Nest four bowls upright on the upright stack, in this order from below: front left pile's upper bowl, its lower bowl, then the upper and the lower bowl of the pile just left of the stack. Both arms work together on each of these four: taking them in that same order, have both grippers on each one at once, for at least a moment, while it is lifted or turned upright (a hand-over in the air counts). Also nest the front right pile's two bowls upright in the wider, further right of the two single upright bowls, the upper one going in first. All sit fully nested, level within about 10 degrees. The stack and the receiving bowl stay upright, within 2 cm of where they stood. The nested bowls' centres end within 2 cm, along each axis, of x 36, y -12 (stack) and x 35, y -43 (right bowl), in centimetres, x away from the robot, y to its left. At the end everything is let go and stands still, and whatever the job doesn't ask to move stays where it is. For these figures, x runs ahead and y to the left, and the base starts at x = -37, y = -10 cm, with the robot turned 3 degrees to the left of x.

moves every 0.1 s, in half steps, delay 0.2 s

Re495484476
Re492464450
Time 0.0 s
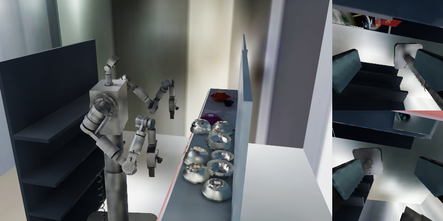C521 R481728601501600502496502400082e453704573 L511725806503600501494502400082e475701824 E500539

R498500494e489456444
R498500494e490454450
R500500494e490450452
R500500494e492446454
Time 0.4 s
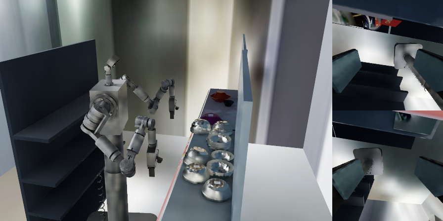C521 R481728601501600502496502400082e451698566 L511725806503600501494502400082e475701824 E500539

R496500494e488436451
R494502494e487426449
R494504494e485420449
R494504494e486416453
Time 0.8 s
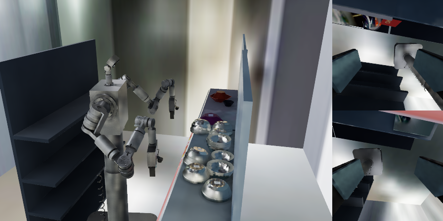C521 R482728601502600501497501400082e450688558 L511725806503600501494502400082e475701824 E500539

R494504496e486412457
R494504496e482414467
R492504496e481418473
R492502498e483418479 L498496502
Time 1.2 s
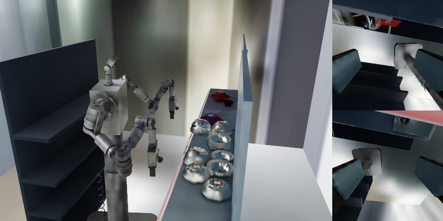C521 R482728601502600500497500400082e449676552 L511725805503600501494501400082e475701824 E500539

R494504500e487422483
R494508498e489428486 L498506500
R496514498e490436490 L498512500
R496516498e494440494 L500514500
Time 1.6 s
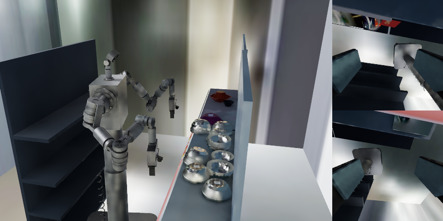C521 R482726601501600501496501400082e447663549 L511723805503600501494501400082e471696826 E500539

R496518498e496444496 L500516502
R496518500 L498518502
R496520500 L498520500
R500524500 L502522500
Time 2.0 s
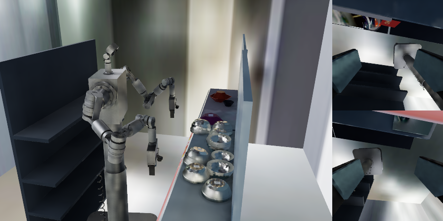C521 R482725601501600501495501400082e446653548 L511722805503600501494501400082e467691827 E500539

R500520500 L502518500
R498514500 L500514500
R500508500 L500508500
R500504500
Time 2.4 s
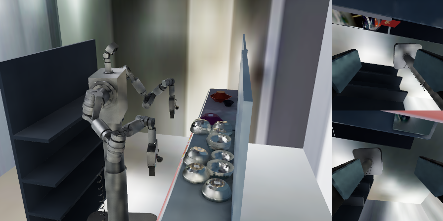C521 R482727601501600501496501400082e446652548 L511724805503600501494501400082e466691828 E500539

hold
hold
R504498510502506502500 L499498488498506498500
R507494520504512504500 L501494478496512496500
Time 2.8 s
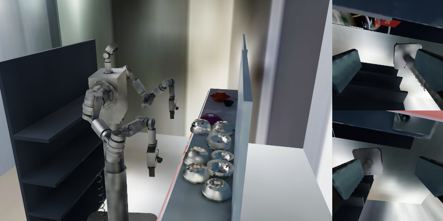C521 R482728601501600501496501400082e446652548 L511725805503600501494501400082e465691828 E500539

R509490522506512506500 L501492474494514494500
R509490522506514506500e509528516 L501492474494514494500
R509490524506514506500e509534518 L501492474494514494500
R507494528508512506500 L501492474494514494500
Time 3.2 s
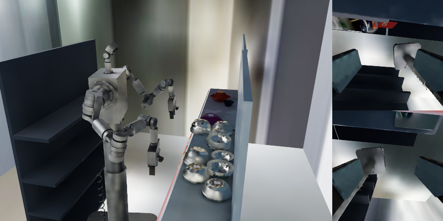C521 R483726604498600505487504401082e448653550 L511724801506600498486499401082e465691827 E500539

R507494520506512504500 L499494478496510496500
R507492520504512506500 L499494478496510496500
R509490522504512506500e509532520 L501492474494514496500
R509490524506514504500e505542522 L501492474494514494500
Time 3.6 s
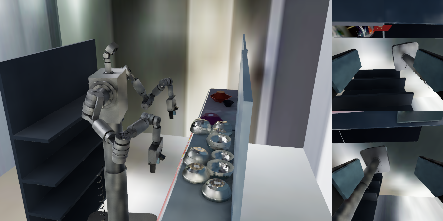C521 R484725609494599510477508403082e450657553 L511722796509599493477495403082e465692826 E500539

R505494528508514506500 L501492474494514494500
R507494520506512506500 L501492476496512496500
R509492520504512506500 L501492476496512496500
R509490522506512506500e507532524 L501492474494514494500
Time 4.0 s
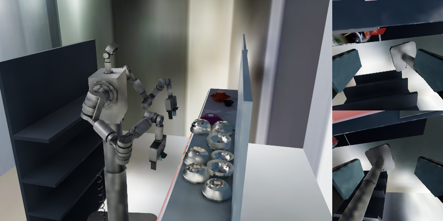C521 R486723614491599515467511406082e452662557 L511721791512599488466492406082e465692825 E500539

R509490524506512504500e505540526 L501492474494514494500e497508486
R505494528506514506500 L501492474494514494500e499506484
R507492522506512504500 L499492476494510496500
R507492520506512504500 L499494478496510496500
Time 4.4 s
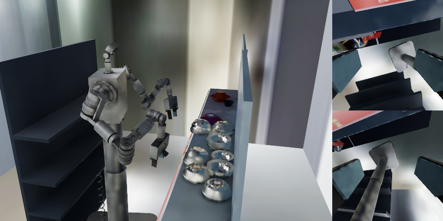C521 R488721618489597520457514411082e454667560 L512719785514597482456490411082e466693824 E500539

R509490522506514506500e507524524 L501492474494514494500
R511490523506514506500e509528530 L501492472494514494500
R507492528506512506500 L501492474494514496500
R507492520504510506500 L499492478494512496500
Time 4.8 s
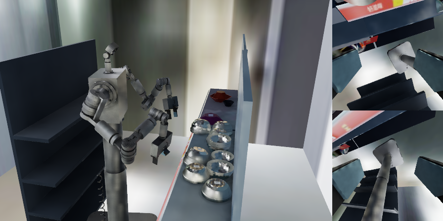C521 R490719622488596525448516416082e456669564 L512717779515596476447488416082e466693822 E500539

R507492520504512506500 L501492478496510494500
R509492522506514506500e505518520 L501492474496514494500
R509492522506514506500e503522522 L501492472494514496500
R507492526506514506500 L501492472494514496500
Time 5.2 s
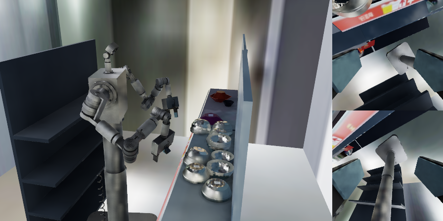C521 R492718627486594530439516422082e457671567 L512716774516594471439487422082e466693821 E500539

R507492522506510504500 L499492478496512496500
R507492520506512504500 L499492478496510494500e499506484
R509490522504514506500 L501492474494512494500e497506484
R509490522506514506500e505516524 L501492472492514496500
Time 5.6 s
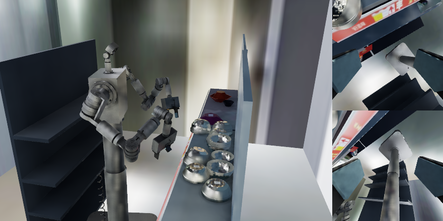C521 R493716632486592536431517429082e458673570 L512714768516592466431486429082e467693820 E500539

R509490522506514506500e503520524 L501492474494514494500
R505494522506512506500 L501492478496512494500
R507492522506510504500 L499492476496512496500
R509490524506512506500 L499492474494514496500
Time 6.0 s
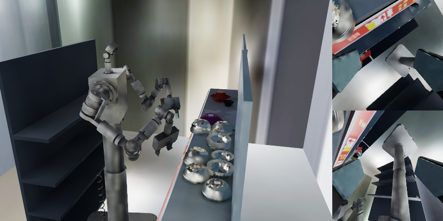C521 R495714636486590542424517438082e459676574 L512713763516590459423486438082e467694818 E500539

R509490524504514506500 L501492474494514494500
R509490522504514506500 L501492472494514494500
R507492520506512504500e501514518 L499492476494512496500
R507492520506512504500e501516520 L501492478496510496500
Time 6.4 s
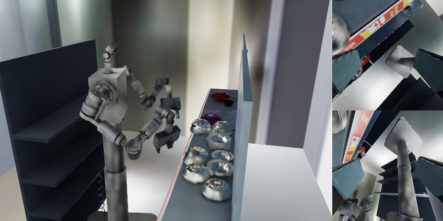C521 R497712641487588546417516446082e460676576 L512711757515587454416486447082e467694817 E500539

R509490524506512506500 L501492476496512494500
R509490524506514506500 L499492474494514494500
R509492524506514506500 L501492474494514496500
R507494518504512504500 L501492478496512496500
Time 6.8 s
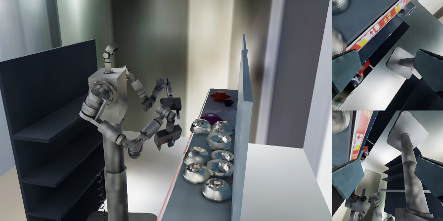C521 R499710646488585551412515456082e461678579 L512709752514585449411488456082e468693815 E500539

R507492518504512504500 L501492478494512496500
R509490522506512506500 L501492474494514494500
R509490524506514506500e501512522 L501492474494512494500
R509490524506514506500e501514522 L499490472494514496500
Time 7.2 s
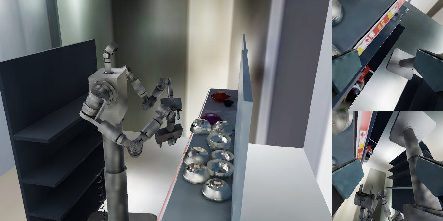C521 R501708650491582556407513465082e461679581 L512708746511582444407489466082e469693814 E500539

R507492522506510506500 L499492476496512496500
R507492520504512504500 L501492478496510494500
R507492522506514506500 L499492474494514494500
R509490522506512506500 L499492474494514496500
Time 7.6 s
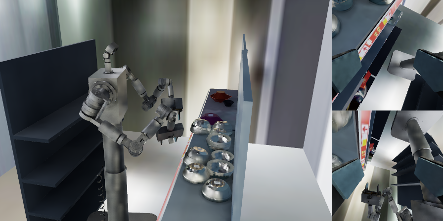C521 R503707655493580560404511475082e462681584 L512706741508579440404491475082e470692812 E500539

R509492520504512504500 L501492478496512496500
R507492518504512504500 L501492478496510496500
R503496512504506504500 L501494486496506498500
R504496510504506502500 L499496488496506498500
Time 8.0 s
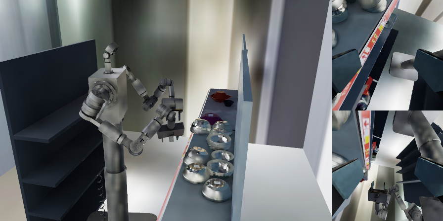C521 R505705659496577564401508485082e462682586 L512705736505577436401494485082e471691810 E500539

R505494512502508504500 L499496486498508496500
R505494514502508504500e501508518 L499494486498508496500
R505494512504506502500e499510518 L501494486496506498500
R503496512504506502500 L501496486496506498500
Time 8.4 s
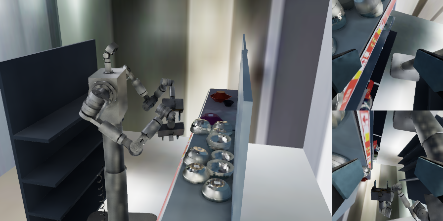C521 R506704661498575566401505491082e461683587 L512704733503575434401496491082e472691809 E500539

R504496510502506502500 L499496488498506498500
R502496510502504502500 L500496490498506498500
R502496508502504502500 L500496492
R502498506502504502500 L500496492498504498500
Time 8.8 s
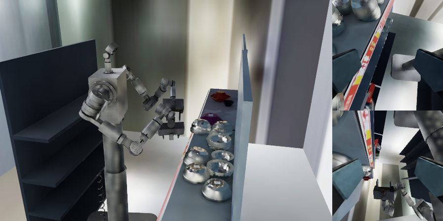C521 R507703664500574568400504496082e461684589 L512703730501574432400497496082e472690808 E500539

R502498506502504502500 L502496492
R502498506 L500498494500504498500
R502498506500504502500 L500498494
R502498504 L500498496498502500500
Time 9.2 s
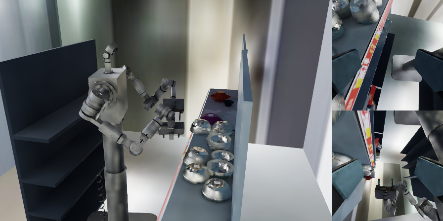C521 R507702665501573569400503498082e461685590 L512702728499573431400498499082e473690807 E500539

R500498504502502500500 L500498496
R500498504 L502498496498502498500
R502498504500502502500 L500498494
R502498504 L500498496500502500500
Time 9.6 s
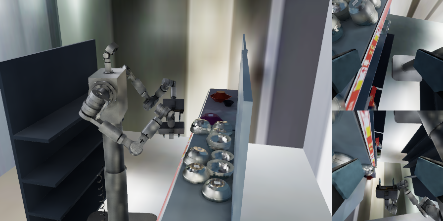C521 R508702666502572569400502501082e461685591 L511702727499572431400499501082e473689807 E500539

R502498504502502500500e499508512 L500498496
R502498504502504500500e497508512 L500498494498502498500
R500498506 L500498494
R500498504502502502500 L500498496500504500500
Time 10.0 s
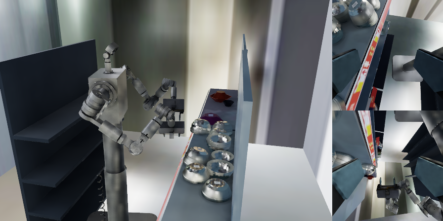C521 R508702667503572570400502503082e461686592 L511702726498572430400499502082e473689806 E500539

R502498504 L500498496
R502498504500502502500 L502496496498502498500
L502498496
hold
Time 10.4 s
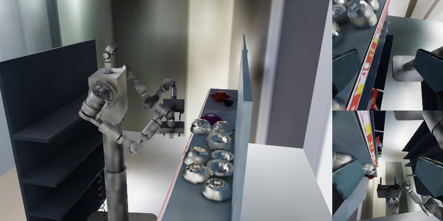C521 R508701668503571570400500504082e461686593 L511701725497571430400500504082e474689806 E500539

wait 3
B504498498
B508495497
B512493496
B515491496
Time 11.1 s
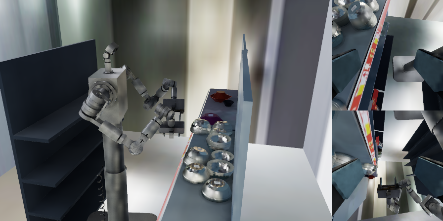C521 R508701668503571570400500504082e461686593 L512701725497571429400501505082e474689805 E500539

B516490495
B516490495
B516490494
B516490494
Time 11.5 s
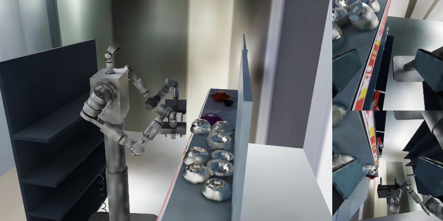C521 R512701665504571570400500505082e464686590 L515701722496571429400501506082e478689803 E500539

B516490495
B516490495
B516490495
B516490495
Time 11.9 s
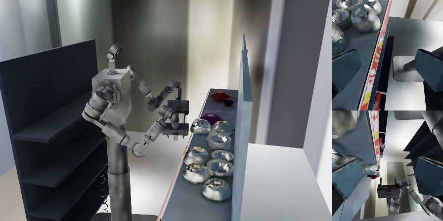C521 R515701661504571570400500506082e466686587 L520701718496571429400501507082e483689799 E500539

B516490495
B516490494
B517490494
B516490494
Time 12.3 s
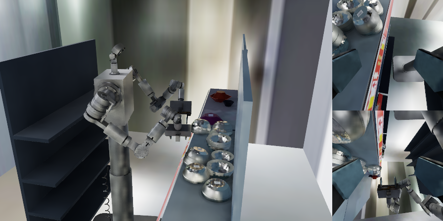C521 R519701657505571570400500507082e469686583 L524701714495571429400501508082e488689795 E500539

B516490495
B516490495
B516490495
B516490495
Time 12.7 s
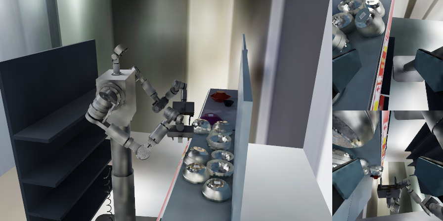C521 R522701653506571570400500509082e472686580 L528701709494571430400501509082e493689792 E500539

B516490495
B516490495
B516490495
B517490494
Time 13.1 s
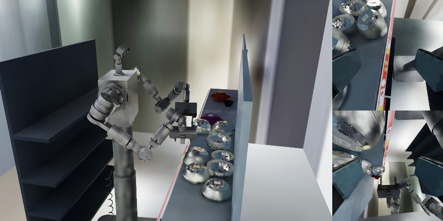C521 R526701649507571570400500510082e475686576 L532701705493571430401501510082e498689788 E500539

B516490494
B516490495
B516490495
B516490495
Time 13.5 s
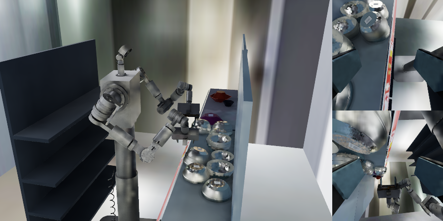C521 R529701644508571570401500511082e477686573 L536701701493571430401501511082e503689784 E500539

B517490495
B517490494
B516490494
B516490495
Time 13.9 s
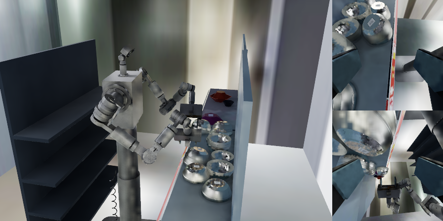C521 R532701640508571570401500512082e480686569 L540701697492571430401501512082e508689780 E500539

B516490495
B516490495
B516490495
B516490495
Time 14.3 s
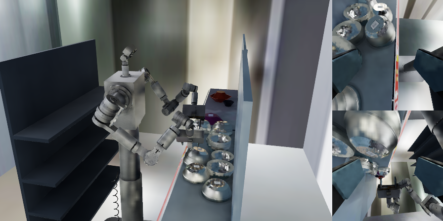C521 R536701636509571570401500513082e482686565 L544701693491571430401501513082e513689776 E500539

B516490494
B516490494
B516490495
B516490495
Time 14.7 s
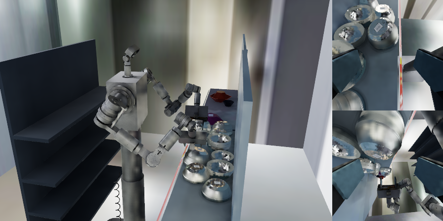C521 R539701632510571570401500514082e485686562 L548701688490571430401501514082e518689772 E500539

B516490495
B516490495
B516490494
B517490494
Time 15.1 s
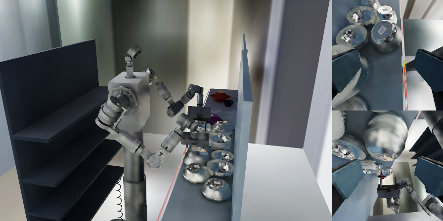C521 R542701628511571570401500515082e487686558 L552701684490571430401501515082e523689768 E500539

B517490495
B517490495
B516490495
B516490495
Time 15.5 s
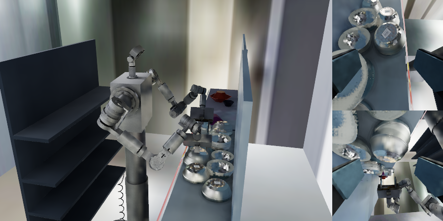C521 R546701623511571570401500516082e490686554 L555701680489571430401501517082e527689764 E500539

B516490495
B516490495
B516490495
B516490494
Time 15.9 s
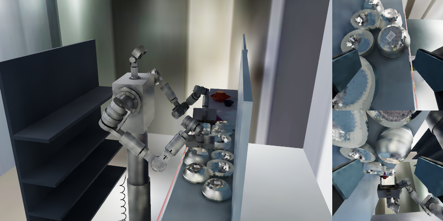C521 R549701619512571569401500517082e492686551 L559701675488571430402501518082e532689760 E500539

B516490494
B516490495
B516490495
B516490495
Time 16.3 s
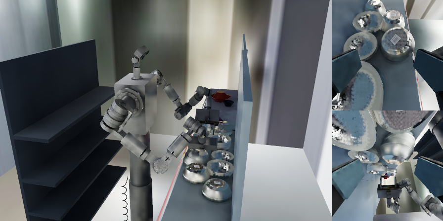C521 R552701615513571569402500518082e495686547 L563701671487571430402501519082e537689756 E500539

B516490495
B516490494
B516490495
B516490495
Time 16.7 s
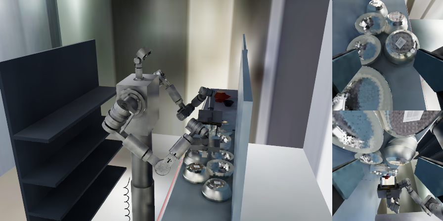C521 R555701610514571569402500519082e497686543 L566701666487571431402501520082e541689752 E500539

B517490495
B517490495
B512493496
B508495497
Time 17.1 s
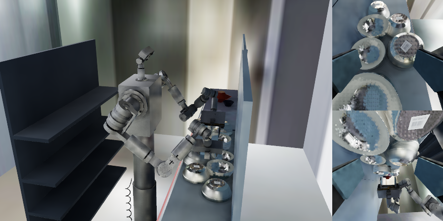C521 R558701606514571569402500520082e499686540 L570701662486571431402501521082e545689748 E500539

hold
hold
hold
hold
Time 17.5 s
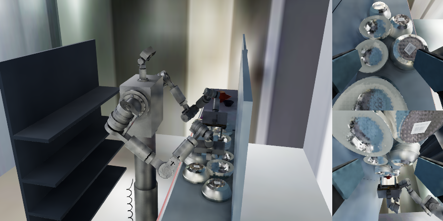C521 R559701603515571569402500521082e500686538 L572701659485571431402501521082e548689745 E500539

hold
R495502507494500501500 L489502506507498503500
R489506515490498500500 L480506511513498503500
R487508517488496501500 L478510511513498503500
R487510517486496503500 L478510511513496503500
R488508519486496501500 L478508511515496503500
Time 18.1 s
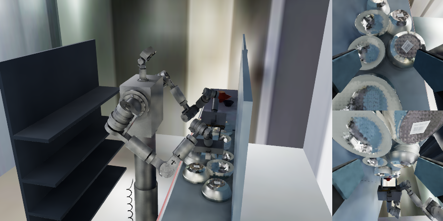C521 R558702605514574565402500520082e502686539 L569703661485575435402497520082e548688744 E500539

R490508519486496501500 L478508511515496503500
R491506514488498501500 L480508511511496504500
R489506515490498500500 L480508511511498504500
R487508517488496503500 L478508511513498503500
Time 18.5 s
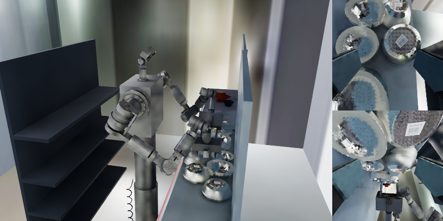C521 R556705609511581557402501518082e505684542 L565705663484581443402492516082e549688743 E500539

R487508517486496503500 L478508511515496505500
R489508517486496501500e512498534 L478508513515496505500
R489508517488496501500e510500535 L478508511513496503500
R486506521488496503500 L478508511513496503500
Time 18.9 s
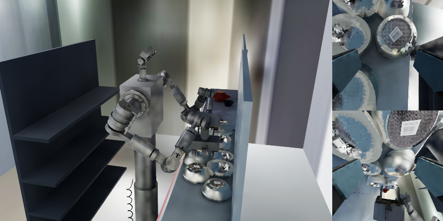C521 R553706612509587549401502515082e507682546 L560707666483586452402487512082e549687741 E500539

R488508519486496501500 L478508511513498503500
R490508519488496501500 L478510511513498503500
R489508517488498503500 L478508511513496503500
R489506515488498501500 L480506511513496503500
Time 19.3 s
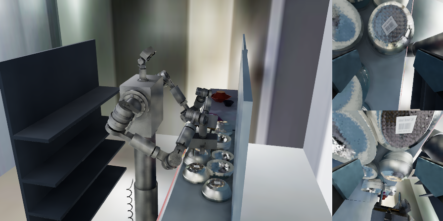C521 R550708616507591541401502512082e510681553 L555709668482590461402484508082e549687739 E500539

R492504510492496500500 L487506507509498502500
R494504510494498501500 L489504505507498503500e507492505
R492504510492498502500 L485504507509498502500e509490504
R492504510492498502500 L488506509509498502500
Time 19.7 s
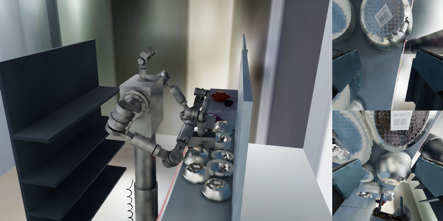C521 R548710618505594534401502511082e511679557 L551710670480592467402481505082e549687737 E500539

R494504510492498500500 L489506506507498503500
R496504509494498499500 L489504506506498501500
R496502509496498501500 L491502504506498501500
R495502507494498501500 L493502504505500503500
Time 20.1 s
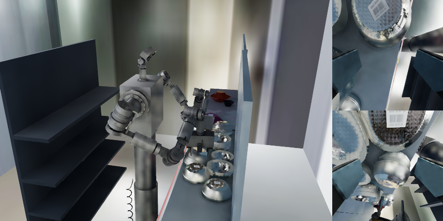C521 R547711620504596528400502509082e512678560 L549712672480594473402479502082e550685736 E500539

R495502505 L493502504504500501500
R495502505496500501500 L493502504504498501500
R497502505 L493502504504498501500
R497502505496498501500 L495502503
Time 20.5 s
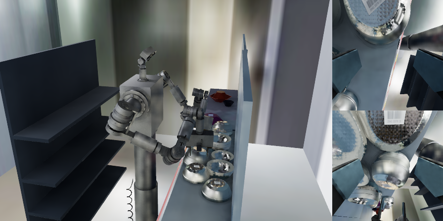C521 R546712622503597525400501508082e513677562 L547712673479595476402478501082e550685735 E500539

R497502503 L495502503504500501500
R499500504498500500500 L495502503
R499502504496500501500 L496500501
R498502502 L497502503502498502500
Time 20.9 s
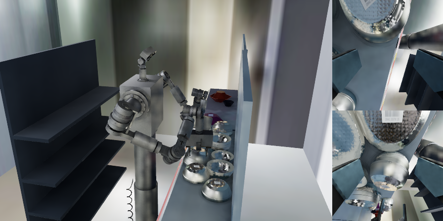C521 R545712623502597523400501508082e514677564 L545713674478595479403478500082e550685734 E500539

R498500502 L497502503
R497500503498500498500 L496500501502500500500
R497502503 L497500503504500501500
R499502504498498500500e506490499 L497502503
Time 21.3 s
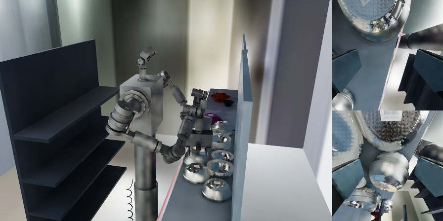C521 R545712623502598521400501508082e514676565 L545713674478595480403477498082e549685734 E500539

R498500502e506488499 L496502501
R498500500496500501500 L496500501502498500500
R498502502 L497500503
R499500504 L497502503502500502500
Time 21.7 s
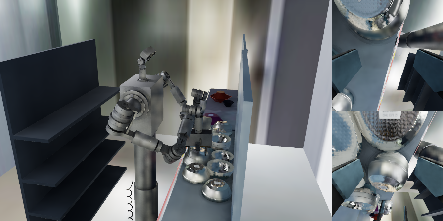C521 R544713624502598519400501507082e514675565 L544714674477596482403476498082e549685733 E500539

hold
hold
hold
hold
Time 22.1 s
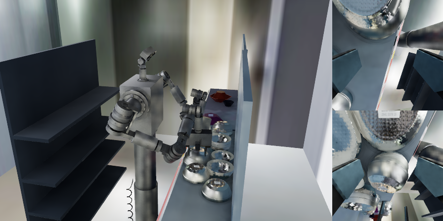C521 R544713624502598518400501507082e515675566 L543714675477596483403476497082e549685733 E500539

hold
R500512502494500501500
R503524503492500500500
R503526503492500500500
R503524503492500502500
R503524503494498501500
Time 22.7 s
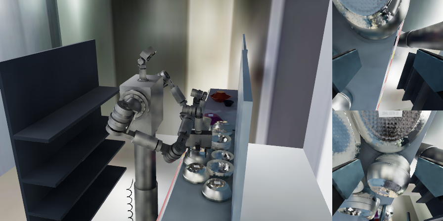C521 R545716624502599514400501507082e515675568 L543714675477596483403476497082e549685733 E500539

R500526502494498499500
R500526502
R501526504496500501500
R500520502
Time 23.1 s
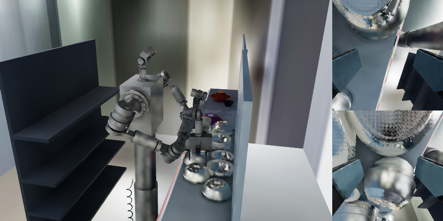C521 R545722625502600509400501507082e514676570 L543714675477596483403476497082e549685733 E500539

R500520502
R500526500
R498522500e499500494
R495514507e502496500
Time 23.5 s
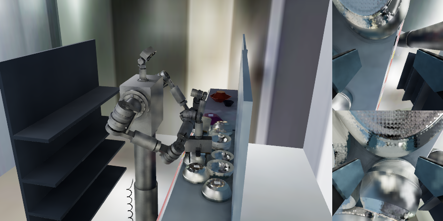C521 R545726626501600508400501507082e513677571 L543714675477596483403476497082e549685733 E500539

R494510511
R489508517
R488504521
R487502523
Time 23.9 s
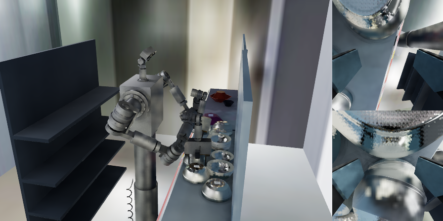C521 R545730627501600508400501507082e513678571 L543714675477596483403476497082e549685733 E500539

R488500521
R489496517
R490494512
R495486503e510484498
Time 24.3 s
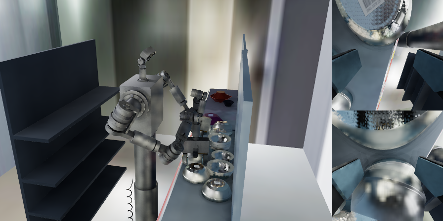C521 R542730632501600508400501507082e512678574 L543714675477596483403476497082e549685733 E500539

R497476497e514478491
R502472491
R501472494
R501476494
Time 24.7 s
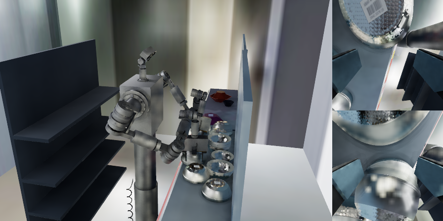C521 R541727633501600508400501506082e513676574 L543714675477596483403476497082e549685733 E500539

R503476497500500502500
R506472499503498503500 L498498500
R506470499503496505500
R506474499503496505500 L500498500500498500500
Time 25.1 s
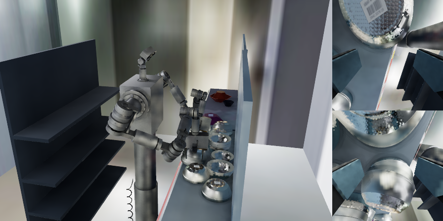C521 R541722631500600508400500506082e515673573 L543714675477596483403476497082e549685733 E500539

R506476499505496503500
R504486499
R506490501504496507500 L498500502500498502500
R510488500506492511500
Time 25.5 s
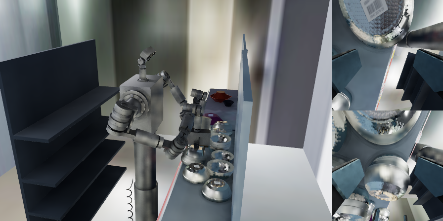C521 R542716631497599511400496503082e517669573 L543714675477596483403476496082e549685733 E500539

R514488497508494510500 L498498502
R510488500508494508500 L498498502502498502500
R508490500506494507500
R508490500506494507500 L498498500500498500500
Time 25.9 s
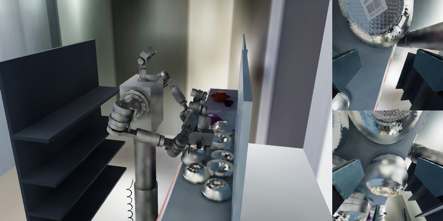C521 R544714631489598515401489498082e518667573 L543714675476596483403475496082e549686733 E500539

R510492498506496507500
R508492498506496507500 L498498502500498502500
R506492501505496505500
R506494501505496505500
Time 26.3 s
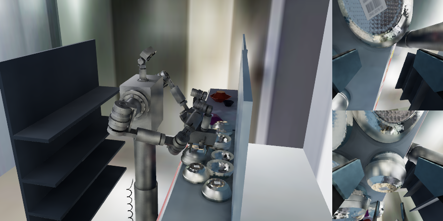C521 R546713630482597519402483494082e519664573 L542713675476596484403475495082e549686733 E500539

R506494499503496505500
R504494499503498503500 L498500500500496500500
R504494501503498503500
R504496499503498503500
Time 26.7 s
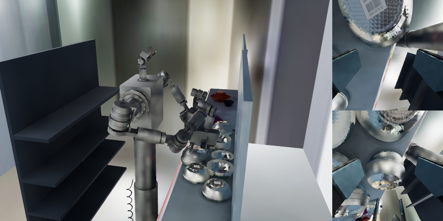C521 R547711630478595521403480490082e520662573 L542713675476596483404474494082e549686733 E500539

R502496502503498503500 L500498500
R502496500 Le505494505
R502496500502498502500 L500500502
R504496501
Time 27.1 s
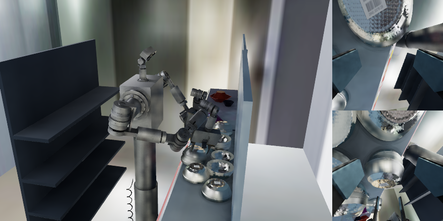C521 R547711630475594523403477489082e521660574 L542713675476596483404474493082e549686733 E500539

R504496501502498502500
R502496500503496503500 L498498500
R502496500
R502496502503498503500 L500500500500498502500
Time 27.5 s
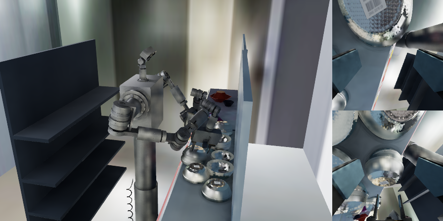C521 R548710630474593524404476487082e521660575 L542713676476596483404474493082e549685733 E500539

R502496502503496503500
R502496502503498503500 L498498500
R502496502
Re500486502
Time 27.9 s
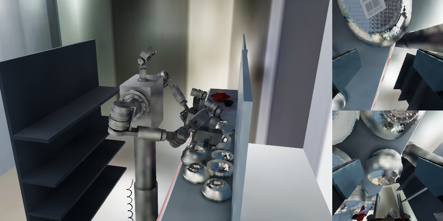C521 R549709630471592525405474485082e520660578 L542713675475595483404474492082e549685734 E500539

hold
hold
hold
hold
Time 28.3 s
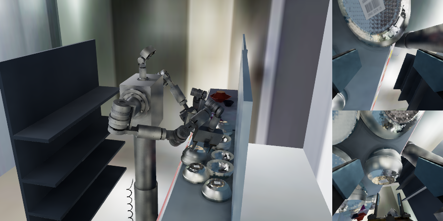C521 R549709630470592526405474485082e520659578 L542713675475595483404474492082e549685734 E500539

R500512502502500500483 L503514503500500498483
R501522504502500500483 L505524505498500498483
R501526506502502502493 L503526505496500501493
R503526505504502501500 L506526507496500499500
R500516502 L503518505
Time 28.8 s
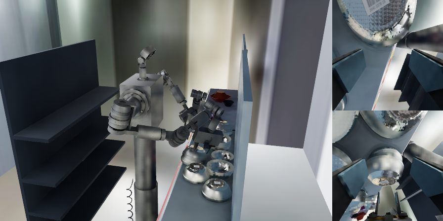C521 R549712631471592527405474484067e520660579 L542716676476595482404474492067e548686736 E500539

R498516500 L500518502
R498524500500502500500e499506486 L500524500498502500500e480522500
R497526503502502500500e499508484 L500526502e476524501
R500524498 L498524500498500500500
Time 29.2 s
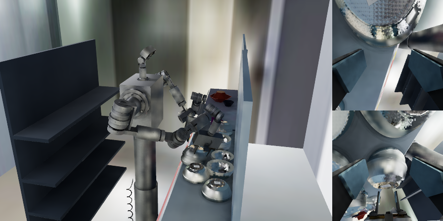C521 R549716632471591529405474484067e519662578 L543720677477595480403475493066e546689739 E500539

R498520500 L498522500
R498518500502502500500 L498520500498500498500
R498518500 L500518500
R498516500 L500516502
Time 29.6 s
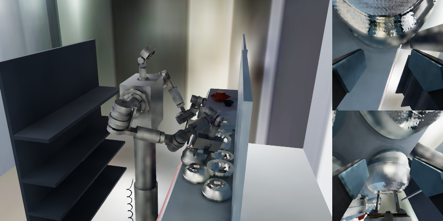C521 R549721632471591530404475485067e518664577 L543725677477595478403475494066e543693740 E500539

R500514500 L500514500e481516496
R500514500 L500514500e478516495
R498512500e502498489 L498512498498500500500
R498506502502502500500e503496487 L500508500
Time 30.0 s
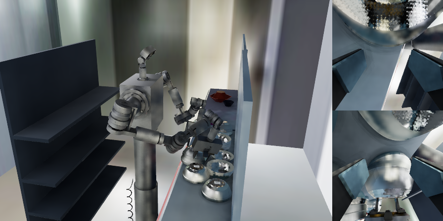C521 R549724632472591531404475486067e517666576 L543729677477595478403476494066e540695741 E500539

R501506496 L498506500
R498508498 L498506498
R498508498 L497508497
R498506500 L498508498e487508495
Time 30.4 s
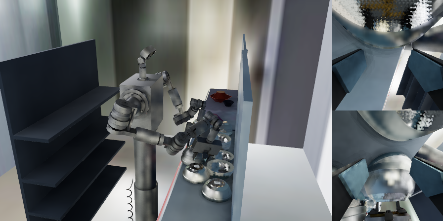C521 R549726633472591532404475486067e517666575 L543730677477595477403475494066e539697741 E500539

R498506500 L500506498e486510493
R500506498 L497506497
R500506500 L498504498
R498504500 L500504498
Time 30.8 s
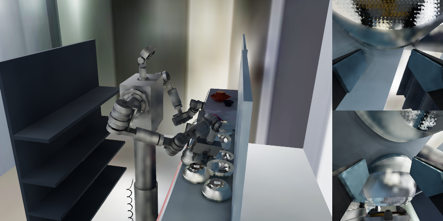C521 R548727633472591532404475486067e517667574 L543732676478595477403476494066e537698740 E500539

R498504500 L500504498
R498506498 L498504498
R498504498 L498506500
R500504500e503492497 L500506500
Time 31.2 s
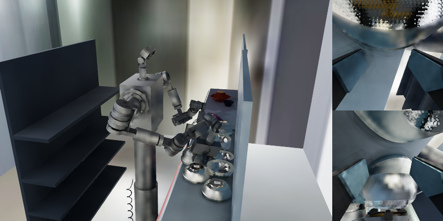C521 R548728633472591532404475486067e517668574 L543733676477595477403476494066e536698740 E500539

R500504500e503490497 L500504498
R499504496 L498504498
R498504500 L498504498
R500506500 L498504500
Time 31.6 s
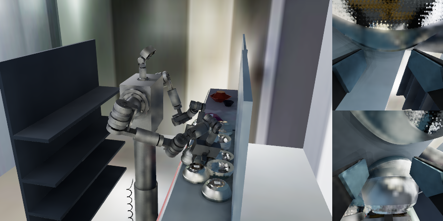C521 R548730632472591532404475486067e517668574 L543734676477595477403476494066e536699740 E500539

R500504500 L500504500e489506496
Le490506494
hold
hold
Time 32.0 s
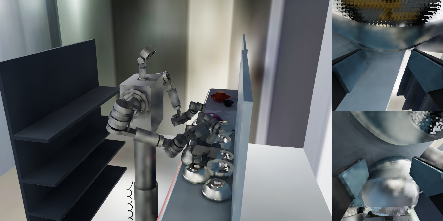C521 R548730632472591532404475486067e517668573 L542735676478595478403476494066e535699740 E500539

hold
R499500504 L501498494
R496502511 L501498487
R496502511 L502498489
R499500506 L501498494
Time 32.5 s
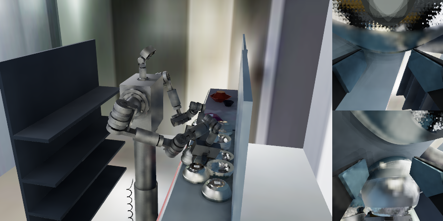C521 R548730633472591532404475486067e517668574 L542735675477595478403475494066e535699739 E500539

L499500496
hold
R500494502 L502494498
R500490502 L502488500
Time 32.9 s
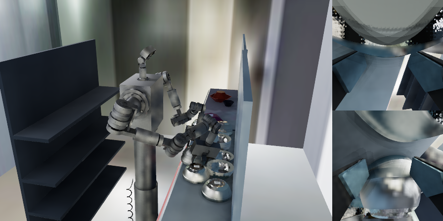C521 R547731634472591531404475486067e517668575 L542735674477595478403476495066e535699738 E500539

R500482500502502500500 L503480497496500499500
R502474498506504499500 L505474495493500497500
R503476497506504499500 L505478495
R503478495508504500500 L507478492495500497500
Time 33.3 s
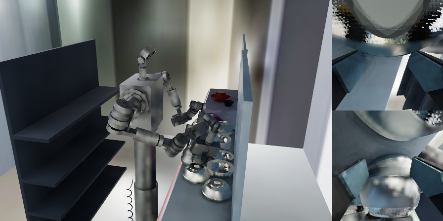C521 R547728634473591532404476487066e517668573 L543732674478595477403476495066e536698737 E500539

R503476493510506500500 L508474490491502498500
R502474491510506498500 L508472490491502498500
R502476491508506498500 L508474492491502496500
R501480494506504499500 L507480492493502497500e514490507
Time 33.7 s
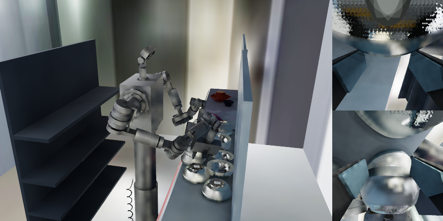C521 R548723632475589539403477489066e517669567 L544727672479594473403477497066e537697737 E500539

R503482493510506498500 L506480490493502497500e514488507
R502478491514506497500 L510476490491502496500
R502476489512506497500 L510474488489502496500
R502476489512508497500 L510474488489502496500
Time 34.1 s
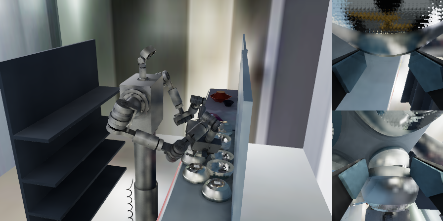C521 R549719631478586546402480491066e516671561 L546723671481593468402479499066e539695738 E500539

R502478489514508497500 L510474488491502496500
R501488494508504498500 L505484493495502497500
R501486494508504498500 L504484491493502497500e510492510
R500478492512506497500 L508478488489502496500e513490513
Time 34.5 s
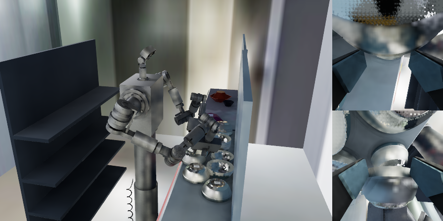C521 R549714628482582554402483494066e513674554 L548718668483591462402482502066e541694738 E500539

R502478489512506497500 L512476489489502496500
R502478489514506497500 L510476488489502496500
R502476489514508497500e481524488 L509474486489502496500
R502478489514508497500e479526490 L509474486487502497500
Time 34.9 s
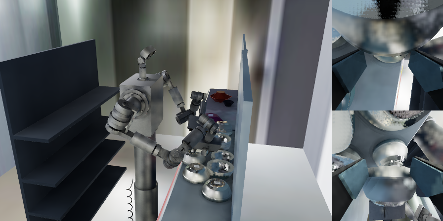C521 R549710626486578561401485497066e511676550 L549713666484588456401485505066e543693740 E500539

R500478492516506499500 L509476486485502497500
R502478489516506497500 L509476486485502499500
R504478491516506497500 L509476486485504499500
R504480489518506496500 L511478483481502498500
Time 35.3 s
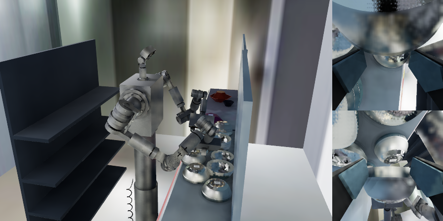C521 R550705624491571570401487501066e507681546 L551708663485584448401488508066e543693741 E500539

R503480487520508496500 L513478483477502497500
R502482489520508496500 L511480483477502499500e490510521
R504484489520506496500 L510480481474502502500
R505484487522506497500 L512482481472502502500
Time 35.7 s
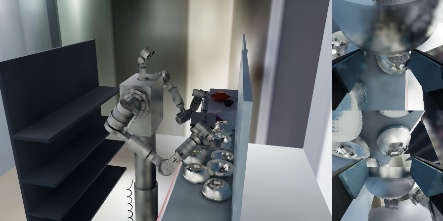C521 R551701621498561579401491504066e502685542 L554704660485575436401491512066e541695743 E500539

R504486491518506498500 L509486486478500501500
R502488491518506496500 L507486486478500501500
R504484489521506495500 L510482481472502502500
R502488491516504499500 L509488484478502503500
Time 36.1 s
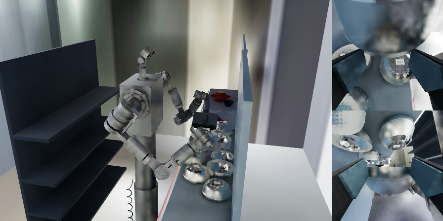C521 R552698619503549587401493508066e496690539 L556700656484562423401493515066e537698747 E500539

R504488491516504497500 L509488486478502503500
R506484489521506495500 L510482481472502502500
R502488491518504496500 L507486484478502503500
R504486491518504496500 L509484484476502503500
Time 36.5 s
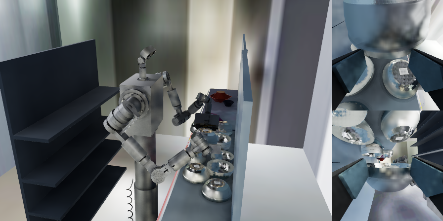C521 R553695616508536593401495511066e491694538 L558697653482546413402496518066e533701748 E500539

R506484490521504493500 L510480481472504504500
R502488491518504496500 L507488484478502503500
R504486491518504496500 L509486484478502503500
R506484490521504495500 L508482480475504506500
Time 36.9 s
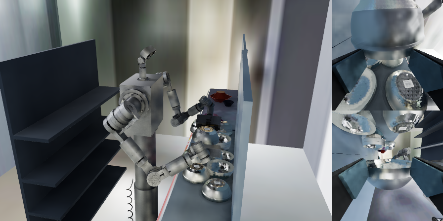C521 R554692614513522597401497514066e486697539 L560693649479528406402498521066e529703747 E500539

R505488493518504496500 L507486484478504503500
R503488493516504497500 L507486486480504502500
R503486493516504497500 L509486484480502502500
R503490495512502497500 L506488489486502503500
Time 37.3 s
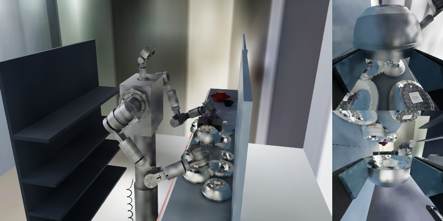C521 R555689612516508598401499516066e483700540 L562689646476511403403499524066e527704744 E500539

R502494498508502498500 L502492491490502502500e508496507
L501496496e506498511
hold
hold
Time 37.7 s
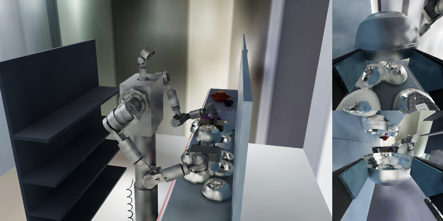C521 R556688610518501598402499518066e482702542 L563687644475500403403501525066e528703743 E500539

hold
R500498502505498534500 L498500498510500535500
R500498502511498567500 L498500498519500567500
R500500502515500587500 L498500498523500585500
R498500502518500600500 L500500498525500597500
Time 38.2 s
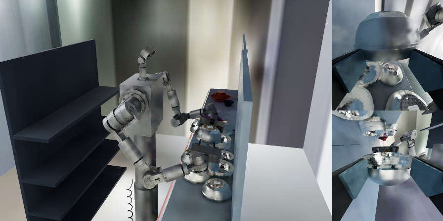C521 R556688610518501598404480518066e481701541 L563687644475501403405481525066e528703744 E500539

R498500502517504570500 L500500498511496569500
R500498502516508533500 L498500498498492537500
R498500502518504555500 L496500499507496560500
R498500502521498586500e494490473 L498500498517504586500
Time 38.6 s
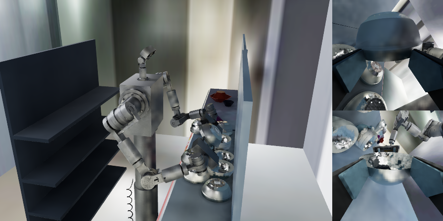C521 R556687610521498598431428513066e480701538 L564687644478498403431429517066e527704745 E500539

R498500502520494590500e500484465 L498500498520506590500
R496502501517494588500 L498500498519504588500
R498500500518496590500 L498500498520504590500
R498500502520496590500 L498500498520506590500
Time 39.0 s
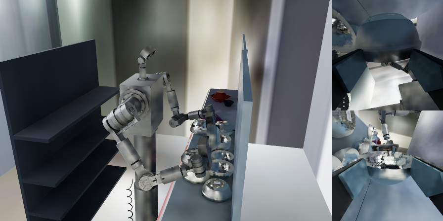C521 R556688610523496597487401499066e478700534 L564688644480496402488401507066e526705746 E500539

R498498502520496590500 L498500498519506588500
R498500500519494588500 L498500498519504588500
R498500502510502563500 L498500498518496562500
R500500502498508539500 L498500498518492535500
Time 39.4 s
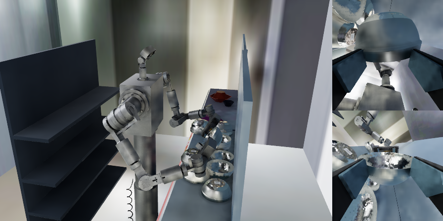C521 R556688610522497597555418485066e478697529 L564688644480496402556418492066e527705748 E500539

R498500500510504563500e496476464 L496500499518496562500
R498500500523500595500e504470464 L494500499517500595500
R498502500521500587500 L496500499515500589500
R498500502521500575500 L498500498513500577500
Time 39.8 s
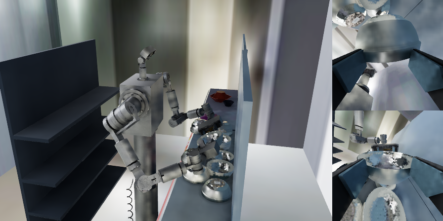C521 R556688610526500597587457477066e477693523 L564688644484501401589457486066e526705750 E500539

R502504498511498541500 L503504493505502540500e497500486
R507506492502498508500 L506508489500502508500e500498480
R512510487 L511510483
R513512487 L512512481
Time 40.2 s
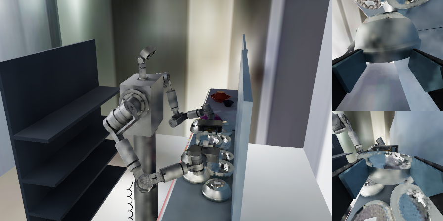C521 R556688609525501597597501475066e478690520 L564689643484500401599499484066e526705749 E500539

R513512487 L512514481
R513510487 L511510483
R513510487 L511510483
R513512485 L512512481
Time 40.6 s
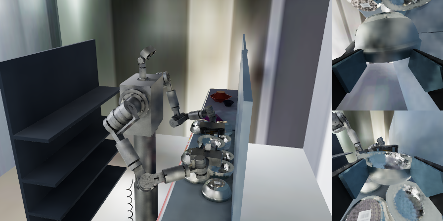C521 R559692606525501597597501475066e480690521 L566691639484500401599500484066e528704746 E500539

R513512485 L514514481
R513512485 L514514481
R515512484 L512512481
R515512486 L512514481
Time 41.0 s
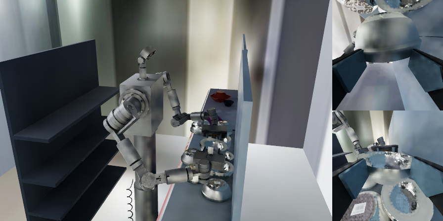C521 R562695602525501597597501475066e482690522 L569695636484500401599500484066e530702742 E500539

R513512487 L512512481e520486496
R512510487 L511510483e518486500
R512508489 L509512486
R510506492 L507510486
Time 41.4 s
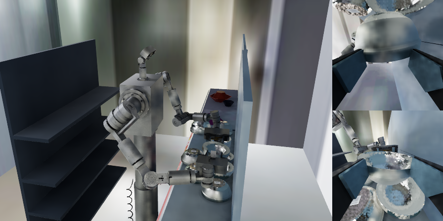C521 R565698598526501597597501474066e485689524 L573698632484500401599500484066e533700740 E500539

R508506492 L508508488
R507506492 L506506490
R507504494 L504504491
R507504496 L504506491e513490503
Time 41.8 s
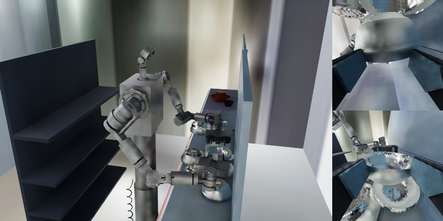C521 R567700596525501597597501475066e487688525 L575700629484500401599501484066e535698737 E500539

R507504494 L504506491e513490505
R505504497 L503506493
R503502497 L503504493
R503502497 L503504493
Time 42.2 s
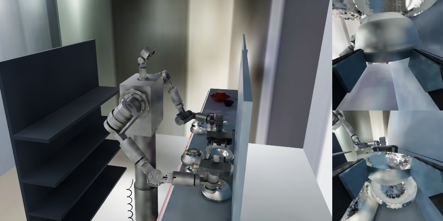C521 R569702594525501597597501475066e489687526 L576702628484500401599501484066e538696737 E500539

R503502497 L503504493
R504502499 L503502493
R504502499 L501502496e510494506
R502500500 L501502496e510494510
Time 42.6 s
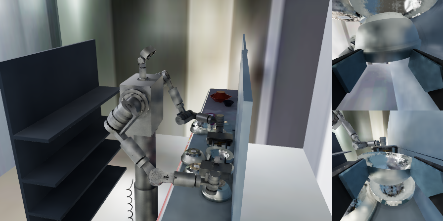C521 R569703593526501597597501474066e490687526 L577703627484500401599501484066e539695736 E500539

R502500500 L499504496
R502500500 L501502496
R502500500 L501500496
hold
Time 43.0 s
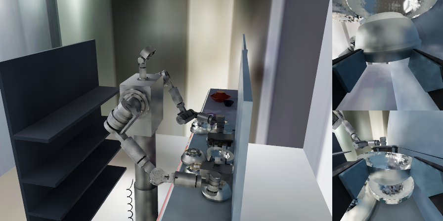C521 R570703593526501597597501474066e491687527 L577704626484500401599501484066e540693736 E500539

R502500502 L499500496
R502502500 L499502496
R502502500 L499502496e510494506
L501502496e510492508
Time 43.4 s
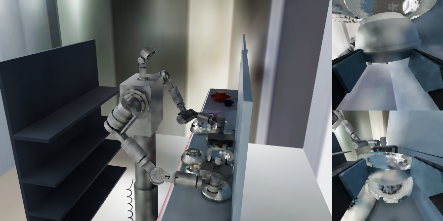C521 R570704592526501597597501474066e492686527 L577704626484500401599501484066e541693735 E500539

R502500502 L502504498
R502502500 L499502496
L499502496
hold
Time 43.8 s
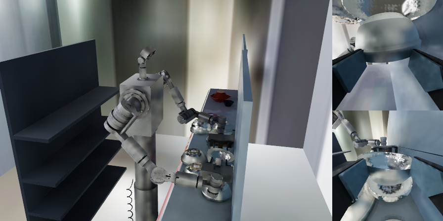C521 R571705592526501597597501474066e493686528 L578705625484500401599501484066e542692735 E500539

hold
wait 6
R501508506499500494500 L500508502505500493500
R502518510497500488500 L501518506510500488500
R502522510496500493500 L501524506510500490500
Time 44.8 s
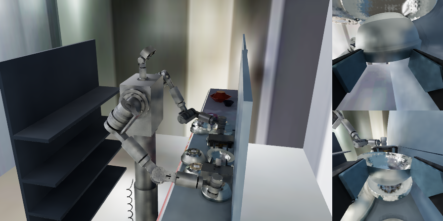C521 R571705592525501597597500475066e493686528 L578706625483501401599500483066e542691735 E500539

R502524508495500495500 L499526504508500492500
R501520506 L498522502507498492500
R501520504496500499500 L500522500511498495500
R500524502492500502500 L500526500518500498500
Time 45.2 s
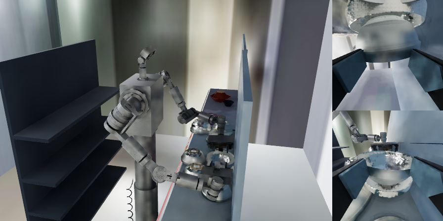C521 R571710593526502597596494474066e494686530 L578710626484509402598493483066e543691737 E500539

R498516502 L500518500514500497500
R500512502496500501500 L498512500510500498500
R500514502492500502500 L498516500512498497500
R498510502 L500510498506500499500
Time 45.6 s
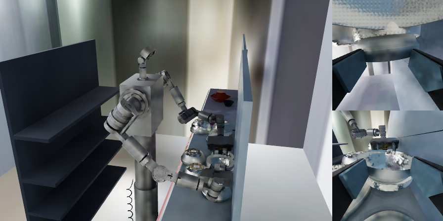C521 R571715593526507596596493474066e495686531 L578715626485520403598493483066e544691739 E500539

R498504502 L498506498e507492503
R499502496 L501502504502500500500e508494510
R498500492 L502500510506500499500
R498496492 L500500510
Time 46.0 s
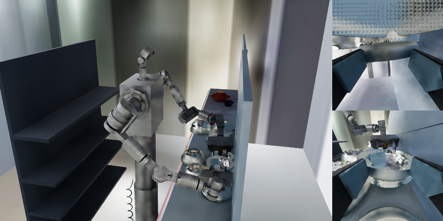C521 R571717593526510596597493475066e494686531 L578717626485523404598493483066e546690740 E500539

R498498490 L500500510504500499500
R496488493 L500488508
R495476495 L495478507
R495482495 L497484505
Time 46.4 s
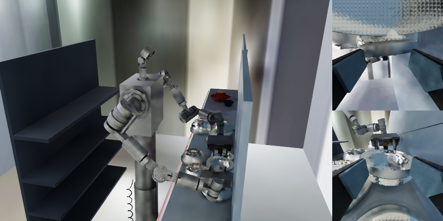C521 R570716592525509596597493475066e494686530 L578716628485526405598493483066e547689743 E500539

R493484497 L495484505
R492478500497500503500 L494478510
R489476498 L492476510502500500500
R489476498496500501500 L492476510
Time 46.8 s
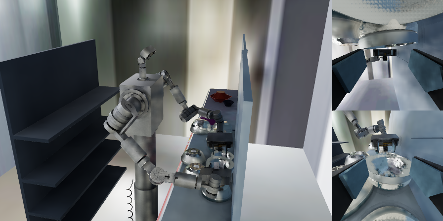C521 R569711591525510596597493475066e491686527 L577712629485526405598493483066e548689746 E500539

R489478498 L492476510504500499500
R489480498496500501500 L492480510
R488480503493500504500 L490482512504502501500
R487482507491500506500 L489482513
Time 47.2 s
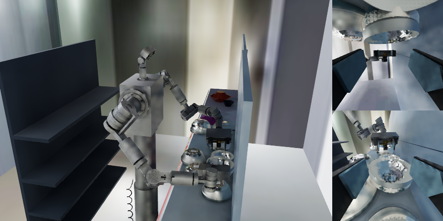C521 R567706591525512596597493475066e487686522 L576707631486528405598493483066e549687751 E500539

R485482507491498504500 L487480513504502499500
R483480508491498504500 L487480515506502501500
R485480507491498504500 L487480515506502501500
R485480507491498504500 L487482515506502501500e498500511
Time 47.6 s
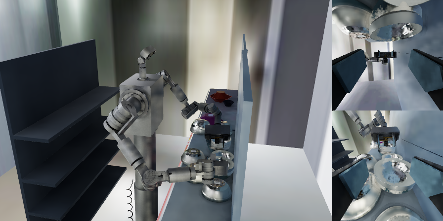C521 R564702593524519595597496476066e484684517 L573703634484531406598495482066e551685755 E500539

R491486504492500502500 L492488510e493508504
R489488505492500502500 L492486508502500502500
R486482509491498504500 L487484513504500501500
R484480510489498505500 L485482516506502501500
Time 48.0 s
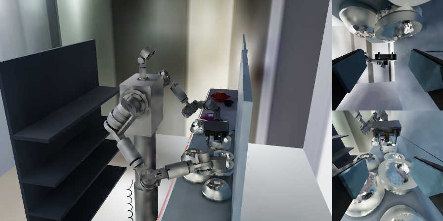C521 R561699594523526594597497477066e483680514 L571699637483535408598496481066e552684758 E500539

R485482507489500505500 L485482516506502501500
R484480510491498504500 L487482515506500499500e499500506
R486482509491498504500 L487484515506502501500e497504503
R486484509489500505500 L487482513504502501500
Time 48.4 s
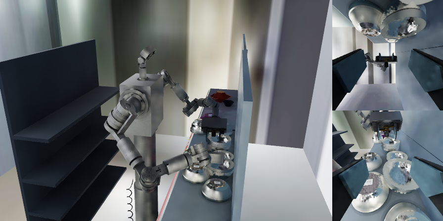C521 R558695596521535591598499478066e483676510 L568695640482539410598498480066e553681761 E500539

R485482507489500505500 L489482513504500501500
R491488504494498501500 L492488510
R498494500 L498496502
R500498500
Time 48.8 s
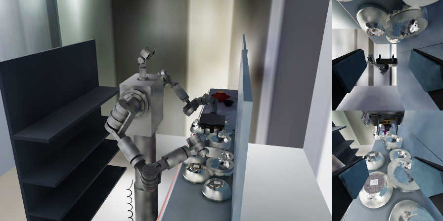C521 R555692598519542589598500479066e484672508 L565692643481542411598500479066e554681762 E500539

hold
hold
R500500500493484467516 L500500500495516466516
R500500500485468434516 L500500500487532433516
R500500502482462420506 L500500500482540418505
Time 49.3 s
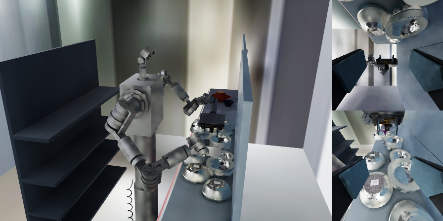C521 R555691598519542589598494482071e484672508 L565691643481542411597494476071e554681762 E500539

R500498502480458410500 L500500500480544410500e490514492
R500498502481456408500 L500500500479544408500e489516488
R500500500481454408500 L500498500478544409500
R500500500479456408500 L500498500479544408500
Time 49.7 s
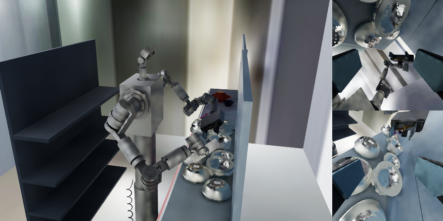C521 R555691598520543588575435515081e484675510 L565692643481542412561434455082e553681761 E500539

R500498502479456408500 L500500500479544408500
R498500502479456408500 L500500500479544406500
R500500502481456408500 L502500500479542408500e494510493
R500498500481456408500 L500500500479544408500e494510491
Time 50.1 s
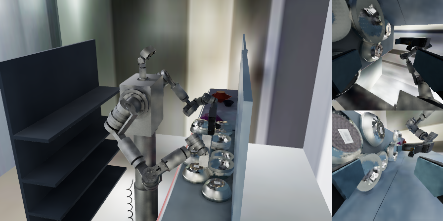C521 R555692598520543588504410543081e484679513 L565691643480542411484409461082e553681761 E500539

R500498500479456408500 L500498500479544408500
R498500502479456408500 L500500500479544408500
R500500502479456408500 L500500500479544408500
R500498500481460416500 L500500500482538418500
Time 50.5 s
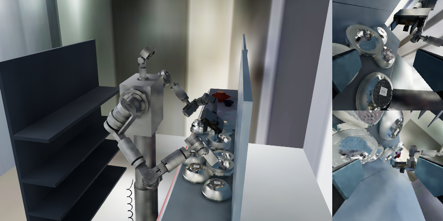C521 R555691598520543588430444544081e484682515 L565691643480542411418444491082e553682761 E500539

R500498500486464427500 L500500500484534428500
R497506505488480464500 L498506509499520459500e497502497
R494512508487496497500e506486490 L496512517512502491500e500500500
R490514510484498502500e510480490 L492512518514498497500
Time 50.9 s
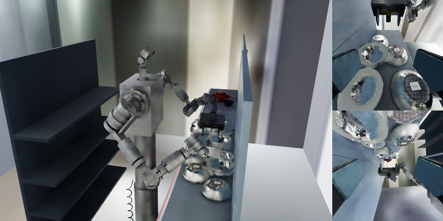C521 R555692598520543588403498523081e485683517 L565692644480544412402498521082e553682761 E500539

R492514510484498502500 L488514519516500496500
R491516514484498504500 L488516521518500496500
R491514514484498504500 L491514523518500496500
R494508510490498500500 L495508513509500496500e497504495
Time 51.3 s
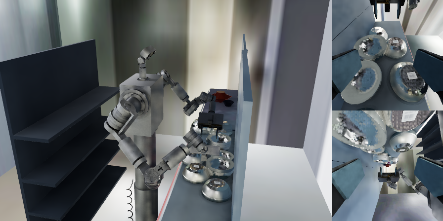C521 R553695600518553583402500521081e487681516 L563695648482554418402499521082e554680761 E500539

R494508512488498501500 L494508512511500495500e495510487
R492514518482498504500 L489512517518498496500
R491514523480496504500 L487512517518498496500
R490512519484496504500 L489512517516500496500
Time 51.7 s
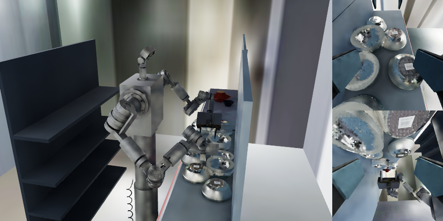C521 R551698603516562577402500520081e490678518 L562698652484564424402500520082e555679761 E500539

R492510518484498502500 L489512517518500496500
R490514521482498502500e527498531 L487514517520500496500e499506469
R491512523482496502500e529502539 L487512517518500496500e494514464
R491512523484496503500 L487510513516498498500
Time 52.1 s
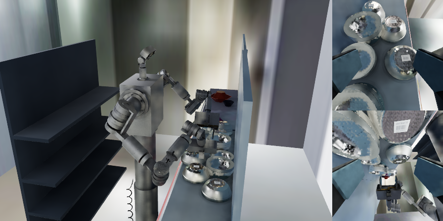C521 R549701607513572568402500518081e496676521 L559701656487574434402500520082e557677759 E500539

R493510522484498502500 L489512515518500496500
R493512522482498502500 L487512517520500496500
R491514523482496502500 L487512517520498496500e491512461
R492512520482496502500e525504548 L489512515516500497500e485522458
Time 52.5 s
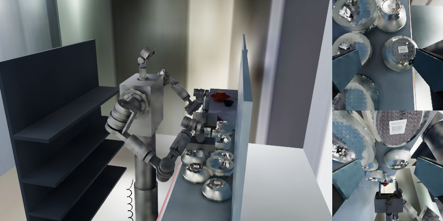C521 R547704611510581558401500517081e502675528 L556704660489583445402499519082e557677753 E500539

R492510520482498504500e522508554 L486510511514500499500
R490512527484498503500 L487512515518500496500
R489514525484496502500 L487512517520500496500e489510459
R490512521482496502500 L487512515518500496500e481518453
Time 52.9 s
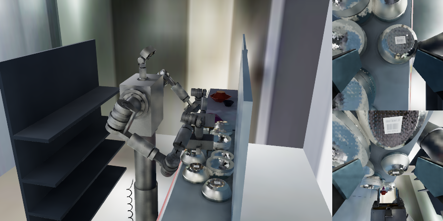C521 R545707615507588546401500514081e508674538 L554707664492590457402499518082e556679746 E500539

R492510518484498502500e514506554 L486510509514500499500
R492510520486498501500e509514559 L489510513516498498500
R491510523486498503500 L490510512516498496500e481514463
R494508518486498501500 L490510510514500497500e475522461
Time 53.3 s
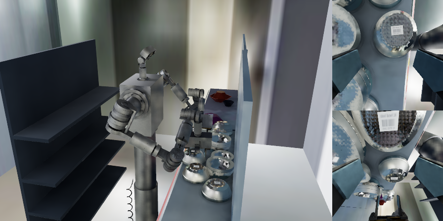C521 R544710619505594534401501512081e512673547 L551710667494595470402500518082e554680739 E500539

R495506515490498500500 L488508509510500500500
R496504509494498501500e499510531 L493504504506500499500
R496504509494498499500e497512533 L495504505508500498500
R493506514492498502500 L495506507510500498500e482514475
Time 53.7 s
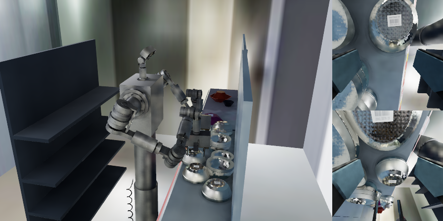C521 R542712622504597526401501511081e514672555 L549712670496598479402500517082e551682732 E500539

R494506512492500502500 L495506505508500498500e477518472
R496506511492500500500 L491506504506500501500
R498504509494498499500 L493504506506500501500
R497504507494498501500 L495504505506500499500
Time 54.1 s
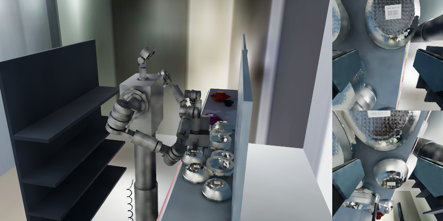C521 R541713625503598520401501510081e514673561 L548713671498599485401500517082e549683729 E500539

R497504507e497504523 L497504503506500499500
R497502507496500499500e497506523 L497504503e486508485
R495502507496500501500 L497502505504500499500e485510487
R497502507496500501500 L495502503
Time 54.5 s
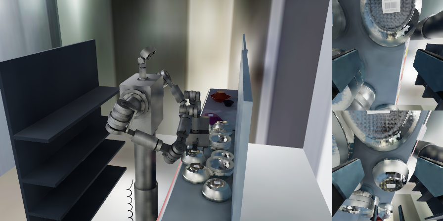C521 R541714626503599516400501510081e515672565 L547714673498599490401500517082e548683727 E500539

R499502504 L497502503504500499500
R499502504496500501500 L497502503
hold
R498500502 L500502500502500500500
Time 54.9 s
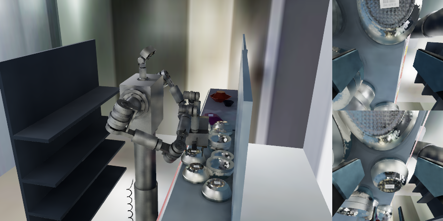C521 R540715627502599513400501509081e515672567 L547715673499600493402500517082e547684725 E500539

R498502502498498500500 L498502502
R499502504496498499500 L497502503504500499500
R499502504 L498502502
R498502502498500500500 L498502502504500499500
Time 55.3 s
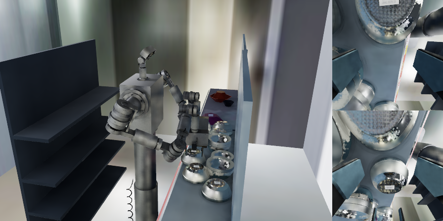C521 R540716628502599511400501509081e515672569 L546715674499600494401500517082e546684725 E500539

R498502502496500501500 L498502502
R497502505 L497502503504498499500
R497500505498500500500 L497502503
R499500504496500501500 L498502502502500502500
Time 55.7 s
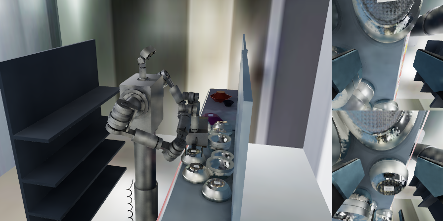C521 R540716628502600509400501508081e515671571 L546715674499600497401500517082e546684724 E500539

hold
hold
hold
hold
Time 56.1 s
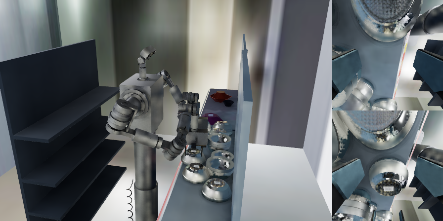C521 R540716629501600507400501508081e515670572 L546716675499600498401499516082e546684724 E500539

R500512500498500500484 L500512500500500500484
R502522500496500501484 L502524500498500498484
R502526500496500501493 L502528500498500500493
R500522500496500499500 L502526500498500500500
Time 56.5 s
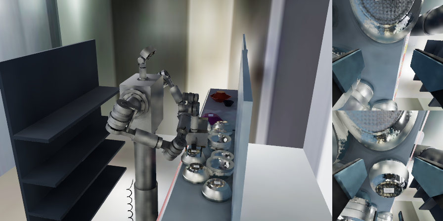C521 R540718629501600506400501509070e515671572 L546717674499600497401500517070e546685724 E500539

R500522500 L500526500e479524507
R500526502498500500500 L500526500498500500500e474528502
R500524500 L500524498
R500522500496500501500 L500524498
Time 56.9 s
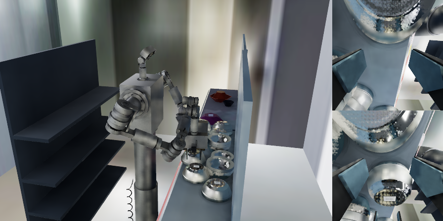C521 R540722629502600504400501509067e514672573 L546723675500600496401501517067e544689727 E500539

R500520500 L500520500498500500500
R500518502 L500518500e475522499
R500516502 L500518500e472522494
R500514500 L496516499
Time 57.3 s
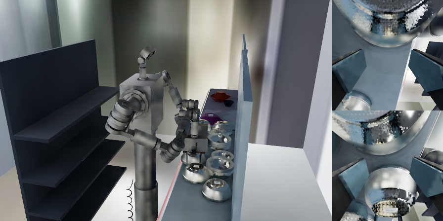C521 R540728629501600502400501509067e513674574 L546728674500600494401500517066e541692728 E500539

R500514500498500500500 L500514500
R500512500 L500512500
R500510500 L500512500498500500500e481514498
R500508500 L500510500e478514495
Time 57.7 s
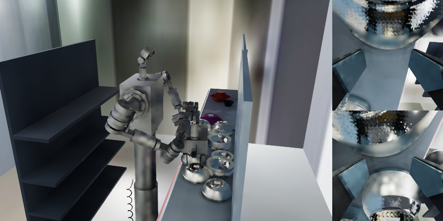C521 R540731629501600501400501509067e512675574 L546731673499600494401500517066e537695728 E500539

R500508500 L498508498
R500508502 L500506498
R500506502 L500506500
R500506502 L500508500
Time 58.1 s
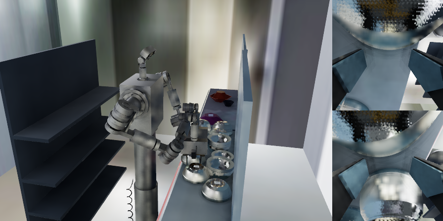C521 R540733629501600501400501509067e512676575 L546733674499600493401500517066e534697728 E500539

R500506500 L500506500e484508491
R500504500 L500504500e481508490
R500504500 L495506497
R500504500 L498506498
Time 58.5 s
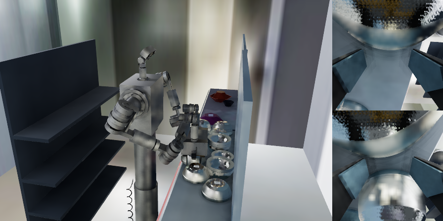C521 R540734630501600501400501509067e512676575 L546734674499600493401500517066e533698728 E500539

R500504502e504492501 L500504500
R500506502e504492501 L500504500
R502504500 L500504498
R500504500 L500504500
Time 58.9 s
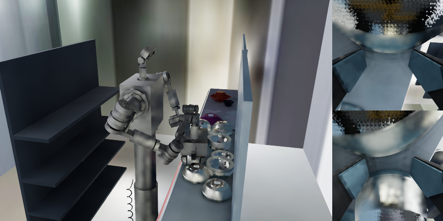C521 R540735630501600501400501508067e512676575 L546735673499600493401500516066e532699728 E500539

R500504500 L500504500
R500504500 L500504498e486506493
R500504500 L500504500e486506493
R500504500 L498504498
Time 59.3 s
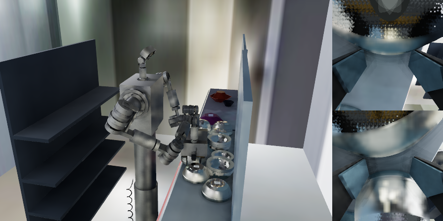C521 R540736630501600501400501509067e512676575 L546736673499600493401500517066e531699728 E500539

hold
hold
hold
hold
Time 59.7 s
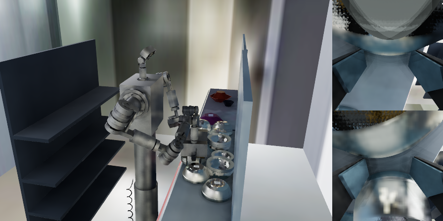C521 R540736630501600501400501509067e512676575 L546737673499600493401500517066e530700727 E500539

R501500506 L499500494
R501500512 L497500488
R501500512 L498500490
R500500508 L499500494
R501498504 L499500496
L500498498
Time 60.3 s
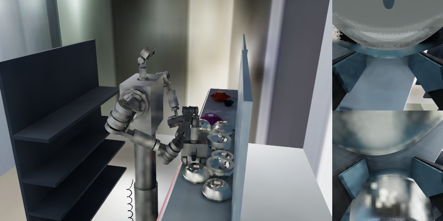C521 R540737631501600500400501508067e512676576 L546738672499600494401500517066e529700726 E500539

R500494502 L502494498
R500490502 L500490498
R500480500502500500500 L501480496496500501500
R502474498506500499500 L503474493
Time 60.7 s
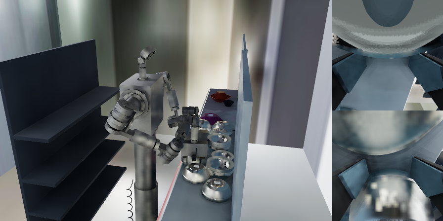C521 R541737631501600500400501508067e512676576 L546737672499600495401500517066e530699725 E500539

R504480499508500498500 L505478495496500501500
R503478497510502500500 L505478493492500502500
R505474495512502499500 L506474490490500502500
R505474493512502499500 L506474490490498502500
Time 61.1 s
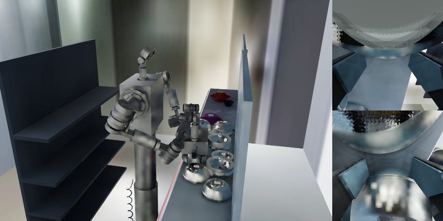C521 R541732631501600504400501509067e512675573 L546733671498600492402499518066e531698724 E500539

R505474493512502499500 L506474490492498502500
R503486497508500498500 L505484495
R503486497510500500500 L505482493492500500500e517492511
R505478495514502499500 L506476488488502501500e522490516
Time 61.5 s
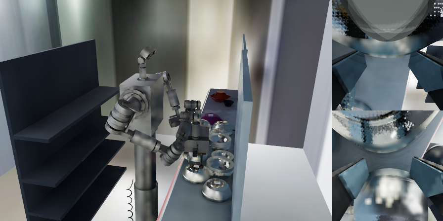C521 R542727629502599512400501510067e513676567 L547728669497599486402499518066e532697724 E500539

R506474492516502498500 L510474490488500503500
R506474492518502498500 L510474490488500503500
R505480495514502499500 L506480490492500502500
R505482493512502499500 L504480491492500502500
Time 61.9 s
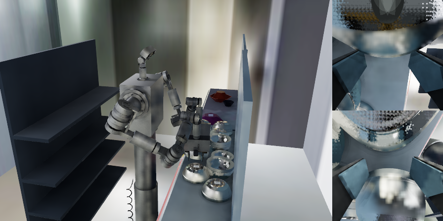C521 R543722628503597522401501510067e512676562 L549723668495598478402499519066e535695726 E500539

R505476493516502498500 L508476488488500503500e522488518
R505476493518502498500 L508474488486500501500e526486523
R506474492518502498500 L510474490488500501500
R505482495512502499500 L506480490492500502500
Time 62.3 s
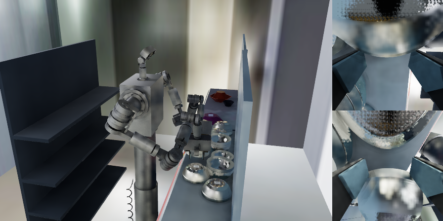C521 R544718626505594533401501511067e510678556 L550719666493596471402499520066e538694727 E500539

R505482495514500499500e486516491 L506480490490500502500
R505476495518500498500e482520486 L508476488486500503500e519490522
R505474495518502498500 L510474488484500504500e523488528
R507476494518502498500 L510476490486500503500
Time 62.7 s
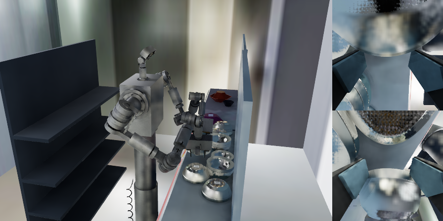C521 R545714624506590543401501512067e507681551 L552714664492593464402499520066e540693729 E500539

R506476492522502497500 L510476488482500504500
R506476490524502497500 L509474486479500505500
R506476490524502497500 L509474486479500505500e507500531
R508476490526502498500 L511476483475500506500e502506538
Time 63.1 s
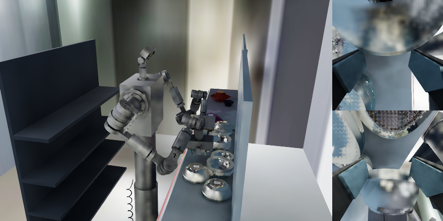C521 R547709622509582556401501514067e503684546 L554709661489587452402500522066e542692734 E500539

R508478490528502498500 L513478485471500507500
R505486495520500498500 L508484488479500507500
R505486493520500498500 L506486488477500507500
R508478492528502496500 L508480482469500509500
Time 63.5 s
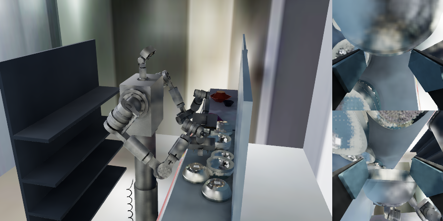C521 R549704620511570571401500515067e497689540 L556704658485576437403500523066e541694740 E500539

R505484495520502498500 L506486488479498507500
R505486495520500498500 L506486488479498507500
R508480492528500496500 L508478482471500509500
R505484495520502498500 L508486488479500507500
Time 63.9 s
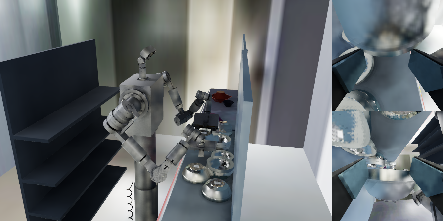C521 R550700618514557581401501516067e492692538 L558701655482563424403501523066e537698743 E500539

R505484495520502499500 L507484486479500507500 B500500505
R506478492528500498500 L508478482471500509500
R505484495520500497500 L505486487479500509500
R505484497520502498500 L505486487479500509500e489506507
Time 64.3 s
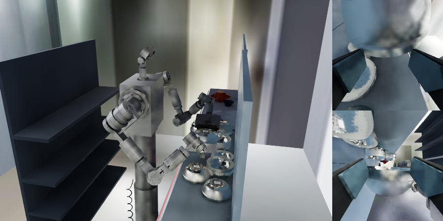C521 R552696616516541590401500517067e487696537 L559697652479546414403501525066e534701744 E500539

R509480494528502496500 L508478482471500509500e487508505
R505486497520500498500 L506486488479500507500
R505482495520500498500 L505484487477502507500
R507476494526500496500 L508478482471502509500
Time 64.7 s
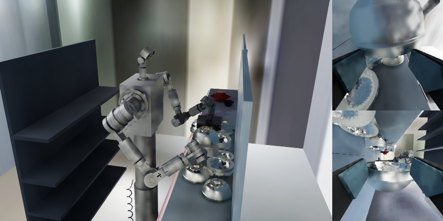C521 R554693614518525595402500518067e483699539 L561693649477528407403501525066e530703745 E500539

R505484497520500498500 L505484487481500506500
R503488497516500498500 L504490489485500505500
R503486497518500496500 L505484487481502506500
R504490499514500497500 L504488489485502505500e505498503
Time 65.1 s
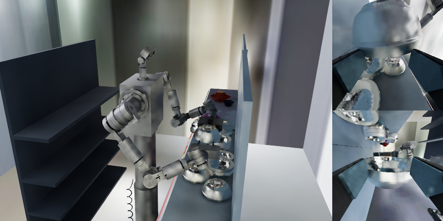C521 R555689613518510598402499518067e482701541 L562690646475511404403501525066e528704743 E500539

R502492500508500498500 L503492493491500504500e505498511
R498494502
R498498502
hold
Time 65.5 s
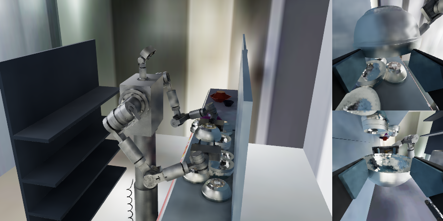C521 R556687612518501598402499518067e482702542 L563688645475501403403501525066e527704743 E500539

R499498504
R499498504
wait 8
R498498502507500533500 L500498498509500533500
R498498502513500567500 L498500498519500568500
R499500504515500589500 L498500498523500587500
R499500504518498600500 L500498498526500599500
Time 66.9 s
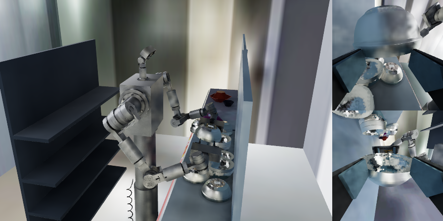C521 R556687612519500598404480518067e482702542 L563687645475501403405481524066e527704743 E500539

R498500502517502568500 L498498498511496569500
R499498504516508535500e472510494 L498498498498492539500
R497500505519504557500 L498502498507496560500
R497502503518496584500 L498502498517502584500
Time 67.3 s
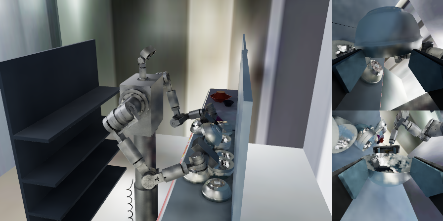C521 R556687612521498598432428513067e481701539 L564687645478498403431429517066e527704744 E500539

R497500503519494588500 L498500498520506590500e509496514
R498500502519496588500 L498500498520506590500e509496514
R498498502519496588500 L498500498520504590500
R498498502520494590500 L498500498520504590500
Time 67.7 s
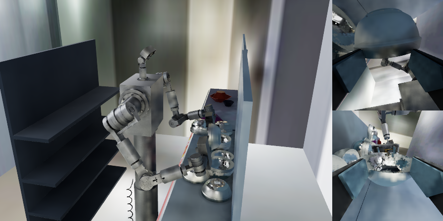C521 R556688612523497597487401499067e478700536 L564687645480496402488401507066e525705746 E500539

R498500502520494590500e505478468 L496500499520506590500
R498500502520496592500e505478466 L498500498520506590500
R498500502508502564500 L498500498518498562500
R498500502498508537500 L498500498516490535500
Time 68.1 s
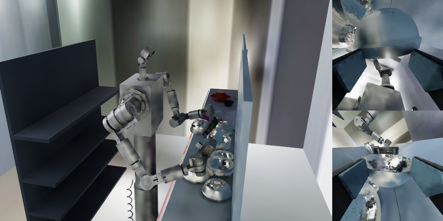C521 R556688612522496598555418484067e479697530 L564688645480496402556417492066e526705748 E500539

R498500500510504563500 L493500497518496562500
R498500500523500593500 L493500497517502597500
R498498502523500587500 L498498498514500591500
R498500502521500575500 L498498498513500577500e494502491
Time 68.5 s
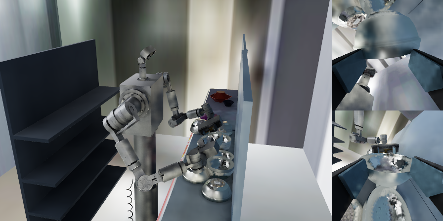C521 R556687612526501597587457477067e478694524 L564688645485501401589457486066e525706750 E500539

R503504497511498541500 L501502494507502539500e498500482
R508504492501498506500e509488494 L507504486501500506500
R512506487e509490496 L510506481
R515508482 L512506479
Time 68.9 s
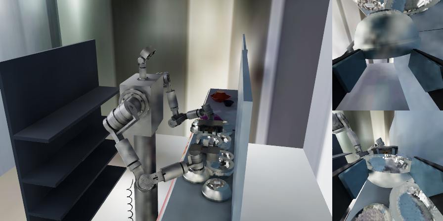C521 R557688611526500597597500474067e479691521 L564689644485501401599500485066e525706749 E500539

R517508484 L514506479
R515506484 L512508481
R515506484 L512506479
R515508484 L514506479
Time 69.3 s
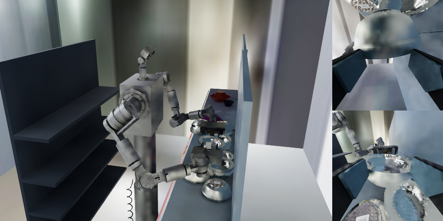C521 R560690607526500597597500474067e481690521 L567691640485501401599500485066e527704745 E500539

R515508484 L514508479
R515506484 L514508479
R517506482 L514506479e523484491
R510504490 L507504486e519488502
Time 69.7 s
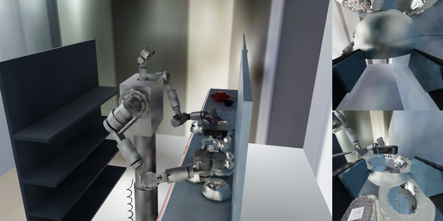C521 R564692603526501597597500474067e483689522 L571693636485501401599500485066e530702742 E500539

R508504492 L507506486
R512506489 L511508483
R513508487 L511506483
R510506490 L509506484
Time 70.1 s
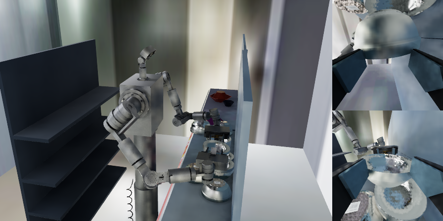C521 R566694600526501597597500474067e485688523 L573695633485501401599500485066e533700740 E500539

R508506492 L509506486
R508504492 L508504488e518486498
R508504492 L506504489e519486502
R505502497 L503502493
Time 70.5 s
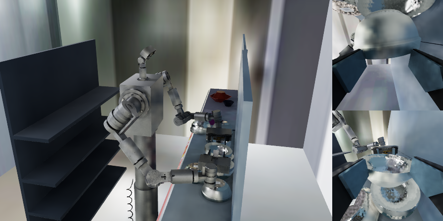C521 R568696597526500597597501474067e488687524 L575697630485501401599500485066e535698737 E500539

R504502499 L501504494
R504504499 L503506493
R504506499 L503506493
R504504499 L503506493
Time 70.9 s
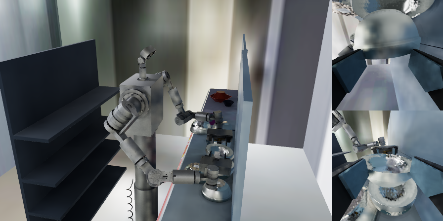C521 R569697596526501597597501474067e489687525 L577698628485501401599500485066e537696738 E500539

R502504500 L501504494e513490503
R502504500 L501502494e513490505
R502504500 L501504496
R502502500 L501502496
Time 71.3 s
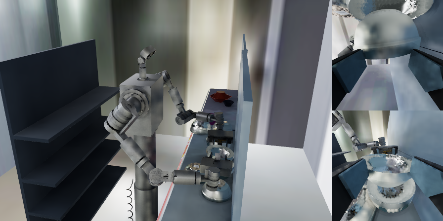C521 R570699595526501597597501474067e490686525 L577700627485501401599500485066e539695737 E500539

R502502500 L501502496
R502502502 L501502496
R502500502 L499502496
R502500500 L499500496e511490504
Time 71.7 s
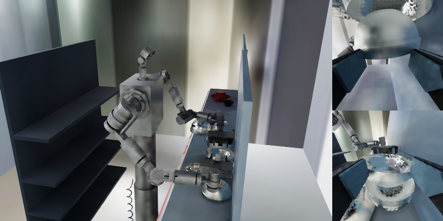C521 R571700594526500597597501474067e491686526 L578701627485501401599500485066e540694737 E500539

R500502502 L499502496e513490505
R500504502 L500504498
R500502502 L500502498
R499502504 L498502498
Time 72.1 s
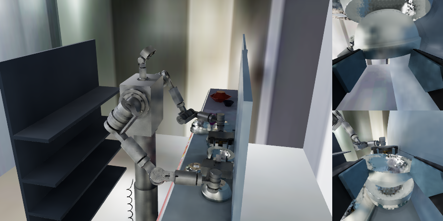C521 R571701594526501597597501474067e492686526 L578701626485501401599500485066e541693737 E500539

R499502504 L500504498
R500502502 L500504498
R500502502 L498502498
hold
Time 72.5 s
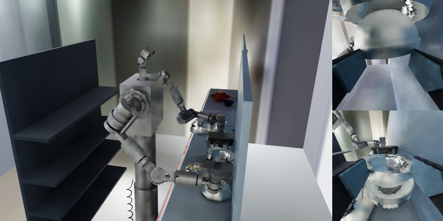C521 R571701594526501597597501474067e492686527 L578703626485501401599500485066e541693737 E500539

Le509492504
Le509492504
hold
hold
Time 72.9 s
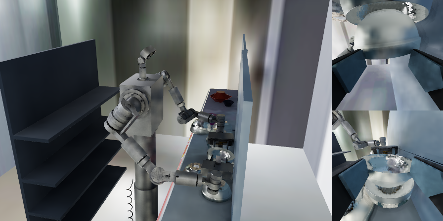C521 R571702594526500597597501474067e492686527 L578703626485501401599500485066e542693737 E500539

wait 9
R500506502499500496500 L500506498497502497500
R501514504498500492500 L500512498496502493500
R501520504498500492500 L502518498502500491500
R501522504498500492500 L502522498506500490500
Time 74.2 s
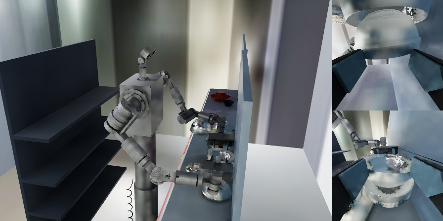C521 R571703594526501597597498474067e492686528 L578704626484500401599498484066e542692737 E500539

R501522504 L500522500509500494500
R500520502 L498520500510500498500
R500516502 L498516500506500499500
R500510502 L498512500504500499500
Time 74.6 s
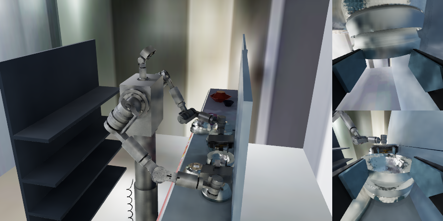C521 R571708594526501597596494474067e494687530 L578709626484506401598493484066e543692737 E500539

R500506502 L500508498504500501500
L500504498504500501500
R500498498 L499502504504500499500e508496519
R499498494 L500500508504498499500e510496525
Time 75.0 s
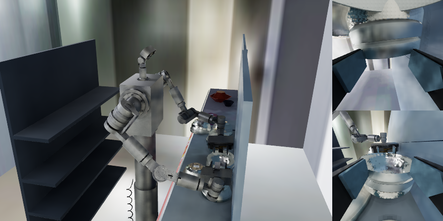C521 R571711594526501597596494474067e495686532 L578711626484510402598493483066e543691737 E500539

R498498490 L500500510506500499500
R498500490 L501502512
R496488493 L500488510
R494476493 L498476509
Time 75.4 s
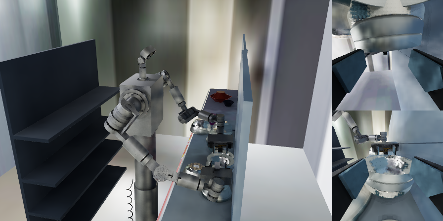C521 R570710593525500597597494475067e495686531 L578710627484512402598493483066e545691741 E500539

R495486495 L497486505
R493486497 L497488505502500500500
R493478497498500502500 L495478507
R491476496 L494476510504500499500
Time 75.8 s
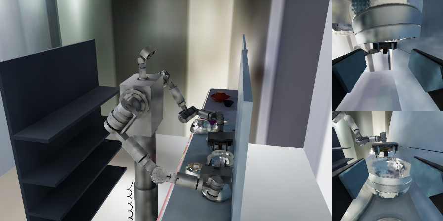C521 R570706592525500597597493475067e493686528 L578707629484513402598493483066e545691744 E500539

R489476496496500501500 L494478511
R491476498 L492476512
R496484499 L495484507
R492488502495498503500 L493488508504500501500
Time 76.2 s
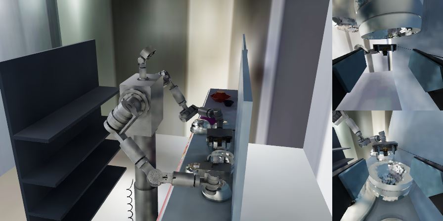C521 R568701591525502597597494475067e489686524 L577702631484515402598493483066e547690749 E500539

R487482505489498505500 L488482511509500502500
R485480505488500503500 L487480515510502500500
R485482505489500505500 L489480515510502498500
R487484505489498505500 L490484512508502498500e508488517
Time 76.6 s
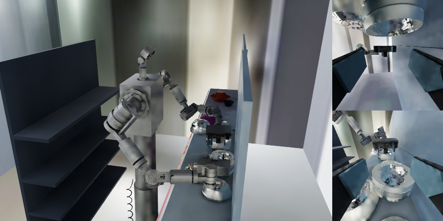C521 R566697592524508597597495476067e486685520 L575698633484519403598495483066e548688753 E500539

R485484507489498505500 L488484513508502500500e508490517
R486482509487500505500 L487482515509500502500
R484480510487498505500 L485482518510500500500
R483480508487498505500 L485482516510502500500
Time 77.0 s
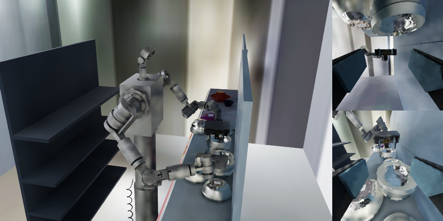C521 R563694594523517596597497477067e484682515 L572695636483525405598496481066e551684758 E500539

R487484507488500503500 L488484513508502500500
R487484507489500505500 L490484512508500500500
R485482507487498505500 L487482513510500500500e503496503
R485482507486498503500 L485482516510502500500e500500500
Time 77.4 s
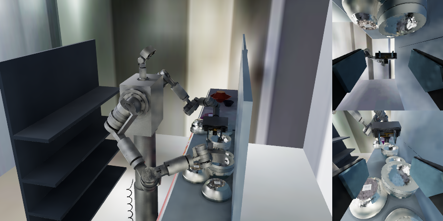C521 R559690596522527594597498478067e484677511 L569691639482532407598498481066e554679762 E500539

R486482509487500505500 L487480513508502500500
R489486506491500504500 L492488510
R491488506492498502500 L493488508506500499500
R489486506491498504500 L490488510508500500500
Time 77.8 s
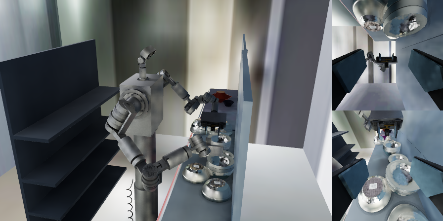C521 R556687598520537591598500479067e485671508 L567687642482538409598499480066e555677763 E500539

R495490503494500501500 L493490506e499504494
Re501506504 Le494512491
Re501510506
hold
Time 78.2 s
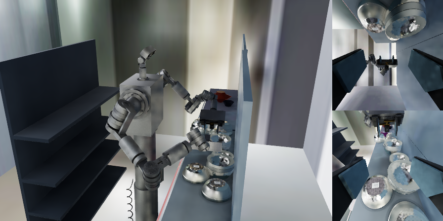C521 R555685598519541589598500479067e486668507 L565686644482542411598499480066e556676764 E500539

hold
hold
hold
R500500500493484467515 L500500500493516467516
R500500500485468434515 L500500500485532434516
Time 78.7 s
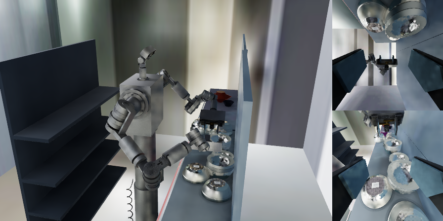C521 R555685598519542589598500479067e486669508 L565686644482542411598500480066e556676763 E500539

R500498502482460418506 L500500500482540418506
R500500502480456410500 L502500500480544408500e492516490
R500500500480456408500 L502498500480542408500e489518488
R498500500482458408500 L498498498480542408500
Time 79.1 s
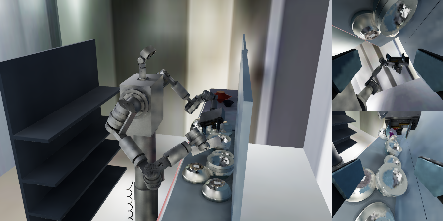C521 R555685598519542589586449506081e486672509 L565686644481542411575448459082e556677763 E500539

R498498502481456406500 L500500500479544406500
R500500502479456406500 L500500500479544406500
R500500502480456408500 L500500500480544408500
R500500500480456408500 L500500500482544408500e496508491
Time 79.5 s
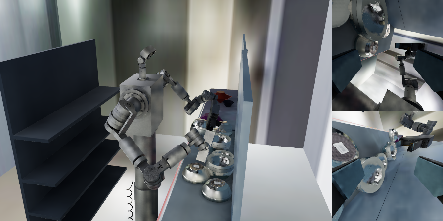C521 R555685598520543588523411538081e486676512 L565685643481541411505410457082e555679761 E500539

R500498500482456408500 L500498500480542408500e494512489
R500498502482456408500 L500496500478544409500
R500500500480458408500 L500500500480544408500
R500500500479456406500 L500500500480544408500
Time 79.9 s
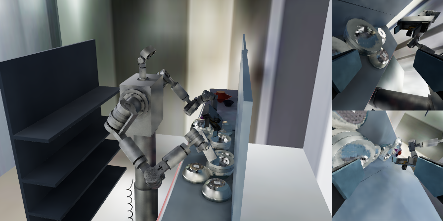C521 R555685598520542588445430546081e487679514 L565686644481542411431430482082e554679761 E500539

R500500502481460416500 L500500500484538418500
R500500502486466427500 L502500500484534426500
R498504502488482464500 L503504512495520460500e498502500
R500508502489498496500 L505508521508502492500e501496506
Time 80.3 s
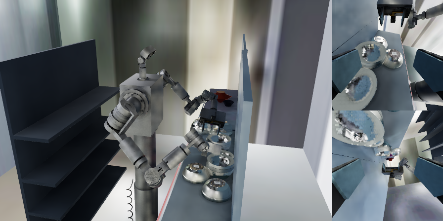C521 R555685599520542588404490527081e487681517 L565685643481542411402490517082e555679761 E500539

R500508502488500503500 L505508521512498497500
R500506502490500502500 L504508518510500498500
R501506504492498500500 L503504516508500498500
R501506506490498502500 L504504518510500498500
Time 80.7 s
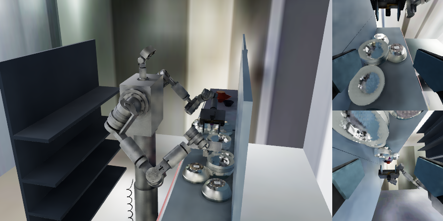C521 R555687599520548586403500523081e488680517 L566687647482548414402500521082e555677762 E500539

R501504506490500502500 L503506516510500498500
R501504506492500500500 L503504514508500498500
R501504506492500502500 L503504512508500498500
R501504506492500502500 L503504512507500496500
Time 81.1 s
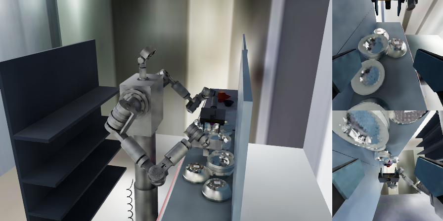C521 R555688600519554582403500522081e491678517 L567688651482554418402499521082e557674764 E500539

R501502504494500501500 L503502512505500497500
R501502504494500501500e509504512 L502502510506500499500
R501502504e509506514 L502502508e499502494
R501500506496500501500 L502502508504500499500e499506494
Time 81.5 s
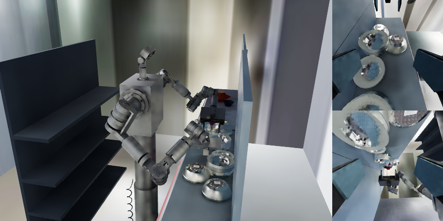C521 R555689601518559579403500522081e493677518 L567689653483559421402500521082e558672764 E500539

R500502502 L501502506
R500502502496500501500 L501500504504500499500
R501502504 L503502505
R501500504498500500500e507508513 L503500505504500499500
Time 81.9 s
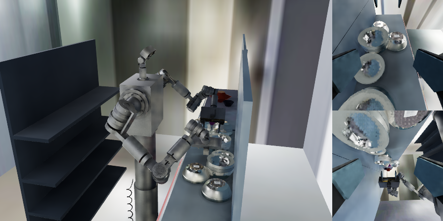C521 R556689601518561577403500523081e495677520 L568690655483561423402500521082e558672764 E500539

R500502502496500501500e505508515 L501502506
R501500504 L501500504
R501500504498500500500 L501500504504500499500
L501502504
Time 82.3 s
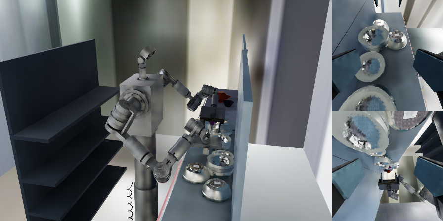C521 R556690602517563576403500522081e496677522 L568690656484563424402500521082e559671764 E500539

R500500502496500501500 L501502504e499504494
R500502502 L501502504502500500500
R500500502498500498500e505508515 L501500504504500499500
R500502502496500501500e506510517 L501500504
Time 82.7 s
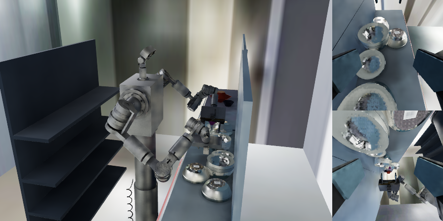C521 R556690602517565574403500523081e497677523 L568691657484565426402500521082e559671764 E500539

R501502504 L501500504502500500500
L501502504504502499500
hold
hold
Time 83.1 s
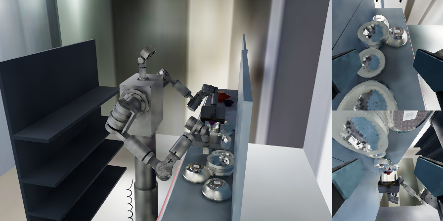C521 R556691603516566573402500522081e498678525 L568691658484567427402500521082e559670764 E500539

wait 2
B500505500
B500510501
B500515501
B501518500
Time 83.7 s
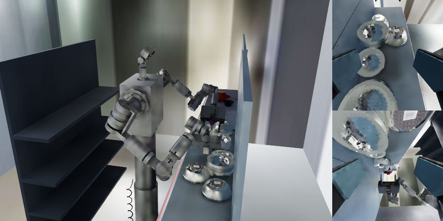C521 R556691603517566573402500522081e498678525 L568691659484567428402500522082e560670764 E500539

B501519500
B501519500
B501519500
B500519500
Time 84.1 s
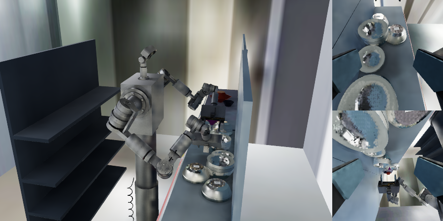C521 R556691608517566573402500522081e499678529 L569691663484567428402500522082e560670768 E500539

B500518500
B500518500
B501518500
B501519500
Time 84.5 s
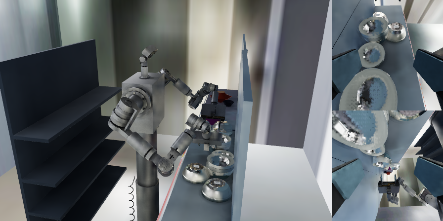C521 R557691613517566573402500522081e500678534 L570691668484567428402500522082e561670773 E500539

B501519500
B501519500
B501519500
B501518500
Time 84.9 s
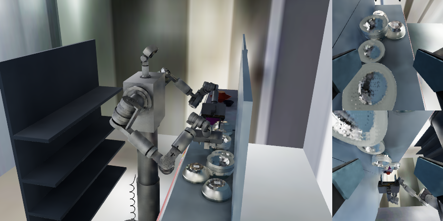C521 R558691617517566573402500522081e501678539 L571691673484567428402500522082e562670778 E500539

B500518500
B500518500
B500519500
B501519500
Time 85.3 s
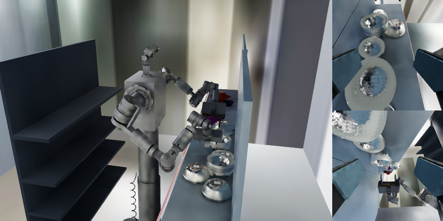C521 R559691622517566573402500522081e502678544 L572691677484567428402500522082e563670783 E500539

B501519500
B501519500
B501518500
B500519500
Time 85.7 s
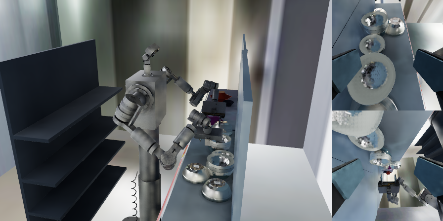C521 R560691627517566573402500522081e503678549 L573691682484567428402500522082e564670788 E500539

B500518500
B500519500
B501519501
B501519501
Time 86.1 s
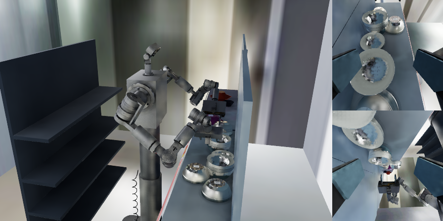C521 R561691632517566573402500522081e504678554 L574691687484567428402500522082e565670793 E500539

B501519500
B501519500
B500518500
B500518500
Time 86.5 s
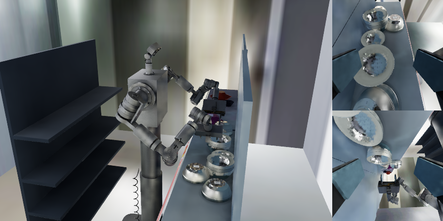C521 R562691637517566573402500522081e505678559 L575691692484567428402500522082e566670797 E500539

B500518500
B501519500
B501519500
B501519500
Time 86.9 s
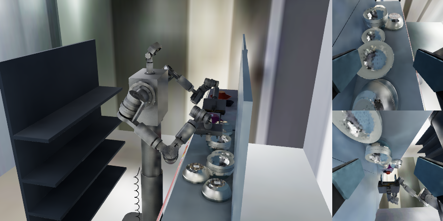C521 R563691641517566573402500522081e506678563 L576691697484567428402500522082e567670802 E500539

B501519500
B501518500
B501518500
B500518500
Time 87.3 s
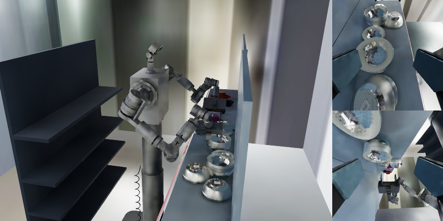C521 R564691646517566573402500522081e507678568 L577691702484567428402500522082e568670807 E500539

B500519500
B500519500
B501519500
B501519500
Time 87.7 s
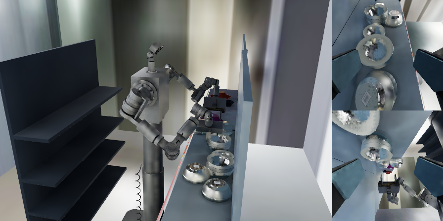C521 R565691651517566573402500522081e508678573 L578691706484567428402500522082e569670812 E500539

B501519500
B501519501
B500519501
B500518500
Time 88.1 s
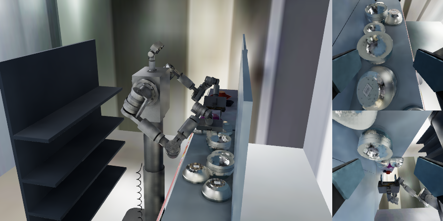C521 R566691656517566573402500522081e509678578 L579691711484567428402500522082e570670817 E500539

B500518500
B501518500
B501519500
B501519500
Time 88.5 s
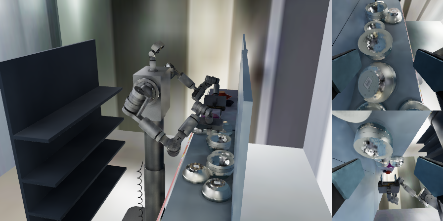C521 R567691661517566573402500522081e510678583 L580691716484567428402500522082e571670822 E500539

B501519500
B500519500
B500518500
B500518500
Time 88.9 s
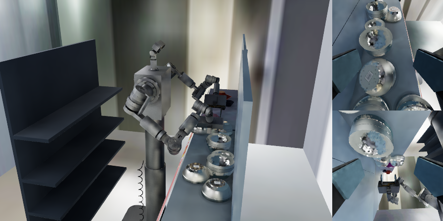C521 R568691665517566573402500522081e511678587 L581691720484567428402500522082e572670826 E500539

B501518500
B501519500
B501519500
B501519500
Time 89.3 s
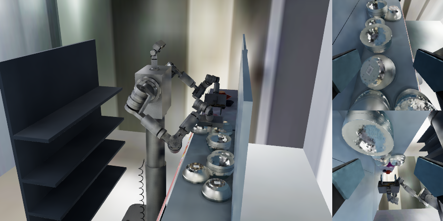C521 R569691670517566573402500522081e512678592 L582691726484567428402500522082e573670831 E500539

B501519500
B501519500
B500519500
B500518501
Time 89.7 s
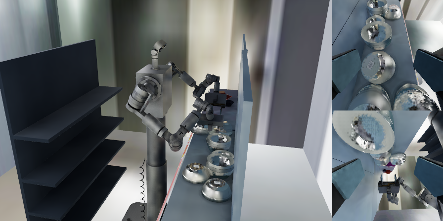C521 R570691675517566573402500522081e513678597 L583691731484567428402500522082e574670836 E500539

B500518500
B501518500
B501519500
B501519500
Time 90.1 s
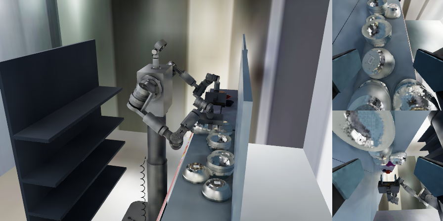C521 R571691680517566573402500522081e514678602 L584691735484567428402500522082e575670841 E500539

B501519500
B500519500
B500519500
B500518500
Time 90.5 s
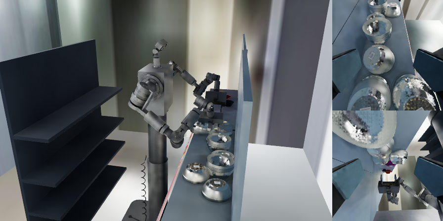C521 R572691685517566573402500522081e515678607 L585691740484567428402500522082e576670846 E500539

B501518500
B501518500
B501519501
B501514501
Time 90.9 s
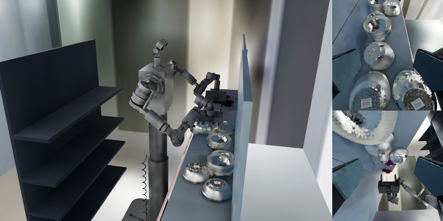C521 R573691689517566573402500522081e515678611 L586691744484567428402500522082e577670850 E500539

B501509500
hold
hold
hold
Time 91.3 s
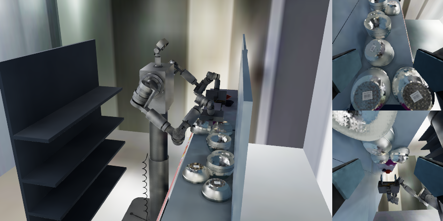C521 R574691694516566573402500522081e517678615 L587691749484567428402500521082e578670854 E500539

hold
R496504511496500501500 L498506509502500500500
R491508523493502504500 L496512517506502499500
R490506521495502503500 L495512515506502501500
R494504520496502501500 L495510513506502501500
R493506524495502503500 L496512517508502500500
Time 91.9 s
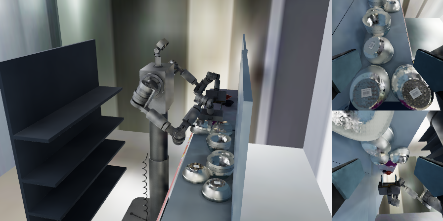C521 R573692696516569571403499524081e518678617 L586693751484569430402499522082e578669855 E500539

R489508525e510512528 L496512517506502501500
R491508524497502503500e509514531 L496512517506504499500e496508499
R490508527495502503500 L496514519508504498500e495508497
R491506526495502503500 L496512517506502501500
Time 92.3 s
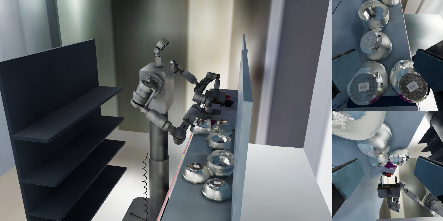C521 R572693701516571568403498525081e520678621 L585695755482573434403498524082e578669856 E500539

R491506524495502503500 L495512515506502501500
R491506524 L495512515506504501500
R491508524497502503500 L496512517506504501500
R491508524495502503500e510508535 L496512519508502498500
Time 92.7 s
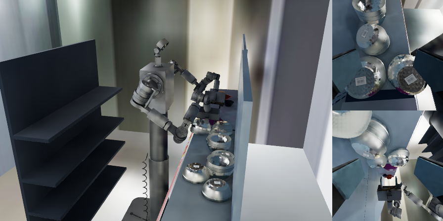C521 R570695706516574565404497527081e522679626 L584698758481576438404497526082e577669857 E500539

R491508526495500503500e511510539 L494512520508502498500
R492506530497502503500 L494512520506502501500e496510499
R491506526495502503500 L496514519506502501500e495512497
R490508527495502503500 L496512517506504501500
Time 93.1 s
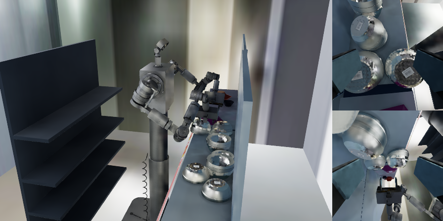C521 R568696712515577562404496529081e524680631 L583701763480580443404495528082e577669858 E500539

R494504520 L497508513506504499500
R494504520497500503500 L497510513506502499500
R493508524497502503500e505506534 L494512518506502499500
R493508526497502503500e502510538 L494512520506502499500
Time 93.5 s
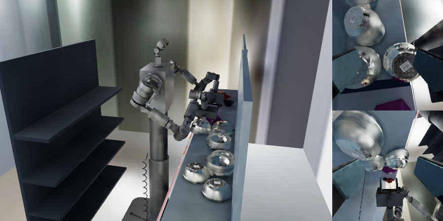C521 R566698717514579559405494530081e525680636 L582703766478582447405494530082e577670858 E500539

R491506526497502503500 L496512517506502501500
R491506526495502503500 L496512517508504500500e497510495
R491508526495502503500 L494512520508504498500e495512495
R493506526497502503500 L493512516506502499500
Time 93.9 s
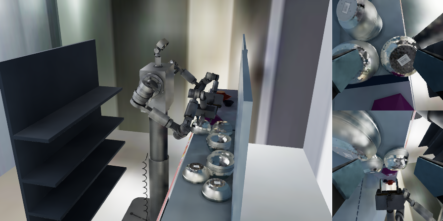C521 R565700722513581557406493532081e526681642 L581706770478585452405493531082e577669859 E500539

R494504520 L495510513
R494506520497500503500 L495508513504502499500
R493508524495502503500 L496510517506504501500
R493506526494502501500 L496512517506504501500
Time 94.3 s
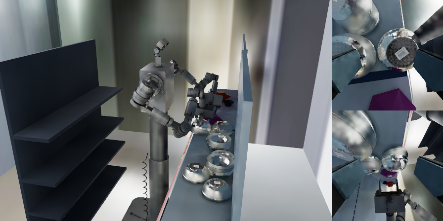C521 R563701727512583554406492533081e528680647 L580708774478587456406493533082e576671859 E500539

R491508526495502503500 L496512517508504498500e495510497
R493508526 L494512518508504498500e493514495
R493508526497500503500 L493512516506502499500
R491508526495502503500 L494512518506502499500
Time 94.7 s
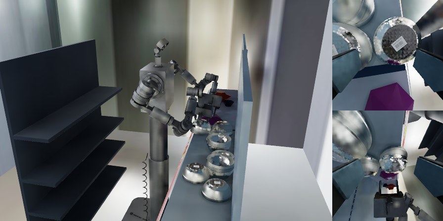C521 R562703732511585551407491535081e529679653 L579711778477590462407491535082e576671860 E500539

R494504520 L495510513
R494504518497500503500e510484506 L497508513504502499500
R495506522495502503500e512480510 L495510515506504499500
R498506519 L495510515506504499500e495512495
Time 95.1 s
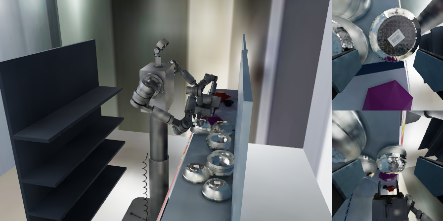C521 R560704737510587548407490537081e530678657 L578713781477591465407491536082e575673860 E500539

R496506517498500500500 L495508513506502499500e493516495
R496506517497502503500 L494506510
R495504515 L496506511502502500500
R495504513498500500500 L498506511504502499500
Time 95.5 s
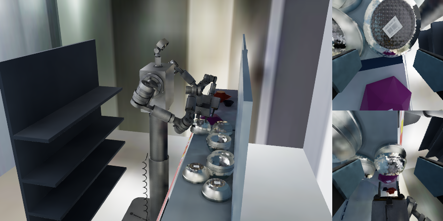C521 R560706741509589545408490538081e531676660 L577715784477593470408490538082e574674860 E500539

R497504513 L498506509
R497502513498500502500e509484504 L497506507504502499500
R496502509497502503500e509484502 L497506507e494512493
R499502506 L497504507e492514493
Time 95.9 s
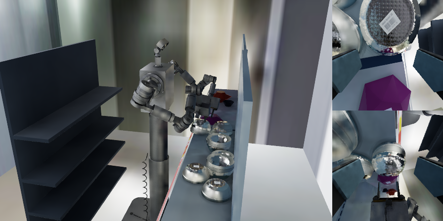C521 R559707744508589544408490539081e531675663 L576716786477593472408490539082e574675861 E500539

R498502509 L497504505502502500500
R499502506 L499502504
R499502504 L498502502
R499502504498500500500 L498502502
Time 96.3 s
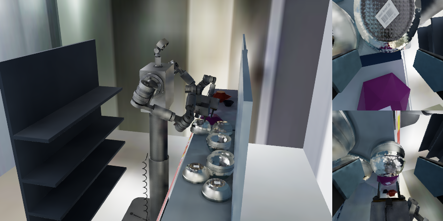C521 R558707746508590543409489540081e532673664 L576718788478594474409489539082e573676860 E500539

R499502506 L499502504
R497502507 L499502504502500500500
R497502505 L498502502e496508493
R499502504498500502500e506490501 L498502502502502500500e496510493
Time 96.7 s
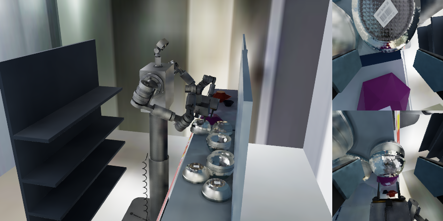C521 R558708747508590542409490540081e532673665 L576718789478594475409489540082e573676861 E500539

R499500504e506488501 L497502503
R501500504
R499502504 L498502502
R499500504 L498502502
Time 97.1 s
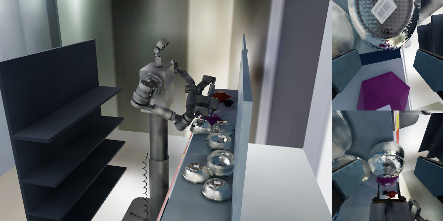C521 R558708748507591541409489540081e533672666 L575718789478595476409489540082e572677860 E500539

R499500504498502500500 L498502502502500500500
R499502504 L499502504
R499502504 L498502502
R499500504 L500502502502502500500
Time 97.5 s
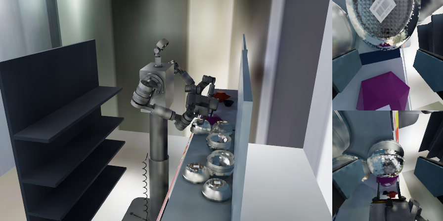C521 R557708749507591541409489541081e533671667 L575719790478595477409489540082e572678860 E500539

hold
hold
hold
hold
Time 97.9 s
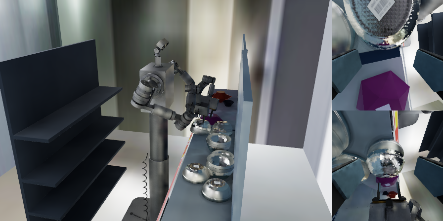C521 R557708750507591541409489541081e533671667 L575719790478595478409489541082e572678860 E500539

R502510502498500500484 L502512502500500500484
R505522505498500502484 L505522503498500500484
R506524507498498502493 L503526505498500502493
R505522505 L503526505
R503522503498500500500 L500526502
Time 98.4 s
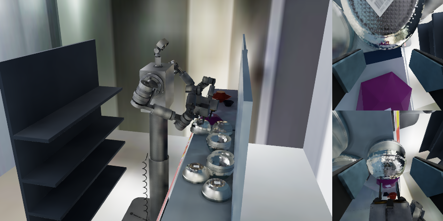C521 R558711750507592540409489541067e533672668 L575722790478595477410489542068e571679861 E500539

R500524502 L498526500
R500524502 L498524498
R500522500498500502500 L500522498498498500500
R500520500e503496497 L500520498e485520497
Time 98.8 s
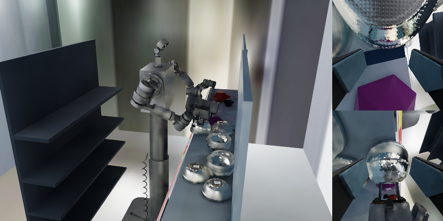C521 R559716751506592539409489541066e532673669 L576727791478595476410489541067e569681862 E500539

R500518502e503494497 L498518500e487518495
R503516497 L498516498
R502514500498500500500 L498514500
R500512500 L498514498
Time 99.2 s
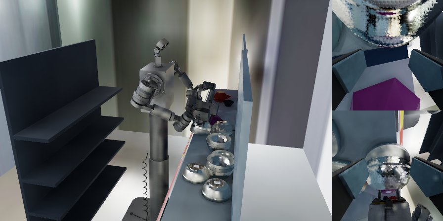C521 R559720751505592538409488541066e531673669 L576732791478594476409489540066e566685862 E500539

R500510500 L500512498
R500510500 L500510500
R500508500 L500506500
R498506500 L498506498
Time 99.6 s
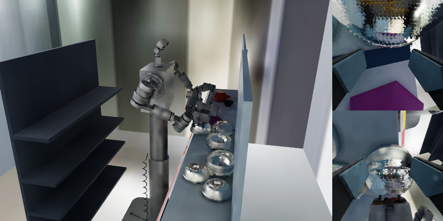C521 R559723751505593538410488541066e531674669 L576734791478594476409489540066e565686862 E500539

R498508500 L497508497
R500508498 L497508497
R500506498e505494495 L498506498
R500506498e505492495 L498504498
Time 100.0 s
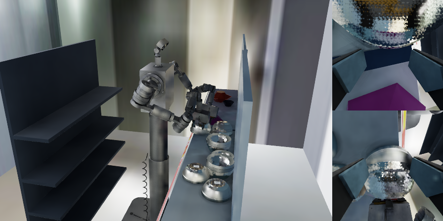C521 R559724752505593538410488541066e531675669 L576736790478594476409489540066e565687861 E500539

R500506498 L498504498e492512492
R500504498 L498504498e492512492
R500504500 L497504497
R500504500 L500504498
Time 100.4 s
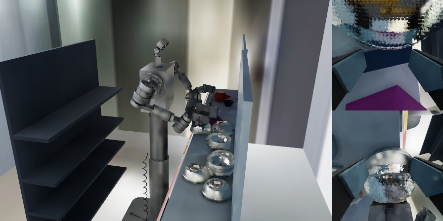C521 R559726751505593537409488541066e531674668 L575737790478595476409489540066e564688861 E500539

R498504498 L500504498
R498504498 L498504498
R500506500 L498504498
R500506500 L498504498
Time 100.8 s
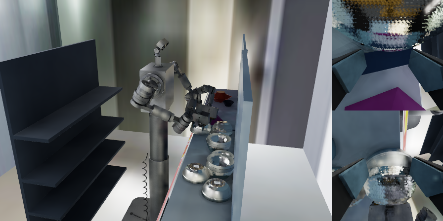C521 R559727751505593537410488541066e531675668 L575738789478594476409489540066e563689860 E500539

R498504498 L498504498
R500504498 L498504498
R500504500 L500504498
hold
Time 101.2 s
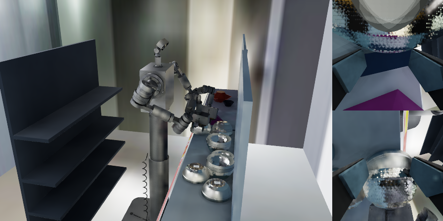C521 R558728751505593537410488541066e530675667 L574739789478594476409489540066e563689860 E500539

hold
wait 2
R503502505 L497498495
R504504509 L495496489
R502502510 L496496491
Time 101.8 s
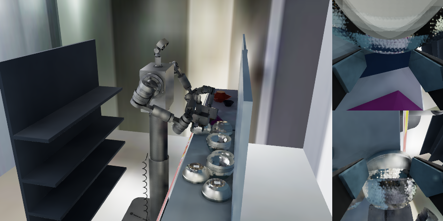C521 R559728751505593537410488541066e530676668 L574739789478594476409489540066e563689860 E500539

R502502508 L496498493
L499498496
R500500500 L500500500 B500500500
R500500500 L500500500
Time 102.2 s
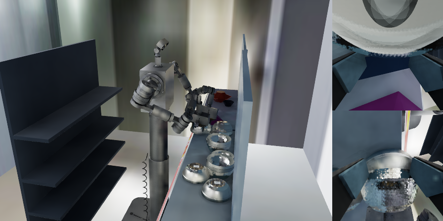C521 R559729752505593537409489540066e530675669 L574739788478595476409489540066e563690858 E500539

R500496498
hold
hold
hold
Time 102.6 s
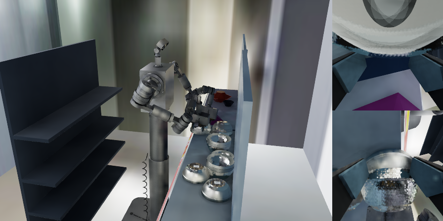C521 R559729752505593537409489541066e530676669 L574739787478595476409489540066e563690858 E500539

R500500502
R500502502 L500502502498500502500
R502502502 L500502502497500505500
R502502502
R500502502 L500500500498500500500
L500500500496500501500
R501500504
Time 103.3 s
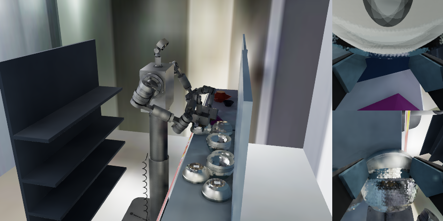C521 R559729752505593537409488541066e530676669 L574739788476594475410488541066e563690859 E500539

L500500498
hold
hold
hold
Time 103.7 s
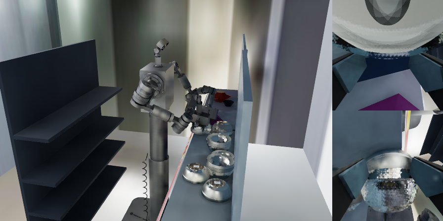C521 R559729752505593537409488541066e530675669 L574739788476593474410488541066e562690859 E500539

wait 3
R500496502 L500494500
R500492502 L500490500
R502484500504500499500 L501482496496498501500
R503478495505498497500 L502474491
R503482493505500497500 L503478493496498501500
R504482491507500496500 L502478491494498501500
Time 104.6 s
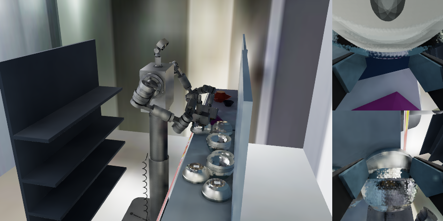C521 R559727752505592538409488540066e530675668 L574737788475593473409487540066e563689859 E500539

R504480489509500496500 L501474487494498501500
R503480487509500496500 L503474485494498501500
R503480485509500496500 L501474485492498502500
R504484489507500496500 L502478489494498501500
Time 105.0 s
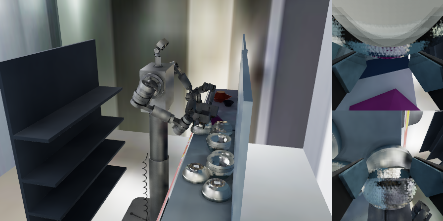C521 R560722750508590544408489539066e531676663 L574732786475592470409488539066e564688859 E500539

R504486489507500496500 L501478487494498501500
R503484485509498496500 L500478484492498502500
R502484483511498495500 L500476482492496502500
R504484483511500494500 L500476482492496502500
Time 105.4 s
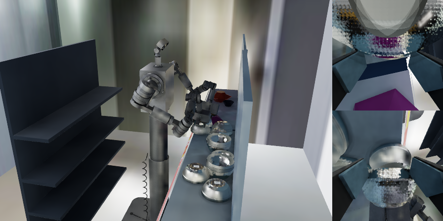C521 R561719747510586549408490537066e530678657 L574727783475591466408488537066e565687858 E500539

R504484483511500494500 L500476482492498502500
R501488485509500496500 L501480485492498500500
R501488485509500496500 L501480485492498500500
R503486485511498495500 L500478484492498502500
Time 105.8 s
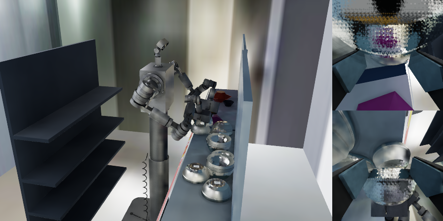C521 R561715743514582556407491536066e527681649 L574723779475589461407489536066e566686857 E500539

R504484483513498495500 L500476482492496502500
R504484481511500495500 L500476482490496500500
R502484481511500495500 L500476482490498500500
R501488487509500496500 L501480485494498501500e507490503
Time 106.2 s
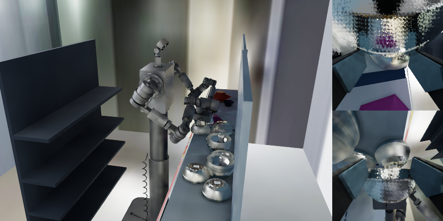C521 R562712739516576563406492534066e524684643 L575718776475586456406490534066e566686856 E500539

R503490485509500496500 L500482484492498502500e507492503
R502486483511498495500 L500480480490498502500
R504486481511498495500 L499478478488498503500
R504486481511498494500 L501478477488498501500
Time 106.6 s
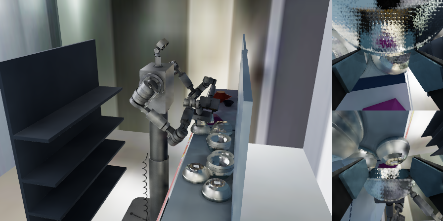C521 R562709736518570569406492533066e521686637 L575714772475584451406491532066e567685856 E500539

R504486481511500494500 L502478479488498501500
R502492489506500499500 L499486488492498502500
R501494487506500499500 L499488486490498502500
R504488481511498495500 L501484477486498503500
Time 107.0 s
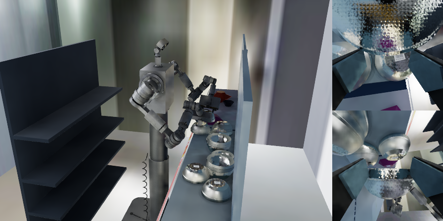C521 R563705732520564574405493532066e516688631 L575710768476580445405492531066e567686855 E500539

R504488479511498495500 L501482475486498503500
R505490476511500495500 L501482475484498503500
R504490481509500496500 L501484477486498503500
R504492481507500496500 L501486477486498501500
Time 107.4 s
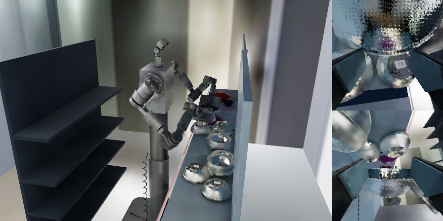C521 R564703728522558579405494531066e513689627 L575707764475574438405493529066e565688854 E500539

R504490479509498496500 L501484475484498501500
R503490477511498495500 L501484475484498503500e492508502
R505490476511500495500 L500484473484498503500
R504492481509500496500 L501488477486498503500
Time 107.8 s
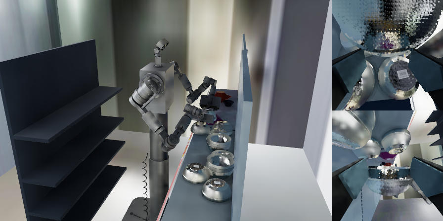C521 R565700723523551583405495529066e508690622 L575704759475567430404494528066e563690853 E500539

R502492481507500496500 L502486479484498503500
R504490479509498496500 L501484477484498503500
R504490479512498497500 L501484475484498503500
R505490478511500495500e480510494 L502484473482498502500
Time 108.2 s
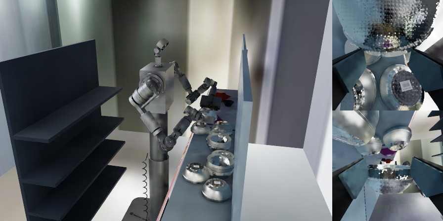C521 R565698718524544587404496529066e504691618 L576702754475559423404495527066e561692852 E500539

R504492481507500496500 L501488477486498501500
R502490483508498498500 L500488480486498503500
R504490481511498495500 L501484475484498503500
R504490479511500495500 L503484475484498501500
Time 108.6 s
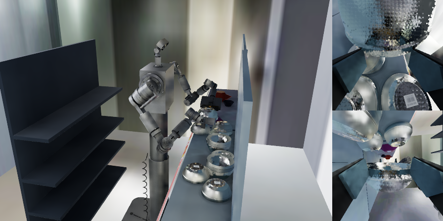C521 R566696714524537590404496527066e500692616 L576699749475550417404495526066e558695850 E500539

R504490479510500498500 L503482475484498501500
R504490481510498498500 L501484477484498503500
R504492481509498496500 L501486477484498501500
R504490481509500496500 L501486475484498501500
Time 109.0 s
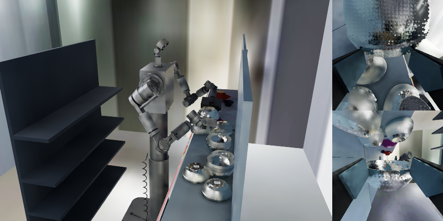C521 R567693709524529593404497526066e497693614 L576696743476540412403496525066e555698847 E500539

R504490481509500496500 L501484475484498503500
R504490481509498496500 L501484475484498501500
R502490483510498498500 L501486477486498501500
R502492483510498498500 L502486479488498503500
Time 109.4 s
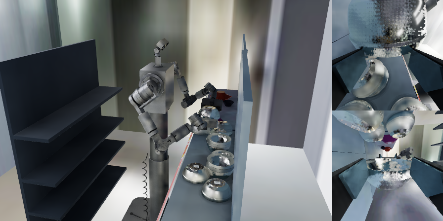C521 R568691704524522594403498525066e494694614 L577694738476529407403498524066e552700844 E500539

R503492485509498496500 L502486481488498501500
R503492487507500496500 L500488484488498501500
R501494487506500499500 L501490484488500503500
R502494489506498499500 L501490485490500502500
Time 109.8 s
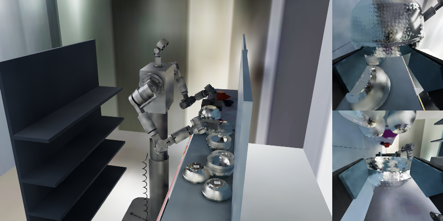C521 R569689700524515596403499524066e493695614 L577691734478521405403499523066e550702840 E500539

R502494491505498497500 L501490487492498500500
R503496493505500497500 L501492487492498500500
R501498496 L500494492494500499500
R499498496504498499500 L501494494494500499500
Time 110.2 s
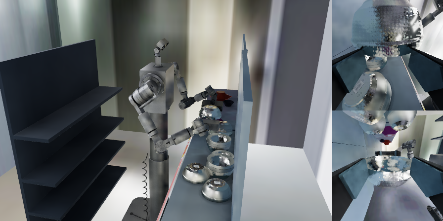C521 R569688697523510597403499524066e493695614 L577689731478514403402499522066e548703838 E500539

R501496496 L502494491494498501500
R501496496504500499500 L500494492494498501500
R501496496 L501494494494500499500
R502498498502498500500 L501496494
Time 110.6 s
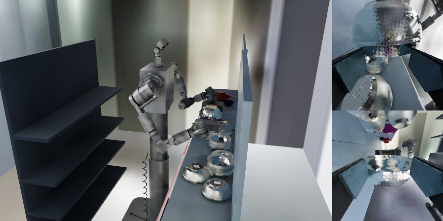C521 R570687696523507597403500523066e493696614 L577688729479510403402499521066e547703836 E500539

R500498498504498499500 L501496494496500499500
R500498498 L501494496494498499500
R500500500 L501496496
R500498500 L501496496e506498507
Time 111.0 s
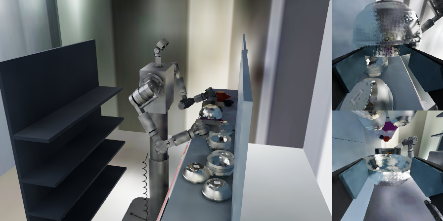C521 R570686695523505597403500523066e493696614 L577687728479507403402499521066e546704835 E500539

R500498498502500498500 L501496496496500499500e506496507
R500500498 L501498496
R502498500502498500500 L501498496496500501500
L500496498
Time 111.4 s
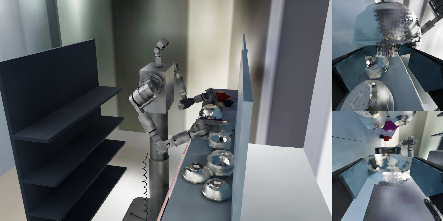C521 R570686694523504597403500523066e493696614 L577687727479505402402500521066e546704836 E500539

R500500500 L500496498
R500500500502500500500 L502496498498498498500
R500498500 L501496496
R500498500504500499500 L501498496496500499500
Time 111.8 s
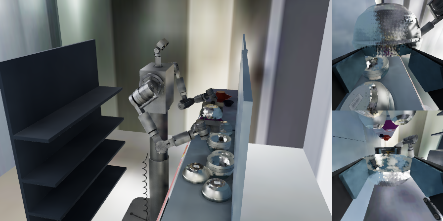C521 R570686693522503597403500522066e493696615 L578686726479504402402499521066e546704835 E500539

R500498500 L501498496
R500500500 L502498498e506498509
Le506498511
hold
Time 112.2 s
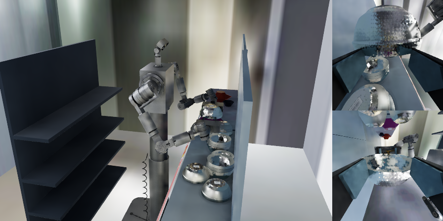C521 R570685692522501597403500522066e493696615 L578685725479501402402500521066e546704834 E500539

hold
hold
R498500502505498522500 L500498500503500522500
R500500502510498545500 L500498500507500543500
R500502502515500570500 L500500500513498569500
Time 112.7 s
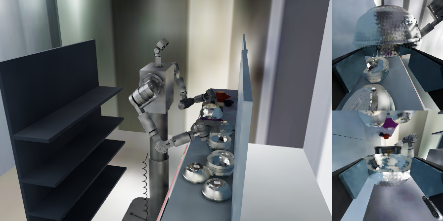C521 R570685692522501597403496522066e493696614 L578685725479501402402496521066e547703835 E500539

R498502502519500590500 L500498500519498588500
R498502502521500596500 L500500500520500594500
R499502504521500598500 L500500502521500596500
R498502502521500598500 L502500502521500598500
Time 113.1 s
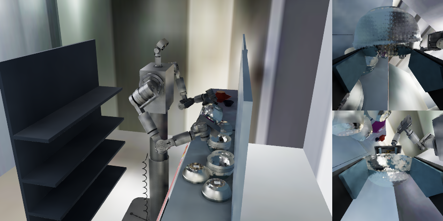C521 R570685692522501598422440518066e493693611 L577685725480500402422440516066e547703836 E500539

R498502502521498598500 L502500500521500598500
R500502502521498598500e508466472 L500500500521498596500
R500500502521500598500e508464470 L500500502521498596500e493504497
R498502502519500598500 L500500502519500596500e493504495
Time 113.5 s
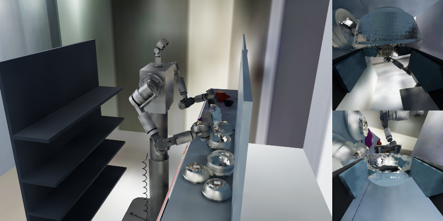C521 R571685692522500598487401503066e494688606 L578685725480501402487401502066e548703836 E500539

R498502502521498598500 L502498500519500598500
R498500502521498598500 L500500500521500598500
R498500502521500598500 L500500500521500596500
R498500502520500594500 L500500500520498592500
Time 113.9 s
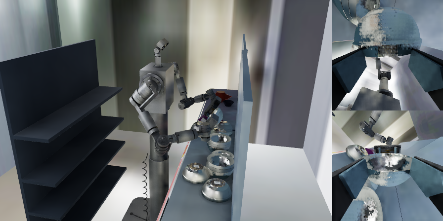C521 R570685692521500598560421487066e496682601 L577685725480500402561422487066e547703837 E500539

R500500502519500590500 L502500500519498588500
R500500502516500572500 L502498502515500570500
R499500504511500553500 L500500500511500551500e494502493
R503502497506500527500e498514509 L505502493503500526500e493502485
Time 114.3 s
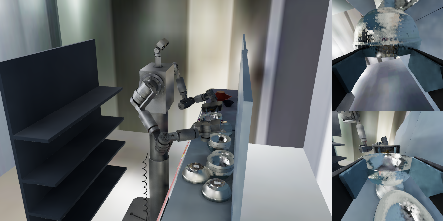C521 R570686692522500598596482479066e497677598 L577685725480501402596482480066e548703837 E500539

R506504489e495526515 L509504484
R509506484 L510506479
R510508481 L511506477
R512508479 L513508475
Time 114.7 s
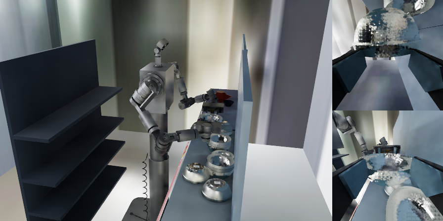C521 R571686690522500598598500478066e497678599 L578686723479500402598500479066e548702835 E500539

R512506481 L511508475
R509506486e503514514 L508504482
R509506486e503516514 L510504481e513490495
R510504481 L511506477e517486494
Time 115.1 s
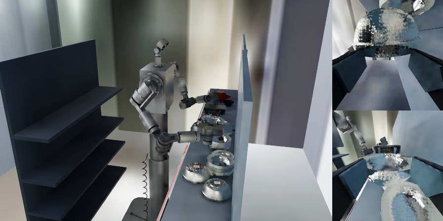C521 R573688685522501598598500478066e498678599 L580688718480500402598500480066e550701831 E500539

R512508479 L511508475
R512508481 L511508477
R512508481 L513506477
R511506483 L512506479
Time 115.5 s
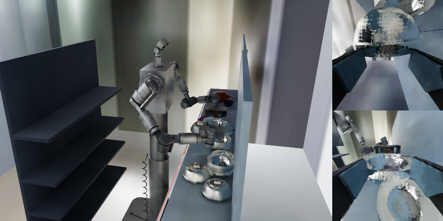C521 R575690680522500598598500478066e499680601 L582690713479500402598500479066e553698828 E500539

R511506483 L510508479e517486492
R510508481 L512508479e519482494
R511508483 L512510479
R509508486e513506514 L510506481
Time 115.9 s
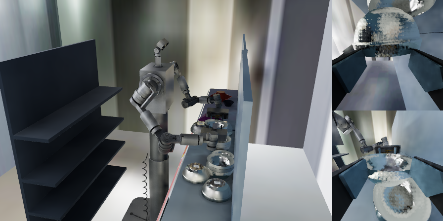C521 R577692676522500598598500478066e501679602 L584692709479500402598500479066e555695824 E500539

R507506486e511506514 L511506483
R508504488 L509504484
R508506490 L507504486e516486497
R505502497 L507502492e516488507
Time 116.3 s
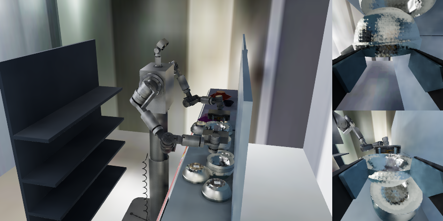C521 R579694672522500598598500478066e502680603 L586694705479500402598501479066e557692820 E500539

R504504499 L505506495
R503508495 L505508495
R505508495 L507506492
R505506497 L507508492
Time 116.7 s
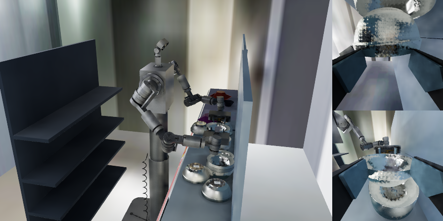C521 R580695670522500598598500478066e504679604 L587695703479500402598501479066e559690819 E500539

R503504497 L505506495e511490502
R503504497 L505504495e513490505
R504504499 L505506495
R504504499 L505504495
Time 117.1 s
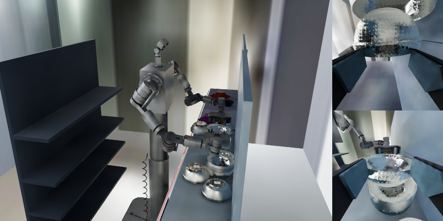C521 R581697668522500598598500478066e505679605 L588697701479500402598501479066e560688818 E500539

R502504500 L503504497
R502504500 L503504497
R502502500 L505502497
R502502500 L505502497e511490506
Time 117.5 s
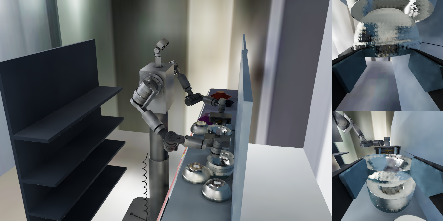C521 R581698668522500598598500478066e506679606 L588698700479501402598501479066e561687817 E500539

Le512492510
R503502503 L502504500
R503504503 L502504500
R500504502 L504504499
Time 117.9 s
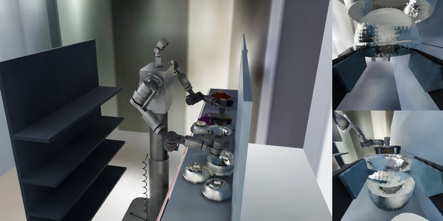C521 R581698667522500598598500478066e507679606 L588699700479500402598501479066e563685817 E500539

R500504502 L504502499
R501504504 L504502499
R501504504 L502504502e508494507
R500504502 L502504500e508494509
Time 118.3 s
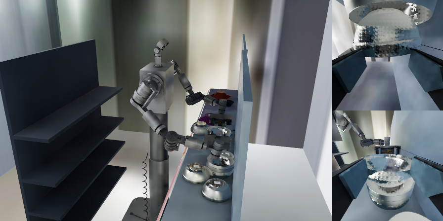C521 R581699667522500598598500478066e507679607 L588700700479501402598501479066e563685816 E500539

R500504502 L504504499
hold
R501500504
R501500504
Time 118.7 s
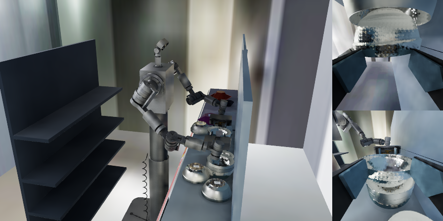C521 R581700667522500598598500478066e508679607 L588701700479501402598501479066e564684816 E500539

hold
R501498504
R501498504
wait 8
R503506503499498496500 L504504501501498496500
R507512505497498495500 L509510502500498492500
R508514507495500495500 L509514502504498491500
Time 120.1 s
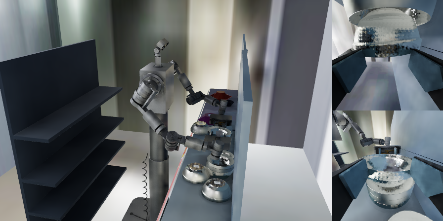C521 R581700667522500598598500478066e508679608 L589701699479501402598500479066e564684816 E500539

R505518505493500495500 L508516500510498492500
R503520503 L504518501517500492500
R500518502496500501500 L502516502521498493500
R500512502494500501500 L502512502517498494500
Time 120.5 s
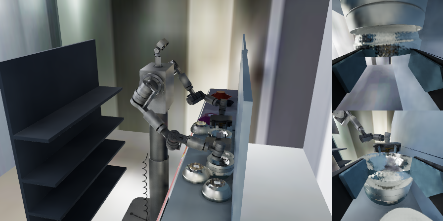C521 R583704667522504598598496479066e510679609 L590704700480509402598496479066e566683817 E500539

R498510502 L501510504513500495500e521478514
R500506502496500501500 L502506502508500498500
R500504502 L504502501503500497500
R499502496 L505500505503498497500
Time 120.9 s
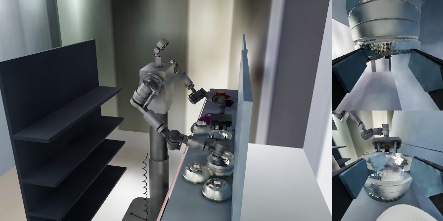C521 R583706667521507597598495479066e511679610 L589707700481521404598496479066e570679821 E500539

R498500492 L504498511503498497500
R498500490 L507500513503500497500
R498502490 L509500512504498499500
R496490493 L504488509e499508515
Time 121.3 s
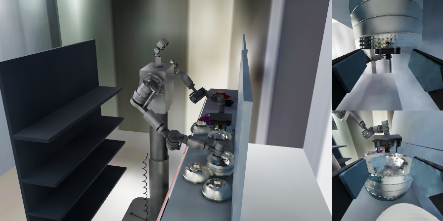C521 R582707667521508598598496480066e510678609 L589706700480524405598495479066e571678822 E500539

R494478493 L500478510e497512515
R497488497 L501484506
R496488499496500501500 L502486508
R492480500 L499478513502500498500
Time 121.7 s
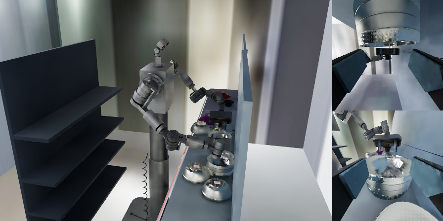C521 R581704665520508598598495480066e509678607 L589703702481525405598496479066e572678825 E500539

R491478498496500501500 L499476515
R491480498 L499476515e495514515
R489478498498502500500 L497476515e488520513
R493484497 L500482510
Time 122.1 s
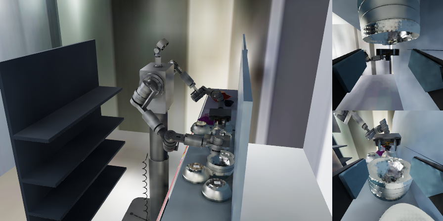C521 R580699665521510597598495480066e505676603 L588699704481527406598496479066e574676829 E500539

R491488504494500501500 L497488513502498502500
R488486511491500504500 L494486518504498501500
R486486511491500504500 L492484522504500499500e494514518
R486486509490500502500 L492484522504500499500e486522513
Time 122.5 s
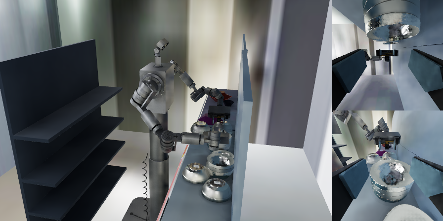C521 R578695666521513597598496479066e501675599 L586696707481528406598497479066e573678832 E500539

R486486509490500502500 L492484520
R486484511490500502500 L492482520504500499500
R491490508 L497488513
R491492508496500501500e493502497 L497492513e484524499
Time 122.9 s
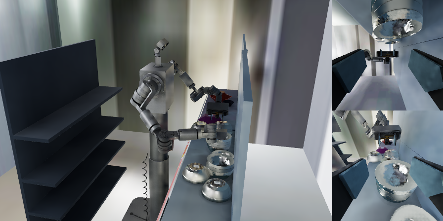C521 R575692668521521596598497479066e498672595 L584692711480531407598498479066e573679835 E500539

R491492508493500504500e493500495 L493490516502498500500e478532501
R492490510493500504500 L493488514
R491492508494500501500 L495490513502500500500
R491492508494500501500 L497492513
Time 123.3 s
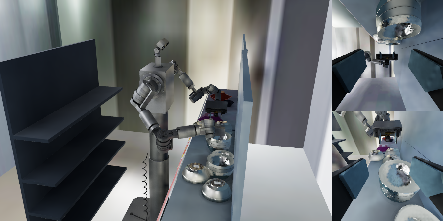C521 R573690670520526594598499480066e496671594 L582690714481534408598499479066e571682837 E500539

R493494508 L496492511e487516499
R493494506496500501500 L496494511502500500500e484520493
R495496505494500501500 L498490509
R497496505 L500492508
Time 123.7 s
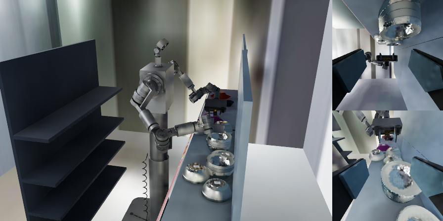C521 R571688672520529593598499479066e495669592 L581689716481536409598499479066e570683838 E500539

R495496505496500501500 L498494509502500498500
R497496503 L499496506e490512494
R497496503496500501500e499510504 L499496506e486516491
R498498502e499512506 L499494504
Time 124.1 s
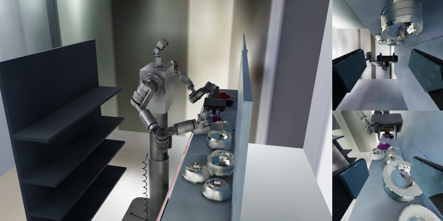C521 R570687673520532592598499479066e495668591 L580688718481537409598499479066e570684837 E500539

R499498504 L501496504500498500500
R498498502 L501496506
R497498503498500500500 L499496506
R497498503 L499498504e490510494
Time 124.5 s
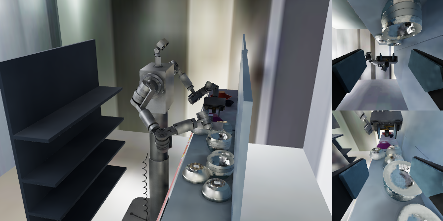C521 R570687674520534592598499479066e495669592 L579687718481537409598499479066e568685836 E500539

R498498502498500500500 L501498504e490510490
R498498502 L501496504500500500500
R498498502498500500500e501510506 L501496504
R498498502e503510505 L501496504
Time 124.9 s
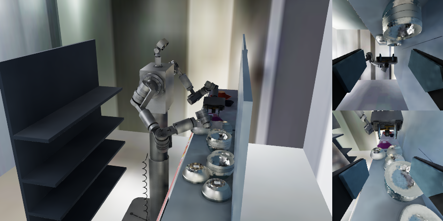C521 R569686674520535591598499479066e495668591 L579687720481538409598500480066e567687836 E500539

R499498504498500500500 L499496506
R498498502 L501496506e490510490
R498498502 L501496504502500500500e487512486
R498498502498500500500 L498494502
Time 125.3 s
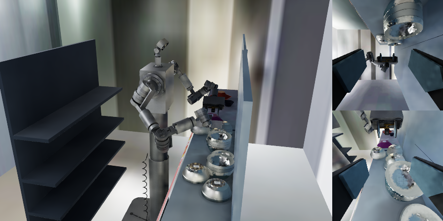C521 R568685675519537591598499479066e495669592 L578686720481538410598500479066e567687836 E500539

L501496504
Re501510506
Re501512506
hold
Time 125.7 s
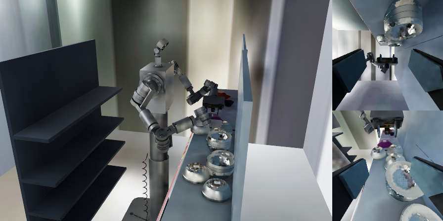C521 R568685675519538590598499479066e495668592 L578686721481539410598500479066e566688835 E500539

hold
hold
hold
R500500500493486467516 L500500500492514465516
R500500500486470434516 L500500500485530432516
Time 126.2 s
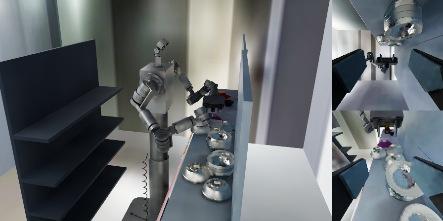C521 R568685675519538590598499479066e495670592 L578685721481539410598500479066e566688835 E500539

R500500502482464418506 L500502500482536418505
R500500502480460406500 L502500500480540408500
R500500502480460406500 L500500502480540406500
R500498502482460408500 L500500502480540406500e500500502
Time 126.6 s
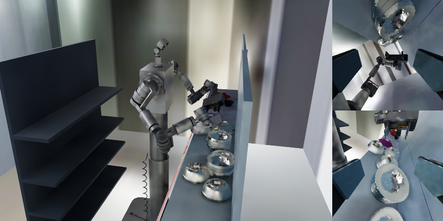C521 R568685675519539590585448504081e496673594 L578685721481538410576447462082e568686837 E500539

R500498500482458406500 L500502500480540406500e500502498
R500500500480460406500 L502500500480540406500
R500500502480460406500 L502500502480540406500
R500500502480460406500e501508506 L500500500480540408500
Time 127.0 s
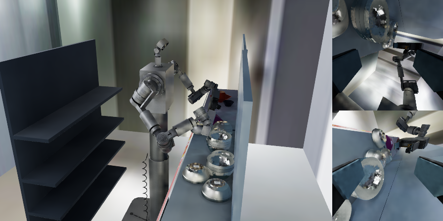C521 R568685675519539590522409535081e496677597 L578685721481538410505408460082e569685838 E500539

R500498502482460406500e499508506 L500500500480540406500e497502497
R500500498480460406500 L500500500480540406500e495506495
R500500500480460406500 L502498500480540406500
R500500502480460406500 L500500500480540406500
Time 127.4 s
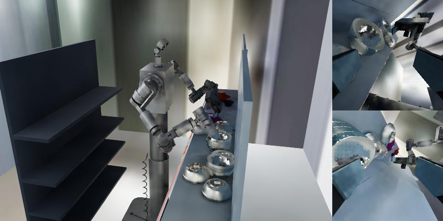C521 R568685675519540590444429543081e497680600 L578685721481539410431429484082e570683840 E500539

R500500502482464416500 L500500500482536416500e498502498
R500498500484466426500 L500500502484532424500e495508495
R498504509489482459500 L500504510495518460500
R495510515493500495500 L500512520507504492500
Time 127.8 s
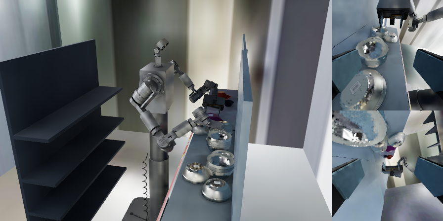C521 R568685675520540590404490526081e498683602 L578685721481539410402490517082e571683840 E500539

R494510511 L502508518506502499500
R497510513494500501500 L500508518508502498500
R496512519492502502500 L501512522509502496500e498502502
R494512522492502502500 L499512525510502498500e497504503
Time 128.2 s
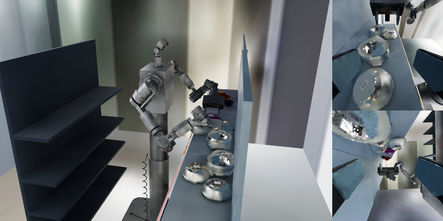C521 R567687678520543588403500522081e498684604 L578687724480543412403500522082e571682841 E500539

R494514522492502502500 L499510525510500498500
R494512522492502502500e503494497 L499512525512500497500
R494512520492502502500e503492497 L501512524512502497500
R494514520490502502500 L501510524510502498500
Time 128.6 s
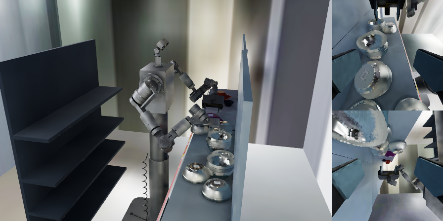C521 R566690682521548585403500524081e498684604 L578690730480551416403500523082e571681843 E500539

R495512524490502502500 L499510525510502498500e501498504
R495510526492502502500 L499510523509502496500e500500500
R495510526492502502500 L501510522509502496500
R495510524493502504500 L499510523512502497500
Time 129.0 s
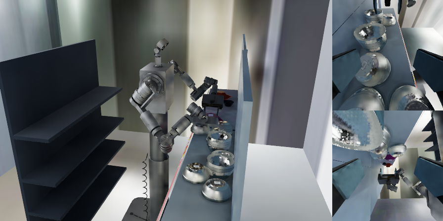C521 R565693687522554581403500525081e500683605 L578693735480558421403500525082e573679845 E500539

R495510526492502502500 L499510525512502497500
R498508517 L501506516508500498500
R498508517494500501500 L501506514508500498500e497504497
R496510521493502504500 L498508519510502498500e497504497
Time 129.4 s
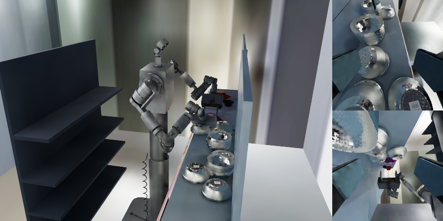C521 R564695692522559578404501527081e502683607 L577695740480564426404500526082e574678846 E500539

R495508524492502502500 L498508521510502498500
R495508526492502502500 L499510523509502496500
R495510526492502502500 L499510523509502496500
R495510526490502502500 L499512523512502497500
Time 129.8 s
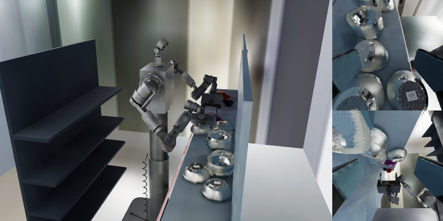C521 R563697697522564574404500528081e505683609 L577696744480570431404500528082e574677846 E500539

R498506519495500503500 L499508516508502498500
R498506519496500501500 L499506516507502496500e497506495
R496510521492502502500 L498508521509502496500e496506493
R495508526493502504500 L498508519510502498500
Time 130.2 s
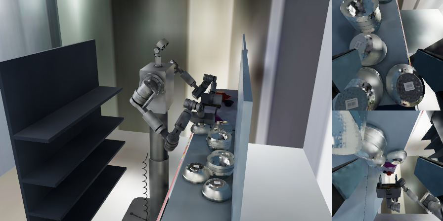C521 R562699701522568570404500529081e509683613 L577699749481575437404500529082e575675847 E500539

R495508526492502502500 L498510521510500498500
R495510526492502502500 L499510523509500496500
R495510526492502502500 L499510523511502496500
R496506519494502501500 L499506516508502498500e498504490
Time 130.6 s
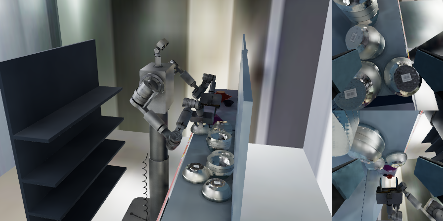C521 R561701706521573565405500530081e513683617 L576701753482580443405500530082e575675847 E500539

R496506519495502503500e513508532 L499506516508502498500e496510491
R497508523493502504500e517508539 L498510519510502498500
R496508528492502502500 L498510521509502496500
R497508525492502502500 L498510521509502496500
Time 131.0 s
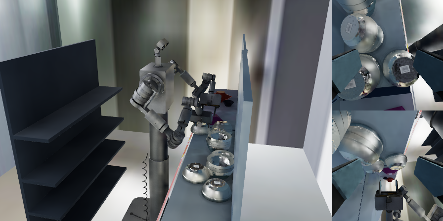C521 R560703711521577561405500532081e517683623 L576703758483584449405500531082e575675846 E500539

R495508526493502504500 L499510523510502498500
R495508526493502504500 L498508521510502498500e496508491
R498506521e507508533 L499506515507500496500e493512485
R498506521494502501500e506510536 L497506513507502496500
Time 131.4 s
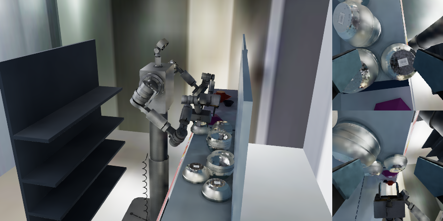C521 R559705716520581556406500533081e521683630 L576705763484589456406500533082e576674846 E500539

R495508524492502502500 L498510521509502496500
R495508526492502502500 L498510521509502496500
R495510526493502504500 L498510521512502497500e496508489
R496508528493502504500 L499510523512502497500e493512485
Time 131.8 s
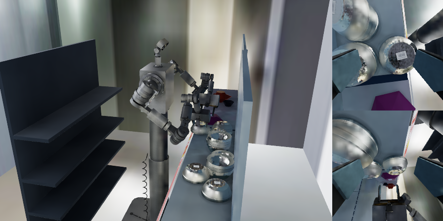C521 R558707721519584551406501534081e523683637 L575707766486592462406500534082e575675845 E500539

R498508527492502502500 L496508519509502496500
R498506519e503506534 L499506515505500497500
R498506519497502503500e501506535 L499508515507500496500
R495508526493502504500 L498510519509502496500e493512487
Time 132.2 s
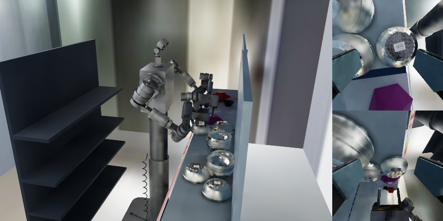C521 R558710726518587546406501535081e526682644 L575709771488595470407500536082e575676844 E500539

R495508526493502504500 L498510521510504498500e491516486
R495508526493502504500 L496510519510502498500
R495508526493502504500 L496508521509502496500
R497508525492502502500 L498508521509502496500
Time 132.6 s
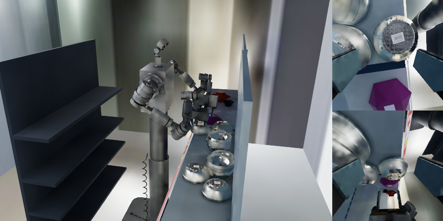C521 R557712731516590541407500536081e528681651 L575711775490597477407500537082e574678842 E500539

R498506521494502501500 L499508516507500496500e489516486
R496504519497502503500 L499508513507502496500e486522483
R498506519495502503500 L494508511506502499500
R498506519494502501500 L497506515506502499500
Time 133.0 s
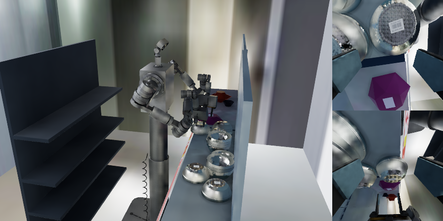C521 R556714736515592536407500538081e529679658 L575713780494599484407500537082e573679841 E500539

R498506517496502501500 L499506515507502496500
R497504515497502503500e509484512 L499506513505500497500e486518485
R499504513e511482512 L498504509504500499500e484522481
R500502510496500501500 L497504505504502499500
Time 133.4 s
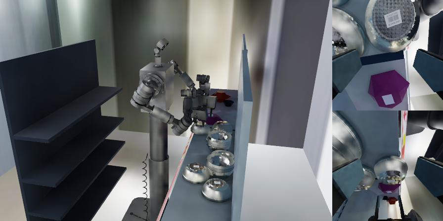C521 R555715739514594532408500539081e530678662 L574714783495599489408500539082e572681840 E500539

R498502511 L500504508
R498502511496502501500 L498504509504500499500
R500502508 L497504507e489512486
R500502510 L499504506504500499500e487514486
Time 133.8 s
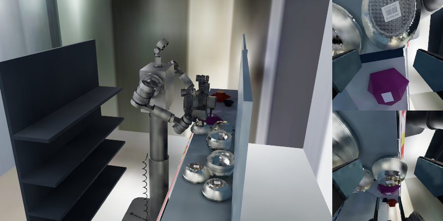C521 R555716741513595530408500539081e531675665 L574715784496600492408500539082e570683838 E500539

R500502508498500500500 L497504503
R499500506 L498502502502502500500
R499500506 L501502504
R499500504498502500500 L501502504502500498500
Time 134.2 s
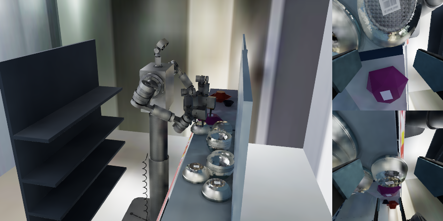C521 R555717743513595528408501539081e531674667 L574716786497600494408499539082e569685837 E500539

R499500504 L499502504
R499500506 L499500504502500500500
R499500506 L501500504e494506491
R501500504498500502500 L498502502502500500500e494506491
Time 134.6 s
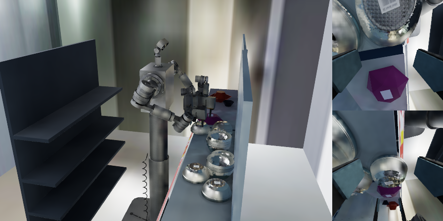C521 R554717744512595527408501540081e531674669 L573716787498600495408500540082e569685837 E500539

R501502504 L497502503
R499500506 L501502504502502500500
R499500504498502500500 L501502504
R499500504 L499502504502500500500
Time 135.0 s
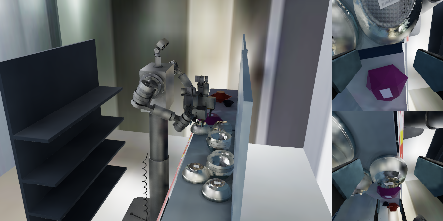C521 R554718745511596526408500540081e531673670 L573717787498600497408500540082e568686836 E500539

R499500506
R499500506 L500502502502500500500
L501502504
Re506492499 L500500502
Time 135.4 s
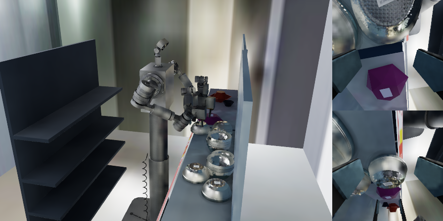C521 R554718746511596525408500540081e531673671 L573717788498600498409499541082e568686836 E500539

Re506492499
hold
hold
hold
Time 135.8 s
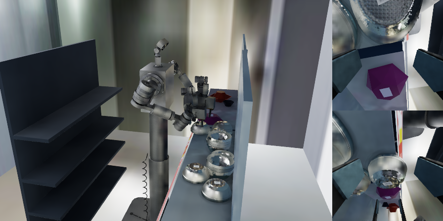C521 R554718746511596525408500540081e532672671 L573717788498600498409499541082e568686836 E500539

hold
R502512500496500501484 L500512500498500500484
R502524502494500501484 L500524500498500500484
R502526502497500503493 L500528502498500500493
R502522500497500503500 L500524502
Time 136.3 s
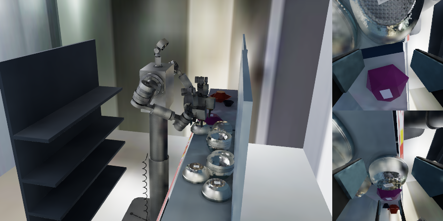C521 R555720746511597523409501541070e532672672 L573719788499600497409500541070e567687837 E500539

R502524502 L500526502498500502500e478524503
R501524504 L500526500e473528498
R500524500496500501500 L498524498
R500522500 L498522498498500500500
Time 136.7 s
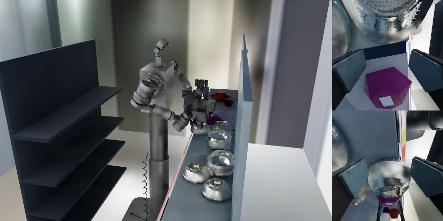C521 R555725746510597521409500541067e531673673 L574724789498600496409500541066e564690840 E500539

R500518502 L500522500
R500518502 L500520500e479520496
R500516502498500502500 L498516500e476522493
R500514500 L498514498498500502500
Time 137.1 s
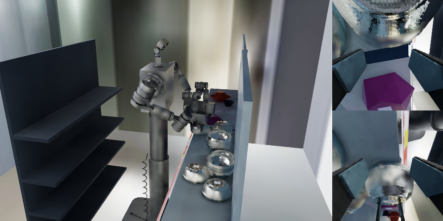C521 R555729747510597520409501541067e530674674 L574729788498600495409500541066e561693841 E500539

R500514502 L500514500
R500512500 L500512500
R500510500e506492499 L500512500498500500500e481514496
R500508500498500500500e506490501 L500510500e480516492
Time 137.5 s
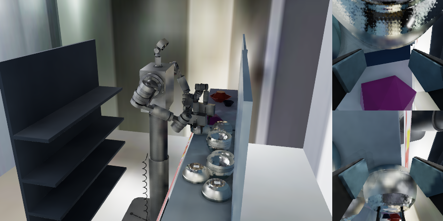C521 R555733747509598519409500541067e529675675 L574732788497600494409500541066e558696840 E500539

R504508499 L498508498
R502508502 L498508498
R500506500 L500506498
R500506500 L500506500
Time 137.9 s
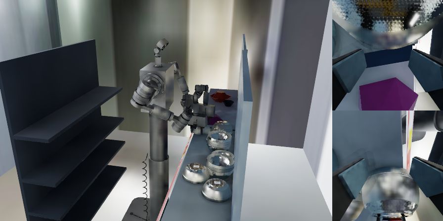C521 R556735747509598518409500541067e529675675 L574734788497600494409500541066e555698840 E500539

R500506500 L498506500e486510491
R500506500 L498506500e483512487
R500506502 L497506497
R500504502 L500504498
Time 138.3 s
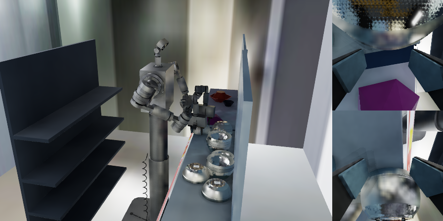C521 R556736747509598519409500541067e529675675 L574736788497600494409500541066e554699839 E500539

R500504500 L500504500
R500504500 L500504500
R500506500 L500504498
R500506500 L500506498e488508490
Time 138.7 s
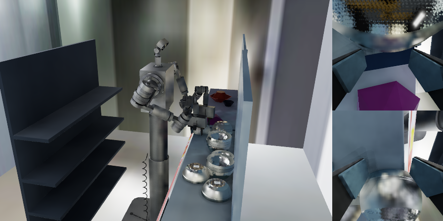C521 R556737747509598518409500541067e529675675 L574736788497600494409500541066e553700838 E500539

R500504500 L498506500e486510491
R500504500 L498504498
R500504500 L500504500
R500504502e506492499 L500504500
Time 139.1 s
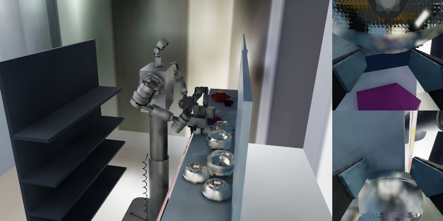C521 R556738748509598518409500541067e529676675 L573738788497600494409500541066e551701837 E500539

Re506492499
hold
hold
hold
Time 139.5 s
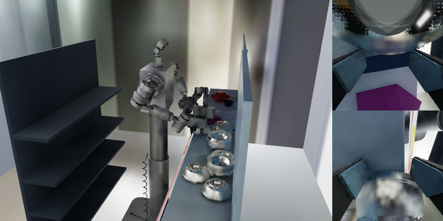C521 R555738748509598519409500540067e529675675 L573738787497600494409500541066e551702837 E500539

R503500503 L497500495
R506500509 L494500489
R504500509 L496500491
R502500508 L498500492
R501500504 L499500496
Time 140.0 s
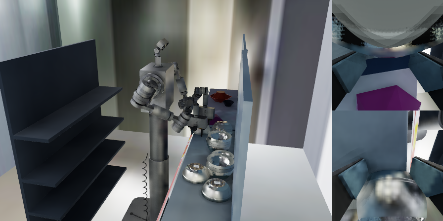C521 R556739749509598518409500541067e529674676 L573738786497600494409500541066e551702836 E500539

Le492504493
R500494502 L500494498e492504490
R500490502 L498490498
R502482498504500499500 L499482494496498501500
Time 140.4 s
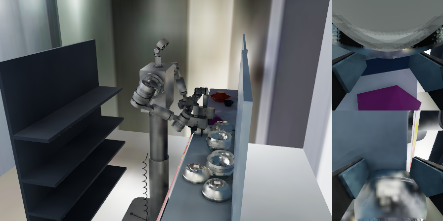C521 R556739749508598518409500540067e530673676 L573738786497600495409499541066e550702835 E500539

R503474493505498497500 L500476492494498501500
R505480493505500497500 L502480491
R504480491507500496500 L502480489495500503500
R505476487509500496500 L499476486491498504500
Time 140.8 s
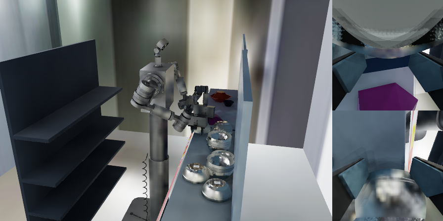C521 R557735748509598520408501539067e531673673 L573735786496600493408499540066e550702833 E500539

R505474487511500496500 L501474485490498502500
R505476487511500496500 L501474485493498504500
R504484491508500498500e494514481 L500482490495498503500
R506484489508500498500e493516477 L501484487492498502500e511492506
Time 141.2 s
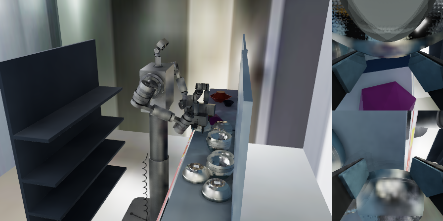C521 R557730746512596527408501538067e532674667 L573730783494599487408499538066e551700831 E500539

R503480487511498496500 L501480484490498502500e514490509
R505478485513498495500 L501476484489498504500
R506478482513500495500 L501476484489498504500
R506478482513500495500 L502478483489498504500
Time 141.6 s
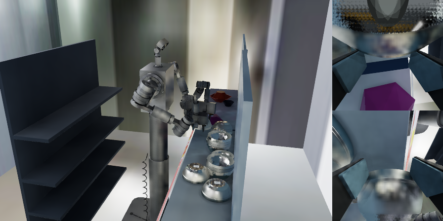C521 R558727743514593534407501536067e531677660 L573726780492598481407499537066e554699831 E500539

R504486491508500498500 L499488488494498501500
R504486491508500498500 L499486488494498501500
R503480487513498495500e485520470 L501480484489498505500e511492506
R506478482513498495500e481522467 L502478481489498504500e512490510
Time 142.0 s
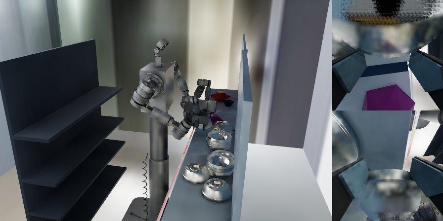C521 R559723740516590541406501535067e529679653 L573722778490596475406499535066e554698830 E500539

R505480485514498497500 L501478484491498504500
R505478485516498497500 L500476482489496504500
R504486491510500498500 L499486488492498502500
R504488489508500498500 L501486487492500502500
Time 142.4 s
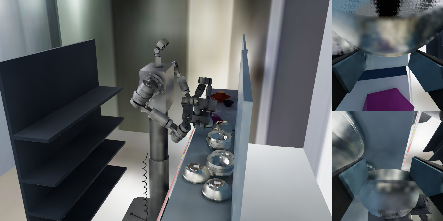C521 R560718737518585550406501533067e526682646 L573718774487594467406499533066e556697830 E500539

R505480485511500495500 L500480482489498505500
R506478482513500495500 L502478479486498503500e506496509
R506480482514498497500 L502478479486498503500e509496512
R505482485512498497500 L501482484489498505500
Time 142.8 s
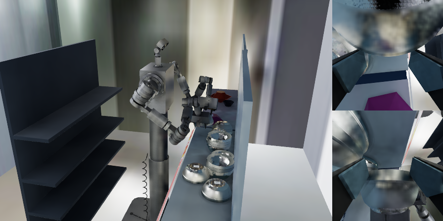C521 R561715734520580557405501532067e524684640 L574714771486591461405499532066e556696830 E500539

R504480483513500495500 L500482482487498505500
R504480483513500495500e476516475 L501482477484498503500
R506482480512498497500 L501482477485498505500
R506482480514498497500 L501482477487498505500
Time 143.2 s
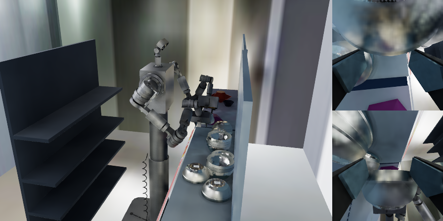C521 R562711730522574564405501531067e520685633 L574710767484586452405500530066e557696831 E500539

R505486485512500497500 L500484482488498503500e504498511
R503488485510500498500 L500486482487500505500e503500516
R504482483512500497500 L502486479485500505500
R506482480514498497500 L501484475484498503500
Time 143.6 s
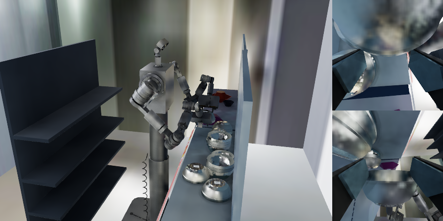C521 R563708726522567571404501529067e515687628 L575707763482580443404499529066e556696831 E500539

R506484478514498497500 L501482475485498505500
R503488485508500498500 L500486482489500505500
R503488487510500498500 L500488482488500503500e498502511
R504484483513500495500e477512487 L501484477484498503500e497504513
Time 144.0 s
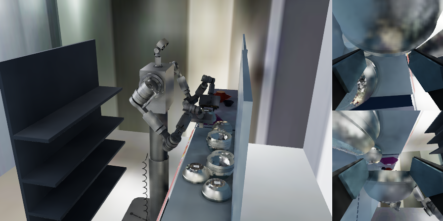C521 R564704721523560576404500529067e511688622 L575704758480573434404499528066e555697831 E500539

R506482478512500497500 L501484477485498505500
R504482481514498497500 L501482475483498506500
R503488487510500498500 L501488484489500505500
R503488485508500498500 L498488482489500505500
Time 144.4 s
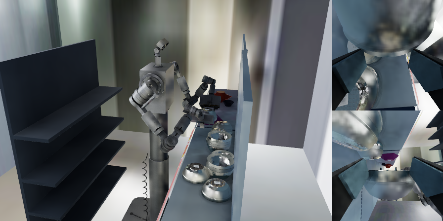C521 R565701717524552582404501528067e506690619 L576701754479565427404500527066e554698832 E500539

R504484483512498497500 L499484478484498503500
R506484480514498497500 L501482475482498504500e494506510
R506482478514500497500 L500482473483498506500e496504511
R503486487510500498500 L499490484491500504500
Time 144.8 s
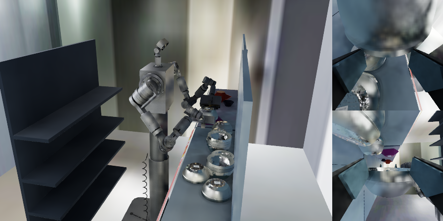C521 R566698714524545586404501527067e503690616 L576698749479556420403500526066e552700831 E500539

R503488487508500498500 L501488484491500504500
R504484483512498497500 L501482477484498503500
R504484481514498497500 L499482476482498504500
R504484481514500497500 L499484476483500506500e495504505
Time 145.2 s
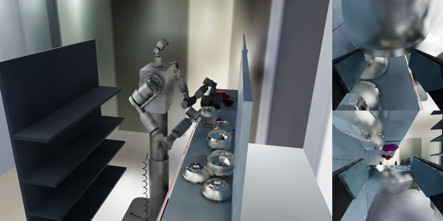C521 R567694710525538589404501526067e500691614 L577695745478547415403500525066e551700832 E500539

R503488487510500500500 L500488482489500505500e503500512
R503488487508498500500 L499490484490500502500
R504482483512498497500 L499484478484498503500
R504482483512500497500 L501484475484498503500
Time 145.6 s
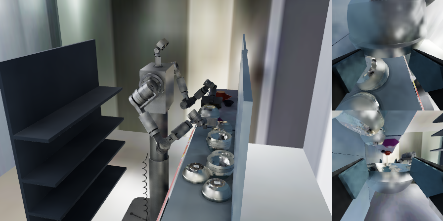C521 R568692706524530592403501525067e497692613 L577691741478537410403501524066e549702832 E500539

R504482481512498497500 L501482475485500505500e497502503
R503488487510498498500 L498486482489500505500e503500512
R503488487510500498500 L499490484490500502500
R502484483512498497500 L499486478486500503500
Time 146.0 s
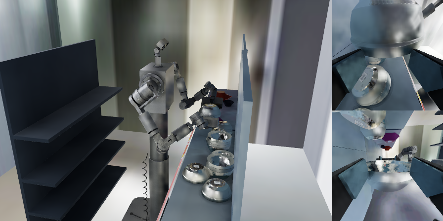C521 R569688702524522595403500525067e496692612 L577688736478526406403501523066e547703831 E500539

R504482483514498497500 L501482475483498506500
R504482483514498497500 L501482477483498506500e496504501
R504488489508500498500 L499490484490500502500e505500513
R502488489508500498500 L499492484492500502500
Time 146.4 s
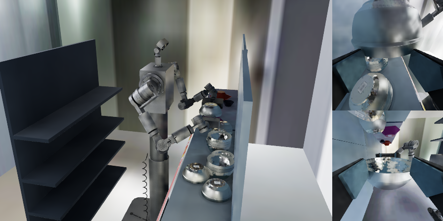C521 R570685698523512597403500523067e495694613 L578685731479514403402501522066e545703829 E500539

R503484485512498497500 L499484478486500503500
R505486485510498498500 L500486480486500503500
R502488489508498498500 L499490486490500502500e504500509
R501490494506498499500 L497492488492500502500e508498517
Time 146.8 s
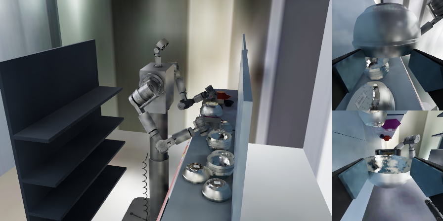C521 R571682694523505597403500523067e494695614 L578682727479505402402501521066e545704829 E500539

R502494498 L497498495
hold
hold
hold
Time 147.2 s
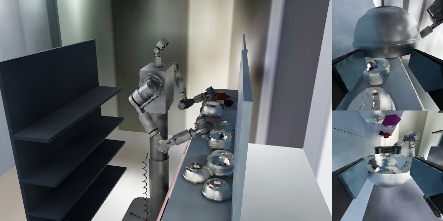C521 R571681693522501597403500522067e495695614 L578681726480500402402501520066e545704830 E500539

R498500502505500523500 L498500498505500523500
R498500502510500545500 L498500498510500545500
R498500502515500568500 L498500498515500568500
R498500502520500590500 L498498498520500590500
R498500502521500596500 L498498498521500596500e509496512
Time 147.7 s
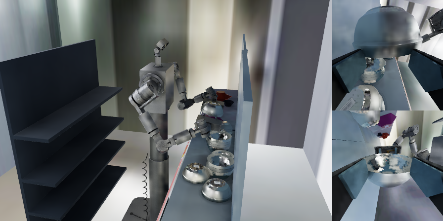C521 R571681693522501597406474522067e495694613 L578681726480500402405475520066e545704831 E500539

R500500502521500598500 L500500498521500598500e512496516
R498502502521498598500 L498502498521502598500
R498502500521498598500e505468468 L498500498519502598500
R498500500521500598500e505464468 L498500500522500600500
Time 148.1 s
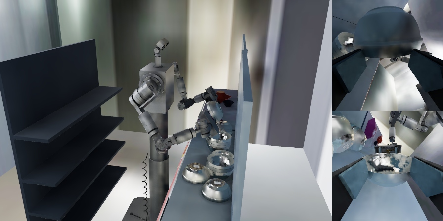C521 R571681693522501598451414512066e495689608 L578681726480500402450414510066e546703832 E500539

R498500500519500598500 L498500498521500598500
R498500502521500598500 L498500498521500598500
R500500502521500596500 L498498498521500598500
R498500502521498598500 L498498498521500598500
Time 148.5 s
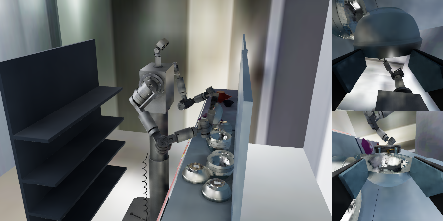C521 R571681693522501598526404495066e496683602 L578681726480500402526403495066e546703832 E500539

R498498500522500600500 L498500498519502598500e508498510
R500498500520500594500 L498500498518502592500e509496512
R498500502520498590500 L498500498520500590500
R498500502515500570500 L498498498515500570500
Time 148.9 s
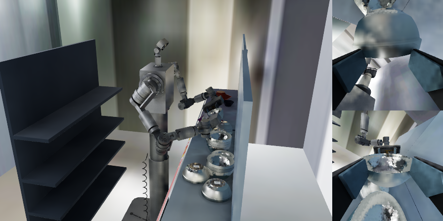C521 R571681693522500598585451481066e497677599 L578681726480500402585451483066e546703833 E500539

R500500502511500553500 L498498498511502553500
R503502495506498527500e497512507 L500500492506500527500
R506504489e494522511 L504502483
R509502484 L506504478
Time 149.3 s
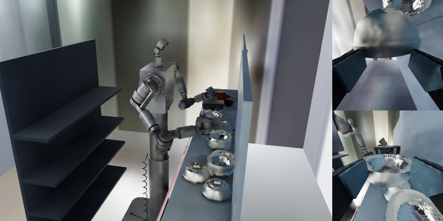C521 R571680692521500598598498479066e498673597 L578681725480501402598498480066e547703833 E500539

R510504479 L507504476e519488492
R510506479 L509504474e521486493
R512506479 L509508474
R507502486e498514509 L504504483
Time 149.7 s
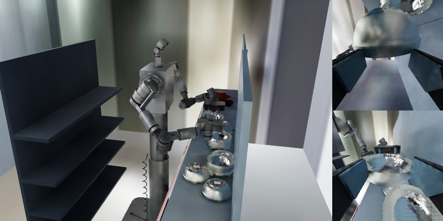C521 R573682688521500598598500479066e498676598 L580682721481501402598500481066e549702831 E500539

R508502488e498516511 L504502483
R510504481 L509504476
R510504479 L509504474e523482491
R510504479 L509504474e523482495
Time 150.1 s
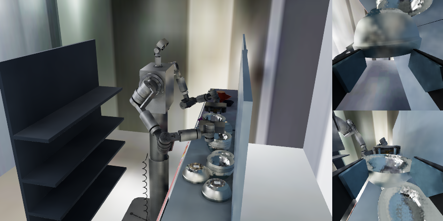C521 R575683684521500598598500479066e499677599 L582684717480501402598500480066e551700828 E500539

R510506479 L509508476
R511504483 L507502478
R511504483 L507502478
R508506482e506508509 L507506478
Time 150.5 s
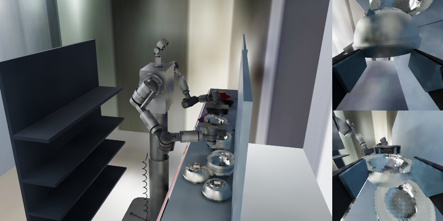C521 R577685679521500598598500479066e500677600 L584685712480501402598500480066e555696826 E500539

R508506482e506508509 L507506478e521480491
R509504486 L507504478e523478495
R508506488 L506506482
R508504488 L505504485
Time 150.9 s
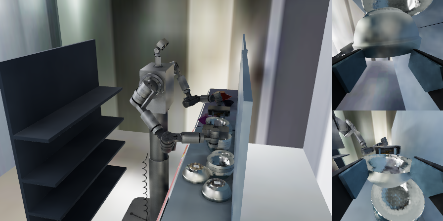C521 R579686674521500598598500479066e502678602 L586687707480501402598500480066e557694823 E500539

R506502489 L505504485
R503500495 L502500489
R503502497 L500502492e515486503
R503506495 L502506491e519484502
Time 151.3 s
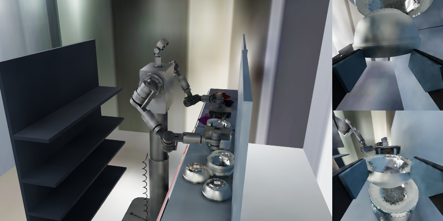C521 R581688671521500598598500479066e504677602 L588689704480501402598500480066e559691820 E500539

R503506495 L502506491
R503506497 L502504491
R503504497 L501504494
R502504498 L501504494
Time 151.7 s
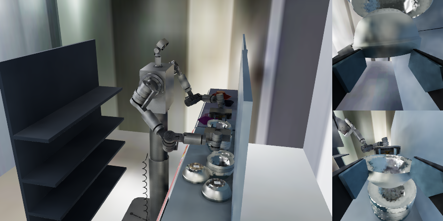C521 R581689670521500598598500479066e505677603 L588690703480501402598500480066e561689820 E500539

R502504498 L501502494e512486499
R502502498 L501502494e515484501
R502502500 L501504494
R502502500 L501502496
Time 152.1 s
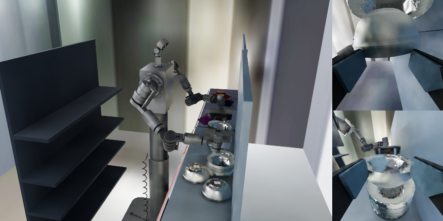C521 R582690668521500598598501479066e505677604 L589691701480501402598500480066e562688820 E500539

R502502500 L501500496
R502502500 L501500496
L499500496
R500502502 Le511488504
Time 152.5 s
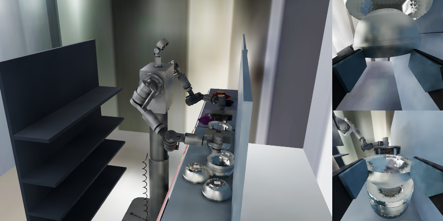C521 R582691668522500598598501478066e506677604 L589692701480501402598500480066e563687819 E500539

R500504502e497510507 L500502498e513488505
R500504502e497510507 L500504498
L500502498
R498502502 L498502498
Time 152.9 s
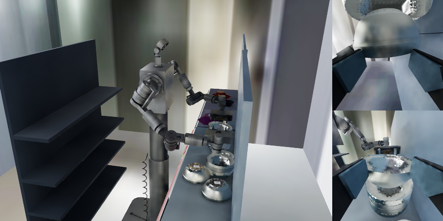C521 R582691667521500598598500479066e507677605 L589692700480501402598500480066e564686820 E500539

R498504502 L498504498
R500504502 L500504498
Le510490500
Le511490502
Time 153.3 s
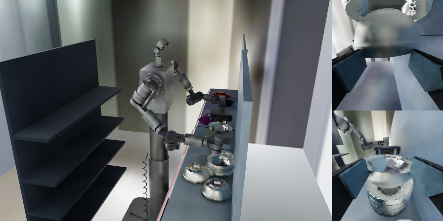C521 R582692667521500598598500479066e507678605 L589693700480501402598500480066e564685819 E500539

hold
hold
hold
R500508502501500494500 L500506498499502496500
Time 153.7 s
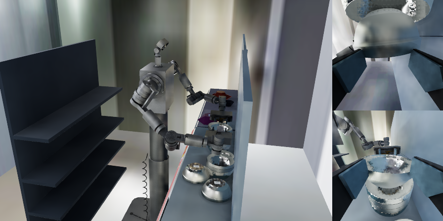C521 R582692667521500598598500479066e507678606 L589694700480501402598500480066e565685820 E500539

R500514502500500490500 L499512496498502490500
R498520502500500492500 L497518497500500492500
R500524502501500494500 L498522498501500494500
R500524502 L498522500
R500522502 L500520500
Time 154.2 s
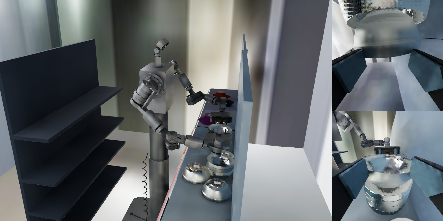C521 R582696667522499598597494478066e508679608 L590697700480502402598494480066e564684818 E500539

R500516502498500500500 L500516498
R500512502496500501500 L500512498
R498506500 L500506500e509492502
R500504502 Le510492506
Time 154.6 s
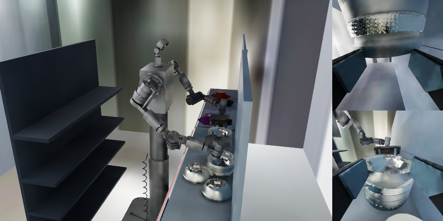C521 R582701667521500598597494479066e510680610 L589702700480502402598494479066e564684816 E500539

R500502498 L499502504
R498500492 L500500508
R498498490 L502500510
R498498490 L502500510
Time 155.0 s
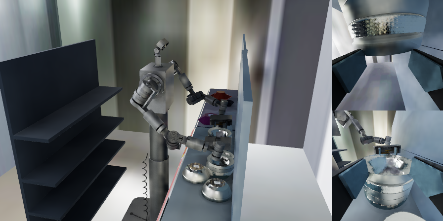C521 R582701667521500598598494479066e510680610 L589701700479501402598493479066e565684817 E500539

R496488493 L500488508
R494478493 L498478509
R495484495 L497484507
R495484497498500500500 L495486507e514494526
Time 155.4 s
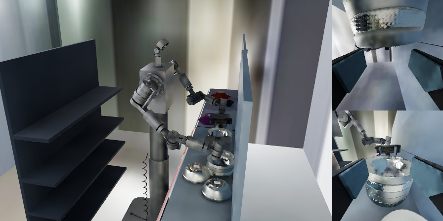C521 R581699666521500598598493479066e509679608 L589699702479501402598493479066e565684820 E500539

R494478499496500501500 L494480510502500500500e520490535
R489478498 L495478513504500499500
R489478498497500503500 L493478514506500499500
R492478500 L492476512
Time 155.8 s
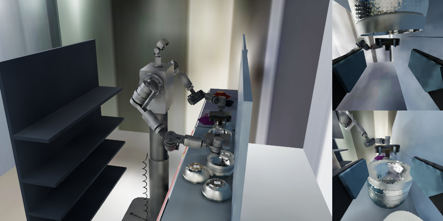C521 R580695665521502598598493479066e506678605 L588695704479502402598494479066e568683825 E500539

R492482500496500501500 L494480510502500500500
R491484504492500502500 L493486514508500500500
R488484509491500504500 L490484519512500499500
R486484509489500504500 L490484519512500497500e517480533
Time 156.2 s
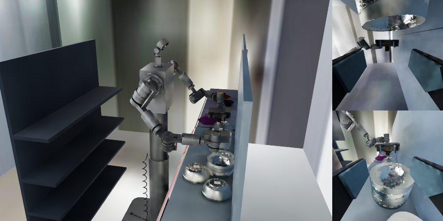C521 R578690665521505598598494479066e502677601 L587691706480505402598495479066e571681831 E500539

R486484509489500504500 L488486519512500499500e512484528
R486482511489500504500 L488482519510500500500
R490484508491500504500 L489488517510500498500
R490486508490500502500 L491488516512500497500
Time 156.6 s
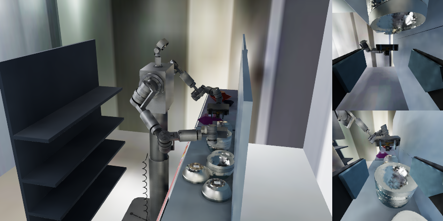C521 R575687668521513597598496480066e498674596 L584687710480514403598496479066e575676838 E500539

R486486513489500504500 L490486519512500499500e515470521
R485484514487500505500 L488484521512500499500e509480521
R486484511489502505500 L486486519512500499500
R486484513489500504500e494490493 L488486521514500499500
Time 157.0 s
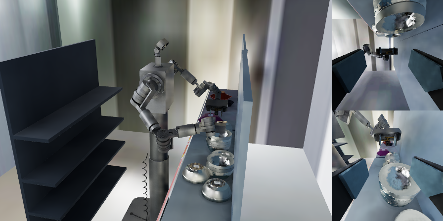C521 R573684670520522595598498480066e496670593 L582684714480523405598498479066e580668843 E500539

R492492508490500502500e500500498 L493490514508500500500
R492488510492500502500 L492488512508500498500e499502504
R486486511491500504500 L489488517512500499500e499500506
R491490506494500501500 L494490510
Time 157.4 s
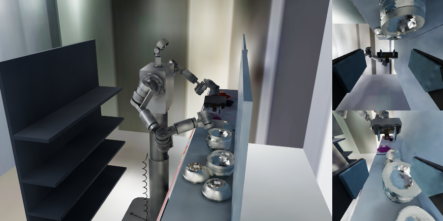C521 R570681673520531593598499479066e495668591 L580681717481531407598499479066e581665846 E500539

L498496502
hold
hold
hold
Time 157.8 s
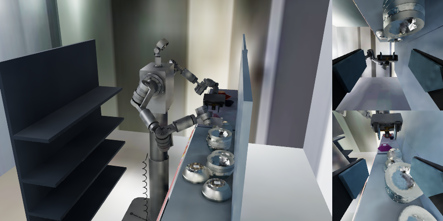C521 R569680674520534592598500479066e495666590 L578680719480535408598499479066e581665847 E500539

R500500500492486465515 L500500500492512465516
R502500500485474432515 L500500500485526430516
R500500502482468416506 L500502500482532416505e481544486
R500500502480464406500 L500500500480536408500e475556481
R500500502481464404500 L498498498478536407500
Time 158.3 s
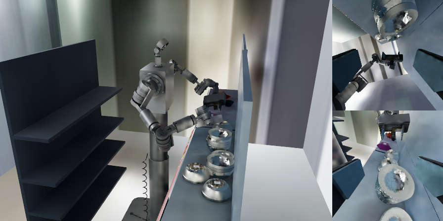C521 R569680673520534592593464494081e496668592 L579680720481535408587463468082e580666847 E500539

R498500502481464404500 L500498498477536405500
R498500502479464404500 L500502500479536404500e482532483
R500498502479464404500 L500500500479536404500e477540478
R500498502479464404500 L498498498478536407500
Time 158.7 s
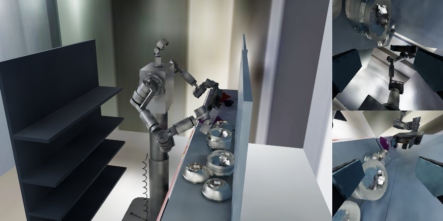C521 R569680673520535592540412525081e496673595 L579680720481535408526411461082e577673844 E500539

R500500502479464404500 L498500498480536406500
R498500502479462404500 L500500500479536404500e489518486
R498500500480464406500 L500500500479536404500e484524483
R500498500481464404500 L500498498479536404500
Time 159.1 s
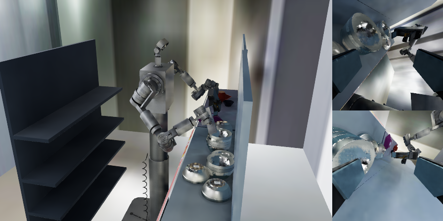C521 R569680674520536591461417541081e497678598 L579680719480535408448417480082e575677842 E500539

R500500502481462404500 L500498500479536404500
R500500502481468414500 L500500500481532414500e492512492
R500498502483472424500e501504504 L500502500483528424500e487518488
R497502505490484463500e500498498 L502502500491518457500
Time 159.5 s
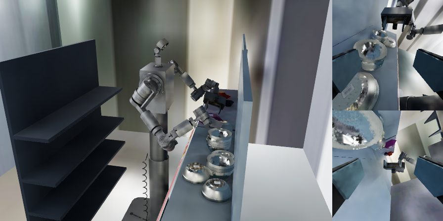C521 R569680673520535591408475530081e499681602 L580680719480535408404475511082e573679841 E500539

R495504505495498497500 L504506501501510485500
R490508510491502506500 L513514501507514484500
R487512515488502509500 L517518502507518478500
R490508510493502506500 L513510501505510487500e504490483
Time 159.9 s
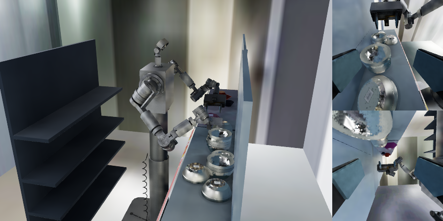C521 R568681675520538590402499522081e499682602 L580681720478537410404505526082e573679839 E500539

R490508510493502506500 L513510501505510487500e504490479
R487510515488502509500 L515518501507518478500
R490508512491502506500 L515512501506514482500
R490508512491502506500 L513510501505514485500
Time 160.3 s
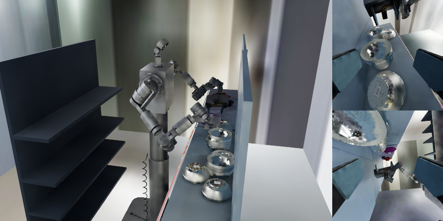C521 R566683677519545587403494524081e499680601 L583685720474545415409517537082e575675835 E500539

R487512515488502509500 L517518502507518478500
R490508512491502506500 L515514501507512484500
R490508512491502506500 L513512501505514485500
R485512516490502508500 L517518502507518478500
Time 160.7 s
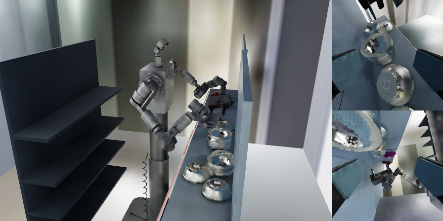C521 R564685680518553583404491526081e501678601 L586688721471553420417527548082e578669831 E500539

R488508511493502506500 L513512501507512484500
R490508512491502506500 L513512501505514485500
R487512517488502509500 L517518502507518478500e500482471
R490508512491500506500 L513512501506512482500
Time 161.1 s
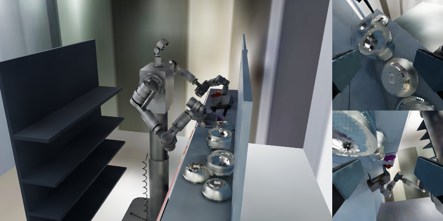C521 R561687683517559579405488529081e502677601 L589692721470561427427535559082e580664827 E500539

R490508510491502506500 L512510499505514485500
R487510515488504509500 L517518502507518478500
R488508513491500508500 L513512501507512484500
R488508513491500506500e519506520 L511514502507514484500
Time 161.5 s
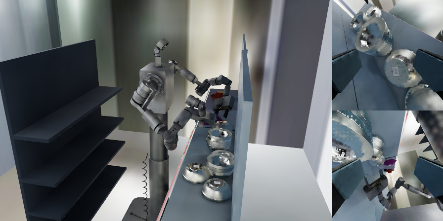C521 R559689686514566573407485532081e506675602 L593696722471569434440541569082e580660822 E500539

R487510517490502508500e522508526 L517518502507518478500
R489506517493502508500 L513514501505514485500
R490508512491502506500 L513514501506514482500
R487512515488502509500 L517518502507518478500e492494473
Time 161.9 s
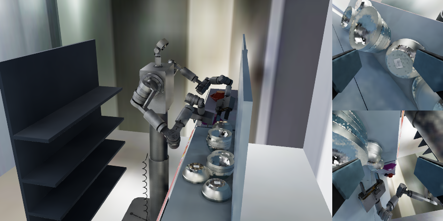C521 R556691689511572568408481535081e510675606 L595699722474576440455545577082e580655817 E500539

R488508513491502506500 L513512501505514485500e491500477
R490508512493502506500e519512529 L510512500505514485500
R487510515490502508500e524512536 L515518503508516480500
R489506517493500506500 L513514501507512484500
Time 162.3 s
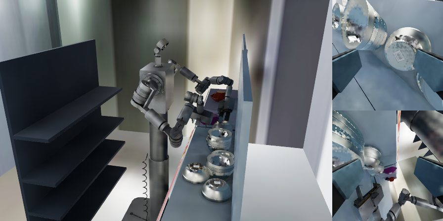C521 R554693691508578562410479538081e514674608 L598702723479582447471547583082e579654813 E500539

R490506512493500506500 L513512501505512485500
R490508512492502508500 L513512501506514482500
R490508512491502506500e517510533 L511512502507514484500
R492506510493502504500e514516534 L508510500504510489500e491510486
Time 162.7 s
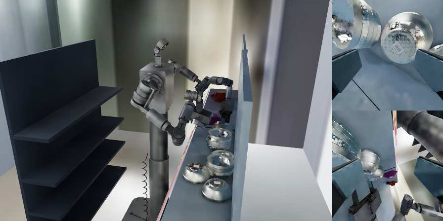C521 R552695694505582557411477540081e518675614 L601706723485587453486545588082e578652810 E500539

R492504512497500505500 L509508502502508491500e491514488
R493504508495500505500 L506510501502508491500
R493504508495502503500 L506510501504508489500
R493504508495502503500e508514529 L506508501504508489500
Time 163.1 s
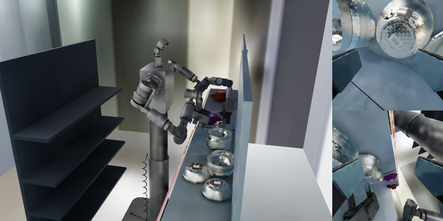C521 R550696696502585553413476542081e521676619 L604708724489590457497543590082e577652807 E500539

R493504508495500503500e507516533 L506508501504508491500
R494502510 L504506501503506493500
R497504505498500502500 L504506499501504496500
R497504505497502505500 L506506501503504495500e492510492
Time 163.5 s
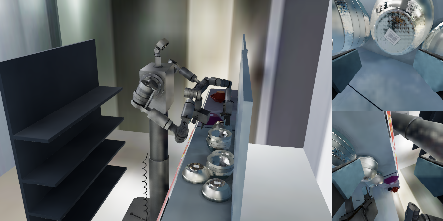C521 R548697697500587549413476544081e523677624 L605710724494591460505540591082e576652806 E500539

R497502505e506510525 L504504501503506493500e492510492
R497502505497500503500e504514528 L500504498501506496500
R495502507 L502506502501504496500
R497502505 L504504501501502496500
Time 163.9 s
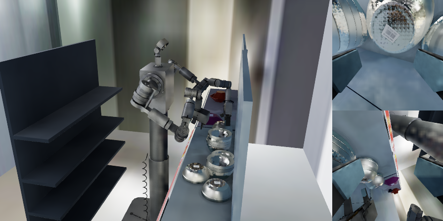C521 R548698698499588547414475545081e523678627 L606710724496592462511539592082e575653805 E500539

R497502503498500500500 L502504502501504496500
R497502503497500503500e503508522 L502504500503504495500
R497502503e504512526 L504504499503502495500
R497502507498502502500 L502504502501504496500
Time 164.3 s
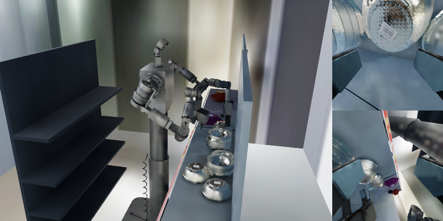C521 R547699699498589546415474546081e524679629 L607711724498593463515537592082e575654805 E500539

R497502505 L502504502
L502504502502502498500
R498502502498500500500 L502502500501504496500e492510493
R497502503497500503500e503508522 L504502499e492510493
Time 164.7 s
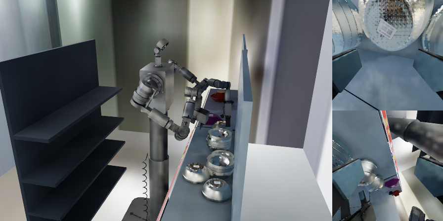C521 R547699699497589545416474547081e524680633 L607712724500593463518536592082e575654804 E500539

R497502503e501510524 L502504500502502498500
R497500505 L502504502503502495500
hold
hold
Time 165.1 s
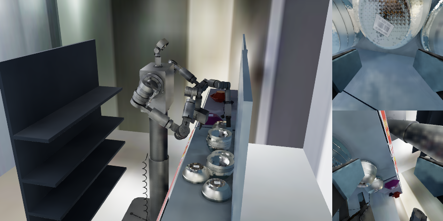C521 R546699700496590543416474547081e525681635 L609713725502594465521534592082e574655803 E500539

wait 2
L503510495
L506522490
L506524490
L505516493
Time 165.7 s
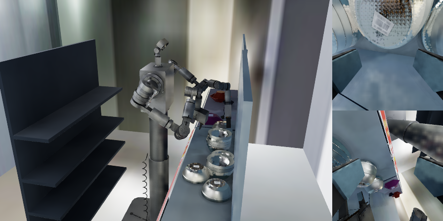C521 R546699700496590543416474547081e525681636 L609714724503594465521534592082e574655802 E500539

Re499508516 L505516493
Re498510519 L506522490
L506524490
L506524490
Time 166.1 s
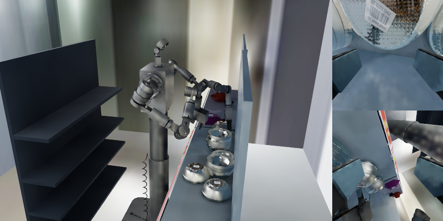C521 R546699700496590543416474547081e525682637 L610719722503594465521534592082e572654799 E500539

L508522490
L513522493
R502504502 L510524492
Re527522523 L505528493
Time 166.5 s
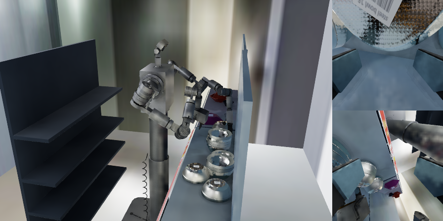C521 R546699700496590543416473547081e526683638 L611724720502593464521534592082e572650796 E500539

R500494500e530514524 L500528492
R498488502 L498530490
R500486498 L500522492
R500486498 L489512498
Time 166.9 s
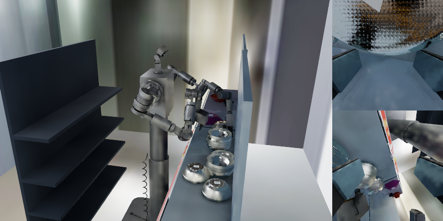C521 R546702700496590544416473547081e530688640 L612729719504593464521534592082e572654795 E500539

R498482500 L478508503
R498478498 L474504504
R498482498 L484504503
R498488500 L482504504
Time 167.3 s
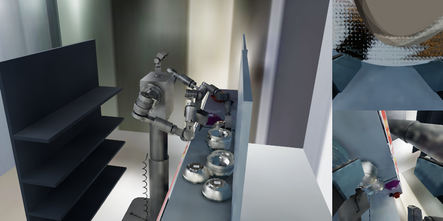C521 R546702700496590543416474547081e532690641 L609731718503594465521533592082e573659796 E500539

R500492500 L475502506e507540523
R500496500 L473502508e503546522
L477502505
L477502505
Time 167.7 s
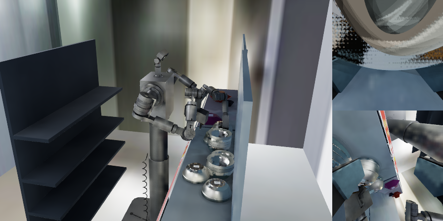C521 R546700700496590543416474547081e533688641 L604731719503594466521533592082e575665801 E500539

L473502506
L473504506e492546508
L477502507e484550501
L472502502
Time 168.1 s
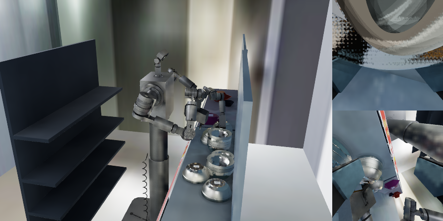C521 R546700700496590543416474547081e533688642 L599731720503594465521533592082e575671804 E500539

L473502506
L473502506
L477504505e483538498
L477502505e479542496
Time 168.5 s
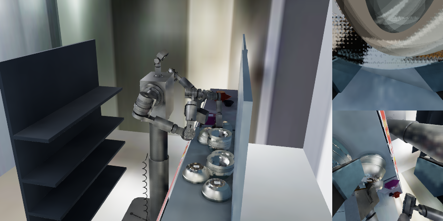C521 R546700700496590543416474547081e533688642 L594731721503594465521534592082e573678805 E500539

L470502504
L473502506
L477502505
L477500505e485524499
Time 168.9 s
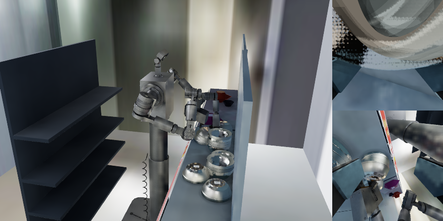C521 R546700700496590543416474547081e533688642 L588731722503594465521534592082e571684806 E500539

Re502502510 L475498506e483528498
Re502502510 L470498504
L484488501
L500478500
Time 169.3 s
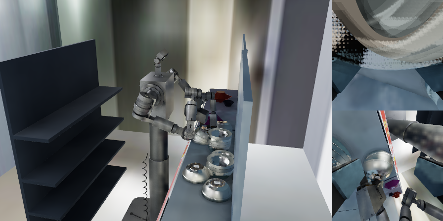C521 R546699700496590543416474547081e534688642 L584731724503594465521533592082e569688806 E500539

L504472499
L504472499
L504480499
L500480500
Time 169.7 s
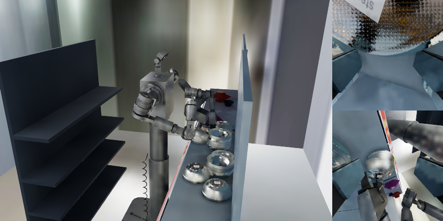C521 R546699700496590543416474547081e534688642 L582727725503594466521533592082e569686805 E500539

L496474501
L498472500500498502500
L498472500
R500502502 L498472502
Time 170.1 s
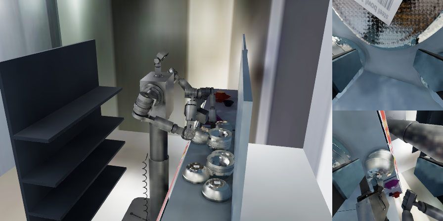C521 R546699700496590543416474547081e533688643 L582722725503594466521533592082e570684804 E500539

L497472503500498502500
L498484500
R503504503500504498500 L499492506505488505500
R504508507500506498500 L498492517511476512500
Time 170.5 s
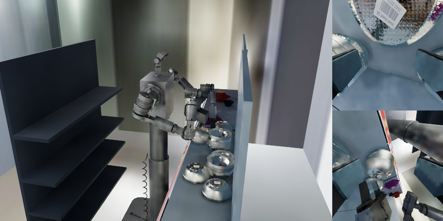C521 R546699700496590543416474547081e533689643 L582716725502594466519533593082e571680803 E500539

R504510509500506498500 L496496519512472516500e507478494
R505510511500508498500 L496502519512470516500e508478498
R505510511502506498500 L499504523514470515500
R505510511502506498500 L498504521514470515500
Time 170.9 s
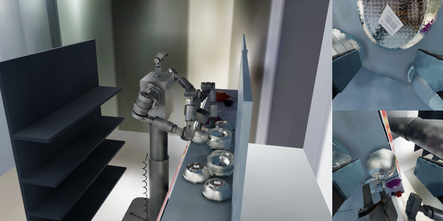C521 R547701701499590543418475551081e533690643 L580715728498596473499527596082e571677801 E500539

R505512511500506498500 L498504521514470515500
R503512512500506498500 L496504519514470517500
R501506506 L498502511506482509500e509484504
R501506506502504498500 L498500511506484507500e510484508
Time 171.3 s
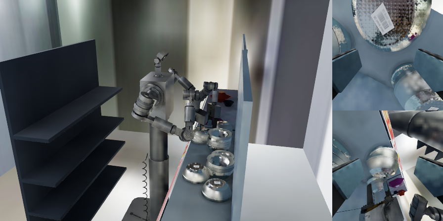C521 R548703704503590543420476555081e532692645 L580716733491598482473515595082e572674800 E500539

R504508507502506498500 L502504518511478512500
R501506506 L500502510508482510500
R502506508500504498500 L498502511508484508500
R504508507 L497502513508482508500
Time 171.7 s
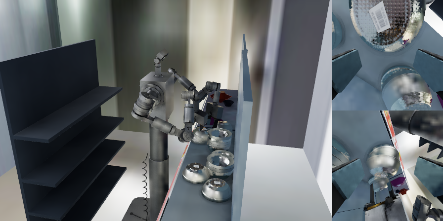C521 R549704705506590544422477558081e531693645 L580716736485598487459506591082e573672800 E500539

R501508506500502500500 L499502513506482509500
R501504504 L500502508504488507500e508488508
R501504506500502498500 L499502506505490505500e510486508
R503506505502504498500 L500502510508488507500
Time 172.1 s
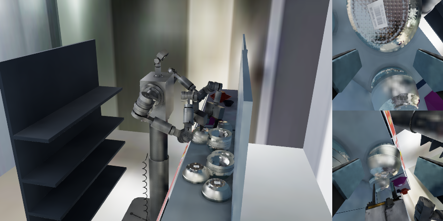C521 R549705706507590544423478560081e530694646 L579717738480597489447499585082e573671800 E500539

R501504504 L500502510506488507500
R501504504500502500500 L500502508503488505500
R503504503 L499502506503490505500
R500504502 L499500504503494503500
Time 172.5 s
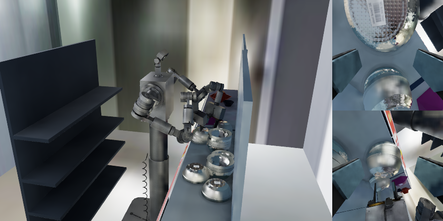C521 R550706707509589544424478561081e530695646 L579717740476597491440493580082e574669801 E500539

R501504504500502500500 L499500504503494503500
R501504504 L499502504503492503500
R501502504500502498500 L499502506503492503500
R500502502 L499500504503494503500e505490505
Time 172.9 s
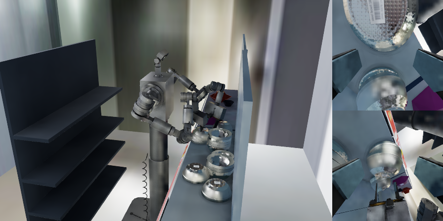C521 R550707708510589544425478562081e530696647 L579717741474596492436489576082e574669801 E500539

R500504502 L501502504503494503500e507488505
R501504504500502500500 L501502506505494503500
R501502504 L499502506505494503500
R501502504502502500500 L499500504503494503500
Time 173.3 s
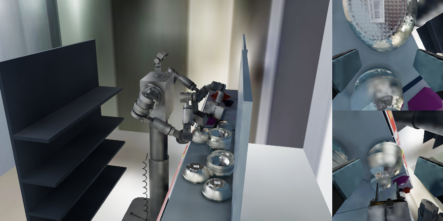C521 R550707708511589543425479563081e530696647 L579717742471595493432485572082e575668802 E500539

L501500504501494504500
R500504502 L501502504503494503500
R500504502500502500500 L499502504503494503500
R500504502 L499500504503494503500
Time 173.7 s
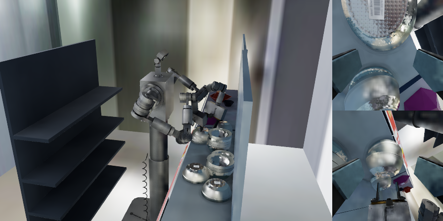C521 R550707709512589544426478563081e529696647 L579717743469595493430482569082e575667802 E500539

R501502504 L499500504503494503500
hold
hold
hold
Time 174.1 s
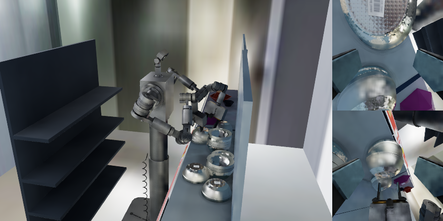C521 R551708709512589544426479564081e529697648 L578717744467594494427479565082e575667802 E500539

hold
R502514500498500500484 L500512502500498500484
R504526501498498502484 L503522503500496500484
R504528501499496504493 L501524504500496502493
R504526499497496505500 L501524504
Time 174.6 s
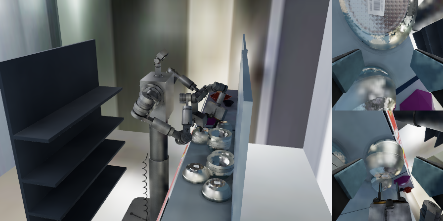C521 R551709710512589544426479564070e528698648 L578719744466594494427478564070e575668802 E500539

R502526500 L498524502
R500528500 L496526501502498502500
R500528500498498502500 L496524501
R500526500 L496522501
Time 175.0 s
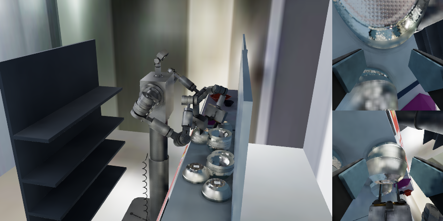C521 R552715710509590543425478563066e526700647 L578724745466594493426477563066e574671803 E500539

R498522500 L496520501
R498520500500498502500e495504487 L496518501500498500500
R500518500e497502486 L498516500
R500516498 L498516500
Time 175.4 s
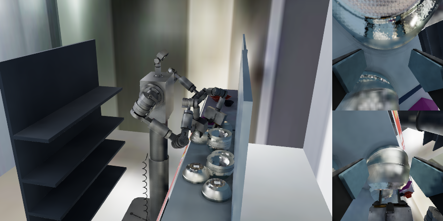C521 R552720710507590542425477562066e524703646 L578728745465594494425476562066e574674803 E500539

R498516500498498502500 L496514501
R500514500 L498512500500498502500
R500512500 L498510500
R500508500 L498508500
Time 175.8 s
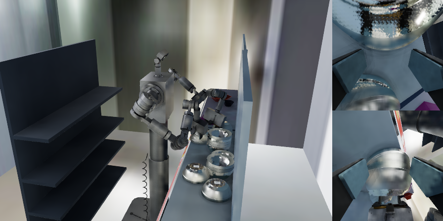C521 R551723710506591542424477561066e523704644 L577731745465594493425476561066e573676804 E500539

R498508500 L498508500
R498508500 L498508500
R498508500 L496508499
R498508500 L496508499
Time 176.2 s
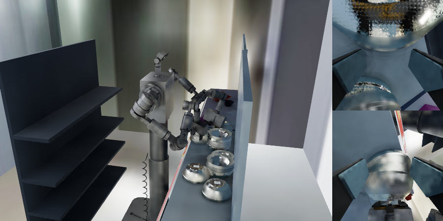C521 R551725710506591542424476561066e522704644 L577733745465593493424476561066e573677804 E500539

R498508500 L498506498
R498506500 L498506498
R498506500e502496491 L498506500
R500506500e502496491 L498506500
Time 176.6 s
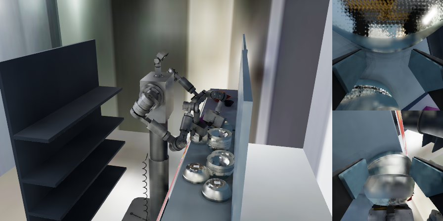C521 R551727710505591542424476561066e521705644 L576734745465593493424476561066e573678804 E500539

R500506500 L498504498
R498506500 L498504498
R500504500 L498506500
R500504500 L498506500
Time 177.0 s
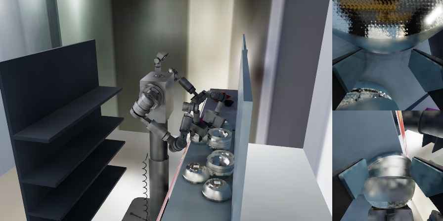C521 R551728710505591542424476561066e521705643 L576735745465593493424476561066e573679804 E500539

R498506500 L498504498
R498506500 L498504498
R500506500 L498506500
R498506500 L498506500
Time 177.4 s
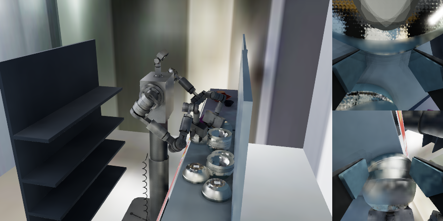C521 R551728710505591542424476561066e520706643 L575736744465593493424476561066e572679804 E500539

L498504498
hold
hold
hold
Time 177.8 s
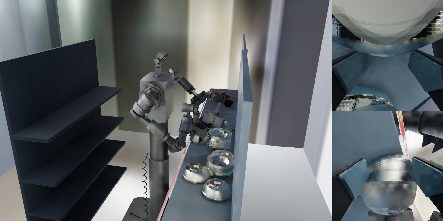C521 R550729710505591542424476561066e520706643 L575737744465593493424476561066e572680804 E500539

hold
R503502505 L497500497
R508502510 L494498491
R506502507 L494498493
R503502503 L497498495
hold
R500500502 L498500498
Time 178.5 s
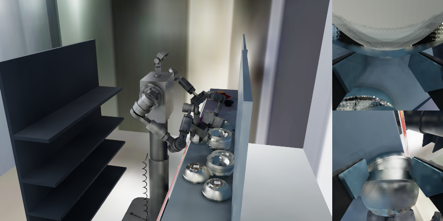C521 R551730711505591542425476561066e520706643 L575737744465594494424476560066e572679803 E500539

R500500502
hold
R502496502 L500496498
R502492502 L502490498
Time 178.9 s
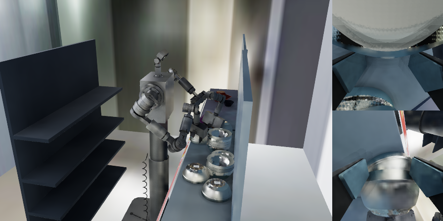C521 R551730711505591542425476561066e520706643 L575737744465594494424476560066e572679803 E500539

R502482502502498498500 L500482500496500501500
R502476502503498495500 L500474500494498501500
R502478502505500495500 L500476498494498501500
R500478502507500492500 L498476498494498501500
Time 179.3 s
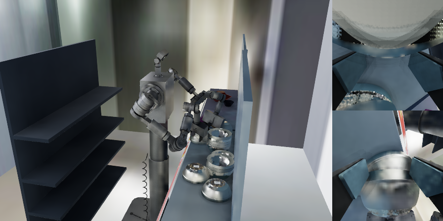C521 R551728711506591542424477561066e521705644 L575734744465593493423476559066e572679804 E500539

R502478502506500490500 L498474500493496504500
R502478502506498490500 L498472500491496504500
R500476502507498492500 L496472501490496502500e514496526
R500482502505500495500 L498480498494496501500e513492522
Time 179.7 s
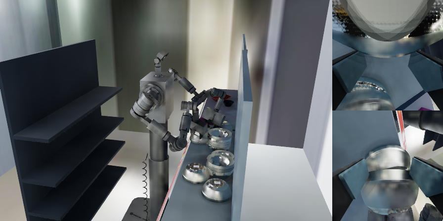C521 R552723712511588545422479559066e521705643 L575729744464592488422477558066e574679807 E500539

R502482502508500492500 L498478500492496502500
R500478502510498488500 L496472501488496503500
R500478502508498488500 L496472499488494503500
R500478502510498490500 L494474499488494503500
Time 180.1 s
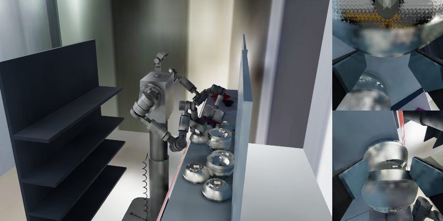C521 R552718712516585550421481558066e521705641 L574723745463591481420480557066e576679812 E500539

R500478502510498490500 L494474499489494505500
R500478500510498488500 L496472499489494505500e510498528
R502478500510498488500 L497472497486494503500e511498532
R504478499512498489500 L497472497486494503500
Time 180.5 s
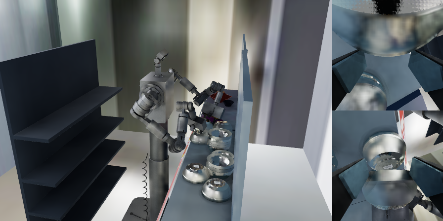C521 R552714712522580556419483556066e519707639 L574718745462588472418483555066e577681817 E500539

R504476499512498489500 L495470497485494505500
R502484498507498492500e490514508 L497480497489494505500
R503484495508498492500e485516507 L499480494489494505500
R507478496514496489500 L498474492485492505500
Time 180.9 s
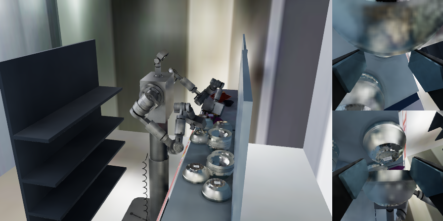C521 R553709711527574562417486553066e516708637 L573712745462585463416485553066e579681822 E500539

R508476492514496489500 L500472490483492506500
R507480492510496492500 L498478492485494505500
R508482492510496492500 L500480490485492505500e500510520
R512482489512496491500 L503476485483492508500e498512519
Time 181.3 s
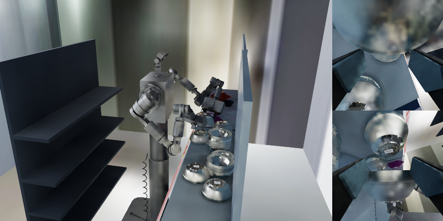C521 R554704710531566569414488550066e512712636 L573707743461578451414488549066e578684826 E500539

R513480487514496491500 L503476485483492508500
R510484490510496492500 L501480487485492507500
R510484490511496493500 L501480487485492507500
R512480489513494493500e486512503 L501478485483492506500 B500500506
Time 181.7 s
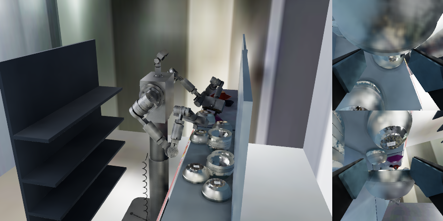C521 R557700706534557575412490547066e508713633 L574702740461570440412490546066e577688829 E500539

R512480489514494491500e486512503 L501476485481492506500 B500500507
R508484492513496493500 L502480489485494506500
R508486490511496493500 L501480487485494505500
R512480489512494491500 L501476485481492506500
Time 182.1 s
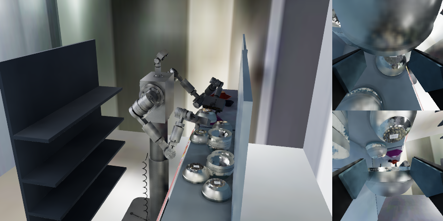C521 R559696704534548581410492543066e505715632 L575698738462560430410492542066e575692831 E500539

R512480489512494491500 L501478485481492506500
R508484492509496494500 L501482487487494505500
R508484492511496495500 L501480487485494505500
R512480489513494493500 L501478485481492506500
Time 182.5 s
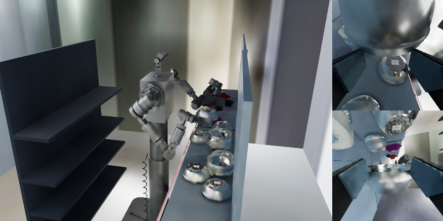C521 R562692702533539586408493539066e504716631 L576694736464550421407494537067e572697833 E500539

R512478489512494491500 L501478485480492504500
R508484492511496493500 L501482487486494503500
R509484494511496495500 L501482487487494505500 B500500507
R510480491513494493500 L501476485481494506500 B500500509
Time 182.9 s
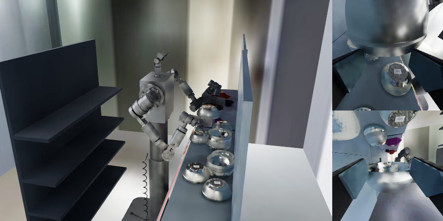C521 R564688698533529590407495536066e502717631 L576689732467538414406496534067e569702832 E500539

R512480489513492493500 L500478484481494505500 B500500512
R508484492511494495500 L501484487486494503500 B500500515
R509482494511494493500 L501482487484494504500 B500500517
R510480491513494493500 L500478485481494505500 B500500519
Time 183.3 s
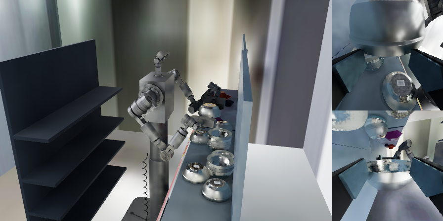C521 R565684694532519593406496534066e500717630 L577685727469526409405497532067e566707829 E500539

R512478491513494493500 L500478485481494505500 B500500521
R509486494509494496500 L499484488486496502500 B500500522
R507486494509494496500 L499486488486496502500e491510504 B500500524
R508480492513494493500 L500480485482494503500e487514506 B500500526
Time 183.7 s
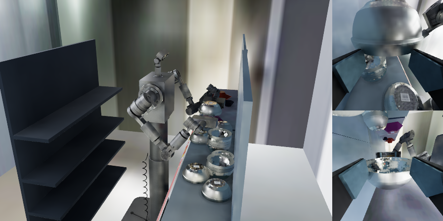C521 R567680691530510595405498530066e500716631 L577680724472512405404499528067e562711827 E500539

R507486496507496496500 L500490492490498503500 B500500528
R504492499504498499500 L498494494494500502500 B500500530
R502494499503498497500 L498494494494498502500 B500500531
L497498497 B500500531
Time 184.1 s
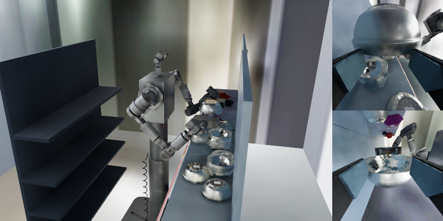C521 R568677688529502596404499529066e501715631 L577676721474502404404501526067e561713826 E500539

Le506498507 B500500531
Le508496508 B500500530
B500500529
B500500528
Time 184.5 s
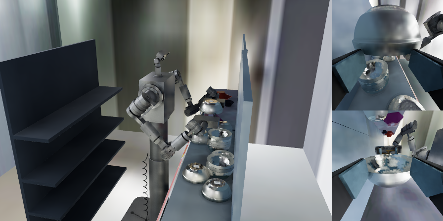C521 R568676688528501596404499528066e501715631 L577676720474500403403501526067e560714826 E500539

B500500527
B500500527
B500500526
B500500526
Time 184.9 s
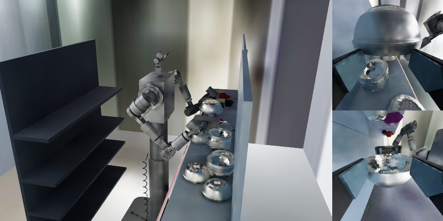C521 R568676688528501596404500528066e501715631 L577676721475500403403501525067e560714827 E500539

B500500525
B500500525
B500500525
B500500526
B500500526
B500500527
B500500529
B500500531
B500500534
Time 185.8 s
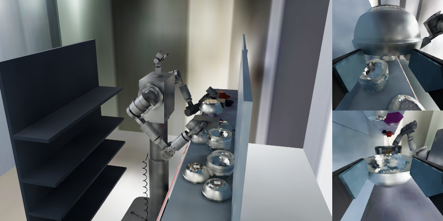C521 R568676687528501596404500528066e501715631 L577676720474500403403501526067e561714827 E500539

B500500537
R501500502 B500500540
R500500500 B500500542
B500500545
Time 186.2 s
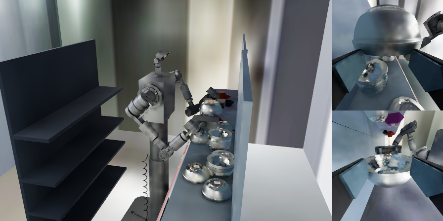C521 R567676686530501595405500530066e499715631 L577676718472500404404501528067e562714825 E500539

B500500546
B500500540
B500500531
B500500519
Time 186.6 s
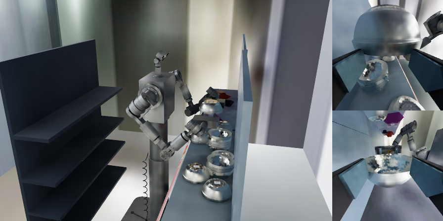C521 R568676688528501596404500528066e501715631 L577676721475500403403501525067e561714827 E500539

B500500509
hold
hold
hold
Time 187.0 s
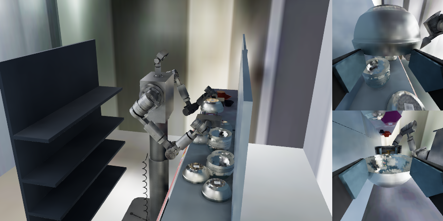C521 R571676692523501597403500523066e507715632 L579676725480500402402501520067e556714831 E500539

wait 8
R498500502505498521500 L498500500505500523500
R498500502510498545500 L498500500510502545500
R498500502515500568500 L498500498515502568500
R498500502520500590500 L500500498520500590500
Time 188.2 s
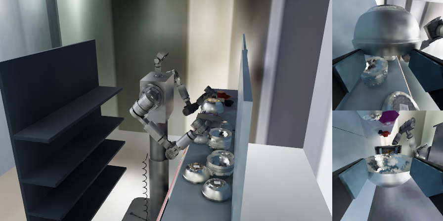C521 R571676692522501597403487522066e508715632 L579676726480500402403488520067e556714831 E500539

R498502502521500596500 L498500498521500596500
R498502502521500598500 L498500498521500598500
R498502502521498598500e488490462 L498500498521500598500e503498505
R498502502521498598500e487486458 L498500498521500598500e506498509
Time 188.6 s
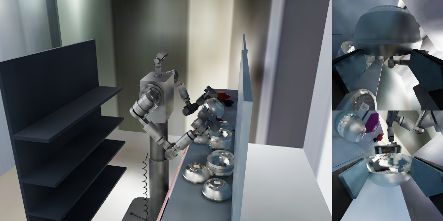C521 R571676692522501597435425515066e506714628 L579676726480500402434426514066e556714830 E500539

R498504500520500600500 L498502498522502600500
R498502500521500598500 L498500498521502598500
R498500502521500598500 L498500500521500598500
R498500502521500598500 L498500500521500598500
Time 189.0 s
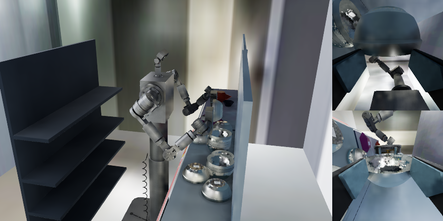C521 R571676692522501598507400499066e504712621 L579676726480500402506400499066e556714830 E500539

R498502500522498600500 L498500498521500598500
R498502500521498598500e492478461 L498498498521500598500
R500502502520500594500e489474457 L498500498518500594500e503500505
R500504500517500588500 L498500498517500588500e504498509
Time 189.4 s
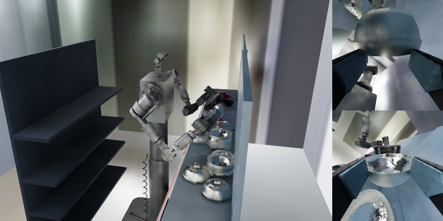C521 R571676692521500598575436483066e503709616 L578676726480501402575435484066e555714829 E500539

R498502502515500570500 L498502498515502570500
R498500502511500553500 L498500498511502551500
R501504494506498527500 L502502491506500527500
R505506487 L504504483
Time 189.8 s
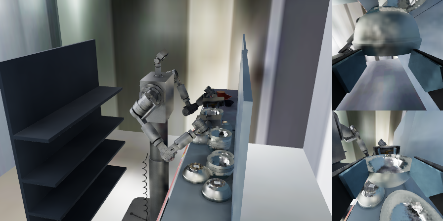C521 R571676692522499598597492478066e501705610 L578676726480500402598492480066e555714830 E500539

R508506482 L506504478e515490501
R510506479 L507504476e519486504
R511506477 L509508474
R509506477 L509508474
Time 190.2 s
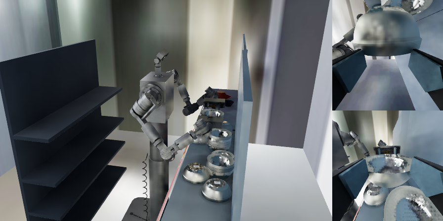C521 R573677689522499598598500478066e501704608 L580677722480500402598499480066e556713829 E500539

R505504487 L504504483
R507504486 L504504483
R508506480 L507504476e518486498
R509506477 L509506474e520482500
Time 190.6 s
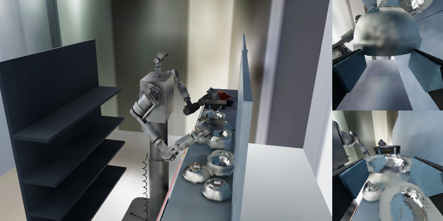C521 R575678685522500598598500478066e502703608 L582679718480500402598499480066e558711827 E500539

R509506477 L509508476
R509506477e502488489 L507506474
R508504482 L505504476
R508506482 L506506478e516484497
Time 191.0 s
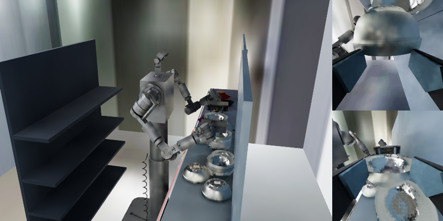C521 R577680679522499598598500478066e502702607 L584680713480500402598499480066e561708826 E500539

R508508482 L507508478e518482498
R508508482 L508510480
R509506484 L506506480
R507506486 L504506481
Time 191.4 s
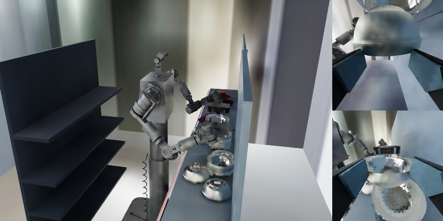C521 R579681675522499598598500478066e503700606 L586682708480500402598499480066e563706824 E500539

R505504487 L504504483e514484497
R506504489 L503504485e517482502
R503504495 L502504491
R503504495 L500504492
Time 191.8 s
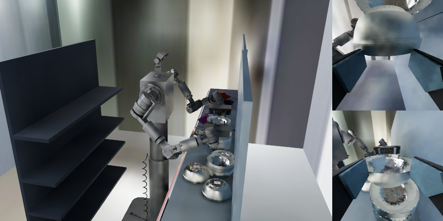C521 R580683671522499598598500478066e504699606 L587683704480500402598499480066e564703822 E500539

R503506495 L500506492
R503506495 L500506492
R501506496 L500506492e511488504
R501506496 L500506492e514486507
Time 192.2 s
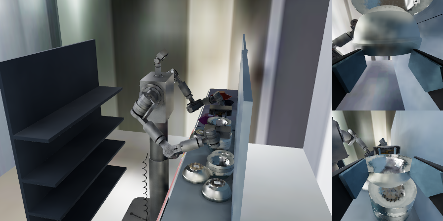C521 R581684669522499598598500478066e505698606 L588684703480500402598499480066e565702821 E500539

R502506498 L501506494
R502504498 L501504494
R502504498 L501504494
R502504500 L499504494
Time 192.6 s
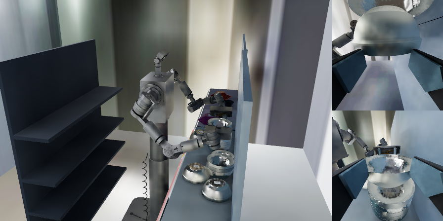C521 R582685668522499598598500478066e505698606 L589686701480500402598500480066e567700822 E500539

R502502500 L499502496e509490504
R500502498 L499502496e512488508
R500502500 L499504496
L499502496
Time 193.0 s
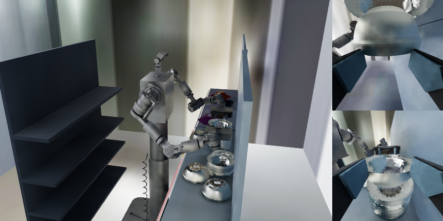C521 R582686667522499598598500478066e505698606 L589687700480500402598500480066e568700821 E500539

R500502500 L500502498
R500504502 L498504498
R498504502 L498504498
R498504502 L500504498e510492506
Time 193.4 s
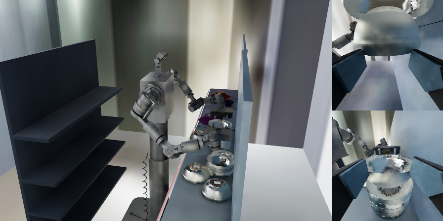C521 R582687667522499598598500478066e506698606 L589687700480500402598500480066e568699822 E500539

R500506502 L500504498e510490506
R500504502 L500506498
R498504502 L498504498
R498504502 L498504498
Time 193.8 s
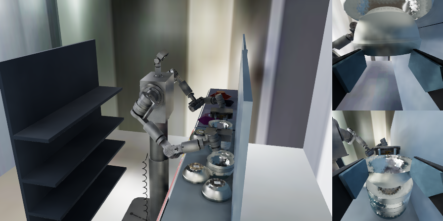C521 R582687667522499598598500478066e506698606 L590688700480500402598500480066e569698822 E500539

hold
hold
hold
hold
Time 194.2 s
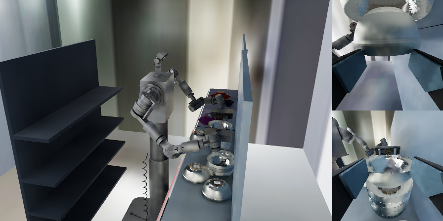C521 R582688667522499598598500478066e506698606 L590689700480500402598499480066e569698822 E500539

R501508504 L500506500
R503514503499500496500 L500512502499500496500
R501520504 L500520502
R501526506501500496500 L500524502501500496500
R501526504 L500524500
R498524502 L498524500
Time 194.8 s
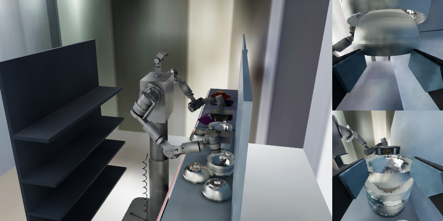C521 R583691667522499598598498478066e506699607 L590692700480501402598497480066e568699822 E500539

R498518502 L498520498
R500514502 L500514498e504496501
R500508500 L500508500e507492505
R498504502 L498506500
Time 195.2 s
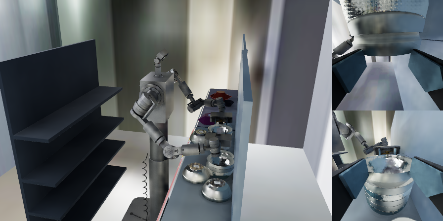C521 R583696667522499598597497478066e505701609 L590697700480501402598497480066e567701822 E500539

R500502498 L499502504
R498500492 L502500508
R496500491 L502500510
R498500490 L502500510
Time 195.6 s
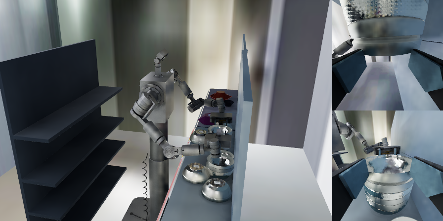C521 R582697667522499598598497478066e505701609 L589697701480501402598496480066e568700823 E500539

R496490493 L500490508
R494478493 L495478507
R495482495 L497484505e514488515
R496484499498500500500 L497484507e516484517
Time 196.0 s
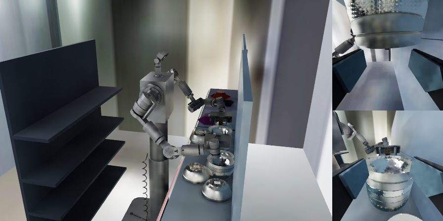C521 R581696666521499598598497479066e505700608 L589696702480501402598497480066e568700825 E500539

R494478499 L496478511502500500500
R493476497496500501500 L494476511504502501500
R494476499 L494476511
R492476500496500501500 L496476511504500499500
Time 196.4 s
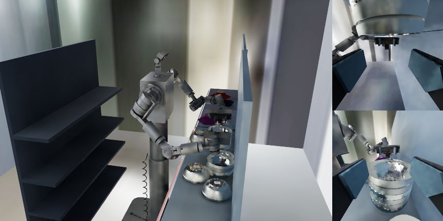C521 R580691665521500598598497479066e504699606 L588691704479501402598498479066e571697829 E500539

R491476498 L496476511
R496486499 L497486507
R495488503495500503500 L496488509506500499500
R493482506491500504500 L495482513508500498500
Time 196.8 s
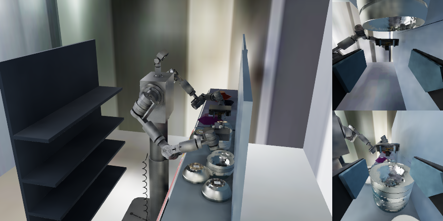C521 R579686665521502598598497479066e503698604 L587686706479504402598498479066e575693833 E500539

R491480506490500502500 L493480516508500498500e512484518
R489478506490500502500 L493480516510500498500e507486515
R491478506491500504500 L493478516510500498500
R491478506493500504500 L493478516508500498500
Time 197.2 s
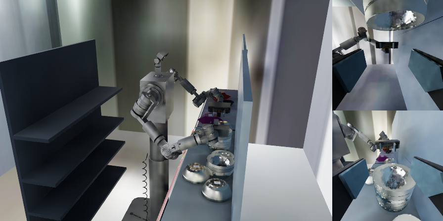C521 R577682666521508597598498479066e503695601 L586682709479510403598499479066e577689836 E500539

R495486503494500501500 L494486511506500499500
R493486504492500502500 L494484511508500498500e503496503
R491480506491500504500 L495480515510500500500e503496503
R495484505492500502500 L496484511
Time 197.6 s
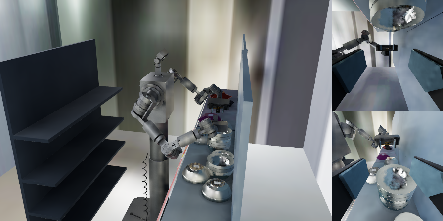C521 R575678668521514597598500479066e503692599 L585679712480516403598499479066e580684840 E500539

R498494502 L497494505
hold
hold
hold
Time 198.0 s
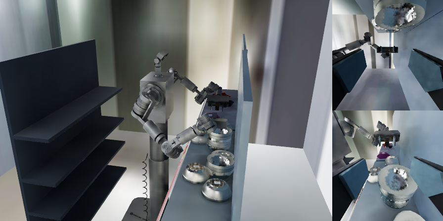C521 R574676668521519596598500479066e503689598 L584676714479519404598500479066e580683840 E500539

R500500500492492465516 L500500500492508463516
R500500500484486428516 L500500500484514428516
R500500502482482410506 L500500500481518412506
R498500502479480402500 L500500500479520402500e483532479
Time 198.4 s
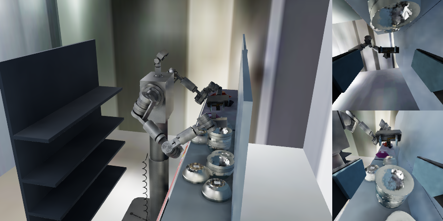C521 R575676668521519596596480483079e504690599 L584676714480519404595479476079e580684840 E500539

R500500502479480402500 L500500500478520400500e483534477
R500500500478478400500 L500498498476520401500
R500498500478478398500 L500500498476520401500
R500498502480480400500 L500500500478520400500
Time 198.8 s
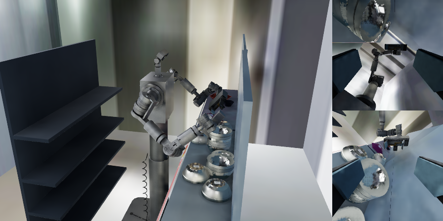C521 R574676668521520596555417505081e506694603 L585676714480520404548416473082e578689837 E500539

R498500502480480400500e504508509 L500500500478520400500
R498500502478478400500e504504507 L500500500478520400500e491514488
R500500500478480400500 L500500500478520400500e491514486
R500500500478480400500 L498498498478520400500
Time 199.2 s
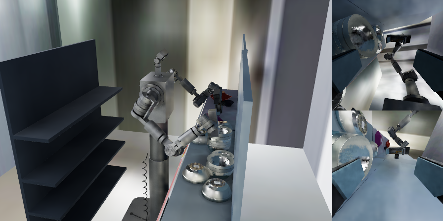C521 R574676668520520596478406524081e508696606 L585676714480520404469406487082e577690836 E500539

R500500500478480400500 L500500500478520400500
R500498502478478398500 L500500500478522400500
R500498502480480410500 L500500500481518412500
R500500502485484421500e501504504 L500500500483516420500e492512492
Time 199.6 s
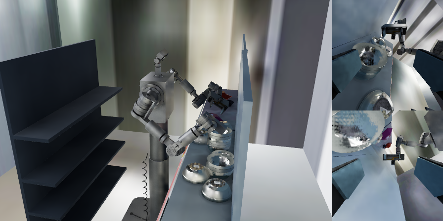C521 R574676668521521596415456528081e510698609 L584676714479520404411456510082e576692834 E500539

R491506506487492458500e493502495 L493506508497510456500e497504497
R484512510487500495500 L487510515508504490500
R483512514486502503500 L485512518514502497500
R481512516486502503500 L487510517516502497500
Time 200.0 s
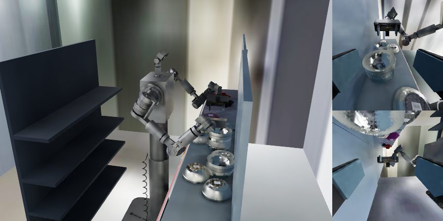C521 R573676669521523595402500522081e510699610 L583677715479522405402500522082e575692833 E500539

R479512515486502503500 L486510519514502497500
R479512515486502503500 L486510519513502495500
R483510514488502503500 L487510517513502495500
R483508514488502503500 L487506515512502497500
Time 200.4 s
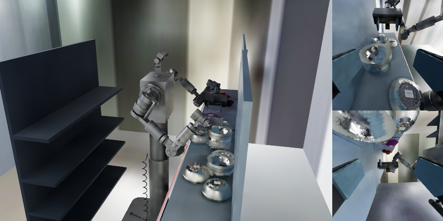C521 R569679673522533592403500524081e509699609 L580679719478533408403500523082e578688836 E500539

R481508516486502503500 L485508516514504497500
R481510518486502503500 L485508516513504495500
R481508518486502503500 L485506516513502495500
R479508517486502503500 L485506518515502495500
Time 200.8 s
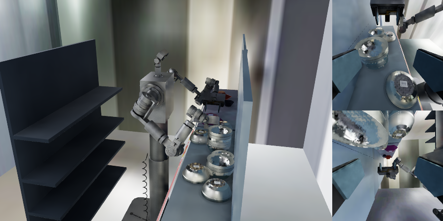C521 R565681676523542588403500525081e509698608 L577681722477543413403500525082e580684837 E500539

R488506509492502502500 L492504510508502498500e500498490
R488506511492502502500 L492504510508502498500e497504488
R483506516488502503500 L486504513511502495500
R481506516486502503500 L485506516513502495500
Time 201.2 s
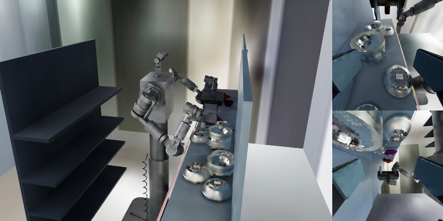C521 R561682679524550584404500527081e509697608 L575683726477551417404500527082e581681837 E500539

R481508518486502503500 L485506516513502495500
R481508518486502503500 L485506516513502495500
R488504511492500502500 L492504508508502498500e496504480
R490506510492500502500 L492506510510502498500e495510477
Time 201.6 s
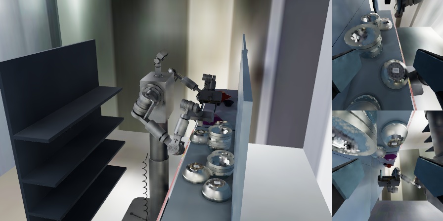C521 R557684683524558578404500529081e512694608 L571684729477560423404500528082e582677835 E500539

R485510516489502505500 L486508513513502495500
R484510520487502505500 L487510515513502495500
R484512520486502503500e530492526 L487510515513502495500
R483510518486502503500e529496531 L487510515513504495500e496500474
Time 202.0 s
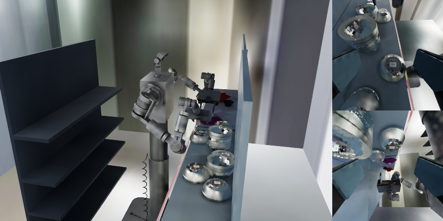C521 R554685686523565573405499530081e515691609 L569686732478567429404500529082e582676832 E500539

R490512519488502503500 L494514511513504495500e494508471
R495520515486502503500 L496518509511502495500
R495524515487500505500 L499522513513502495500
R495522515489500505500e523504538 L501522512516502497500
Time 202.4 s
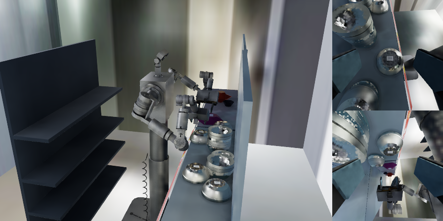C521 R552689689522573565405500533081e520689614 L567689735479575437405500532082e582675828 E500539

R495522515487502505500e524508544 L501522512513502495500e492510471
R497512513493500504500 L499512506507502496500e488522474
R498514511492500502500 L497512503506502499500
R499522513490502502500 L502522508511502495500
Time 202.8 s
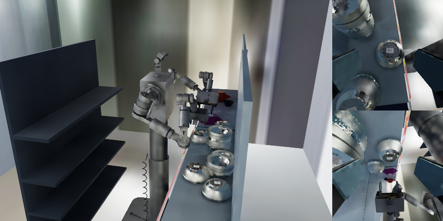C521 R551693692520579558406500533081e525689620 L567693738481582446406500533082e582675825 E500539

R499524515489502505500e516512546 L503524512513502495500
R499524515487502505500e518514553 L502524510513502495500e491508479
R496524519489500505500 L502524510513504495500e489514476
R499520513491500504500 L499518506508504498500
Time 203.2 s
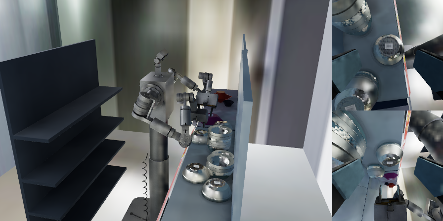C521 R551698694519584550406501535081e527689626 L567698740483587453406500534082e581675823 E500539

R498518511491502504500 L502518508507502496500
R499522513489502505500e508514547 L502522510511502495500
R499524515489502505500e506520556 L502522510513502495500
R496522519491500504500 L502522510513502495500e489510478
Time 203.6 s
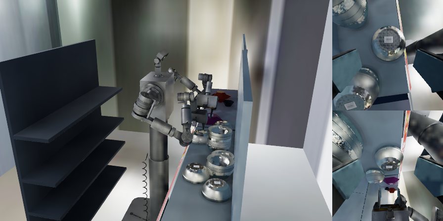C521 R551702697517589543407500536081e529690632 L568702742484590460407500536082e580676819 E500539

R497522515491500504500 L502522510511502495500e487516476
R499520513491502504500 L499520504509502496500
R500518510491502504500e501510534 L499516506509502496500
R500516510493502504500e499512535 L500516508507502496500
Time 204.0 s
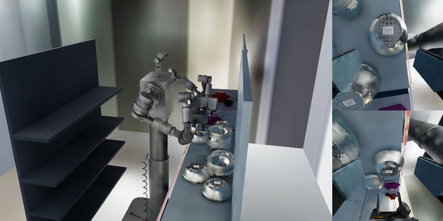C521 R550707700515592536407500537081e531692640 L568707744487594469407500538082e578677816 E500539

R497514513495500503500 L501514506507502496500
R500514508493500504500 L501514506507502496500e490512484
R499512506495502503500 L501512504505502497500e488516484
R499512506494502501500 L498512502504500499500
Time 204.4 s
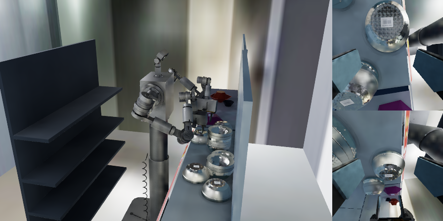C521 R550710702513594530408500539081e531693646 L569710746490596476408500539082e578677814 E500539

R499510506 L501510504506500499500
R499508506497500503500 L501510504
R499508504495500503500 L500508502504502499500
R501508504 L501506504503502497500
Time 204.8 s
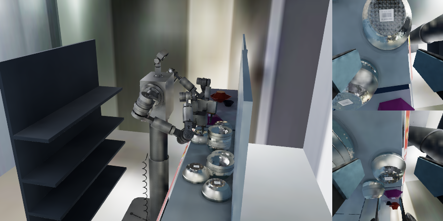C521 R550713703512596526408500540081e531693648 L569713746491597479408500539082e576679812 E500539

R501508504498500500500 L501506504503500497500e492510490
R499506504496500501500 L500506502e492512490
R498504502 L498504498
R500504502 L500504500502502500500
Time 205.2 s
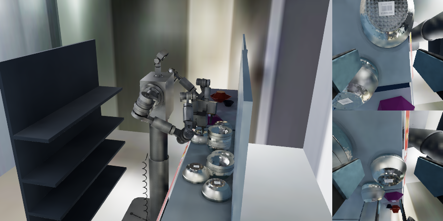C521 R550714704511597523408500540081e532693649 L569714747492598482408500540082e575680811 E500539

R500504502498500502500 L500504502
R498504502 L500504502502500500500
R499504504 L500504502504500499500
R500504502498502500500 L500504502
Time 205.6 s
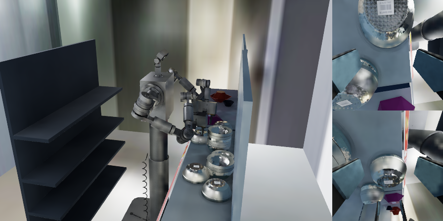C521 R550715704510597522408500540081e532693650 L569715747492598483408500540082e575680810 E500539

R500504502 L500504502
R501504504498500500500 L500504502502500498500
R500504502 L500504502e492508492
R498506502496500501500 L500506500502500500500e492510490
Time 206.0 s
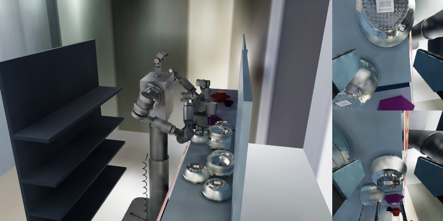C521 R550716705510597521409500541081e532692651 L569715748493599485408500540082e575680810 E500539

R498506502 L498506500502502500500
R500504502
R500502502 L500502500502500500500
hold
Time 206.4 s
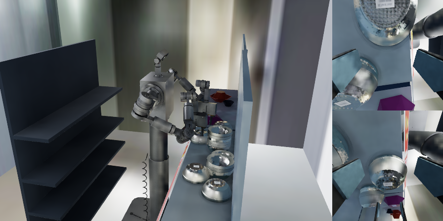C521 R550717706509598519409501541081e532692652 L569717748494599486409500541082e574681809 E500539

hold
hold
hold
R500512500497500503484 L502514500500500500484
R502524500495500503484 L502524500500500500484
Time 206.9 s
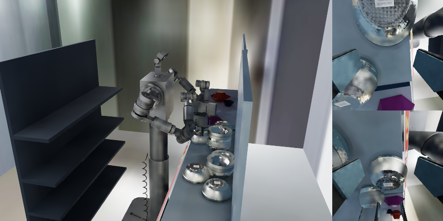C521 R550717706509598519409501541081e532693652 L569717748494599487409499541082e574682809 E500539

R502528500497500503493 L500528500500500500493
R502524500496500501500 L502526500
R502524500 L502526500
R500526502498500502500 L500526500e485526495
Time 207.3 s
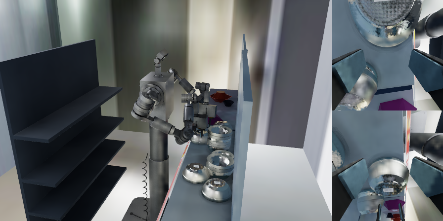C521 R551721706508598516409500541067e531694652 L569721747494599487409500541067e573684809 E500539

R500526500 L500524498e482528494
R500524500496500501500 L497524497
R500522500 L498522500
R500518500 L500520500
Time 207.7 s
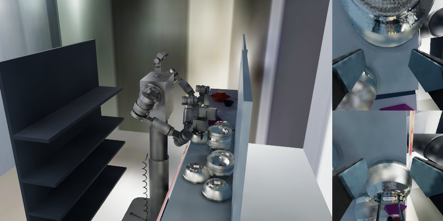C521 R551727706507599514409500541067e529696652 L570726748494599487409500541067e571689810 E500539

R500516500 L500516500
R500514500 L500514500e486518493
R502514500498500502500 L500514498e484520491
R502514500 L497514497
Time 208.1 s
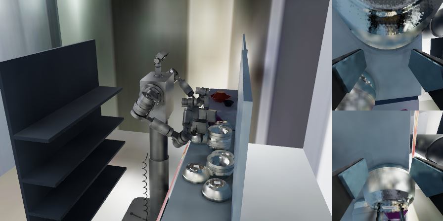C521 R551730706507599513409501541067e528698651 L570730747494599487409500541067e570691810 E500539

R500510500 L498512498
R500508500 L500508500
R500508502 L500508500
R500508502 L500508500
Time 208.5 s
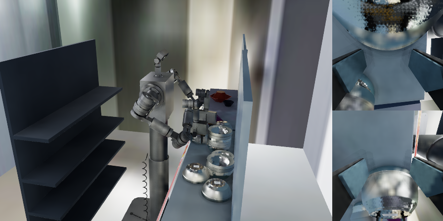C521 R551733706506599513409500541067e527699651 L569733747494599487409500541067e567694810 E500539

R500508500 L500508500e488512492
R500508500e503496493 L500508498e486514491
R500508500e503494493 L495506497
R502506498 L498506500
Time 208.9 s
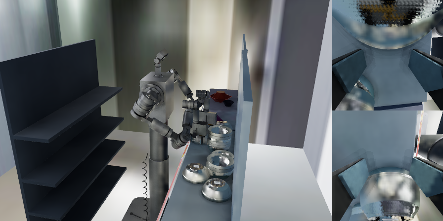C521 R551734707505599513409500541067e527699651 L570735747494599487409500541067e566695810 E500539

R500504500 L500506500
R500504502 L500506500
R500506502 L500504498
R500506500 L500504498
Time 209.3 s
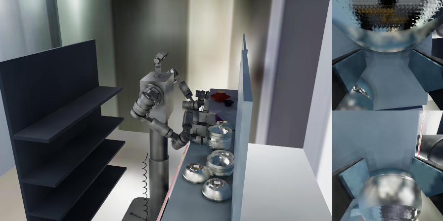C521 R551735707506599513409500541067e527699650 L569735747494599487409500541067e565696809 E500539

R500506500 L500506500
R500504500 L500506500
R500504500 L500506500e490508494
R500506500 L498506500e490510492
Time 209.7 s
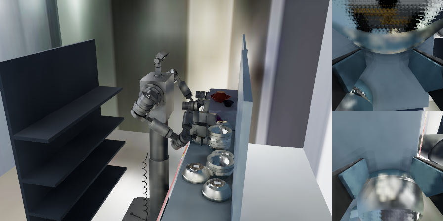C521 R552736707506599513409500541067e527699650 L569736746494599487409500541067e565697809 E500539

R500506500 L498504498
R500504500 L500504498
hold
hold
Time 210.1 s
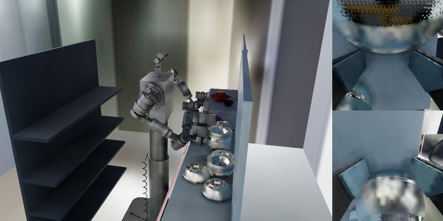C521 R552737707506599513409500541067e526700650 L569738747494599487409500541067e564698809 E500539

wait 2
R503500505 L497500495
R505500511 L495500489
R504500509 L496500491
R503500505 L497500497
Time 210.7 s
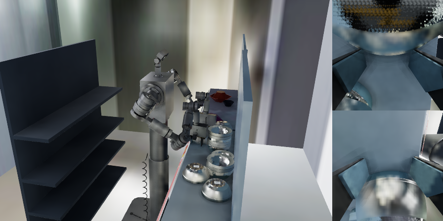C521 R552738707505599513409500541067e526700650 L569738746494599487409500541067e564698809 E500539

L499500496
R500500502
hold
hold
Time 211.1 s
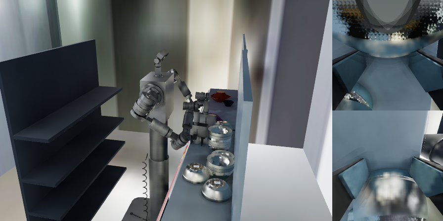C521 R552738708505599512409500540067e527699651 L569738745494599488409500541067e563698808 E500539

R500496502 L498494498
R500490502 L498490498
R500480502502500498500 L500482498498500500500
R500474502505500497500 L500474500495500503500
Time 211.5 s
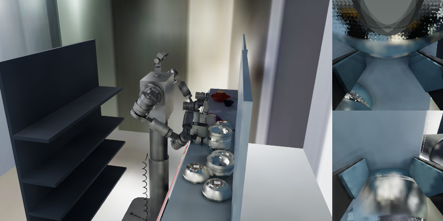C521 R552738708505599512408500540067e527699651 L569738745494599488409499541067e563697807 E500539

R500472502505500497500 L500470500493498504500
R502476502503500497500 L500478498
R503476503508500498500 L498478498494500501500
R500474502510500498500 L498474500491500504500
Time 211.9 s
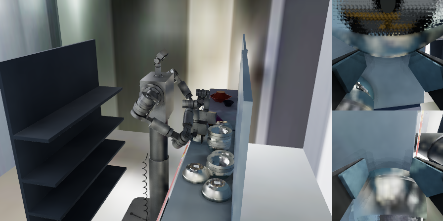C521 R552732708507599514408500540067e528698651 L569732745493599485408499540067e564696807 E500539

R500472502509500496500 L498472500491498504500
R500472502507500496500 L498472498492498502500e518486515
R500472502507500496500 L498472498493500504500e520484518
R503472503509500496500 L502472502491498504500
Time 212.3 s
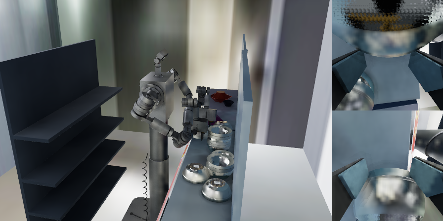C521 R552727709508598520408500539067e529697649 L568727746491597480408499539067e565696809 E500539

R502482502507500496500 L500482500492498502500
R500480502507500496500 L500482498494500501500
R500474502509498496500 L498474498491498504500e516486517
R502472502511498495500 L498470498489498505500e519486522
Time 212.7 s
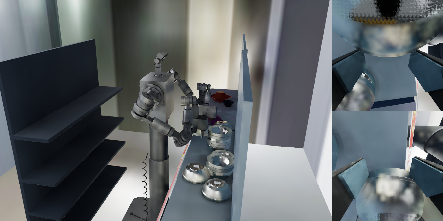C521 R552722709511596526408500539067e529696648 L568722746489596474408500539067e568694811 E500539

R503472503511500495500 L500472500491498504500
R501470504511500495500 L500472498489498505500
R500472502509498496500 L498472498489498505500
R500474502509498496500 L498474498491498504500e517486523
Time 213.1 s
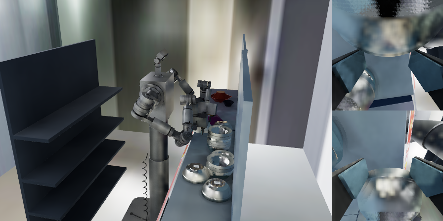C521 R552716709514593533407500538067e529696646 L568716746486593467407499538067e571692815 E500539

R502474502511498495500e497508503 L500474498489498505500e520484528
R504472501513498495500e494510501 L503472497487498505500
R504470501515500495500 L501472496487498505500
R504472499515498495500 L499472496487498505500
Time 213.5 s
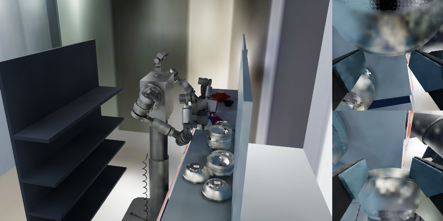C521 R553710709516590540407501537067e529695645 L568710746483590459407499536067e573690819 E500539

R504472499513498495500 L499470494487498505500e512492526
R504478499510500498500 L501478496488498503500e514488528
R506480499513498495500 L505482495488498503500
R507476496517498494500 L504478489485498507500
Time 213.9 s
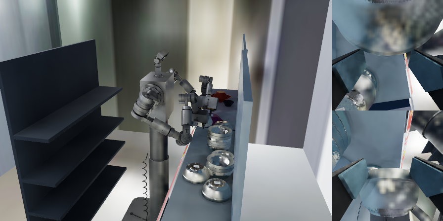C521 R554705708519585549407500536067e528697643 L568704745481585451406500535067e575690822 E500539

R508476492517498494500 L504474489481496508500
R510476492519498494500 L504474489481496506500
R510478492519498494500e483522496 L505476487481496508500e498510521
R512478491519498494500e481524498 L507478484481496508500e499512523
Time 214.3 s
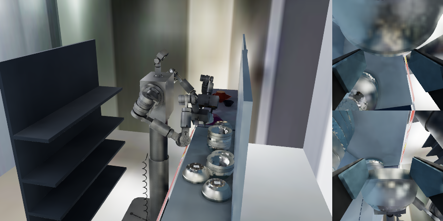C521 R556699707522578559406500534067e526699639 L569699743479578441406500533067e574691826 E500539

R512476491521496493500 L507480486481496506500
R510480492519498494500 L503482487483498508500
R508480492518498496500 L503480487483498508500
R510478492520496496500 L507478484481496506500
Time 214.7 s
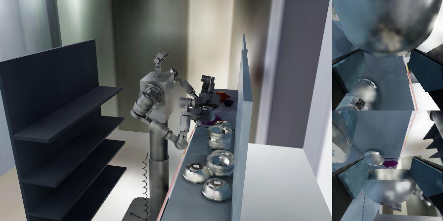C521 R558694704524567570405501532067e522703637 L571695741477568430405500531067e573694829 E500539

R512476491521498493500 L507476484479496507500
R510482492517498494500 L505480487483498506500
R508482492518496496500 L503482487483498508500
R510478492520496496500 L505478485479496509500
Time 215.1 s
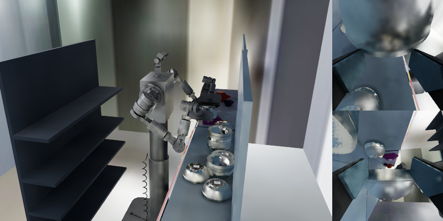C521 R561690702526556579405501531067e518707635 L572690738476556421404501529067e570699830 E500539

R512478491519498494500 L505478485479496507500
R508480492517498494500 L503480487485498505500e492512508
R508480492518496496500 L505480485485498505500e493510508
R512478491520496496500 L507478484481496506500
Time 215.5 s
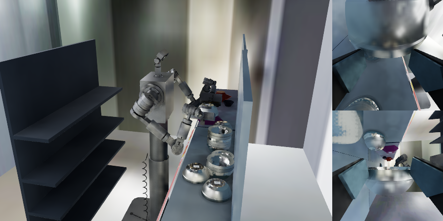C521 R563685700526543586404501529067e516709635 L574686735476543413404501527067e567703830 E500539

R512478491520498496500 L505478485479496507500
R509482494518498496500 L503482487483498506500
R509480494518496496500 L503482487485498505500
R510478492520496496500 L505478485481498506500
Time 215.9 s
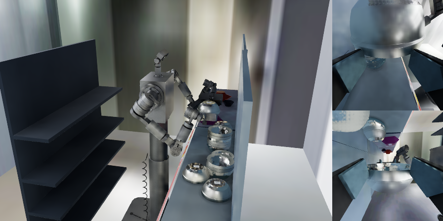C521 R566681697526530592404501527067e514711635 L575681732477529407403502525067e564706830 E500539

R510478492520496496500 L504478483481498506500e486514503
R507482494516498497500 L503484487485498505500e493508508
R509480494518498496500 L503484487484498503500
R511478494520496496500 L505480485480498504500
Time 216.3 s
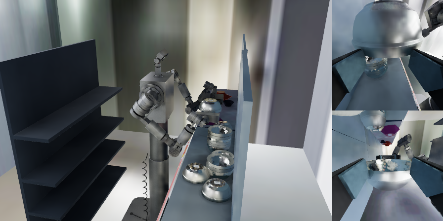C521 R568676695524516596403500525067e513713637 L577676729478515404403501522067e560710829 E500539

R507484496514496497500 L503484487485498505500
R503490497510498498500 L500490492493500504500e500502508
R503490497508498498500 L501492494492500502500e505500513
R502494502 L499498496
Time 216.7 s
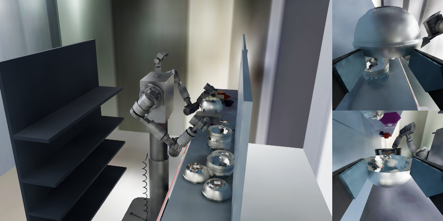C521 R570672693523504597403500523067e512714638 L578672726479503402402501521067e557712828 E500539

hold
hold
hold
hold
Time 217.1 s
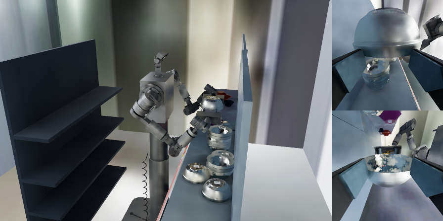C521 R571671693522501597403500522067e512714638 L578671726480500402402501520067e558712830 E500539

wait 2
R498500502505500523500 L498502498505500523500
R498500502510500545500 L498502498510500545500
R498502502515500568500 L498500498515502570500
R498500502520500590500 L498500498520502590500e505496503
R498500502521498596500 L498500498521500596500e503498505
R498502502521498598500e489498470 L498502498521500598500
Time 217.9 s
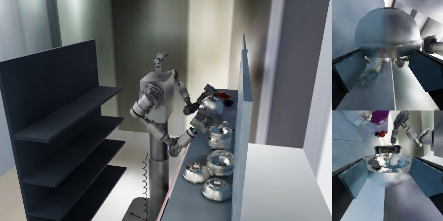C521 R571671693522501597412457521067e512714637 L578671726480500402411457519067e557712829 E500539

R498502502521500598500e486498464 L498502498521502598500
R498504500521500598500 L498500498522502600500
R498502502521498598500 L498498498521500598500
R498500502521498598500 L498500498521500598500
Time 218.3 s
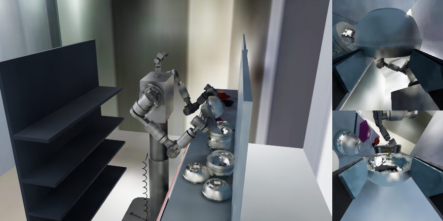C521 R571671693522500598469405508067e510713632 L578671726480500402468406507067e557712829 E500539

R498500502521500598500 L498500498521500598500e504498507
R498500502522500600500e486492464 L498500498522500600500e506498509
R498500502521498598500e487488460 L498502498521502598500
R498504502522498600500 L498500498521502598500
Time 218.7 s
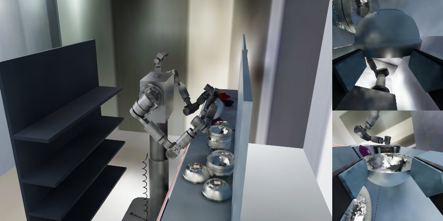C521 R571671693522500598544411490067e508712628 L578672726480500402544411491067e557713828 E500539

R498502502520500594500 L498498498520500594500
R498502502518500590500 L498498498520500590500
R498502502515498570500 L498500498513500571500e505498511
R498502502511498553500 L498500498510500553500e507498515
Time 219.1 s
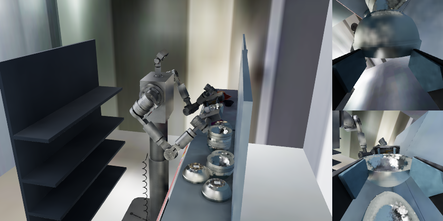C521 R571671693522499597592468479067e506710621 L578672726480501402593467481067e557713828 E500539

R501502496506500527500e495488479 L500504492508502527500
R506504489e496490482 L504504483
R508508482 L505506476
R510506479 L507506474
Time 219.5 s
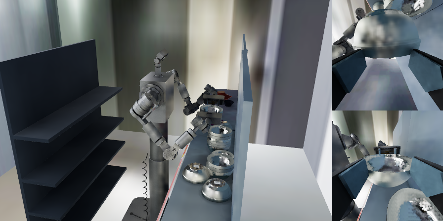C521 R571672692522499598598500478067e504709617 L579672725480501402598500480067e558712829 E500539

R511506477 L508504472e515488501
R511506477 L508506472e517486504
R507504486 L504506481
R507504486 L504504481
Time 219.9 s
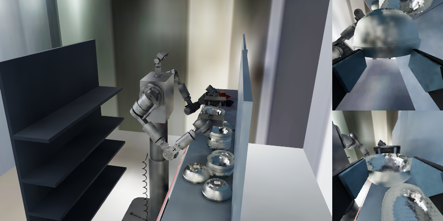C521 R574673687522499598598500478067e505707615 L581673720480500402598500480066e559710827 E500539

R508506482 L507506476
R511506477 L508506472e514488497
R511506477 L508506472e516484501
R510506479 L509508474
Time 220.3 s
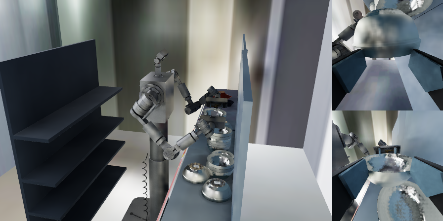C521 R575674683522499598598500478067e505706614 L583674716480500402598500480066e561708825 E500539

R508504482 L505506476
R508506482 L505506476
R510508481 L507508476e512486497
R510506481 L507506476e515484501
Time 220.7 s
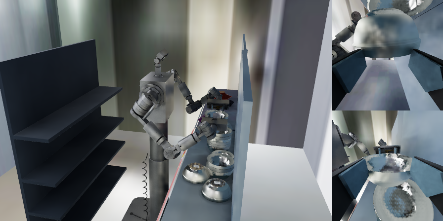C521 R578676678522499598598500478067e506705613 L585676711480501402598500480066e563705824 E500539

R509506484 L506508478
R507506486 L504506481
R506504489 L504504483
R506504489 L504504483e513486501
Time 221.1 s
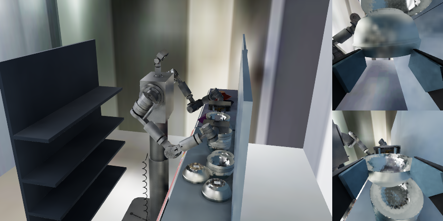C521 R580678674522499598598500478067e507703612 L587678707480501402598500480066e565702823 E500539

R503502493 L499502488e514488509
R503504495 L500506490
R503506495 L502508491
R503506495 L502506491
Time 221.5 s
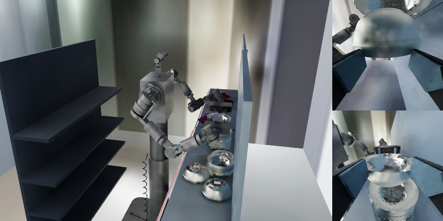C521 R581679671522499597597500478067e508702612 L588678704480500402598500480066e567700822 E500539

R502506498 L500506492
R502506498 L500506492e510492508
R502506498 L500506492e512490510
R502504498 L500506492
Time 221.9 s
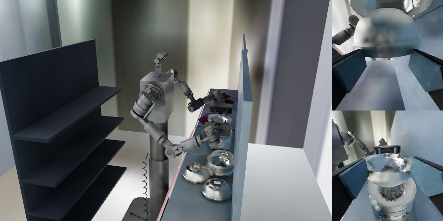C521 R581680670522499597597500478067e508702612 L589680703479500402598500479066e567700821 E500539

R502502498 L499504494
R502504500 L499502494
R502504500 L499502494
L499502494e510492506
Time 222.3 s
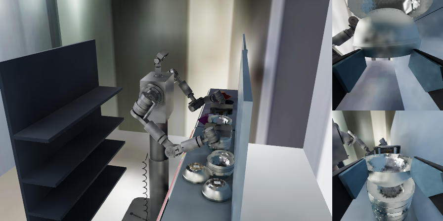C521 R582681669522499597597500478067e508702612 L589681702479501402598500479066e569698822 E500539

R500502500 L499502494e510490508
L499504496
R500502502 L499504496
L500504498
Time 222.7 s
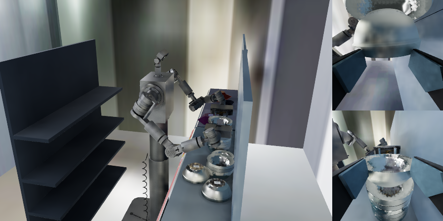C521 R582682668522499597597500478067e508702612 L589682701479501402598500479066e570697822 E500539

R500504502 L500504498
R498504502 L497504497
R498504502 L497504497e508494508
R500504502 L500504498e508492510
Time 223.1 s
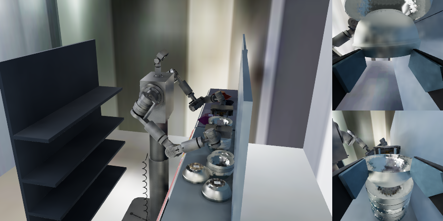C521 R582682668522499597597500478066e508702612 L590683701479501402598500479066e570697822 E500539

R500504502 L500506498
R499504504 L498504498
R499502504
hold
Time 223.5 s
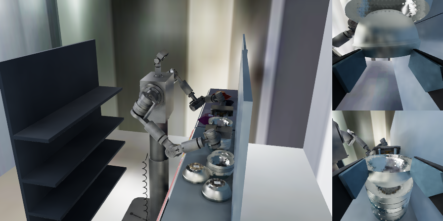C521 R582683667522499597597500478066e508702612 L590684700480501402598500480066e570696823 E500539

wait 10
R498506502500498498500 L498506498500500498500
R498514502499498496500 L498514498499500496500
R500520502 L498520498499500496500
R500524502499500496500 L498524498499500496500
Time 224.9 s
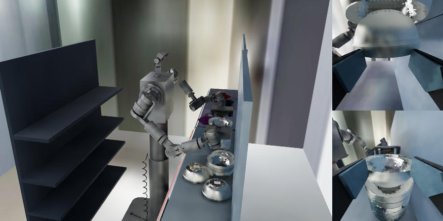C521 R582684668522499598598499478066e508702612 L590685700480501402598499480066e570697823 E500539

R498524502 L498524498
R498522502 L500522498
R498516502 L500518498
R498514502 L498514500e504498507
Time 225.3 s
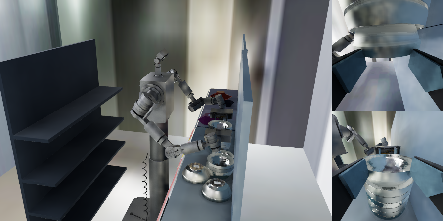C521 R582689667522500598597496478066e507703613 L589690700480501402598496480066e568699822 E500539

R500508502 L498508500e508496508
R501504504 L500504500
R498502498 L500502502
R497500495 L502500508
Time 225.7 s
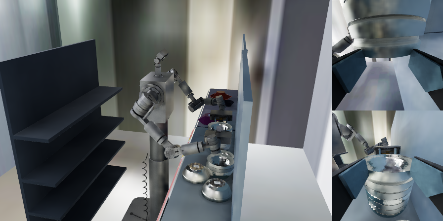C521 R582692668522500598598497478066e507704613 L589693700480501402598497480066e569699823 E500539

R498500492 L500500510
R498500490 L502500510
R496488491 L500490508
R494476493 L498478509
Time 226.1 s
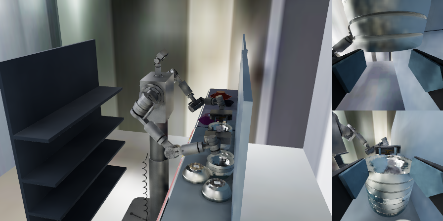C521 R582692667521499598598497479066e507704613 L589692701479500402598496479066e569699824 E500539

R497484497 L497484507e514488515
R496486499 L497486507e516486519
R493478497498500502500 L496480509502500500500
R493474497497500503500 L496476511504500499500
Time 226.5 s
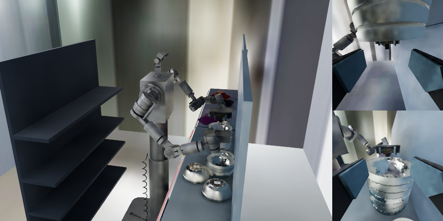C521 R580689666521500598598497479066e507703612 L588688703479500402598497479066e571697827 E500539

R494476499 L496476511
R491476498496500501500 L494476511504500499500
R491476498 L494478511
R496486499 L497488507
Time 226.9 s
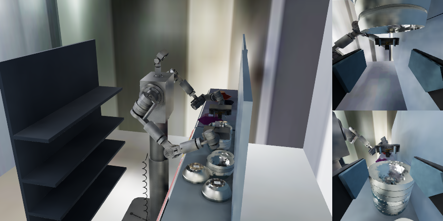C521 R579683665521501598598498479066e506702610 L588683705479502402598497479066e574694831 E500539

R497488503494500501500 L498488509506500501500
R493482506491500504500 L495482513510500500500
R491478506493500504500 L493478516508500498500e509484514
R491478506492500502500 L493480516508500498500e506490511
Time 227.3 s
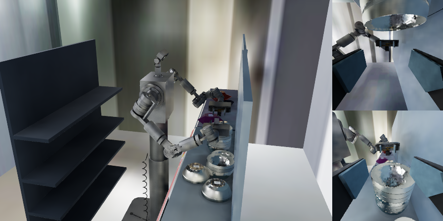C521 R578680666521505598598498479066e506700608 L587680707479506402598498479066e577689834 E500539

R491480506490500502500e498480482 L493478516508500498500
R491480506491500504500e500480482 L493478516510500500500
R493484504493500504500 L496484511508500498500
R493482506494500501500 L494484511506500499500e502496502
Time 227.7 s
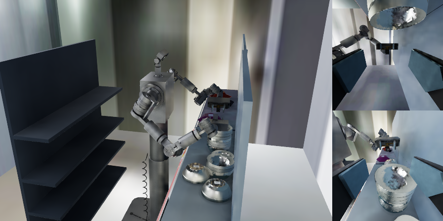C521 R576675667521512597598499479066e507697605 L585675711479513403598499479066e580685838 E500539

R492480508492500502500 L493480516508500500500e503494503
R495486505492500502500 L496482511506498499500
R498494500 L499492504
hold
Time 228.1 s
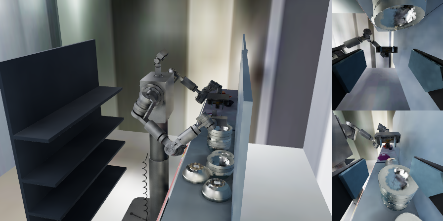C521 R574671668520518596598500479066e507693603 L584671714480518404598500479066e581681839 E500539

hold
hold
R496500501500500502515 L497500503500500502516
R492498500500500502515 L493500504500500500516
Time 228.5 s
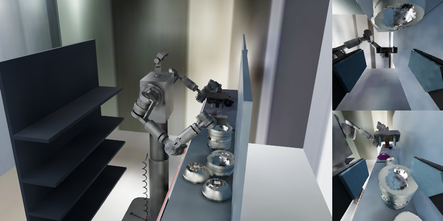C521 R574671668521519596598500479066e508692603 L584671714480519404598499480066e582680840 E500539

R492498500500500500506 L493500504500500500505
R494500499 L493498504e492518493
R494500499 L495498503e492520492
R494498499 L494498501
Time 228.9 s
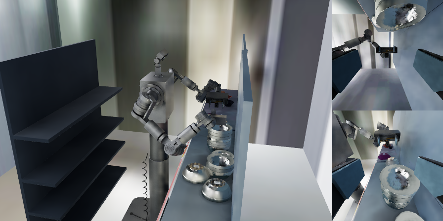C521 R573670669520519596598500479081e507693602 L583671715480520404598500480082e582680841 E500539

R494500499 L497500503
R496500499 L497500503
R496500499 L496500501e494516491
R496500501 L496498501e492518490
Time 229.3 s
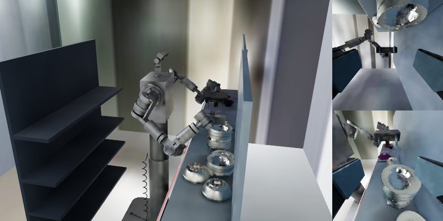C521 R571670669520519596598500479081e506693602 L581670715480519404598500480082e581682840 E500539

R496498501 L494496501
R494498499 L495498503
R494500499 L497500503
R496500499 L496500501
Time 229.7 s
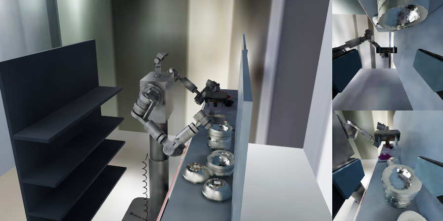C521 R570670669520519596598500479081e506693602 L581670716480519404598500480082e580685840 E500539

R496500501 L496500501e492516490
R496500501e499510506 L497500503e491518488
R496500499e501510506 L496498501
hold
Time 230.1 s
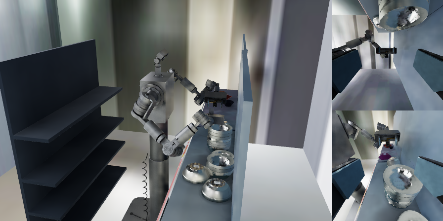C521 R569670668520519596598500479081e505693601 L580670716480520404598500480082e579686839 E500539

hold
hold
hold
hold
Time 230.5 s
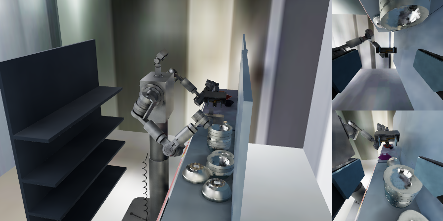C521 R569669668521519596598500479081e505694602 L580670716480520404598500480082e579687839 E500539

hold
hold
hold
hold
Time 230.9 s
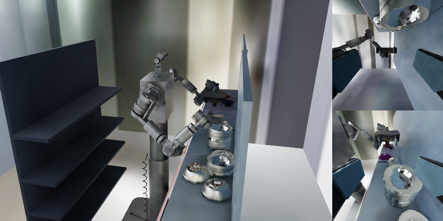C521 R569669668521519596598500479081e505694602 L580670716480520404598500480082e579687839 E500539

hold
hold
hold
hold
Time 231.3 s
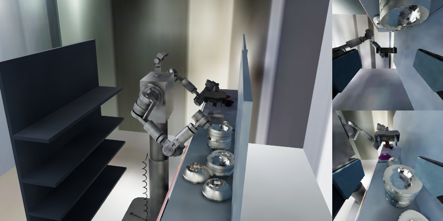C521 R569669668521519596598500479081e505694602 L580670716480520404598500480082e579687839 E500539

hold
hold
hold
hold
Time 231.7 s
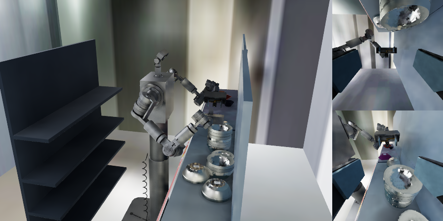C521 R569669668521519596598500479081e505694602 L580670716480520404598500480082e579687839 E500539

done
